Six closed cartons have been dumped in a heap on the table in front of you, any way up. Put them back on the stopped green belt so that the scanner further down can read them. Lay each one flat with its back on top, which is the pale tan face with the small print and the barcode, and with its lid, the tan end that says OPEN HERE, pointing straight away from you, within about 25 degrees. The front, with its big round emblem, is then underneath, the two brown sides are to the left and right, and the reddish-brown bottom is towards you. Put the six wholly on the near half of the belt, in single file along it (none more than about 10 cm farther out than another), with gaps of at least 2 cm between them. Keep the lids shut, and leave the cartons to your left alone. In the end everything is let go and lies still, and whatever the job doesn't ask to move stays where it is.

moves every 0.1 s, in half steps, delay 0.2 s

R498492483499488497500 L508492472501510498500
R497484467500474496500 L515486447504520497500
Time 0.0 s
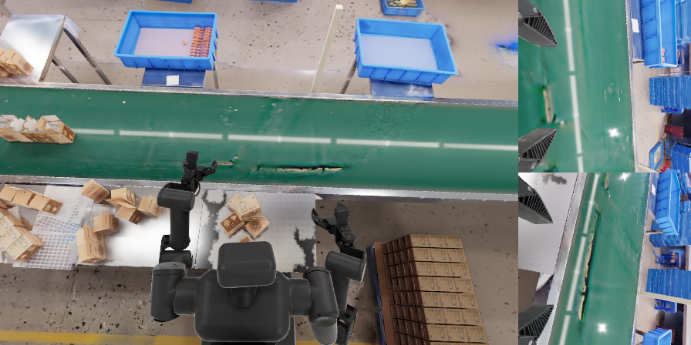C567 R579791334484558580598498521108e570779209 L438794393512558581599500486108e421783270

R499486456499472493500 L509490432503522499500
R493496453498474492500 L507498429502522501500
R480500457498472492500e534452450 L505500428503522504500e430492440
R472502460498472492500e534450453 L505500428502522505500e427486441
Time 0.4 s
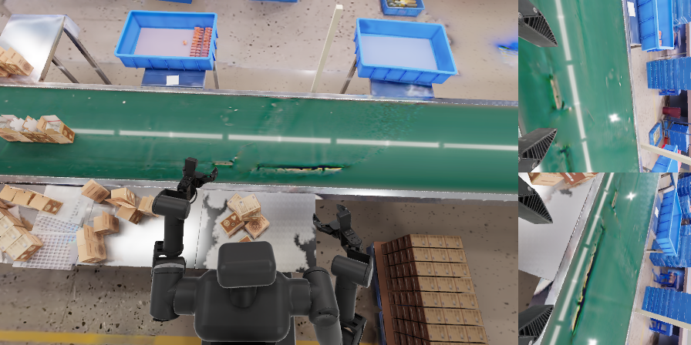C567 R576787327470558576591494541108e575773203 L443792381526556579595499469108e413783262

R467504464497472489500 L500500428500522509500
R458504468497470489500 L503498427499524511500
R451502476497470489500 L503498427498524512500
R449502481497472489500 L502496428498524512500
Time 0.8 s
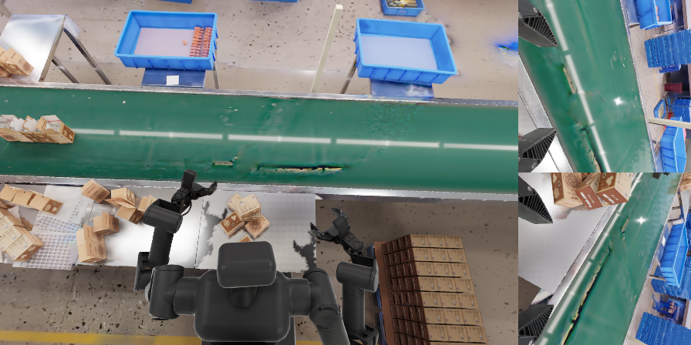C567 R568787320459561568580489559108e581765196 L445792366536558573588503453108e400780252

R443502488498470487500 L502494428497526514500
R442502489498470487500 L500496428495526518500
R445502493495472488500 L499494429495526518500
R446502494493472487500 L499494427494528520500e425428483
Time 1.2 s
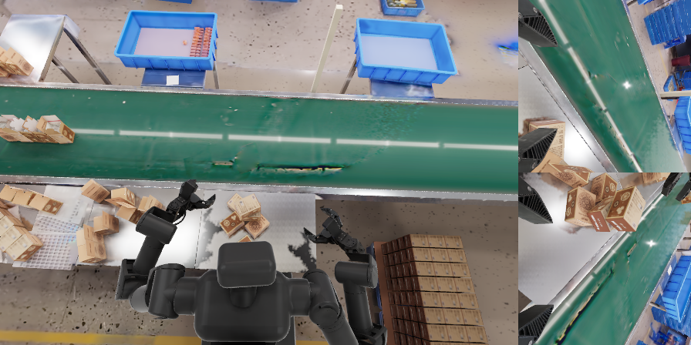C567 R558787318451566557565484574108e590760198 L446791351543564564577510437108e387771245

R451500499494472486500 L497492430493530521500e424416493
R454500498494472486500 L490492434492532523500
R460500499492472485500 L495492443491532520500
R465500502492472485500 L494494452490532519500
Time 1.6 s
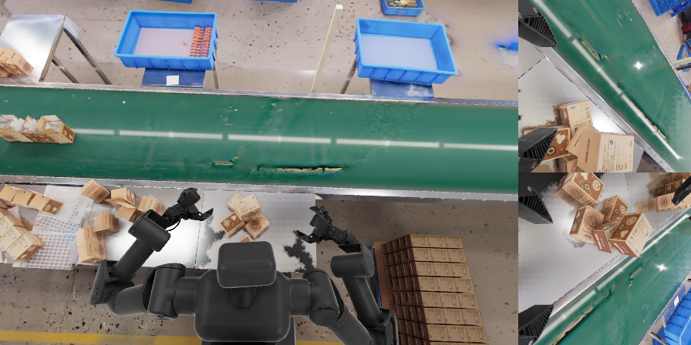C567 R548788317448574544548483586108e601756208 L447790336547573549560515421108e374758244

R480498503496484491500 L495494475493520512500
R485500503494486490500 L494494481496520512500
R481502501491480488500 L499496472491526513500e467414528
R489498503494484490500 L494500481493518512500e475428525
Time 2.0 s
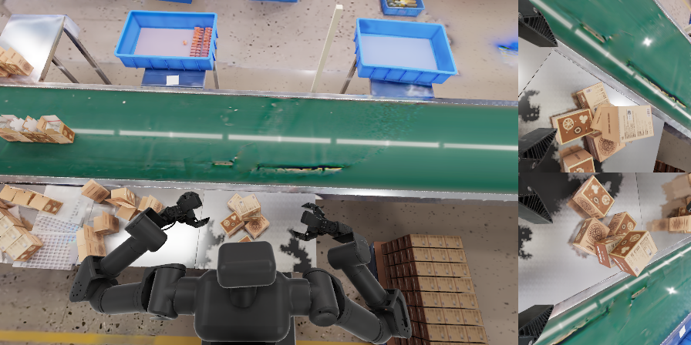C567 R543788316449580532535484593108e610751222 L446789328547580536542515411108e367744247

R493500505492486489500 L491500486493518512500
R487504502491484488500 L497504480489524512500
R493500505494486490500 L494502486490520510500
R493500505494488490500e519452558 L494502490491518509500
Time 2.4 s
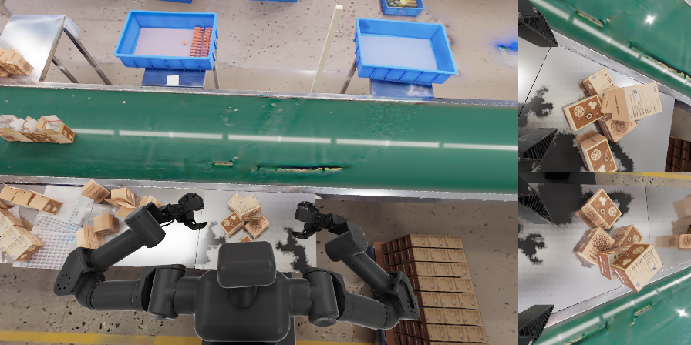C567 R540789316452585521522489597108e616744235 L446789324545586523526512404108e363732252

R492502502491486488500e518446569 L496500491491522509500
R499500506491486486500 L499500490491522509500
R496502507489484487500 L500504491488526509500
R494502506485482485500 L501508489485530510500
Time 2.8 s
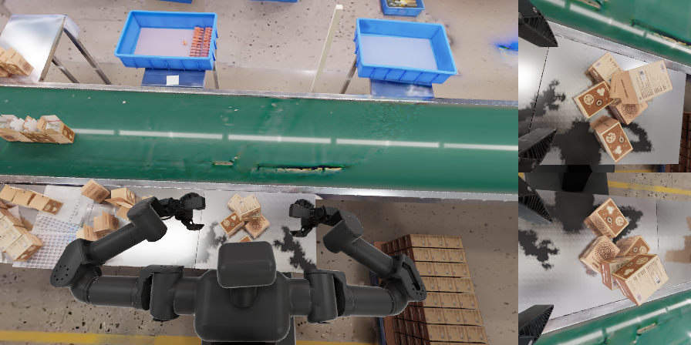C567 R538790316457590510512494599108e619737248 L445789321541590510510506401108e363728258

R495498509491490491500 L502506496490518506500
R494496508 L502502501497506501500
hold
hold
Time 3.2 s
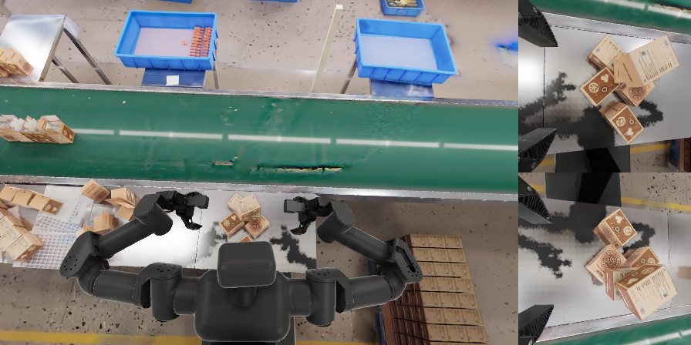C567 R538790317463593501504500600108e617735257 L445790320538593499497500400108e365732262

hold
hold
R477498513499494502500
R451496524498486504500
R437496529498484504500
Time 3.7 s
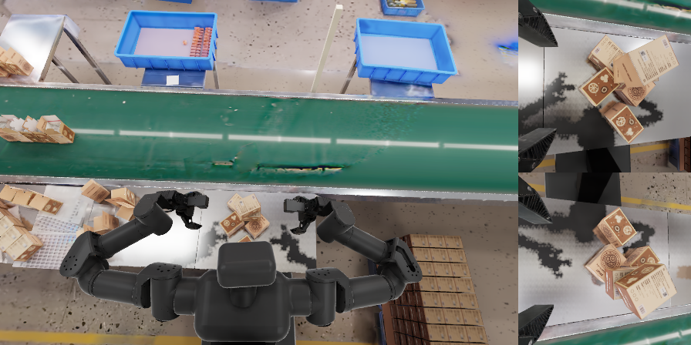C567 R536790317463593500502501600108e616737260 L445790320538593499497500400108e365731262

R437494532498484504500
R437494532498484504500
R439496533500486504500
R438498530499486506500
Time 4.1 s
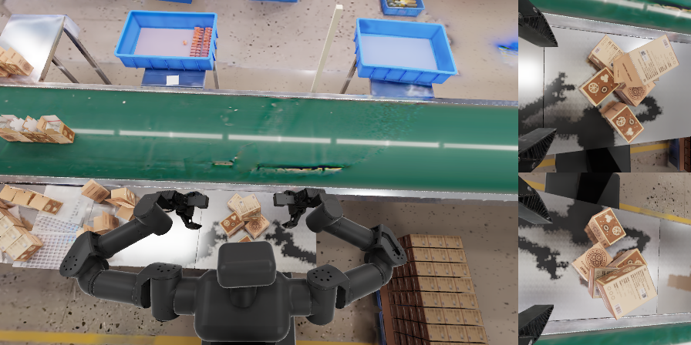C567 R524790323460592494491503600108e609742272 L445790320538593499497500400108e365731262

R439498529497484505500
R442498528497484505500
R445498527498486504500
R454500523498486504490
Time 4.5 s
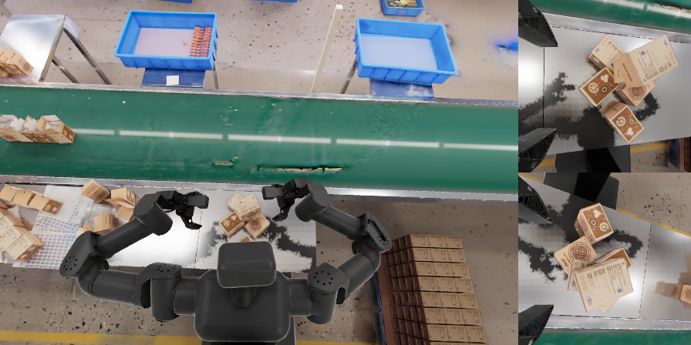C567 R512789329458590488480504598108e600745282 L445790320538593499497500400108e365731262

R458500518499486506490
R477502513500492504492
R480502507498492504500e490492515
R477502508498490504500e489488517
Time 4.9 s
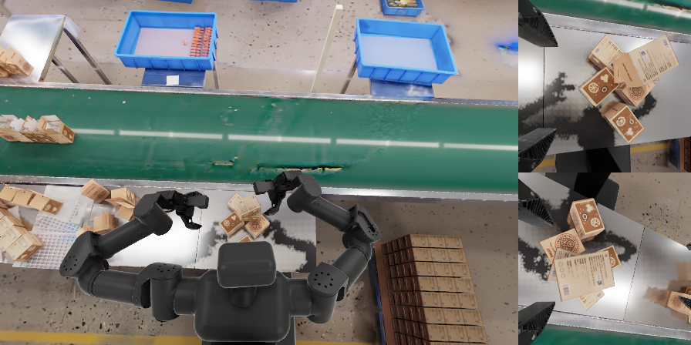C567 R504789333456588484471503596099e594746289 L445790320538593499497500400108e365731262

R483502511501492503500
R486502506498492504500
R486502504498492504500
R486504504498494504500
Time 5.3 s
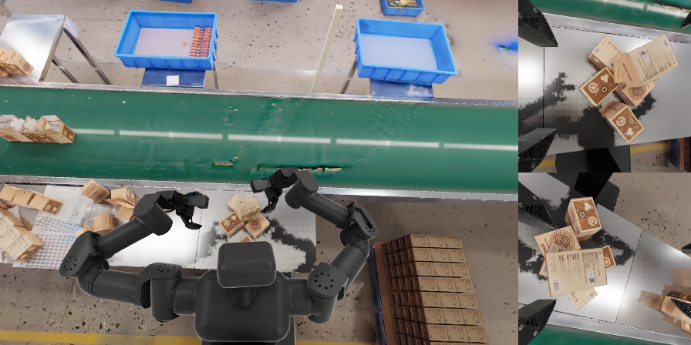C567 R500790334455587480465503594098e592745291 L445790320538593499497500400108e365731262

R489502503499494502500
R490504501498492504500
R490506501500492504500e500492504
R491508500500492504500e500492504
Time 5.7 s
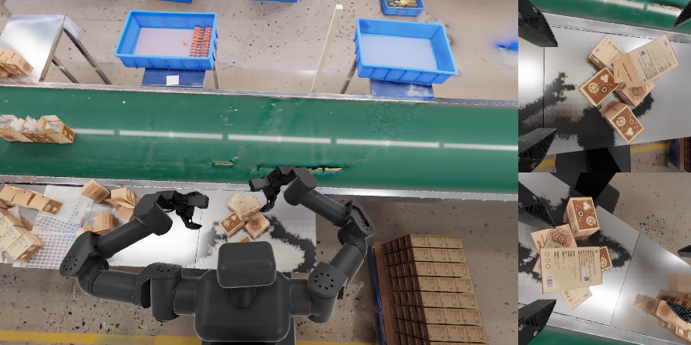C567 R498790335454586477460503592098e590746292 L445790320538593499497500400108e365731262

R499504502
hold
hold
hold
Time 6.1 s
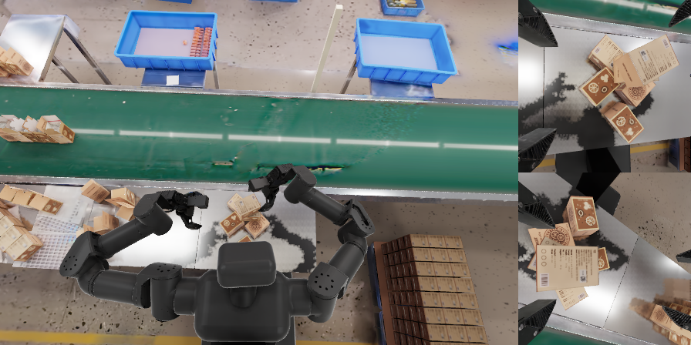C567 R496791335454585475457502590098e590745293 L445790320538593499497500400108e365731262

R487520495
R476542489
R472550480
R476548481
R480538487
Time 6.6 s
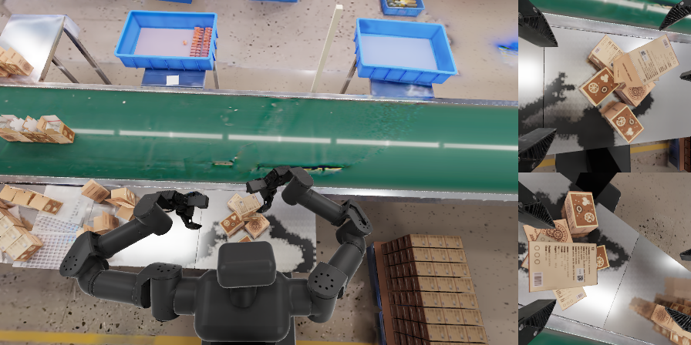C567 R493797334453585476457502590098e588747293 L445790320538593499497500400108e365731262

R484530487
R492516494497500501460
R497506496497500501460
R500502500500500500464
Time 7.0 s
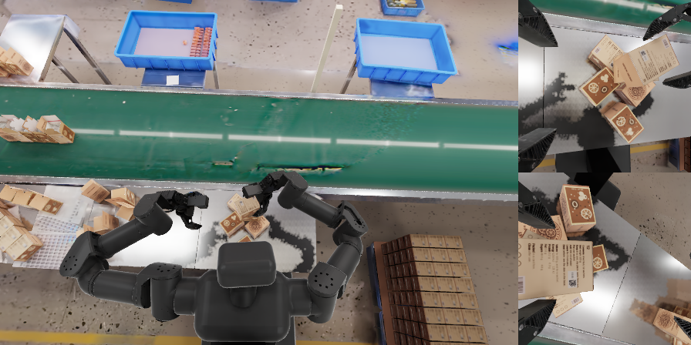C567 R490803332453585475457503590094e586750292 L445790320538593499497500400108e365731262

R499500497500500500480
R499502497500500500488
R499502497500500500489
R499502497500500500489
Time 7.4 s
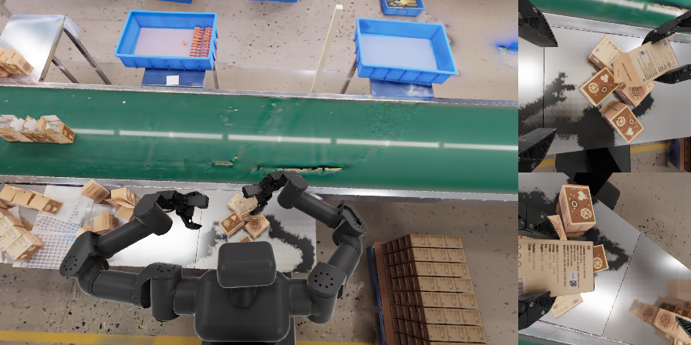C567 R490803332453585475457503590068e586750292 L445790320538593499497500400108e365731262

hold
R499488497
R501474498
R500452500
R501436507
R498456508
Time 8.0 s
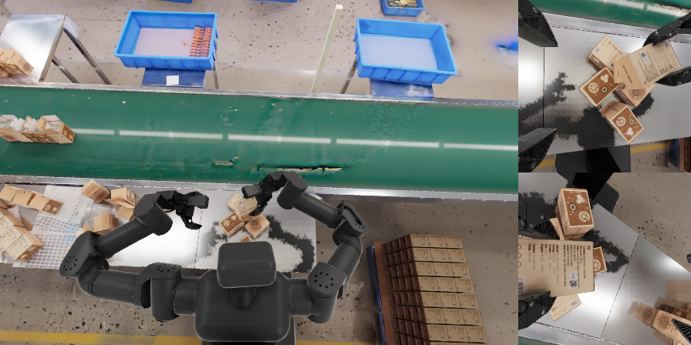C567 R490799331454585474457504590068e586749293 L445790320538593499497500400108e365731262

R498482508
R501494503
R501494503
R499496502
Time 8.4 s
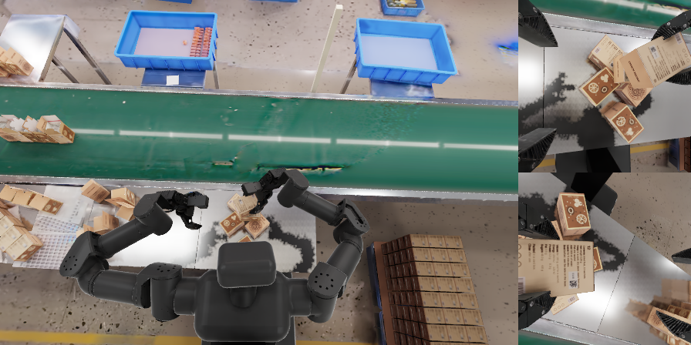C567 R490794332453585475457503590068e587747294 L445790320538593499497500400108e365731262

R499496502
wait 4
R504464505496508498490
R508428506493518496490
R522436527492526494490
R540466540490530493490
R550498547490534490490
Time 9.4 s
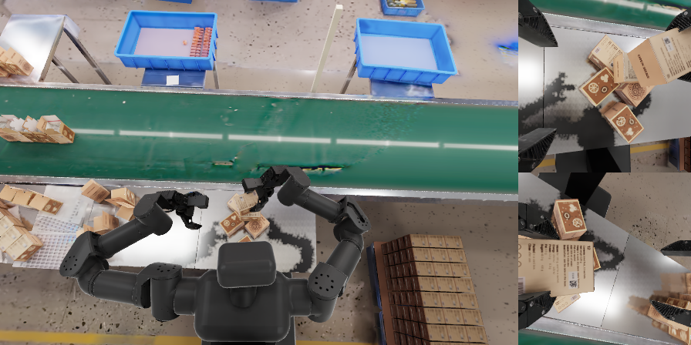C567 R492784333453585476468509594068e587744296 L445790320538593499497500400108e365731262

R553512549490536490490
R551522548490536490490
R551526548490536490490
R549530549491536491490
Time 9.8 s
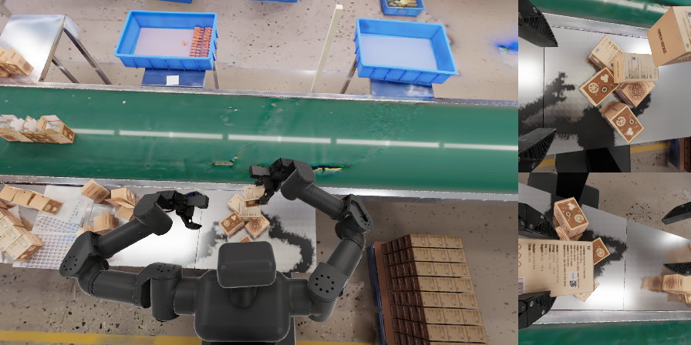C567 R501785341454586480489517598068e587741297 L445790320538593499497500400108e365731262

R547532548492536489490
R546534545492536489490
R544536544494536490490
R546536545496536491490
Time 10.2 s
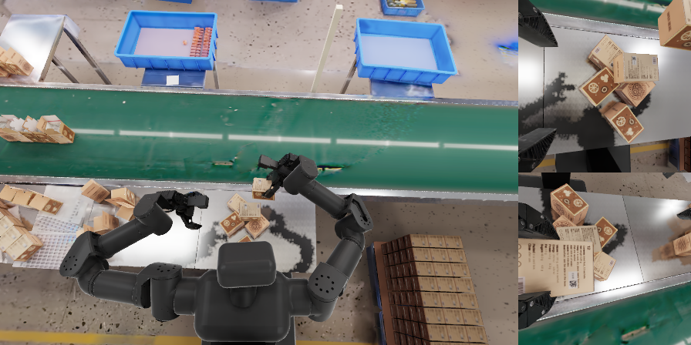C567 R512792352456589487520524595068e586741297 L445790320538593499497500400108e365731262

R544538542496534491490
R544538542496536491490
R543538543496536491490
R543540543498536492490
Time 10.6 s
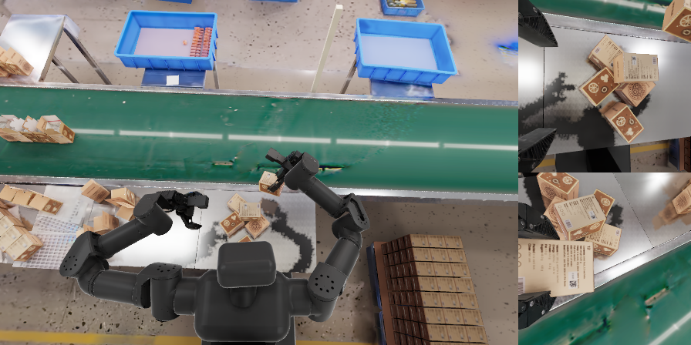C567 R521799361460592496545523586068e584743298 L445790320538593499497500400108e365731262

R544542542500536491490
R542542541500536491490
R542540541502538492490e508460515
R550530547506540489490e505470512
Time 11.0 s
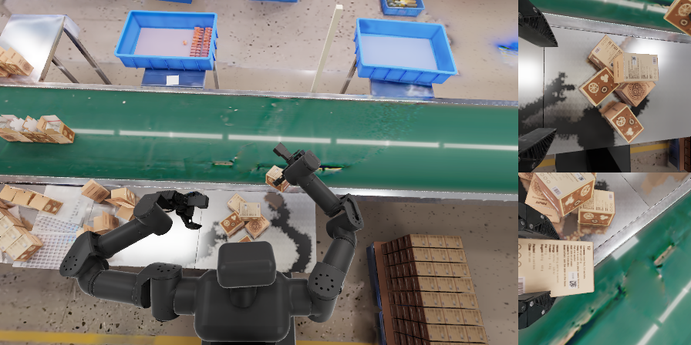C567 R529806369465594504563521574068e580745299 L445790320538593499497500400108e365731262

R556534553507542490490e494494508
R554540552506542492490
R544542542507538495490
R535546537508536498490
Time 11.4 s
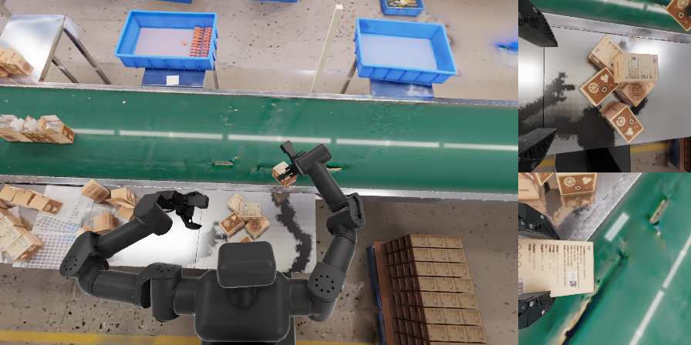C567 R540814380475595518584512553068e579744300 L445790320538593499497500400108e365731262

R537548536508536498490
R536550535511536497490
R534550534513536498490
R531554530513534500490e493534480
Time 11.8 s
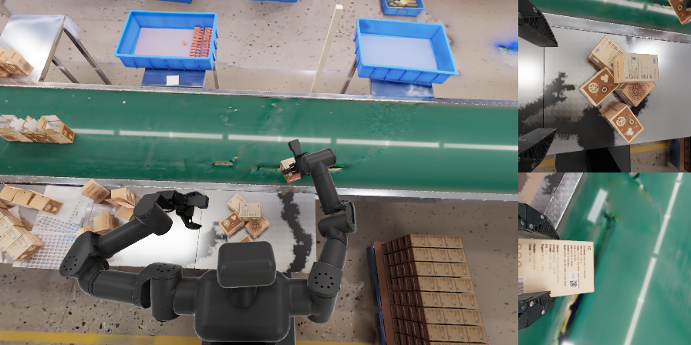C567 R548822389486594531595504530068e574751299 L445790320538593499497500400108e365731262

R534556530514534499490e498532478
R539554521516534495490
R522552514517532498490
R504546502512520499490
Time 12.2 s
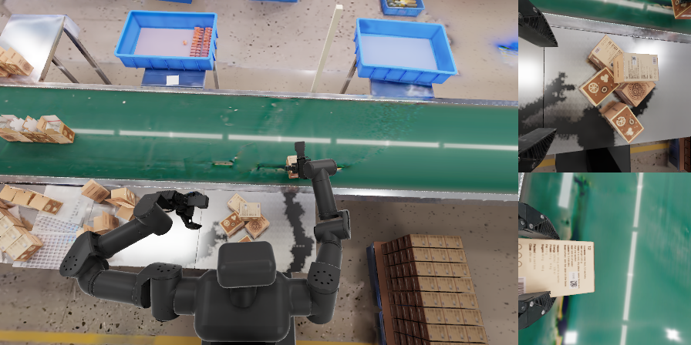C567 R556830397497589545600500506068e571759294 L445790320538593499497500400108e365731262

R499538493504508500490
R500518496502502501525
R501508498500500500525
R503502499500500500520
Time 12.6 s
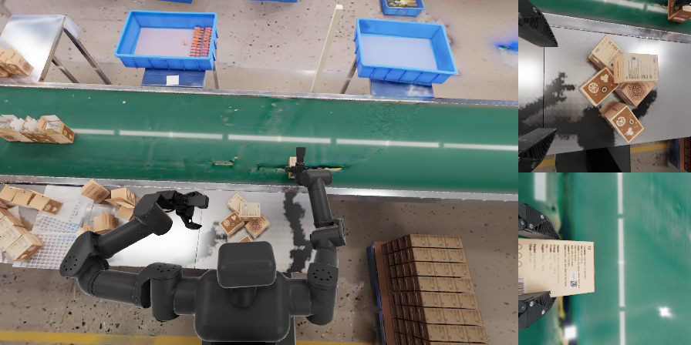C567 R556837397501586550600500497071e569765290 L445790320538593499497500400108e365731262

R503502499498500499509
R499482488496494498500
R494460477496486500500
R488450468495478502500e543484496
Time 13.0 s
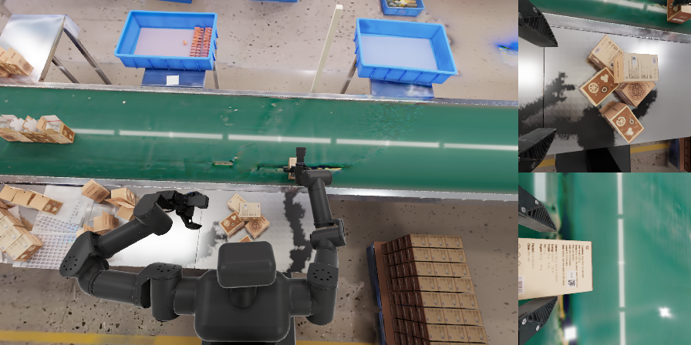C567 R555836396500587549600500499092e571764290 L445790320538593499497500400108e365731262

R483456459491472500500e548478496
R482462454492470498500
R473464454495470502500
R470472450495470502500
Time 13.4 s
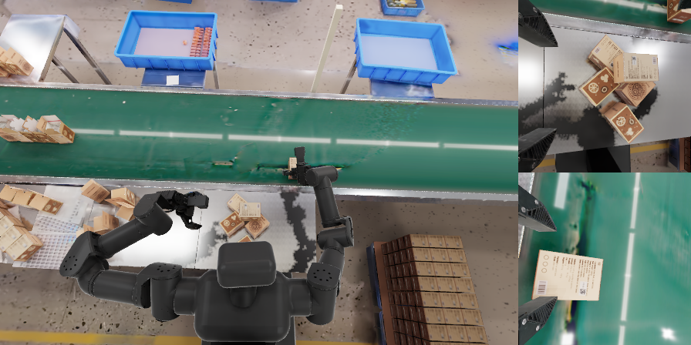C567 R551826388490589544598503517092e577761289 L445790320538593499497500400108e365731262

R468476446495468502500
R465478447496468503500e553466490
R468478449496470503500e557460492
R475482446497470501500
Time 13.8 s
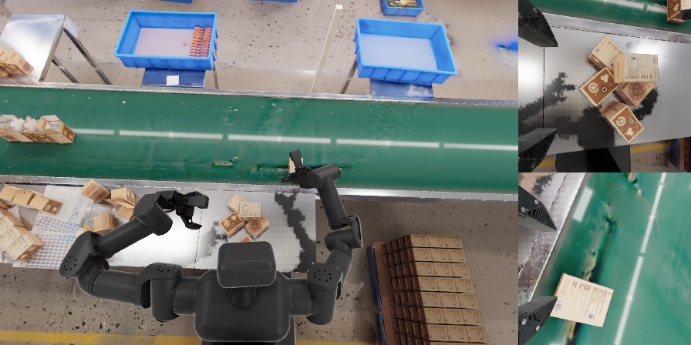C567 R542820378476590537592508539092e585758287 L445790320538593499497500400108e365731262

R468482446498468504500
R465484447500468504500
R467484448502470505500
R465486447502470505500e543462484
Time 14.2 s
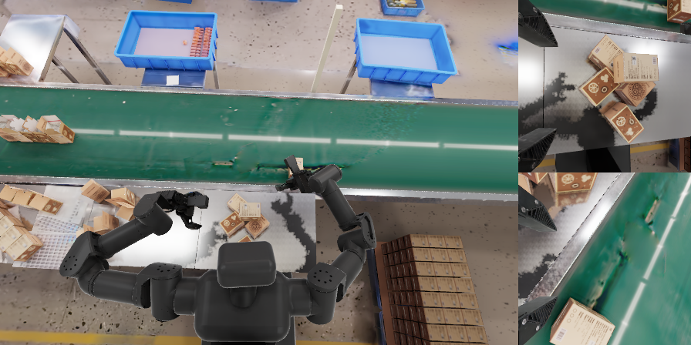C567 R535816367466589529580512559092e594751284 L445790320538593499497500400108e365731262

R466488445502470505500e540462485
R468488446503470506500
R463488446504470509500
R462490443504470509506
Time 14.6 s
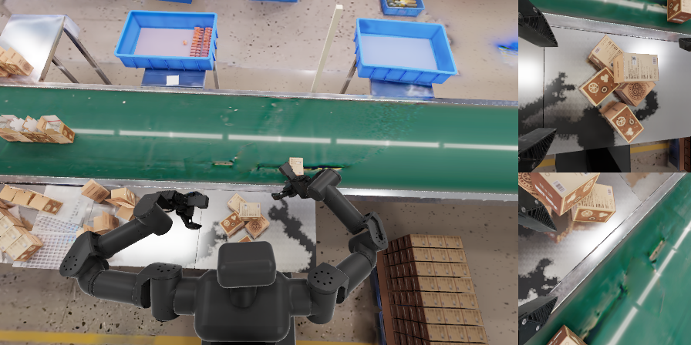C567 R526813356455586522565515575092e601746281 L445790320538593499497500400108e365731262

R462492443504470509506
R461494445506472510505
R463496446506472510500
R468500449505472512500
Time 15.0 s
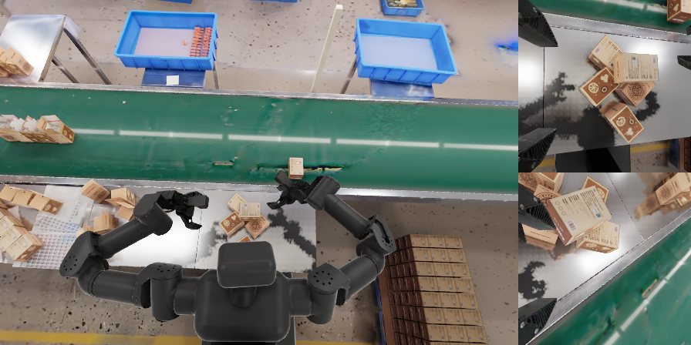C567 R518809346444582515546516588098e606743277 L445790320538593499497500400108e365731262

R473502458507474513500
R486506475503486506500
R488506475503486506500
R485502478506480510500
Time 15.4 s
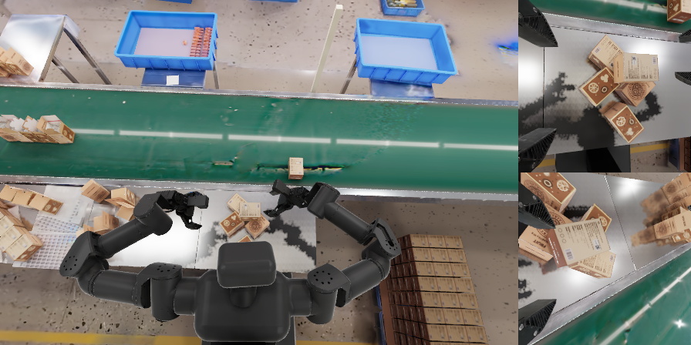C567 R512809338436576508529514595098e609742273 L445790320538593499497500400108e365731262

R491506479505484507500
R494508486505488507500
R493506487505488507500
R494510486503488506500
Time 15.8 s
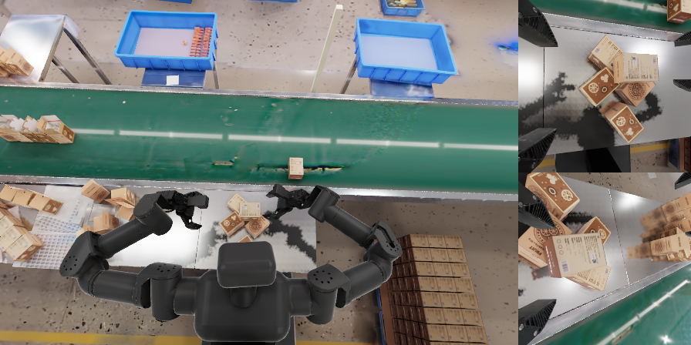C567 R508807334430571504516510598098e610742271 L445790320538593499497500400108e365731262

R497508489502490505500
R498508492503490506500
R495508493507488508500
R494512490506486510500
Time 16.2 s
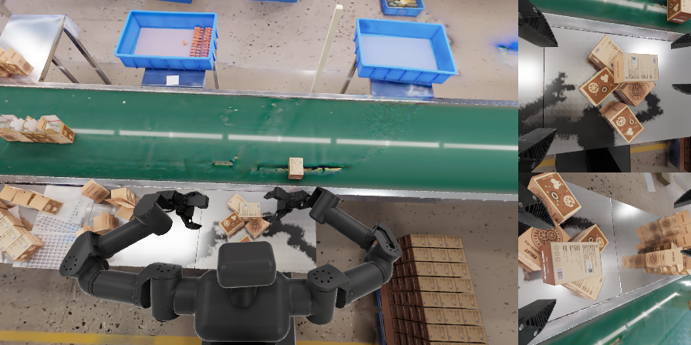C567 R506808332426568500507508599098e610742270 L445790320538593499497500400108e365731262

R498512495503492506500
R503510499
R503506499
R503504499
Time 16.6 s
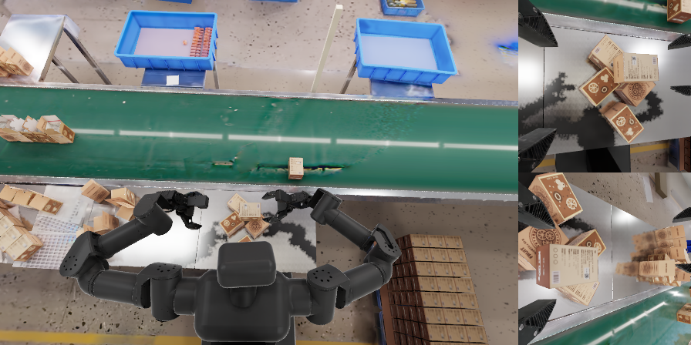C567 R505808331423564497500504600098e610744269 L445790320538593499497500400108e365731262

R503504499
R503504499
R502504501
Re497508496
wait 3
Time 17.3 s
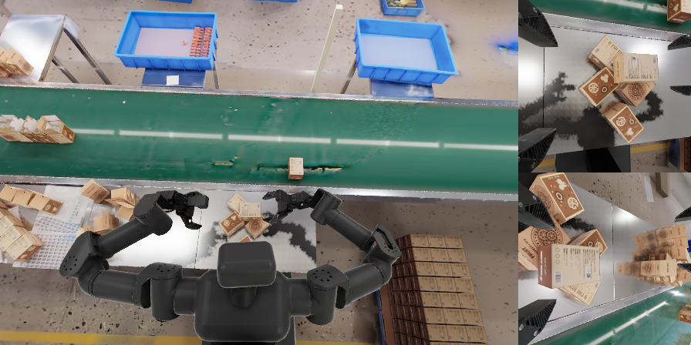C567 R506809331423564497500504600098e610744269 L445790320538593499497500400108e365731262

hold
hold
hold
hold
hold
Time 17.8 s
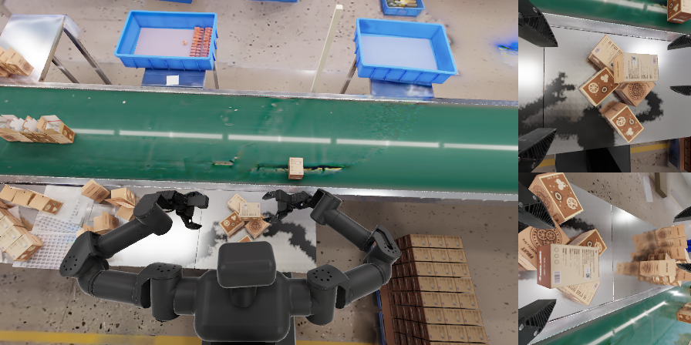C567 R506809331423564497500504600098e609745269 L445790320538593499497500400108e365731262

R479520498
R456538497
R447546492
R451544494
R471528496
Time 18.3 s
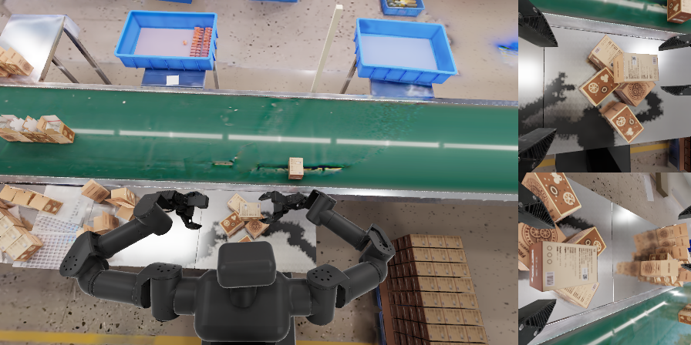C567 R499814331423564497500504600098e606749271 L445790320538593499497500400108e365731262

R479520498
R480520503
R485514499498502499460
R496506498498502499460
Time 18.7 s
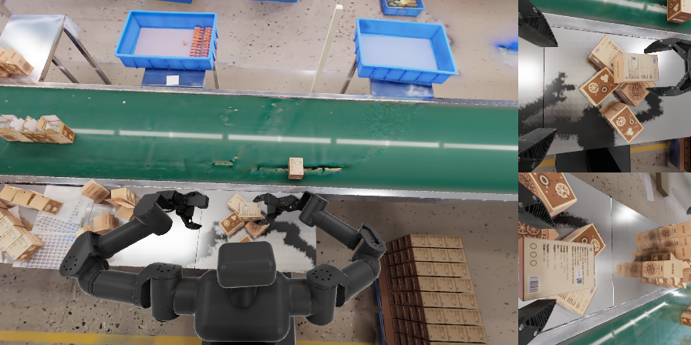C567 R493819331423564497500504600098e602753273 L445790320538593499497500400108e365731262

R500502500500500500464
R500500500500500500480
R502502501500500500489
R500502500500500500490
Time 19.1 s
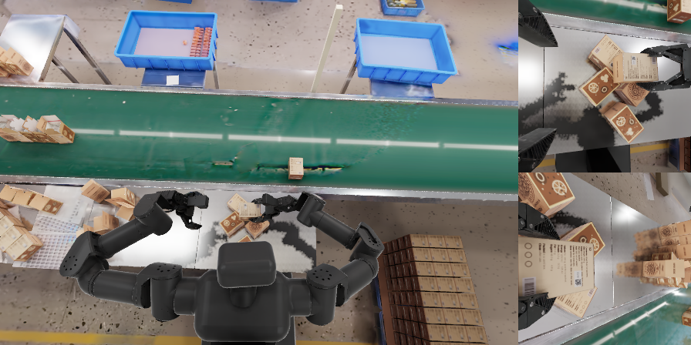C567 R492820331423564497500504600068e601754273 L445790320538593499497500400108e365731262

R501502498500500500490
hold
R500488500
R500474500
R499452502
R499434506
R499452506e505494498
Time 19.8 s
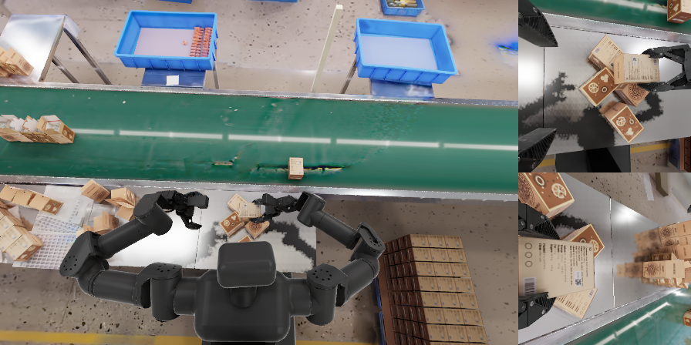C567 R493817330424564497501506600068e602753273 L445790320538593499497500400108e365731262

R497478505e500504496
R496494500
R496494500
R497492501
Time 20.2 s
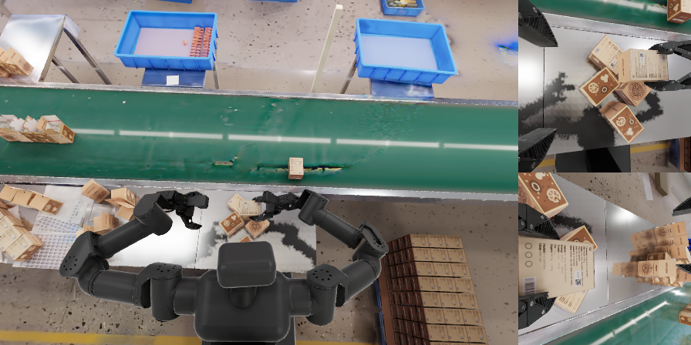C567 R493812330423564497501505600068e603751273 L445790320538593499497500400108e365731262

R497494501
R497496501
hold
hold
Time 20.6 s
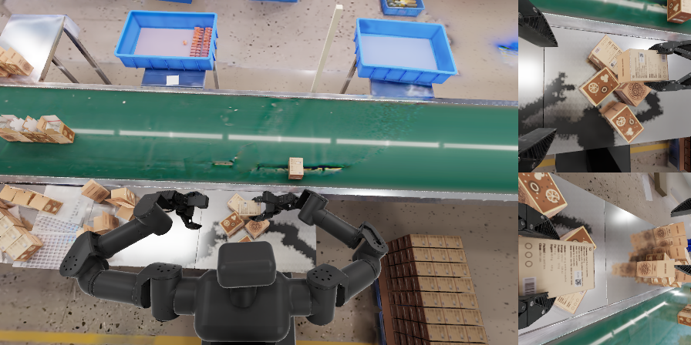C567 R493811331423564497500505600068e603751273 L445790320538593499497500400108e365731262

R521484516497510494490 L517510498509512500500
R541472529495518488490 L531520496517526498500
R553464545498522487490 L542528486517532498500
R557470546498522487490 L538528489518532501500
R560476546498524487490 L542528486519534499500
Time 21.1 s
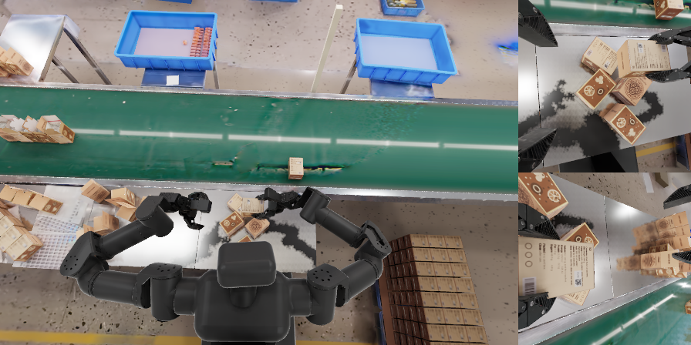C567 R499807335427569502511508599068e605748273 L449793320538592503483511402108e365732261

R557478546498524487490 L543528487519532499500
R558480545498524487490 L542528486518530501500
R559480547499524488490 L544526485519532499500
R560482548500524491490 L539524487514528499500
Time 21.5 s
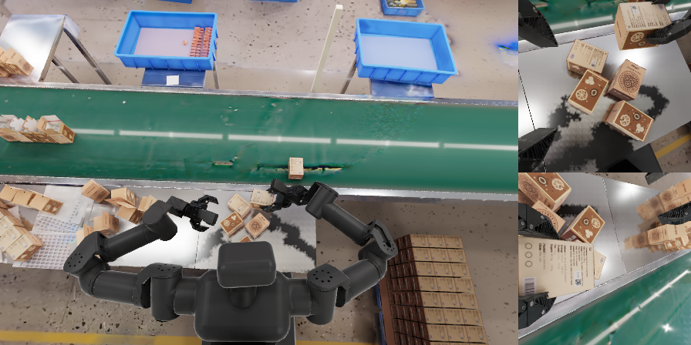C567 R511804343435575512529510595067e607744274 L457797320539592509461526412108e365735261

R561484547500526491490e500502500 L531522489511522501500
R563486547499526490490e497506501 L527520492512522502500
R556488544499526493490 L527518492513522500500
R560490546501526494490 L528518495513520500500
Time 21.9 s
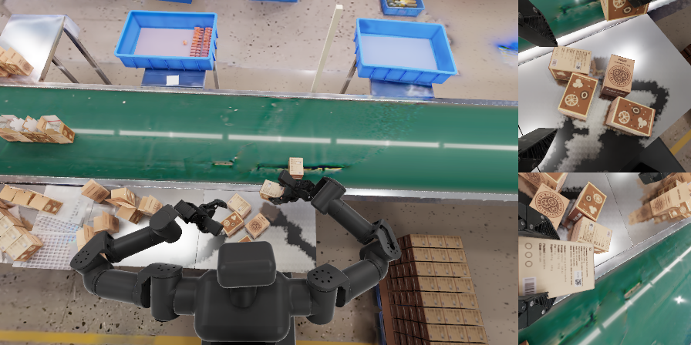C567 R522801351443579521544508590067e608743274 L463801318541591512447534422108e367739262

R560490544501526494490 L528518495512520502500
R560494544501528494490 L528518495512520502500
R560494544501526494490 L528518495513520500500
R561496542500526496490 L528518495513522500500
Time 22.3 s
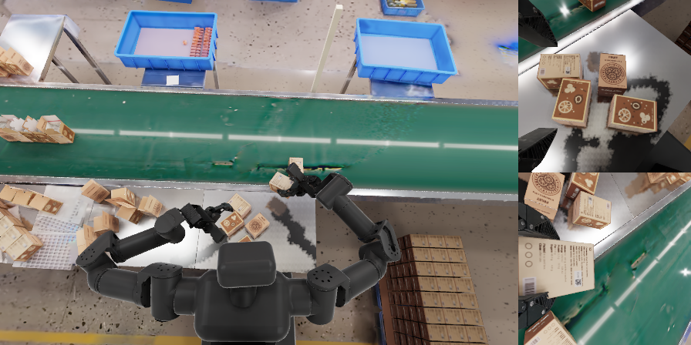C567 R535799361453582533562504578067e607743274 L469805318541590515434541437108e369743263

R560496544502528496490 L528518495512522502500
R560500544504528497490 L529516497514520503500
R560502541504526497490 L530516496514520503500
R561506542505526498490 L528518495514520503500
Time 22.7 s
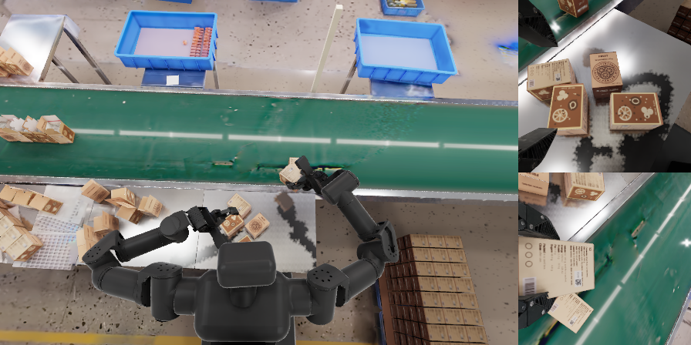C567 R547798370463583542576501565067e606745275 L474808317543588519425546452108e371747264

R560506541505526498490e502500496 L527518496514520503500
R561512539504526500490e502500496 L528516495512520502500
R566512542505528498490 L530516496514520503500
R562516540507528499490 L529516497514520503500
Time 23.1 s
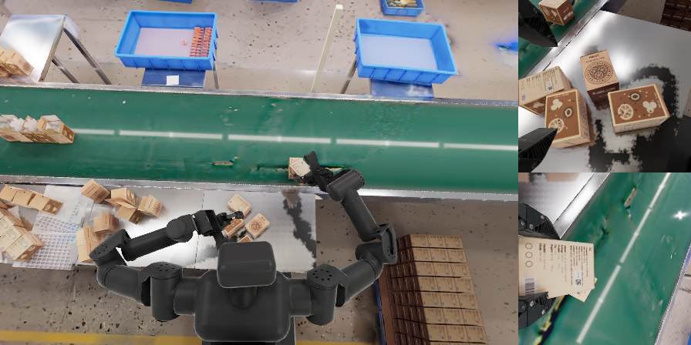C567 R559799378472581551586498550067e605747274 L479811317544587522418548469108e374750266

R554520538508526502490 L530518496514522503500
R558526536508526502490 L527518496516520504490
R558530536508526502490 L527516496513520505490
R553540533507524504490 L528516495513520505492
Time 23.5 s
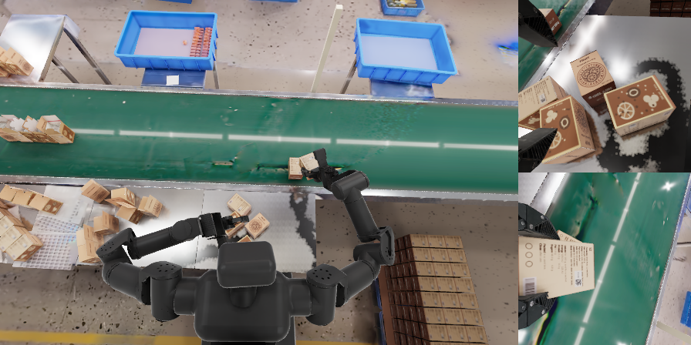C567 R571802387483577561595496532067e604750273 L485815317544586526414549486107e377754269

R549544531509524505490 L528516499516520504500
R546554525510524503490 L526516494514520503500
R539562521510524503490 L524514497513520505500
R527572512511524506490 L522514498515520506500
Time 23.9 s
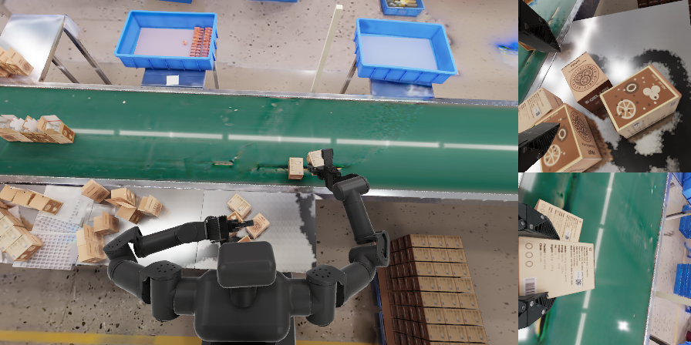C567 R582810394492572569599496515067e601756271 L490818316545584528411546504098e380757271

R520574509512524507490 L522512498515520506500
R512580499509518505490 L520512497515520506500
R505580496504512505490 L521510500515520506500
R503570495501506503490 L518512496515520506500
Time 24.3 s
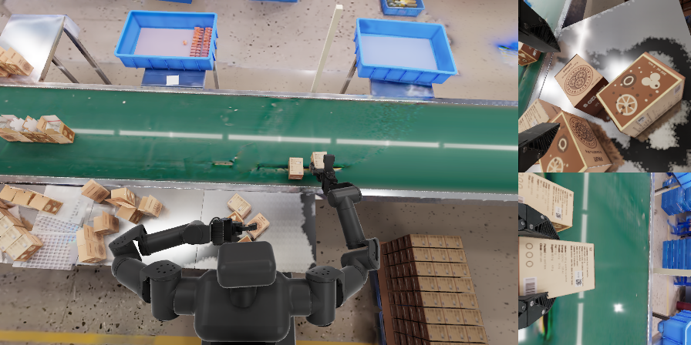C567 R586823398501565576600499499067e595764268 L494820316546583531411541522098e383758273

R500562496e472522501 L518510496515518506500
R501544498e477518501 L515510497515518506500
R499534497 L517510498515520506500
R503516499500502500526 L514510499516520509500
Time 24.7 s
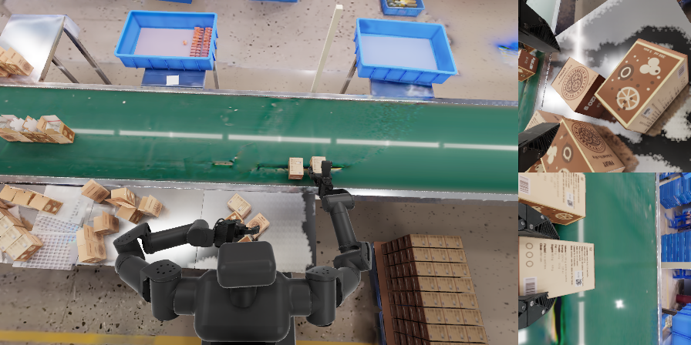C567 R586835397502565576600500497067e591768267 L497822316547581535414534538098e385760276

R501508498498500499526 L514508499516520509500
R500502500500500500521 L514506499515520506500
R503500499500500500509 L512508499515518506500
R503486490 L510508499516518509500
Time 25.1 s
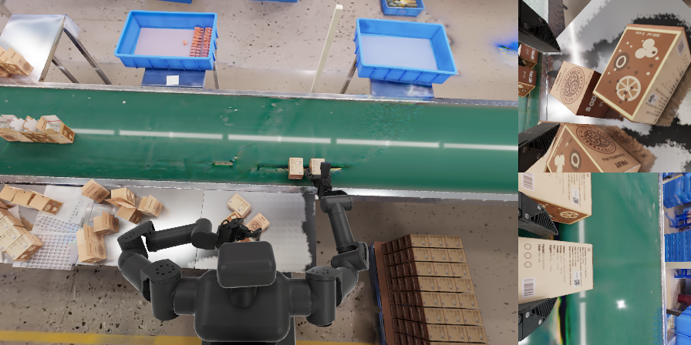C567 R586837397502564577600501497091e590769267 L499824316547580537418524553098e387760278

R501470482 L511508497516518509500
R502452479 L510506499514518508500
R501452478 L508504498511516506500
R503460481 L507502499511512506500
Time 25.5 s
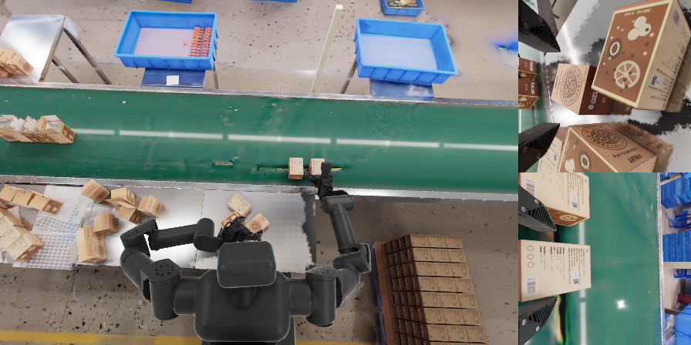C567 R586831394502565576600501497093e592769265 L500825316548578540425513565098e389760280

R502480488 L505502498505506503500
R503484490 L506502497504506502500
R499482488 L505502498505506503500
R501478489 L504502497505506503500
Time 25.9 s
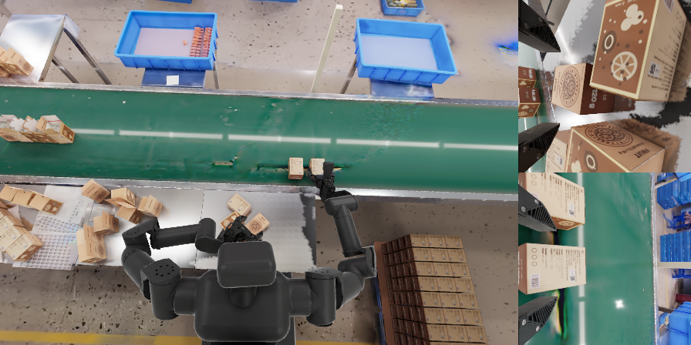C567 R586826392502565576600501497093e595767261 L501826317548577541428508569098e390760281

R502484492 L503502499505506503500
R502488492 L503500499504506502500
R502488492 L504500497
R502488492 L505500498504504500500
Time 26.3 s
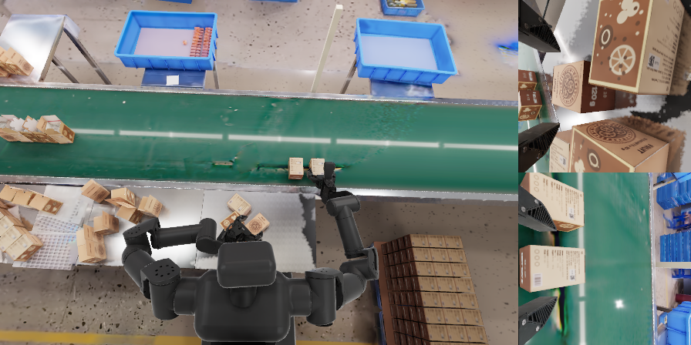C567 R586822390502564576600501497093e596767260 L501826317548577542430504572098e390760282

R501488494 L504502497504504502500
R501492494 L506502494502504501500
R502496496 L504498497
hold
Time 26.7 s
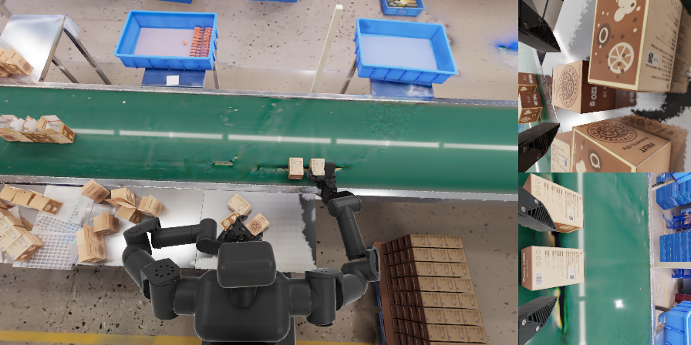C567 R586819389502564577600501497093e597766259 L502826317548577543432502573098e391760282

hold
hold
hold
hold
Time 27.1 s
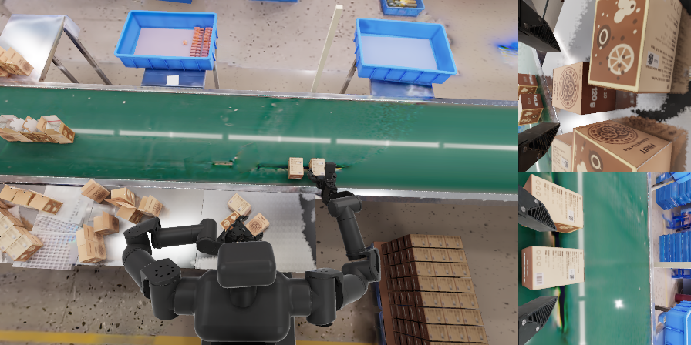C567 R586819389502564576600501497093e598766259 L502826317548576543432502573098e391760282

hold
L512522511
L522546523
L524554527
L524552522
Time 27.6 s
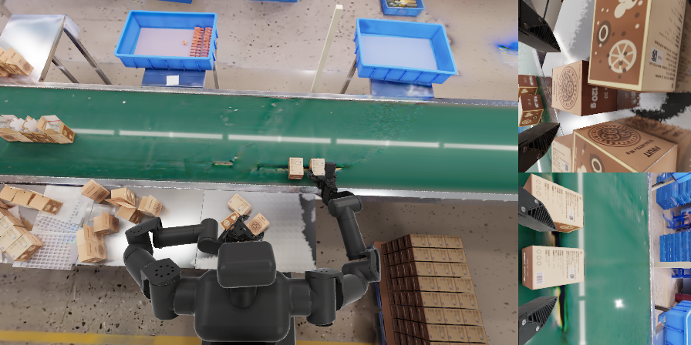C567 R586819389502565576600500497093e598766259 L504830319549576543433502574098e393762283

L522540519
L516534513
L508520506499500502460
L500510500499500502460
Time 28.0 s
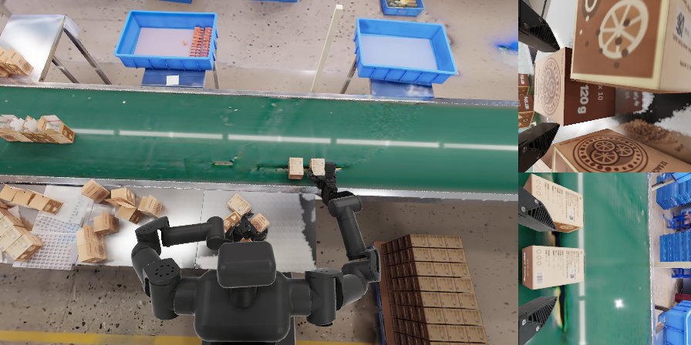C567 R586819389502565576600500497093e598766259 L509838323549576543433502574098e399765284

L498504499500500500465
L498502499500500500483
L497502501500498500485
L497502501500498500485
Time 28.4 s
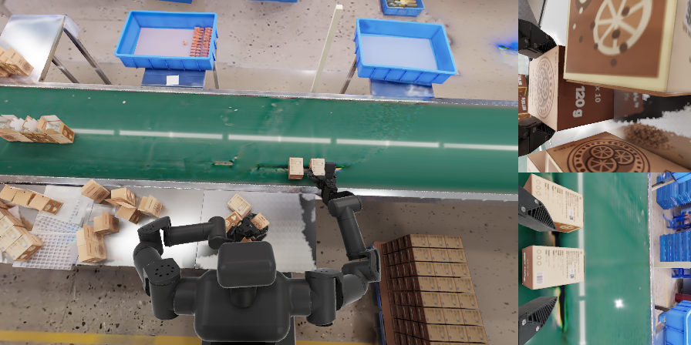C567 R586819389502565576600500497093e598766259 L510839323549576543433501574073e400765285

L498502499500500500485
L498488499
L498474499
L501452503
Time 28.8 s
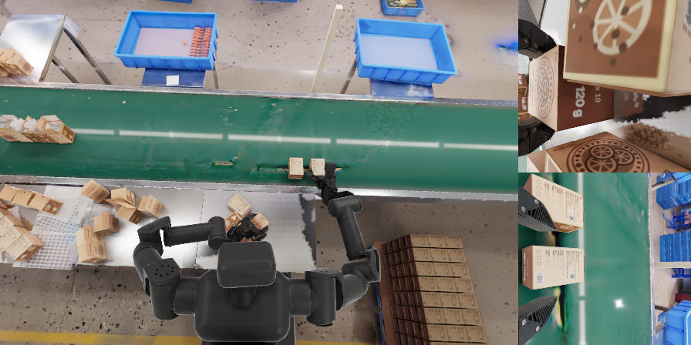C567 R586819389502565576600500497093e598766259 L509839323549576543433501574073e399765285

L505434512
L505450516
L503476515
L501490510
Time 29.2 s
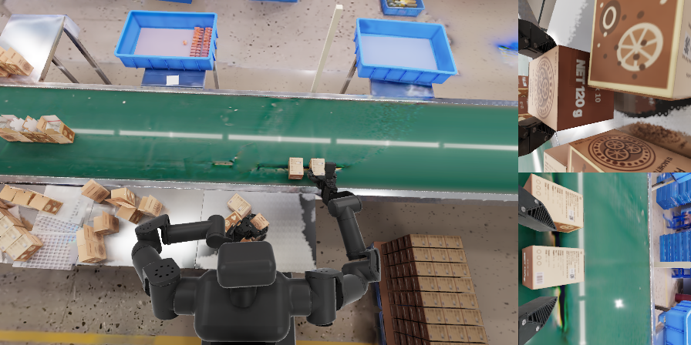C567 R586819389502565576600500497093e598766259 L509831322549577542433502574073e398763286

L501490510
L501490510
L502490508
L503492506
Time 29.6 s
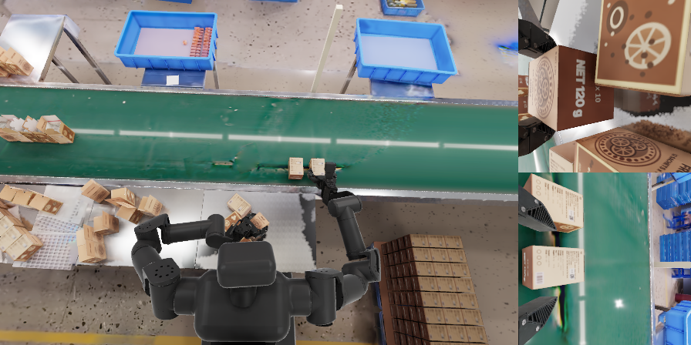C567 R586819389502565576600500497093e598766259 L509831322548577542433501574073e398763286

L502496505
L501498503
hold
hold
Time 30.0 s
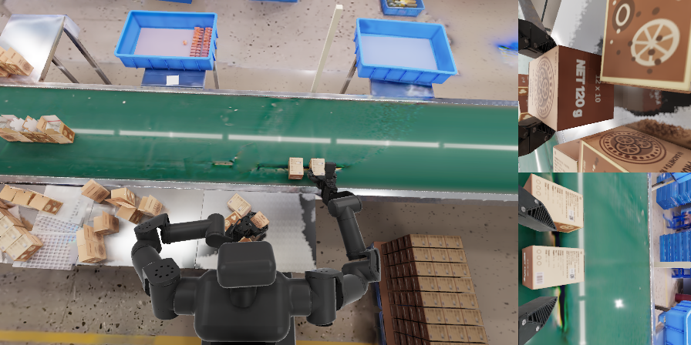C567 R586819389502565576600500497093e598766258 L509830323549576543433501574073e398763287

R488502484500490491500 L500470500
R477502467499480481500 L500440500500498500490
R475506466498480483500 L502438505
R471506462499478481500 L496446507494486490490
R466506454501472478500 L487444507484474483490
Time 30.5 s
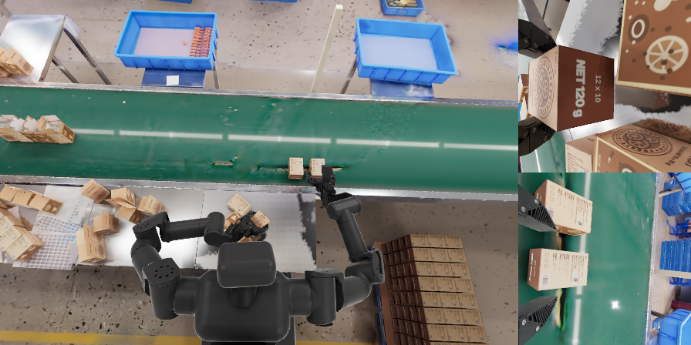C567 R583819384501565576599491506093e601764255 L509821323548576543432502573073e397761287

R459506449500470475500 L479448509483470482490
R461510445500470475500 L471454512483470482490
R459508446500468475500 L466466513481470481490
R461510445500470475500 L463474514483470482490
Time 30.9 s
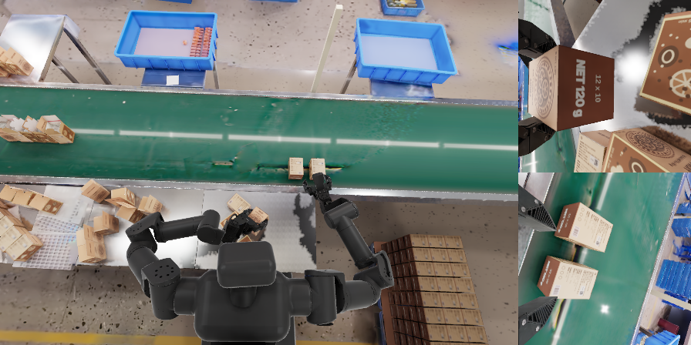C567 R577820377498564577594476523093e606759251 L506812324549575544422516560073e393760285

R466506454500474479500 L458480514483470482490
R471508462500478484500 L458482511481470481490
R475504466502480483500e510486485 L456486515481470481490
R473506465501480485500e509488487 L458490514481470481490
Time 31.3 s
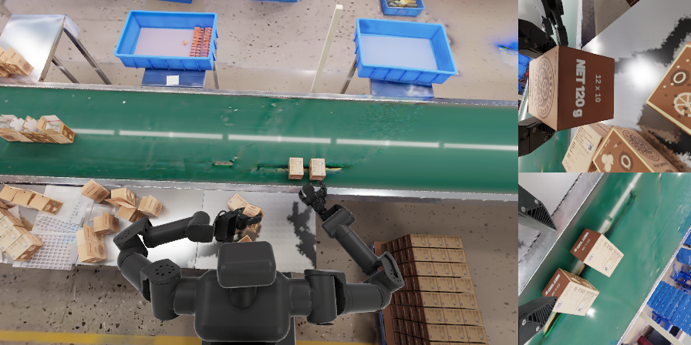C567 R570820366493564576581460542093e611753247 L498805328550574545414537535073e385757278

R472508464501480485500 L456494515480470482490
R475506466502480483500 L456496515480470482490
R473506465501480485500 L455496517481470481490
R473504465501480485500 L456500515481472481490
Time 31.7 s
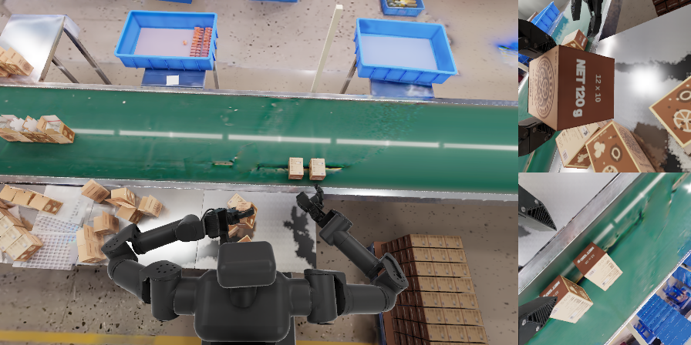C567 R565821360490564577569449551093e614749245 L489803332550574545415552510073e378754270

R473504465501482485500 L454502514481472481490
R474506463501482485500 L453504516481470481490
R475506466501480485500 L453506516481470481490
R475506466501480485500 L454506514481472481490
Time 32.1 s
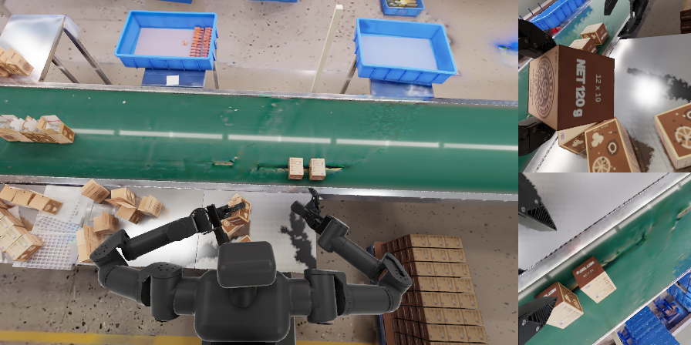C567 R560821354487563576556441558093e616746245 L480802335552572546424564485073e372749264

R475506466504480484500 L453508516482472483490
R473504465504480484500 L452510517482470483490
R473506465501482485500 L455512517481470481490
R474504468503482486500 L452514517481472481490
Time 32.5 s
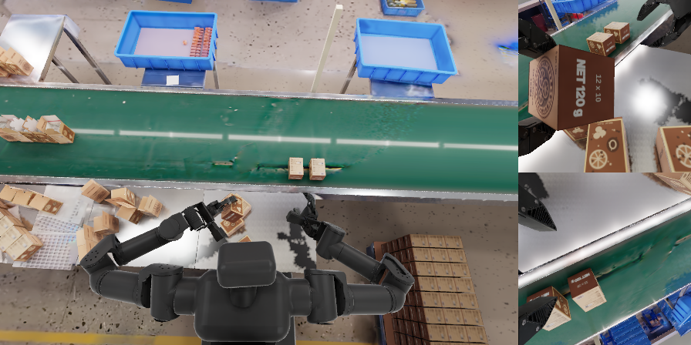C567 R555822347484563576539433563093e617743244 L471803339552571547440570461073e369744259

R474502468504482484500 L451516519481472481490
R475504466504482484500 L449518518480472482490
R472504467503480486500 L452520517480472482490
R475506466503480486500 L451520519481470481490
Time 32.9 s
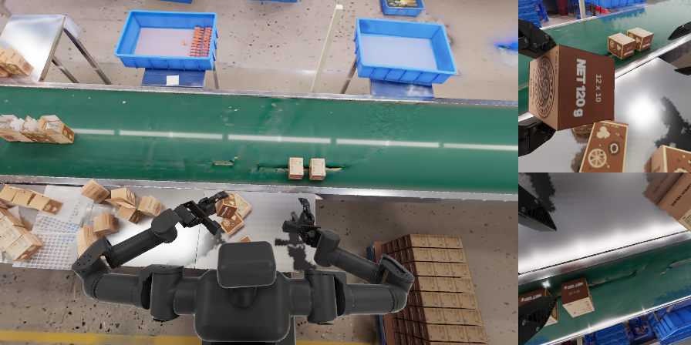C567 R550822341482562576522427565093e617742244 L463805342554570547461570441073e366740256

R477504467504482484500 L451522519481470481490
R475506466504482484500 L452524517480472482490
R472504467506482485500 L452526517480472482490
R475506466506482485500 L452526517481472481490
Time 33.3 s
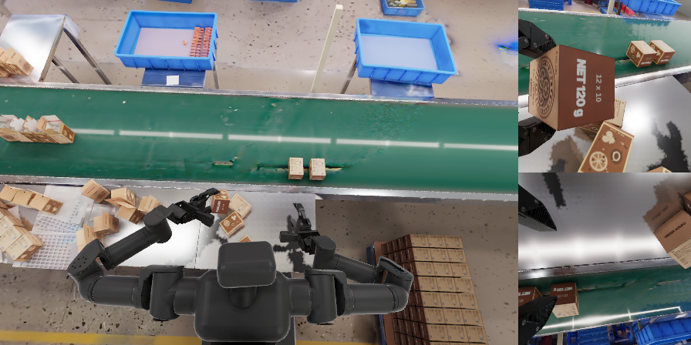C567 R546823334478562576505423564093e617741243 L454808346554569548485564425073e365737255

R473506465503482486500 L455530517481472481490
R475506466503482486500 L457532516480472482490
R474504468506482485500 L460532515479472480490
R475506466506482485500 L462534516481472481490
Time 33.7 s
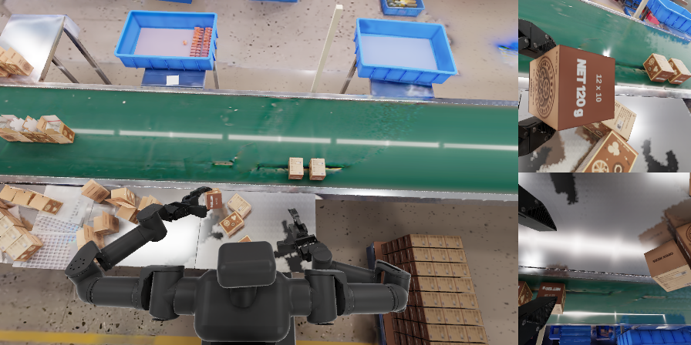C567 R541823328475561575487421560093e617742242 L446814349554568549510553416073e364737253

R475508466506482485500 L463538514481472481490
R478508465506482485500 L467540512479472480490
R478508465506482485500 L468542510479474480490
R477508467504482484500 L471542512480474478490
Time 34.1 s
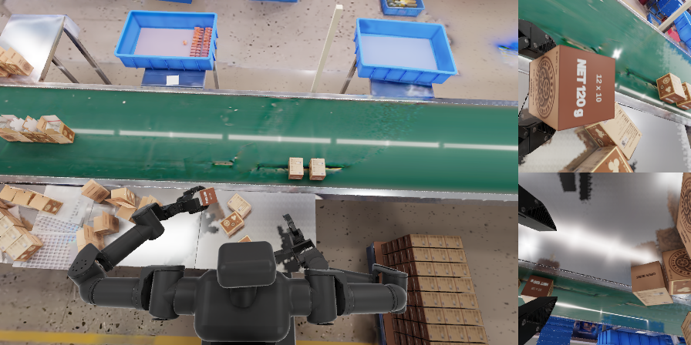C567 R536823322472560575471420553093e617744241 L439820352555567550534537413073e366741253

R477510467504484484500 L476546507480472478490
R477508467507484483500e494514486 L478548507479472480490
R478510465507482483500 L484550505479474480490
R479512464506482485500 L487550502479474480490
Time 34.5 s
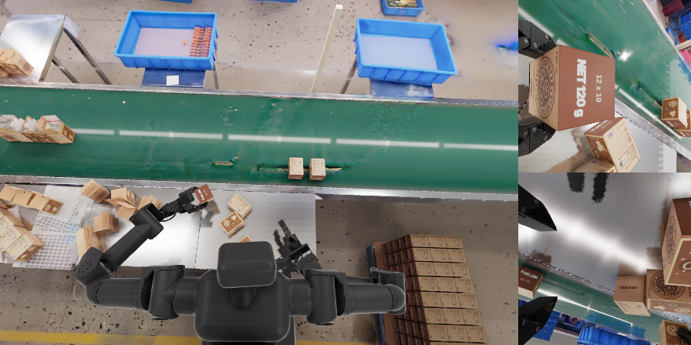C567 R531823316470559575455422543093e616745240 L435828354555566551555517418073e368747252

R480510466506484485500 L492550498483480484490
R478510465506484485500 L494548499488486489490
R475508466508482486500 L496538498494492494490
R476510464509482484500 L498530499
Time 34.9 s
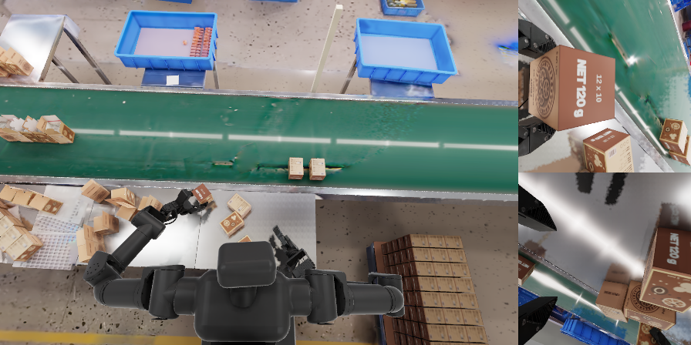C567 R526824309467558574442426533093e615747238 L433838355556565551567501426073e372753251

R478510465507482483500 L501520498500500500527
R478510465507484483500 L504514493498500499527
R478508470509484484500 L504508493498500499522e497494505
R475510466508482486500 L502508492497500501509e495492504
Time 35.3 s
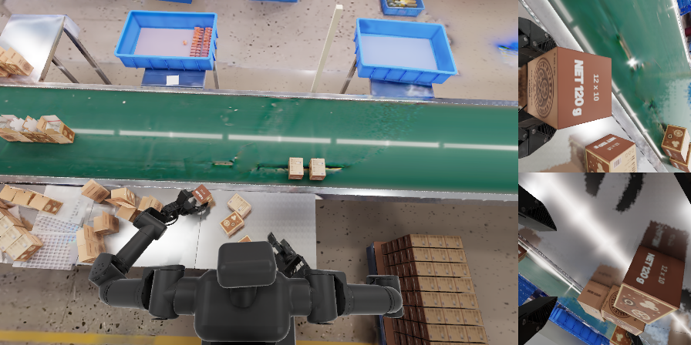C567 R521825303465557574430431519093e614749237 L433840356555564553569501427090e373756251

R477508467509484484500 L489488483
R479508468509484484500 L482466474
R478508470508484486500 L473446474
R483508473508486486500 L473438474
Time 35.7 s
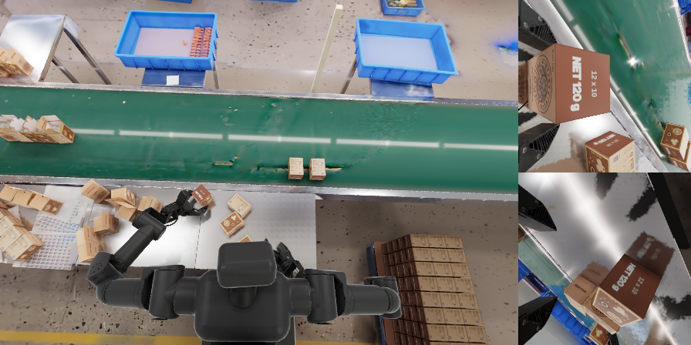C567 R516825296461556573421439505093e613751236 L432837353556565552568500427099e371751251

R486506479506490489500 L478452477
R485506478506490489500 L488450484500512509500
R481506476508486489500 L496440486498520517500
R485508481505490491500 L499444497500516513500
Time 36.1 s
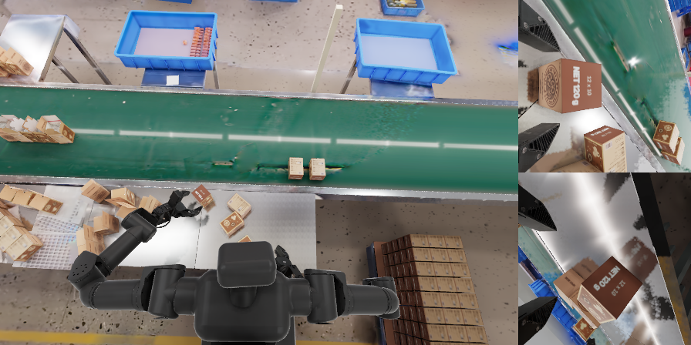C567 R513826292460555573416446495093e612752235 L428827349556567550566501425099e365739250

R487508482506490489500 L516446500500520513500
R483504477509486487500 L530444496499526520500
R491506484506490489500 L523448508502518513500
R490506485507490490500 L535466510503520511500
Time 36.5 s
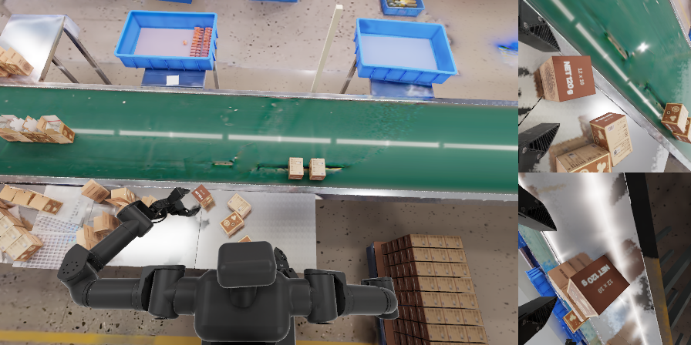C567 R509826288457554572413453484093e612753235 L430816347554574539553506415099e363733253

R484504483511486488500e497506489 L549484506498530517500
R484506480510486485500e496506491 L574488506499534515500
R487504482510486485500 L574496510499534515500
R483502484512484486500 L572510505495536513500
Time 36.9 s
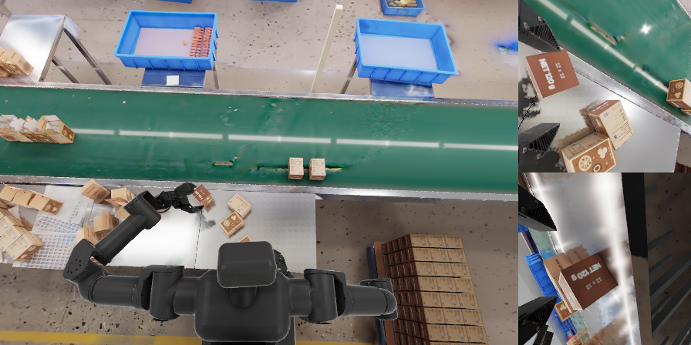C567 R507827284456554572411462473093e611754234 L438811349552580530535512407099e367739259

R486502488513484484500 L570516508496536512500
R486502488513486484500 L564526507496536512500
R486500488512486486500 L566528504496538512500
R487500491512484486500 L558532502494538511500
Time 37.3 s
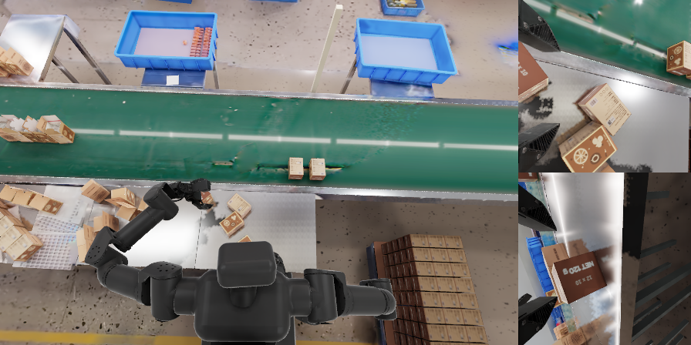C567 R504828281453552571412476460093e611754234 L452814350550586514508511401099e375748271

R489502494513484484500 L553532503494538508500
R491502495513486484500 L542532502494536506500
R491500495514486487500 L536528501494536506500
R492498498508492493500 L518520501495522504500
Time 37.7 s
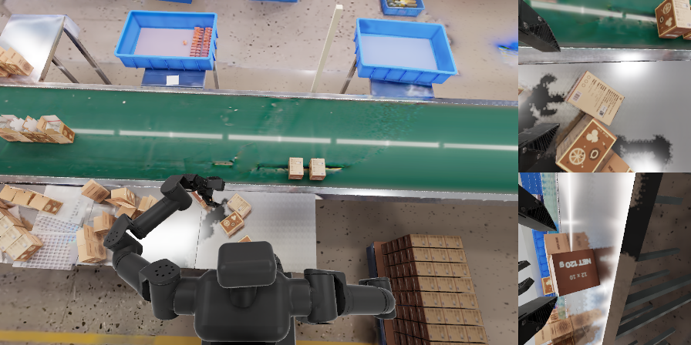C567 R501829278451551570415489449093e610755235 L464819351547588498480508402099e384752282

R493502501506492492500 L515518501495520502500
R491502500510490490500 L515520497494528503500
R493500501509492491500 L515518497496524503500
R497498501505496496500 L510516499496520500500
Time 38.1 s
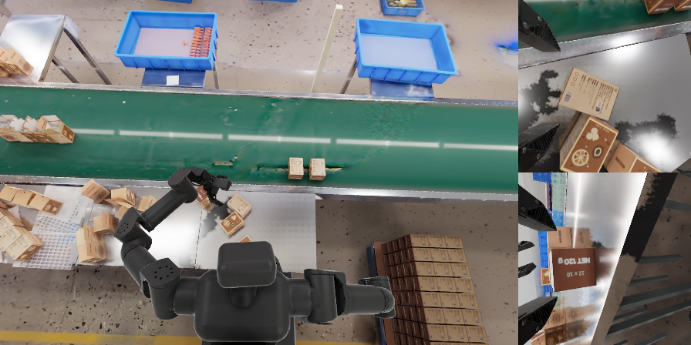C567 R500829278449550570418499442093e610755236 L468822351544589486461504408099e391753289

R498498504 L506516497495522502500
L508514498495522502500
L505512498497514501500
L502514496496516500500
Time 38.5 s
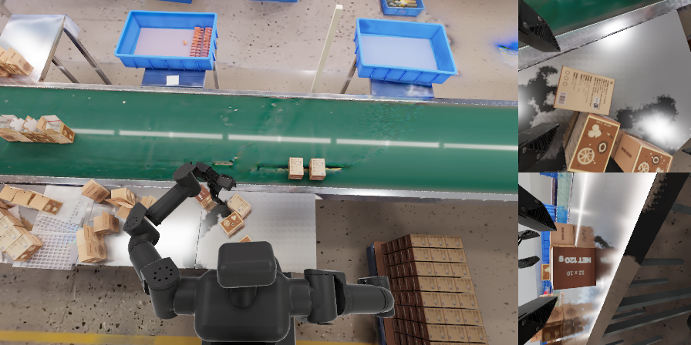C567 R499829277449550570419501441093e610756236 L471824351541588477447502415099e397754294

L503514495494524499500
L505514496493524496500
L501510498496514498500
L496508498
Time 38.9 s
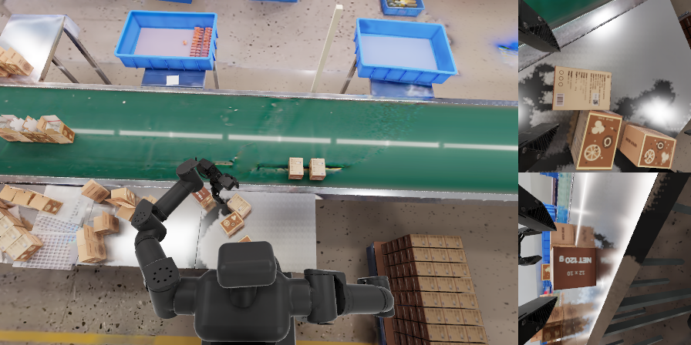C567 R499829278449550570420501441093e610756236 L472825350539586468435501424099e403753298

L496504498
L497506496
L497506496
L497504496
hold
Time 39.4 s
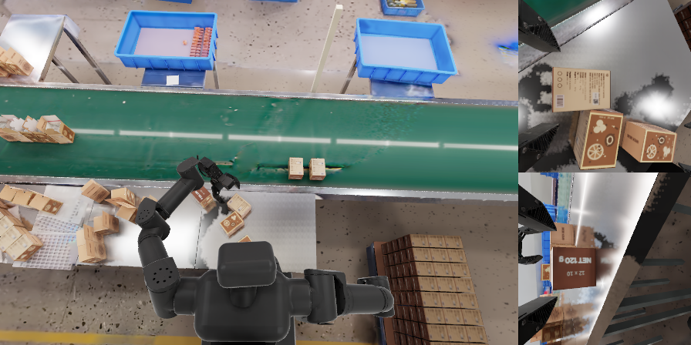C567 R499829278449550570420501441093e610756236 L472826350538586467434500425099e405753300

hold
hold
hold
hold
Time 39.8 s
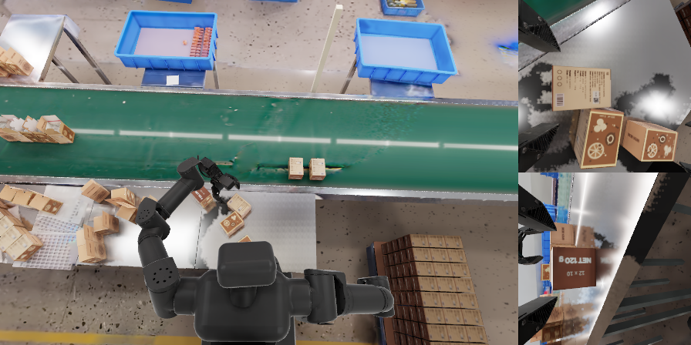C567 R499829278449550570420501441093e609757237 L472826350538586467434500425099e406754300

R486514517 L506522492
R472528535499500502500 L515542485
R466528546 L519552476
R471526546 L519548476
R477520535 L514538483
R482514529 L510530485
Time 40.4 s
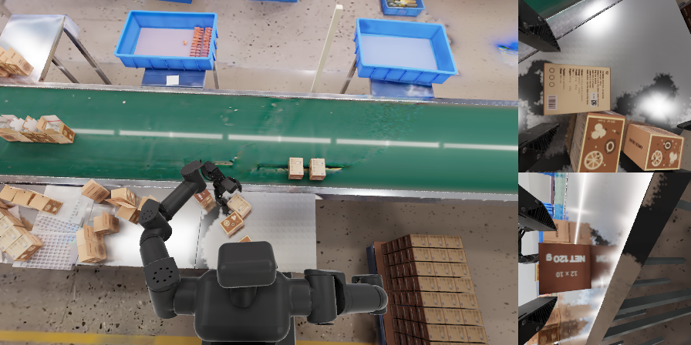C567 R494835285449550570420500441093e605762238 L475834348538587468434501425099e408756299

R490508515500500500461 L507518490499500502460
R496500507502500501461 L504508493499500502460
R500500500500500500466 L502504496499500502465
R500500500500500500483 L502502496500500500483
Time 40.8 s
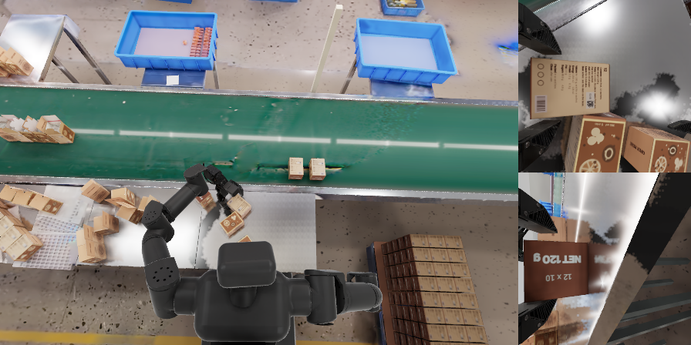C567 R491837288449549570419501441070e603765240 L476838346538587467434500424073e409757299

R501502498500500500488 L500504496500500500488
R501502498500500500488 L500506496500500500490
R501502498500500500488 L500506496499500502490
L500504496499500502490
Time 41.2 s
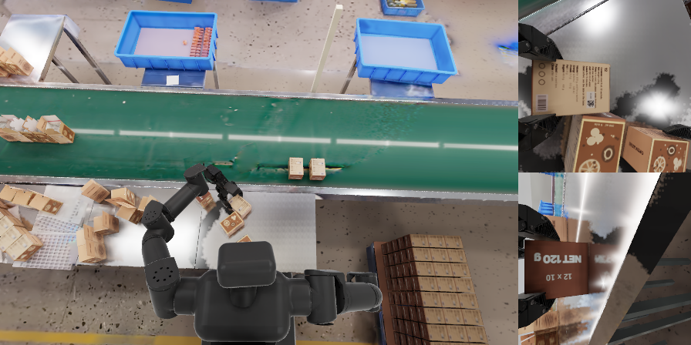C567 R491836288449549571419501441066e603765240 L477837346538587467434500425067e409757299

R500488500 L500492496
R500474500 L499478497
R500452500 L500456500
R498436504 L503438504
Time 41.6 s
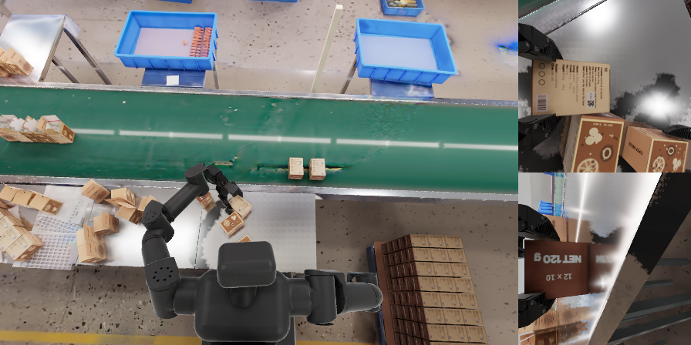C567 R492835288449550570420501441066e604764240 L476836345537587467434499425067e408757298

R497454505 L504454509
R497480505 L502478508
R500494504 L502490505
R500494504 L502492505
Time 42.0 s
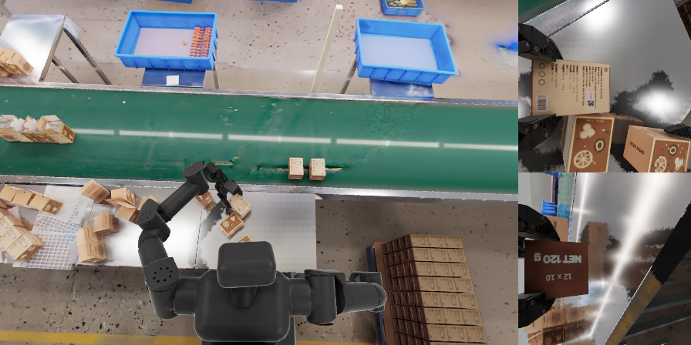C567 R492828288449550570420501440066e606761240 L476830345536587467434499425067e405755298

R500494504 L502492505
R498494504 L502492505
R498494504 L503494504
R498496504 L501496503
hold
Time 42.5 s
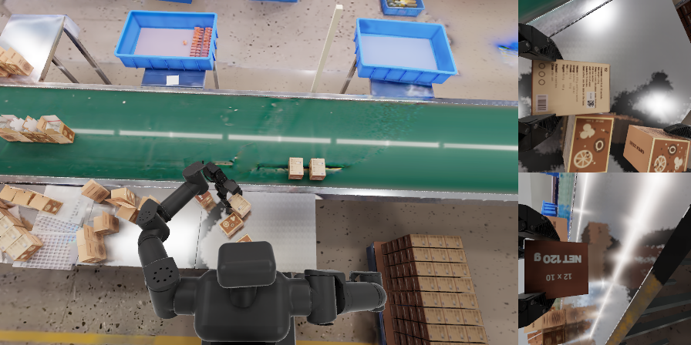C567 R492828288449550570420501441066e606761240 L477829345537587467434499425067e405755298

hold
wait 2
R514486512485504503490 L496488507506484501490
R528472524469506506490 L491476513512468502490
R537464540468508508490 L483480516514464503490
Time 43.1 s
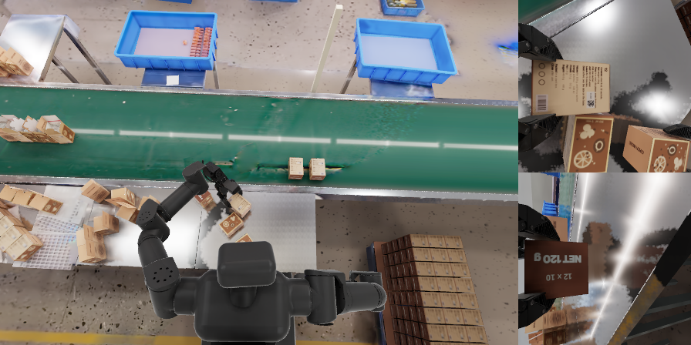C567 R492827288449553568419497442066e607759242 L477828347538587470438500421067e403755297

R539470546468510508490 L484488517514466503490
R542476545468510505490 L482492520513466500490
R541476547469510504490 L482494520512464499490
R540478549470510502490 L479496523510462499490
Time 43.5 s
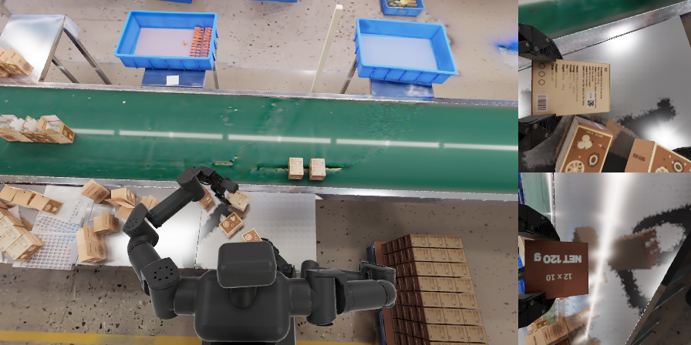C567 R500822295450567555416477451066e613750246 L473824352542590490461509408067e394755291

R541480550471512503490 L481496524511464497490
R543480550471512503490 L478498524510462494490
R546486550469514499490 L481500524508462493490
R546486554469514499490 L480500525506462492490
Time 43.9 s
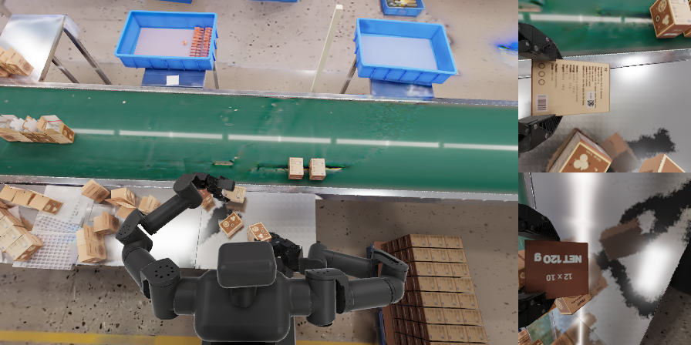C567 R507819301451578540413463466066e616741252 L469822358544589510488517402068e389756285

R546488554470514500490 L480500528506464492490
R549490556471516498490 L478500529505464491490
R549492553471516496490 L479500530504462488490
R545492551469516495490 L482500533504462488490
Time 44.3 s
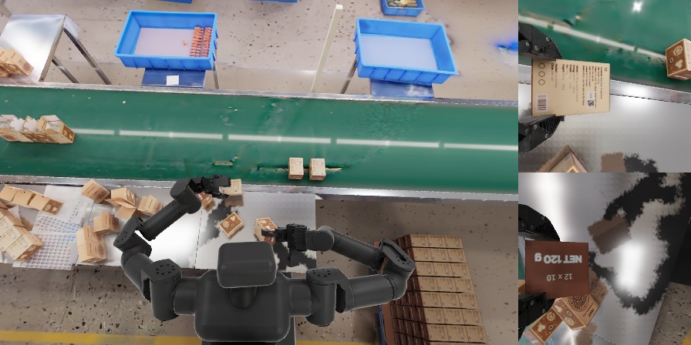C567 R516817309455586524411457485066e617737257 L464822364544586527516521404069e389760280

R543494550468518496490 L482502533502462488490
R542496552470518497490 L484502534500462487490
R544500549469518495490 L480502537500462487490
R543502546468518492490e471524541 L480504541500462487490
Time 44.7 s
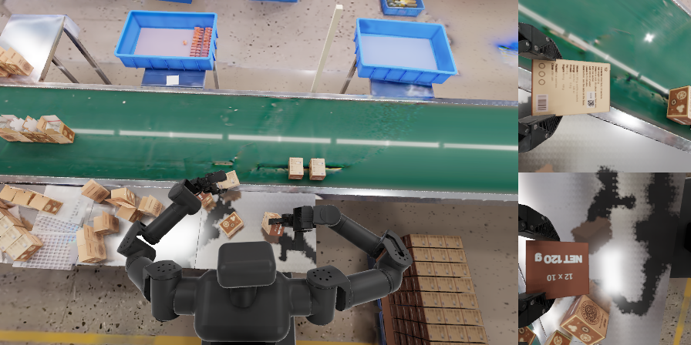C567 R525816318459591507409459506066e614739265 L460821372542581541544521413069e392766277

R542506545468516492490e467526544 L482506542499462486490
R539510546469518495490 L486506543496462486490
R542514545470518493490 L489504546496462486490
R538522539469518490490 L498504551496462486490
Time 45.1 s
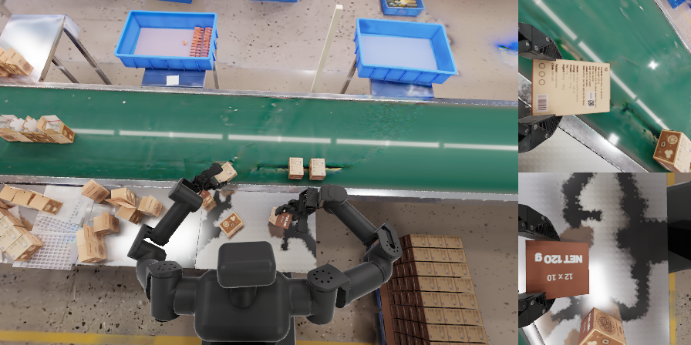C567 R533817326464593489409468526066e608743273 L456821381537578551568515428069e401772277

R534528539467518489490 L502506551493462487490
R527536530468516487490 L518508546492462489490
R523542524468516487490 L528508545491462491490
R513542514468516487490 L543518530489464492490
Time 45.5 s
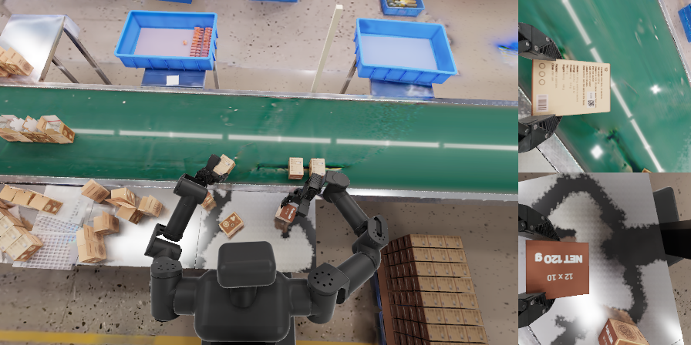C567 R541822333469591472411483543066e598746283 L456823391528577557586507449069e417776281

R508538506469516486490 L543522521488462493490
R501530503484510491490 L541534508487462495490
R499526502 L535542503485464499490
R503516499500502500531e494490511 L513542500483464502490
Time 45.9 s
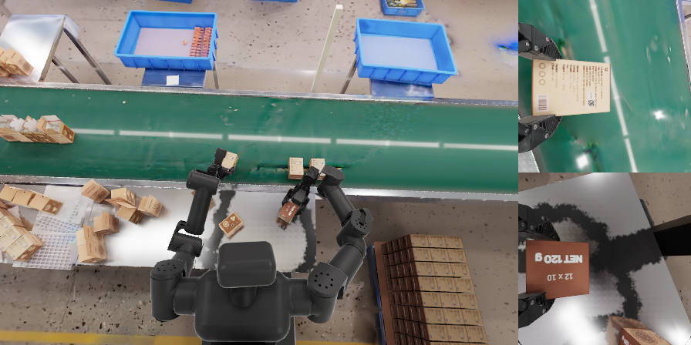C567 R542830334474587458415500553066e589749291 L465827396515581557597499475068e434775287

R502508496497500501531e499486511 L502536501484464505490
R509500500499498497525 L499530502491480504490
R506500501499500497511 L503528499496496503490
R504478505 L502520496499500502525e479496505
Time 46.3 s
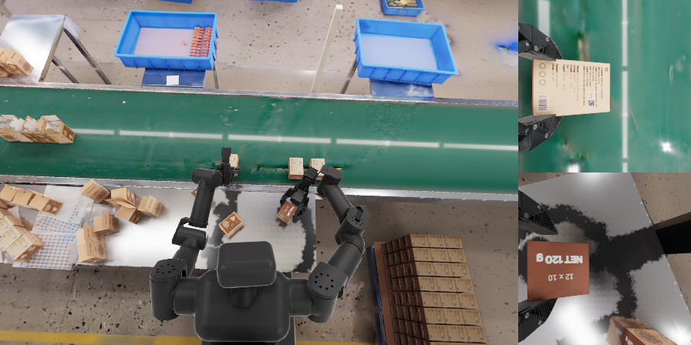C567 R542832335473587458415500553093e588748293 L466834396502586551600499497068e437771292

R510454510 L499510497501500503525e474494506
R490440515501504503500 L494506499500502504520
R468440512501508503500 L500506496498502504508
R475462505e515470506 L502504496
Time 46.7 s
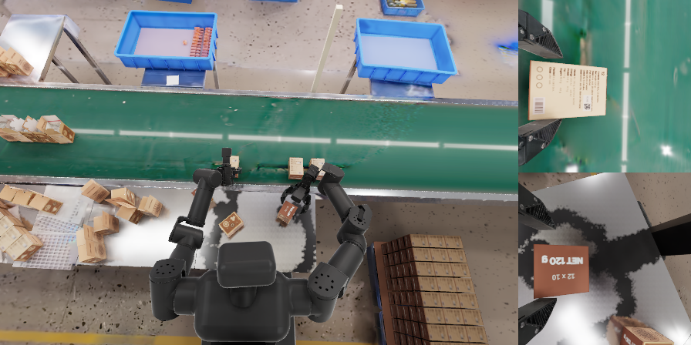C567 R542824336472586458416500555096e589745293 L467836396502586551600499498091e434770293

R464478499499504502500e507474508 L499484486493506501500e475486514
R453486495497506501500 L494462477488510498500e467476523
R433488489496506503500 L466452475482514499500
R431492488496506503500 L463454467477516497500
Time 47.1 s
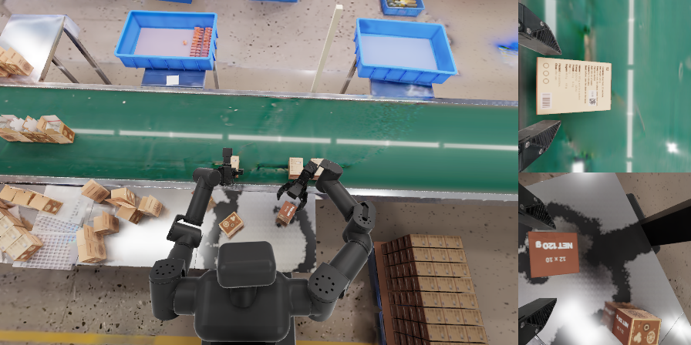C567 R534818337469586458419499558096e592741293 L466833393505589546600498494093e432768295

R430496487498506504500 L450462466477514497500
R431500485498506504500 L449468464477514497500e456454531
R430506483496506503500 L447474460477514501500e436442531
R430508483496506503500 L439480458478518507500
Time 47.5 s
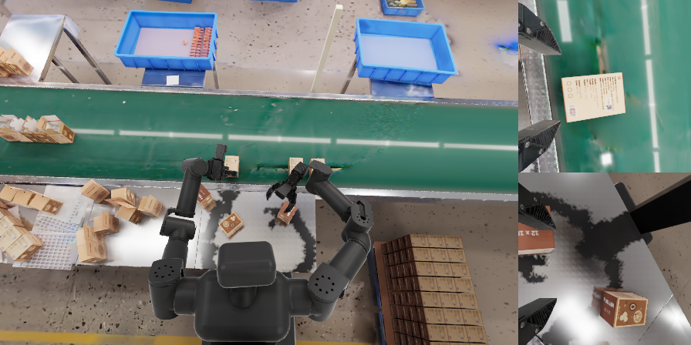C567 R520817335465584459422498563096e590742294 L460826384513595528598492482093e424760301

R431510481496506503500 L440488456481518510500
R431512481496506503500 L444488461481516510500
R432512479496506503500 L448490461483516511500
R432514479496506503500 L447488463483518514500
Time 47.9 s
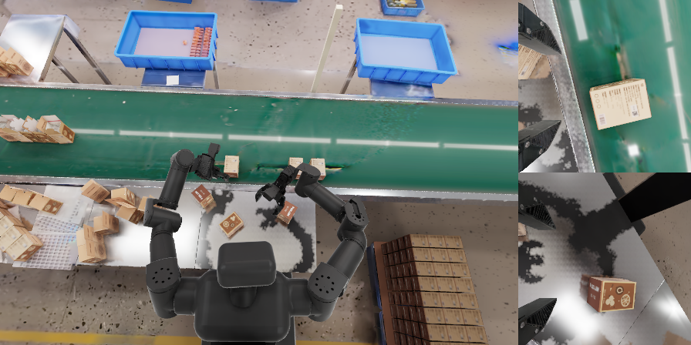C567 R505818333461583460426498567096e586744296 L451822375514598512595490471093e413748306

R435516481495506502500 L455490462483518514506
R436516479494504503500 L454490466483518516506
R444514481495506504500 L460492469483518516505
R454514484496506503500 L459490478486516517500
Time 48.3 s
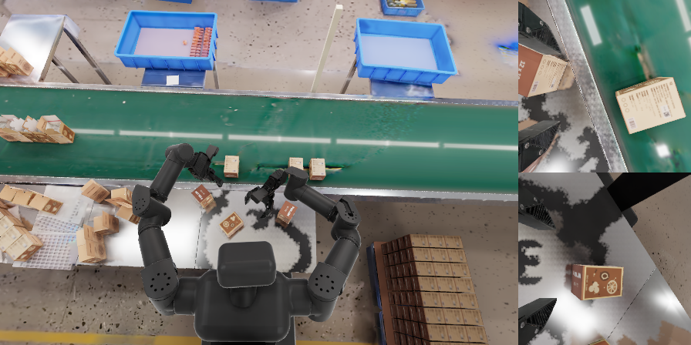C567 R492821330458581459429499571096e582747297 L445820366509600497591491460097e410735310

R474510489e487520495 L474492489493510512500
R476508489496504503500e488520493 L476496489492512514500
R473510490495508502500 L483498482486514513500e536460517
R478508490 L485494490491512513500
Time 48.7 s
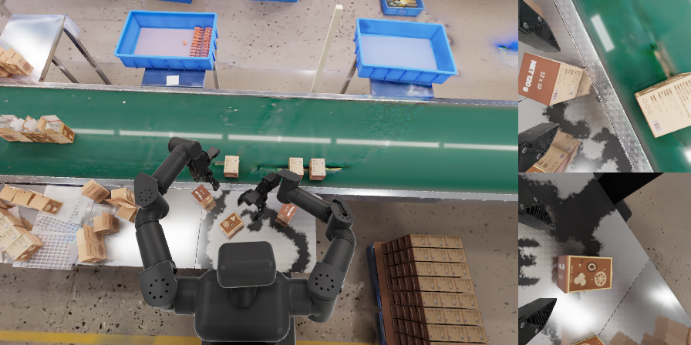C567 R485823328455580460432499573096e578750297 L440819362500599488588494452099e413725314

R481506490496502503500 L478496495492512514500
R484508491496504503500 L483498489490512510500
R488508493 L490498490492512511500
R491506495499504502500 L488498493494508511500
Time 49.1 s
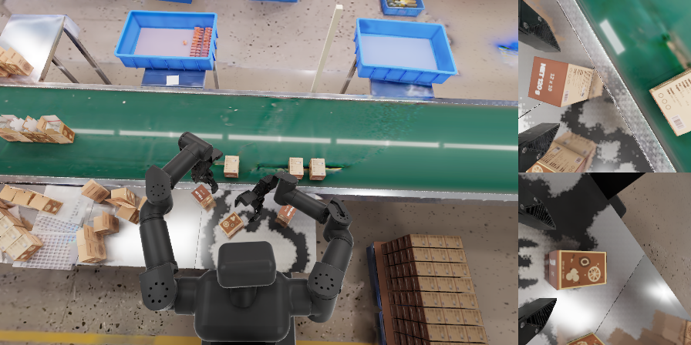C567 R481824326453578459434500575096e576752297 L438818359492598481583496444099e420720316

R488506496499504502500 L489502494492508511500e544480508
R490508493496504503500 L488504493491510513500e557482508
R488508493495504502500 L480502499492514519500
R496508495 L481500501495510513500
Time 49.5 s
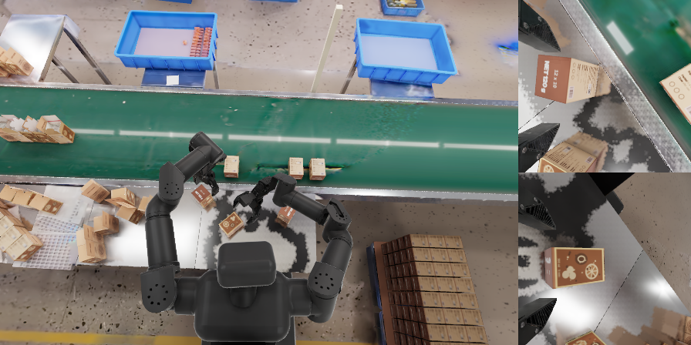C567 R478825326451577460436499577096e576753297 L438819357485596475579497439099e428718318

R497504496 L492500502497504505500
L494498503
L495498504
L496498503
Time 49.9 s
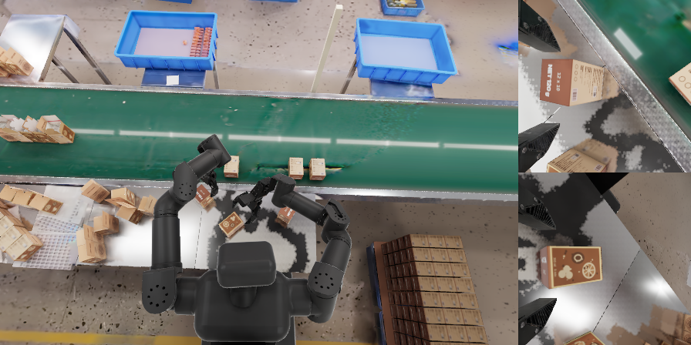C567 R478825325450577460437500578096e575754296 L436819356479594473577499436099e434718318

L496500503
hold
hold
hold
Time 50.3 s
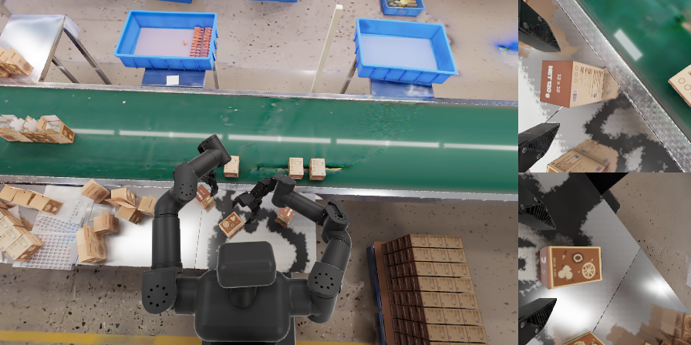C567 R478825325450577459437501578096e574755296 L436819357478594473577500436099e434718318

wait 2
R488522489 L494526503501510498500
R474542477 L487554507503522499500
R468550467 L481564490499516502500
R469548470 L483562482497506501500
R476538478 L483550484
R481530481 L485538490
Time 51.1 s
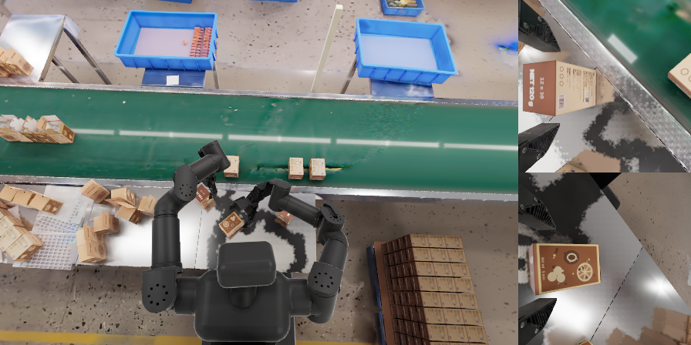C567 R472834321450577460438500578096e571758295 L434830357477594476570499429099e432722318

R491516491500500500460 L492520494499500502460
R497504496500500500460 L495508497501500503460
R499500502502500501463 L498502499502500501465
R499500502502500501480 L501502498500500500483
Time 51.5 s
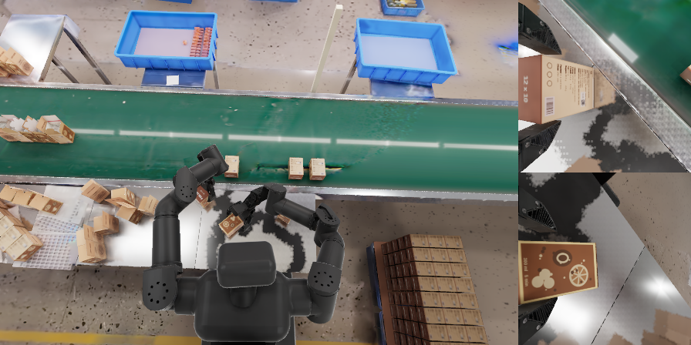C567 R470838318450577459437501578074e569760294 L431834356476594477570500429074e432725317

R502500501500500500487 L502504496498500499489
R502500501500500500487 L502504496498500499490
R502502501500500500487 L502504496500500500490
L502504496
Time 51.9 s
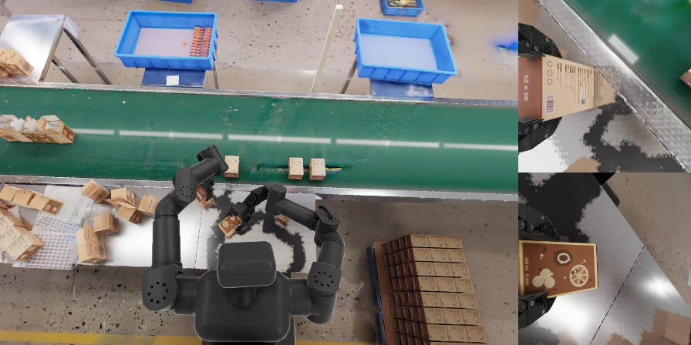C567 R470838318450576459437500578067e569760294 L431834356476594477571500429067e432725317

R500488500 L502490496
R500474500 L502476496
R499452502 L504454500
R496434503 L507438508
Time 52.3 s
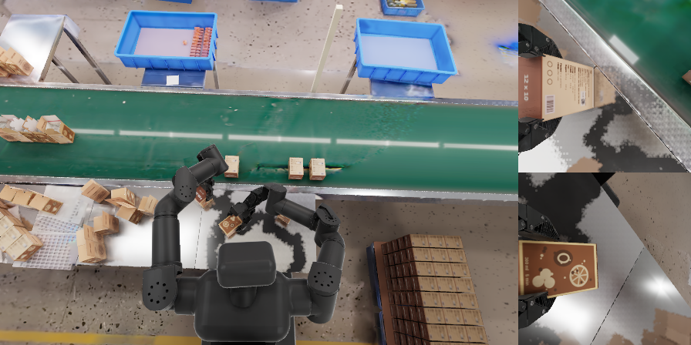C567 R470837318450577459438501578067e570759295 L431833355475594476570500429067e431723318

R496454503 L505458507
R496480503e501502498 L506484506
R497494501e497506496 L506496501
R495494497 L506496501
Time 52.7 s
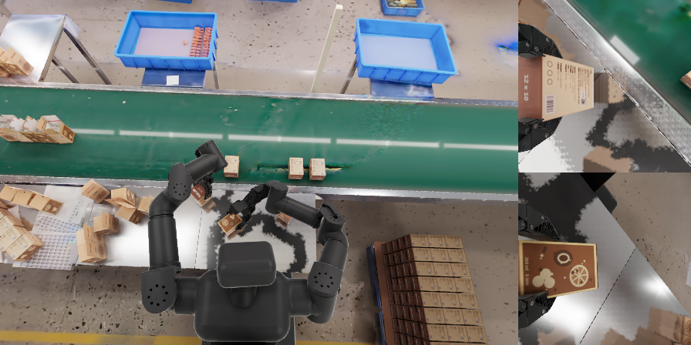C567 R470829319450577460438501578067e572757295 L431826356475594476570501429067e429719318

R495494497 L504496500
R496494498 L506496501
R498496499 L504498502
R498496499
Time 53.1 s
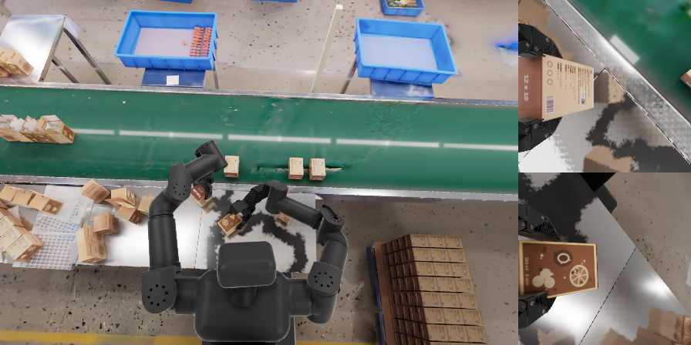C567 R470829318450577460438501578067e572758295 L431825355476594476570500429067e429719318

hold
hold
hold
hold
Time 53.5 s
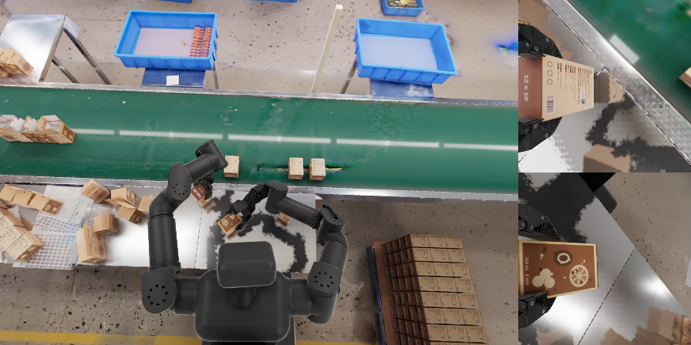C567 R470829318450576459437500578067e573757295 L432825355476594476570500429067e429719318

R508490511514496494490
R516480520529494488490
R519476528534492487490
R522482527534492487490
R524488531535492485490
R525490529534490484490
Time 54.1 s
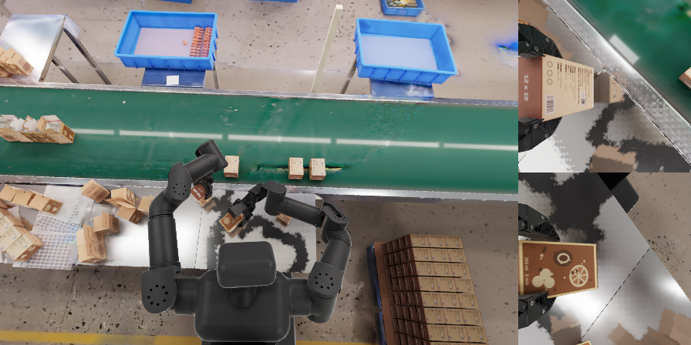C567 R473825324459588476433489574067e575753297 L432825356476594476570500429067e429719318

R524492531532490483490 Le508488502
R526494532532490483490 Le511486501
R526496532532490483490 L487500502
R527496530533490481490e501488507 L492502498
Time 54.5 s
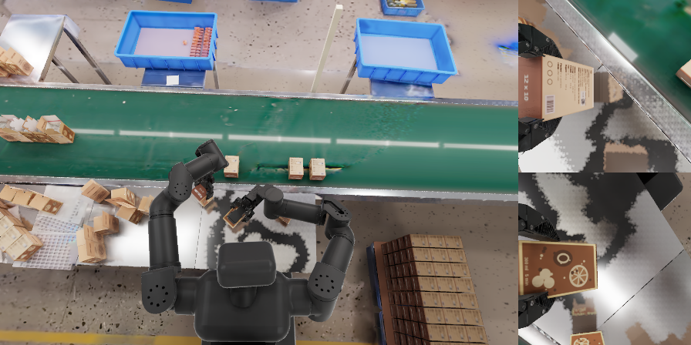C567 R478823330471596496427481565067e577748299 L433825356476594477570500429067e429718318

R527498530531490480490e496490507 L498488512514494499490
R523500528530490482490 L503476529531490496490
R525500529529490479490 L516470543537486490490
R525502529529490479490 L524476545535486489490e435472486
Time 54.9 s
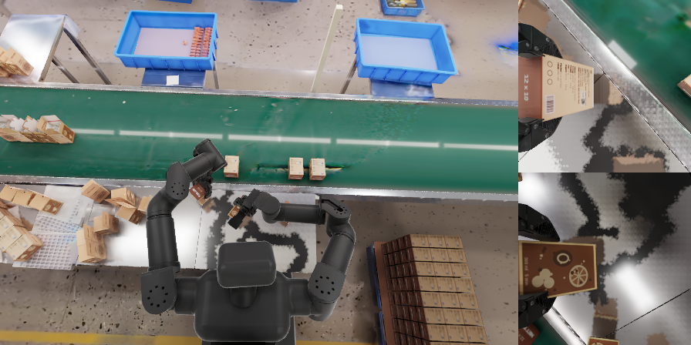C567 R483823336482597514421477556067e576745301 L430824358475595484572507431068e425716318

R522504530529490479490 L521482545535486489490e441474482
R525506529528492477490 L509484546536486492490
R523508528528492477490 L502492542535486489490
R524512531528490477490 L513492543534486487490
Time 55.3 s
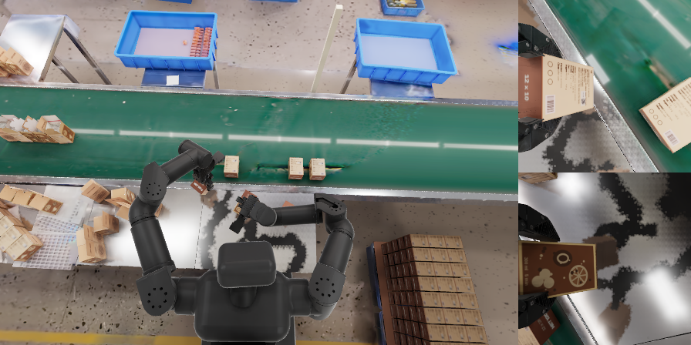C567 R489823344497593537413479545067e573743304 L432819369480597511580522444068e410712314

R527518530527492476490 L517494541533486486490
R528520529528492474490 L518498539533486486490
R522524523528492474490 L515502540534488484490
R516526517528492474490 L515506540534488484490
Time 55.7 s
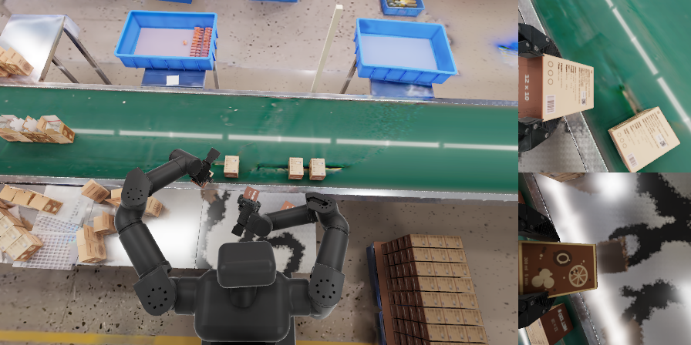C567 R493825350509583555408486536067e566742306 L433817380486593535586529458068e398714308

R510526510526494473490 L514510537532486483490
R507526504524494472490e450536491 L515514535530488482490
R504526502517496482490e472538485 L511518535532488483490e477552476
R504530497506498492490 L509522534533488481490e483560477
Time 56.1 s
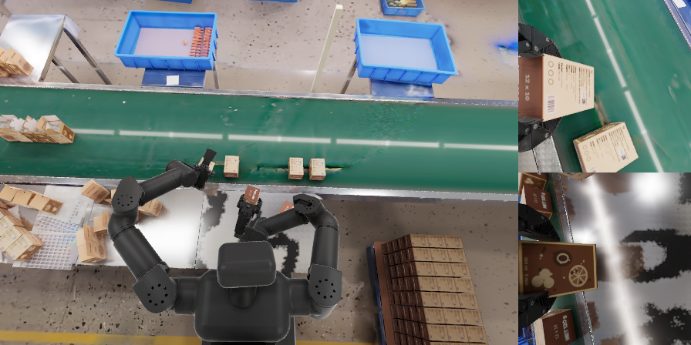C567 R495829353520567571404497529067e558746306 L435818390492582557592528473068e391721303

R504518497501500498530 L513532527529490479490
R502508501500500500530 L512538525529490479490
R501502503500500500524 L507542524530490478490
R502502501500500500511 L507550517530492478490
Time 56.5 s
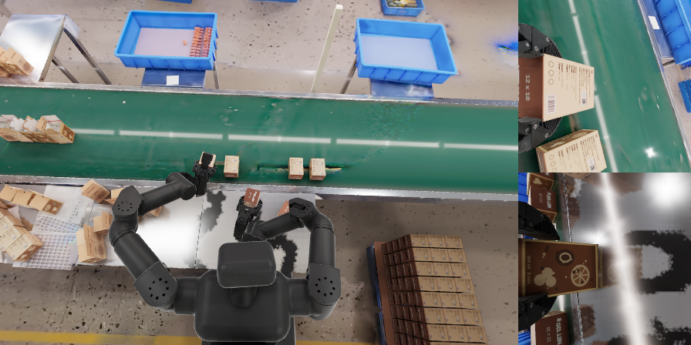C567 R495832353522565573404500529085e555750305 L436821399497565576596522485068e389732299

R500492496494504503500e516506495 L504552509529492479490
R498482487487510507500e522500496 L503554504527492478490
R496478486479516514500 L502548501528494477490
R494480486473518517500 L499542497530494478490
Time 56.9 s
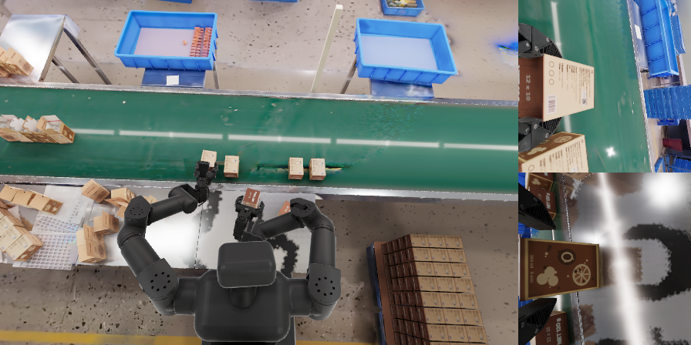C567 R496831352523569569405499532096e557750305 L437828403502545589599510493068e393746295

R496474491474522515500 L497538494517494486490
R493470492475524514500 L499536493503496495490
R494470490475524514500 L501514503502498496526
R497470489475524514500 L501502503502498496526e506510494
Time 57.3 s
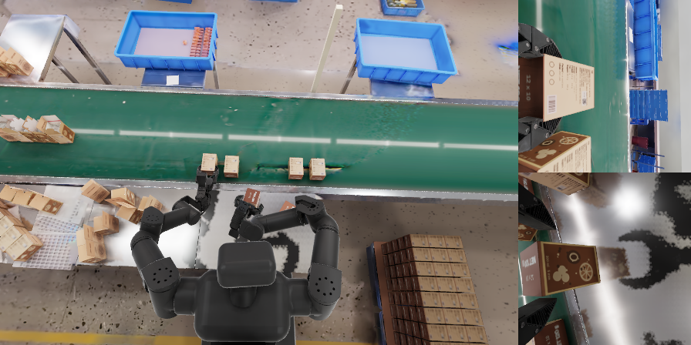C567 R495827348524584549412498547096e560748305 L437836402504533594600502496068e400758292

R498468487474524511500 L500502500499498497520
R499468486475526509500e494472515 L498500499499498497508
R504470488476528507500e493466517 L501482482
R506466494479526505500 L502466467
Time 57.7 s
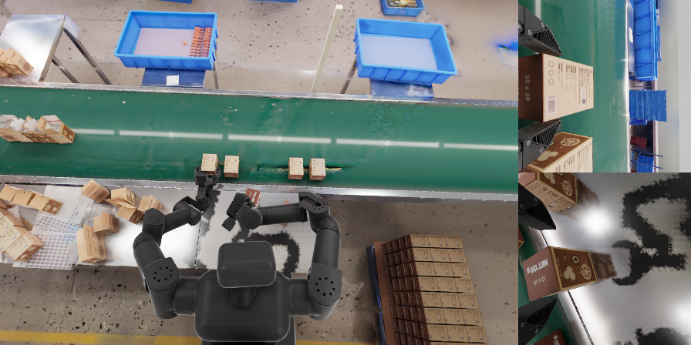C567 R494822343524594526422503562096e560745306 L437836403504532595600501496092e399759291

R511470492478528504500 L504458459491506504500
R510476490476530503500 L507456458483512511500
R516480491477530501500e492466514 L515452463481518515500
R519482490477530501500e494460515 L523460462477522517500
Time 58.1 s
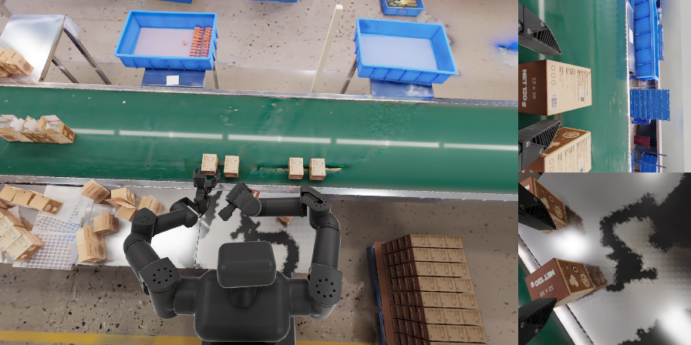C567 R496816340525597504436514575096e559740309 L437829396505538592600504492092e390751290

R527478501480530496500 L530470462477524517500
R529484497478530495500 L533472463478526515500e469448495
R531490496479530493500 L537480461478528515500e478456495
R533492497480532491500e493470510 L538476468480526512500
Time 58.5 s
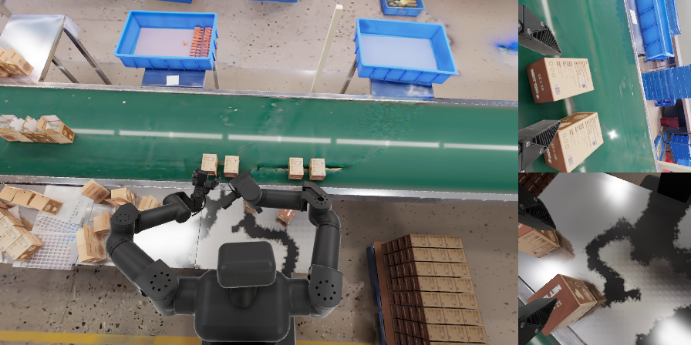C567 R501813337525595481453529583096e558735310 L442823387515555582595515473092e381738290

R537494499482532491500e492466511 L543476471481528510500
R543492505484532487500 L544482469483530511500
R546498502485532485500 L543488466484532509500
R546502502486532483500 L545496463482532508500
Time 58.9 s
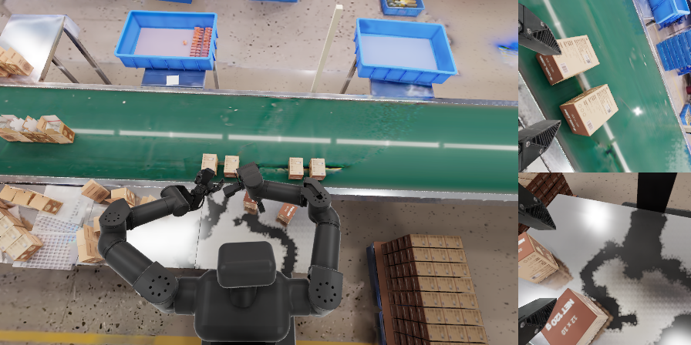C567 R508811335524589461475544586096e556731312 L450820381525567570585519451092e379730291

R551504502488532480500e480472507 L547498464485534508500
R554504506491532479500 L548500465486534506500
R558506511496530478500 L545504463486534506500
R558510506499532477500 L546504466486536504500
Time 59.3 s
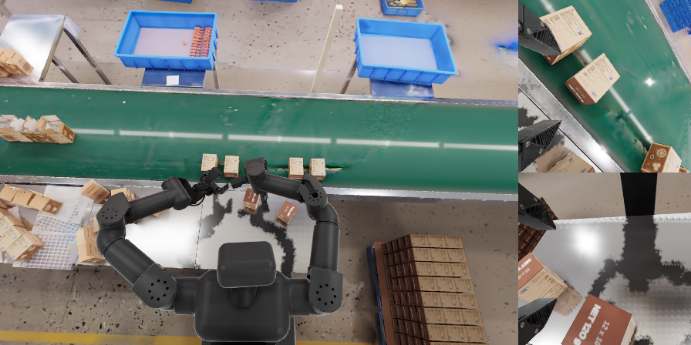C567 R516812334523582448498554584096e554728313 L458819374535575556572516432092e381725293

R554512504504530475500 L542506468487536502506
R549514506511528474500 L542508468487534502506e518500517
R541514504519526478500e496482503 L539510469488534501505e518506517
R537512504524522481500e503478504 L546504473491536495500
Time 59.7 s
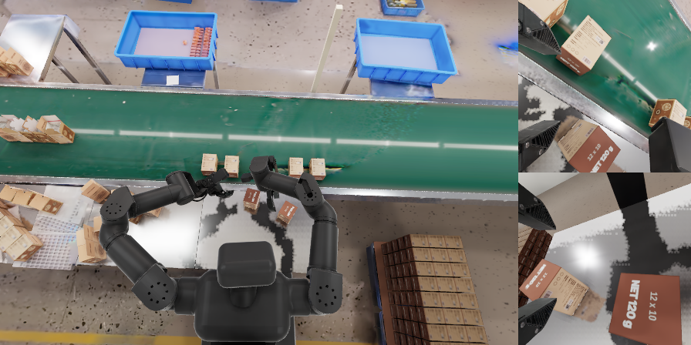C567 R527814335525579444529550582096e553726313 L468820366547581535548510413096e385722298

R532504508528518481500 L542506477492536494500
R525508504530516487500 L534512475490536493500
R516510500532512492500 L525512479493534492500
R513506500533510493500 L522514480494534490500
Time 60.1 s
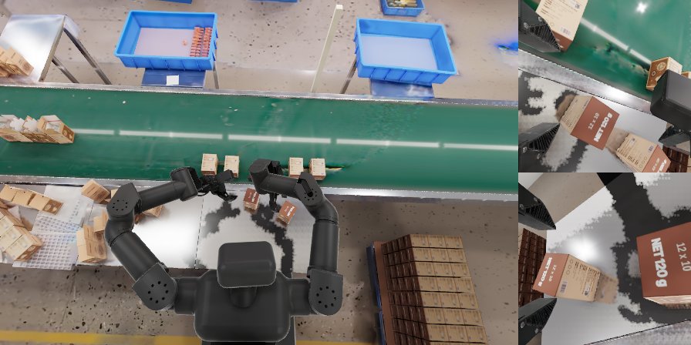C567 R534817337527586457546528584096e553723314 L478820361558580516522503403098e388723301

R509496509529508493500e488436505 L511514483494520494500
R509496509536510492500e508452502 L509514487495518493500
R508496511540510492500e526468498 L516510483495526488500
R507496508534508496500e530474498 L509514487497520494500
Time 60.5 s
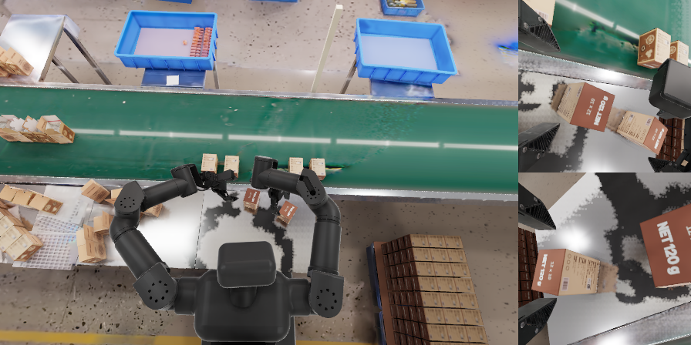C567 R536819336528590468550515585096e554717314 L481820359564576502503500400098e392726303

R503492506524506497500e522474498 L508514489497516494500
R505492507513504498500e507474499 L512510486497520489500
R508496506 L510512490498522487500
R507498504 L511508492497524485500
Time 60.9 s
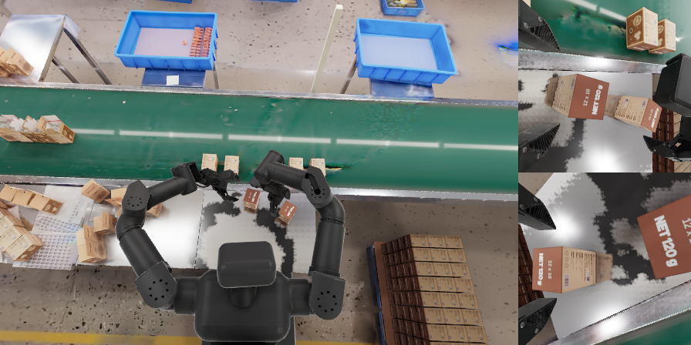C567 R536819336529594480553502585096e557713314 L483822357569572490487499401098e396730305

L514506494498524483500
Re487472500 L512506499500516487500
Re487472500 L506504501499506493500e514526499
R510496507 L504500500
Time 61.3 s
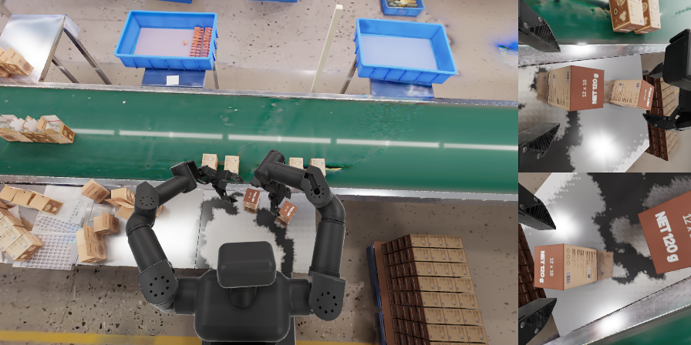C567 R535820336528594479554503584096e556711314 L485823355573565478471500404098e401737306

L506496501
R497502496 L504498500
L504498500
hold
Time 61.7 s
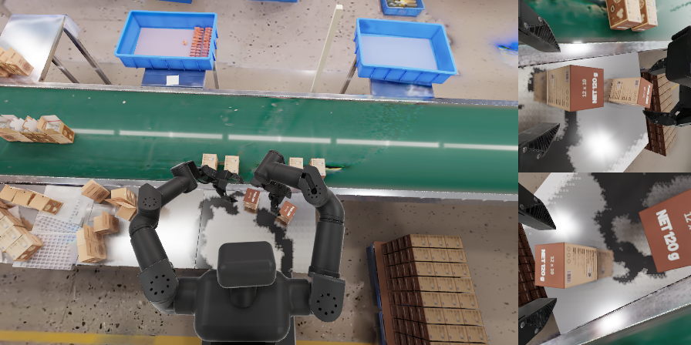C567 R536819337529594480553501585096e555709314 L485823355573564477471500404098e403739306

hold
hold
hold
hold
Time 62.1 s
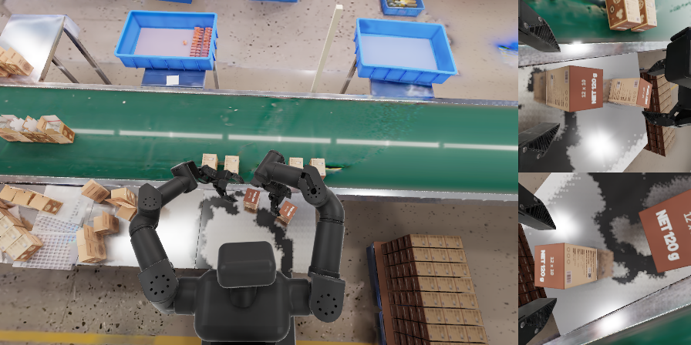C567 R537819337529594480553501585096e555709314 L485823355573564477471500404098e404739306

R507528495 L522516493
R513554489503502499500 L543532487
R522566480 L550540479
R522562480 L542542482
R518550487 L530536487
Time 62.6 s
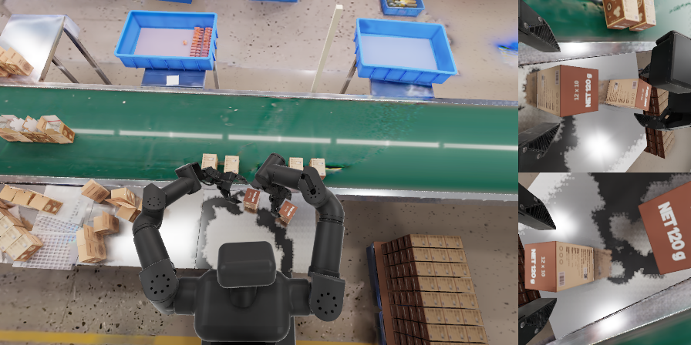C567 R538827335529594482554500584096e556712314 L493827354574563478471500404098e407742307

R515538490 L525530488
R509520496500500500461 L510518494499498502460
R506508497498500499461 L500510496499500502460
R501502498500500500466 L495504497500500500465
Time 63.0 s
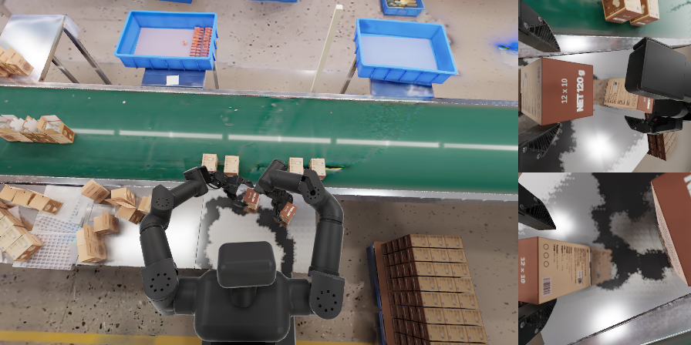C567 R541834334530594482553500585091e557717314 L498832352574563478471500404093e411745307

R501502498500500500483 L496504498502500501483
R503504499500500500487 L496504498501500503488
R503504499500500500488 L497506496499500502489
R501504498500500500488 L496504495499500502489
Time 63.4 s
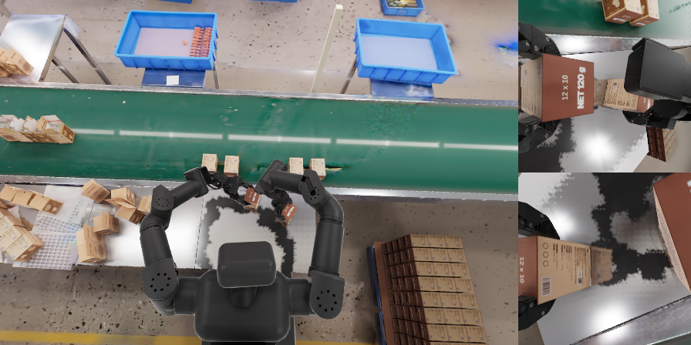C567 R541834334530594481553500585069e557717314 L498832352574563478472501404068e411745307

L496504498
R503490499 L496490498
R503476499 L496476498
R502454501 L500454500
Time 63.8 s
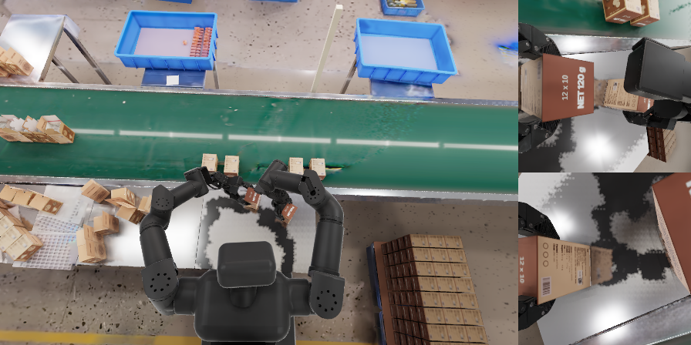C567 R541834333530594481553500585069e557716314 L498832352574564478472500404068e410744307

R500442504 L504436505
R501462507e500464500 L506452506
R501486507e496480500 L503478506e490498497
R504498502 L505492503e497506496
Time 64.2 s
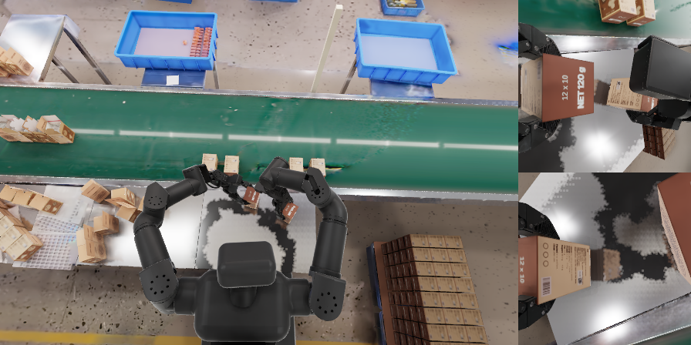C567 R541825333529594481554500584068e559712314 L497825351573565478471500404068e406740307

L509488505
L509486505
L509486505
L506488506
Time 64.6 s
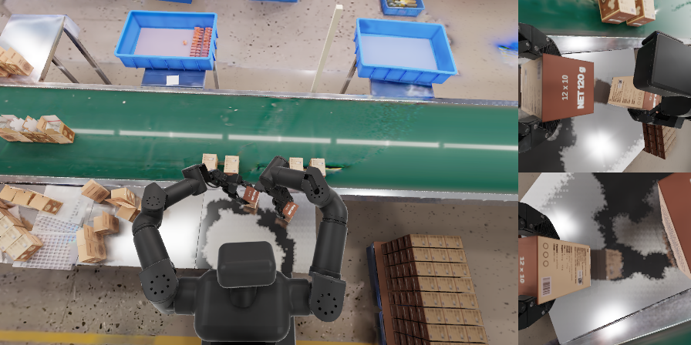C567 R541825333529594481553500585068e558710314 L497825351573565478471499404068e406740307

L502492505
L501496503
hold
hold
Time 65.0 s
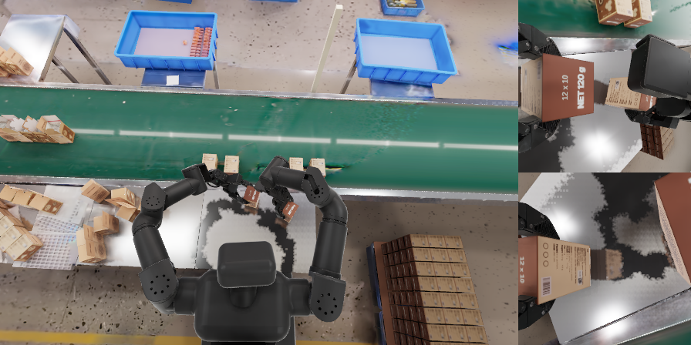C567 R541825333530594481553500585068e559709314 L498824351573564478472500404068e405739307

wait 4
R497484519515508501490 L480482512513504505490
R491468538529514502490 L458464523526508507490
R492466553534516505490 L444464529528510511490
R491472554534516505490 L439476524527512512490
R492476553533518506490 L441480525529512513490
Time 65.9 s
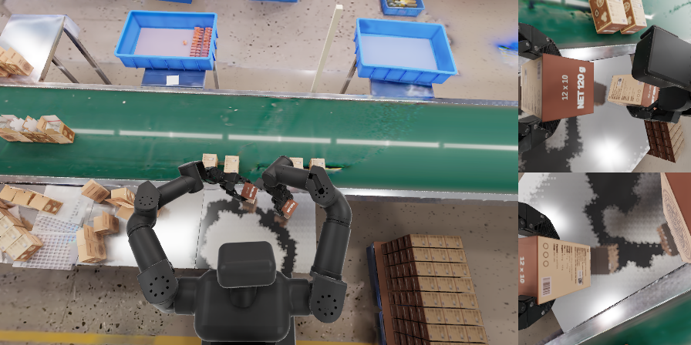C567 R539821340527596495560487579069e563706313 L491817356570569485467513406068e400734306

R491478554533518506490 L437482528529512513490
R491480554532516508490 L438482526526512514490
R489484553534516509490e543508487 L437484528526512514490
R488486552533516511490e543518487 L437484528526514514490e475484484
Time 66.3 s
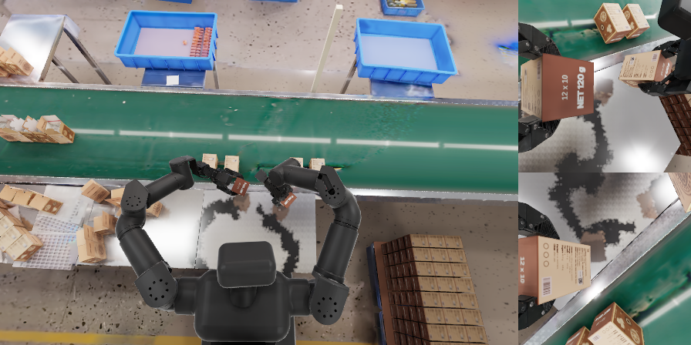C567 R537816352524596516570472566068e570703310 L480812362563577495458529414068e393727304

R485490549529516513490 L437488529525514516490e475488484
R486492551531516514490 L442482532526512514490
R485494553531516514490 L442480532526512514490
R487498550529516513490 L439482533526512514490
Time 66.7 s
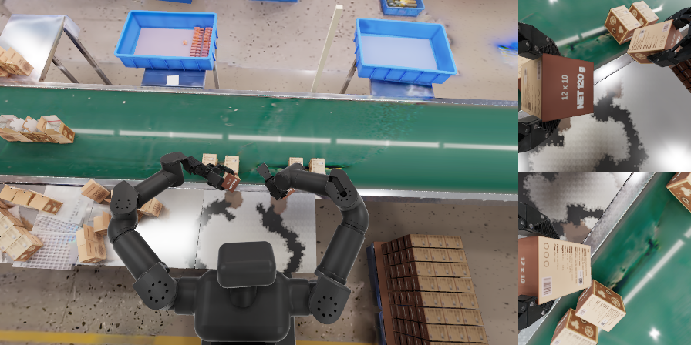C567 R535813364519591537579463549068e577705308 L467809368554584505446539426068e389723301

R486500551531514514490 L437488532525514516490
R486504551530514516490e524548490 L434494530524514519490
R487508550529514518490e521554491 L432494534524512519490
R487514550530514521490 L430496533522512519490
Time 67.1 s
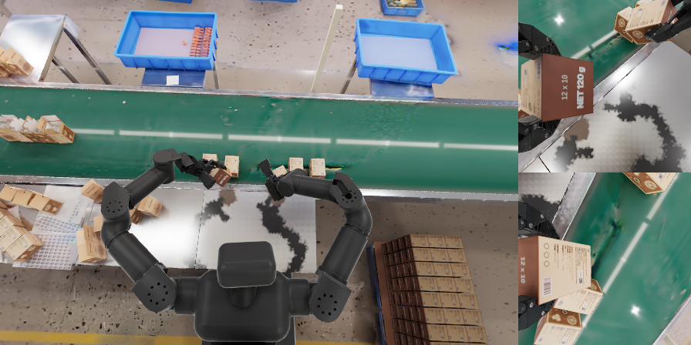C567 R532811376515582556587462532069e581711307 L456805375546587516434546441068e385719299

R490516552528514520490 L430498533522512519490
R492524548528512520490 L429500535523512521490
R491528550530512521490 L428502532523514521490
R491542538528512520490 L428506532520514522490
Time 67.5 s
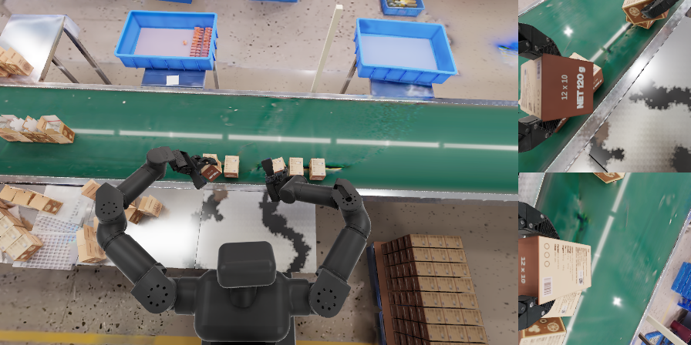C567 R529812386511571570593469517069e582721306 L445803382539589526424546454068e384716298

R492546536528510520490 L428508532520512522490
R492556528527508521490e482594479 L430512533520512522490e494506494
R498562521527508521490e477600472 L429516530519512524490e494510494
R502570508526508523490 L435518533518512521490
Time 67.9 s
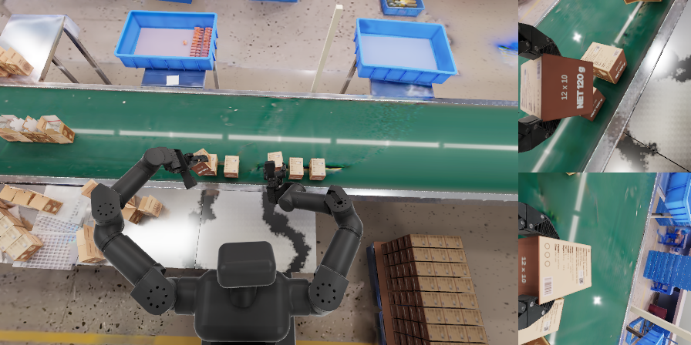C567 R526819398506552585598482504068e578737303 L430803390527588538412539472068e382715297

R501568503526508523490 L439522533518514521490
R503566495518506517490 L438534530519512524490
R501560494510502510490 L442548523516512525490
R504542497504502505490 L451562515514512525490
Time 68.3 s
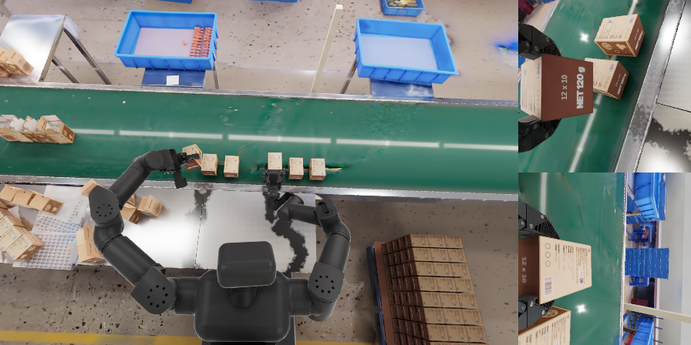C567 R526831400503536593600498497068e572754298 L417806398518585550405528487068e382716296

R504530497 L454568514515512526490
R501514498502500501525 L468576505515512526490
R501506498502500501525 L478582499514512528490
R503502499500500500520 L490588493509510521490
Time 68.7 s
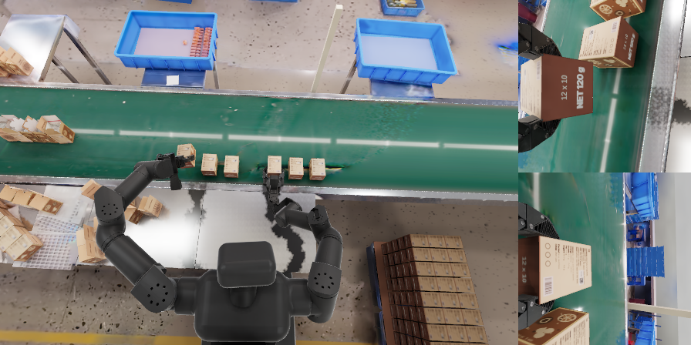C567 R526837399503534594600500497071e566761294 L408816403508580560401511497068e383721297

R500502500500500500509 L494588490504508514490
R499486488 L492576489500504509490
R501470478 L491564491
R501452469e556476496 L494548494
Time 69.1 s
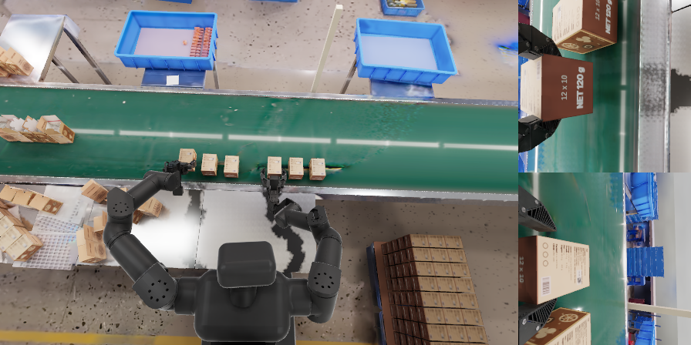C567 R526836398504534594600500496092e568760294 L408830403503577564400501503068e386727298

R499442463e562472495 L492540494
R500440462 L492526494501500503526
R498438461 L492516494501500503526
R499462477 L494512494498500504520
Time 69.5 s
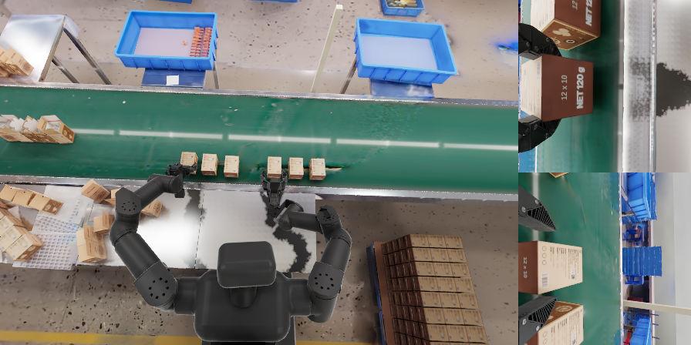C567 R526826391504534594600500496092e577756294 L408836403503577564400501503072e389731299

R499488493 L494510494498500504507
L494510494
L495490488
L495470484
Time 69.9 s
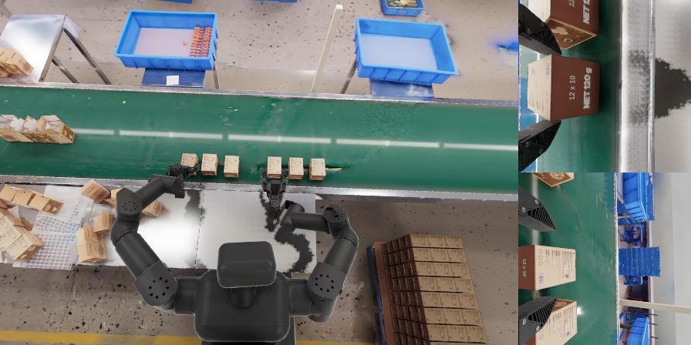C567 R526821388503534594600500497092e581752294 L408837403502577564400501503092e388731299

L497450485
L500446487
L502452488
L503472495
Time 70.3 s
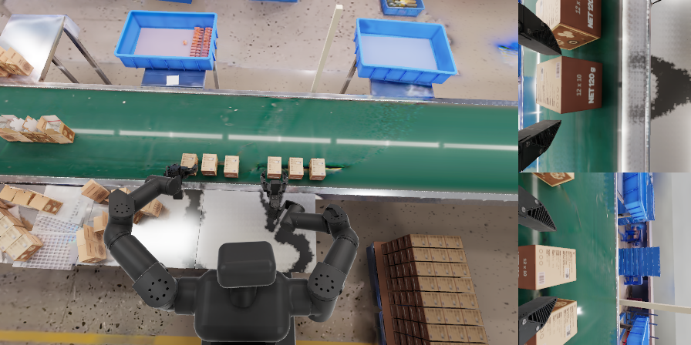C567 R526821388503534594600500497092e581752294 L407830399502577563400500503092e384727296

L502478496
L501476494
L500474496
L501476498
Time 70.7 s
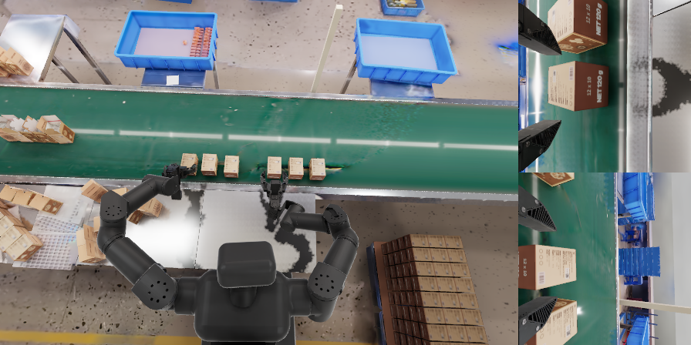C567 R526821388503534594600500497092e581752294 L407825397502577563400500503092e381724294

L501480498
L500480500
L502482501
L502480501
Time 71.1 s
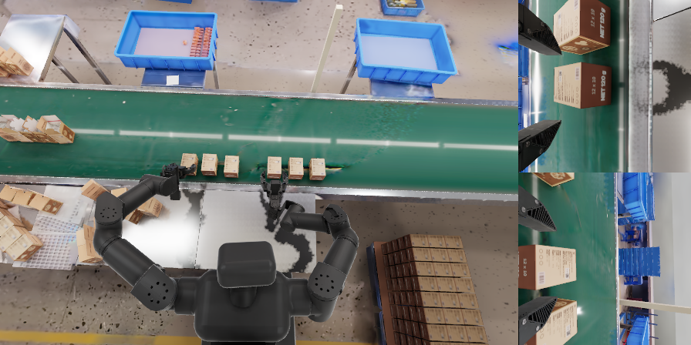C567 R526821388503534594600500497092e581752294 L407822395502578563400500503092e379722292

L503482499
L501486503
L502490505
L503492506
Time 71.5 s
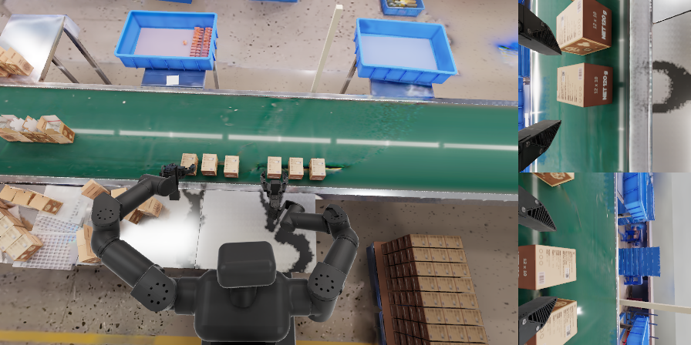C567 R526821388503534594600500497092e581752294 L407820395502578563400500503092e378721291

L502492505
L502492505
L502494505
L501496503
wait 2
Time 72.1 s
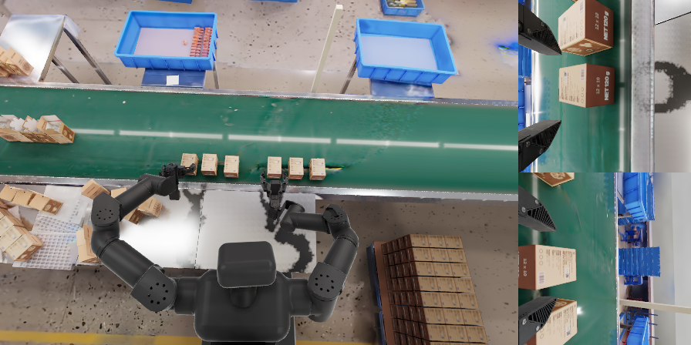C567 R526821388503534594600500497092e581752294 L407820395502577563400500503092e378721291

hold
hold
hold
hold
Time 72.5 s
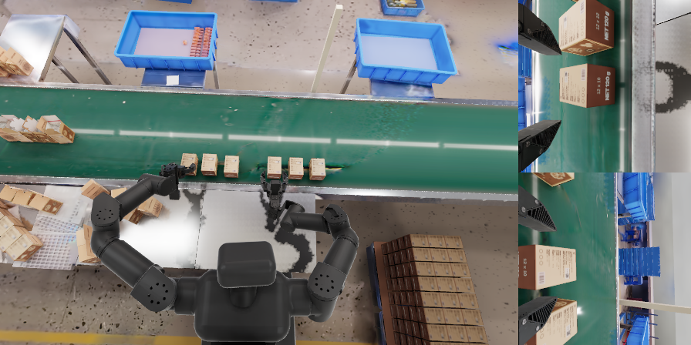C567 R526821388503534594600500497092e581752294 L407819395502577564400500503092e378721291

hold
hold
hold
hold
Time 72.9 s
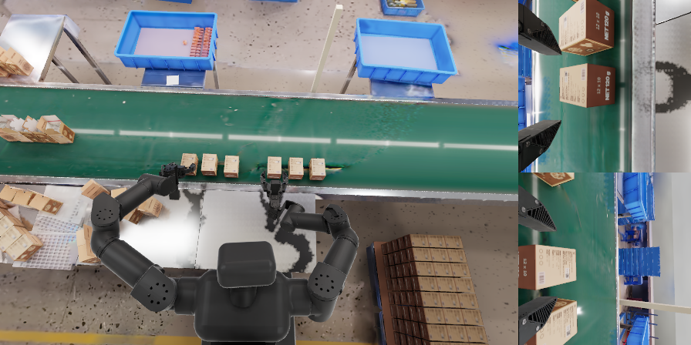C567 R526821388503534594600500497092e581752294 L407819395502577564400500503092e378721291

hold
hold
hold
hold
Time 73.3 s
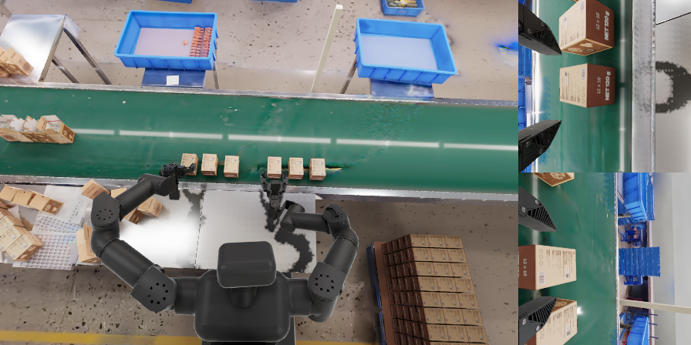C567 R526821388503534594600500497092e581752294 L407819395502577564400500503092e378721291

done
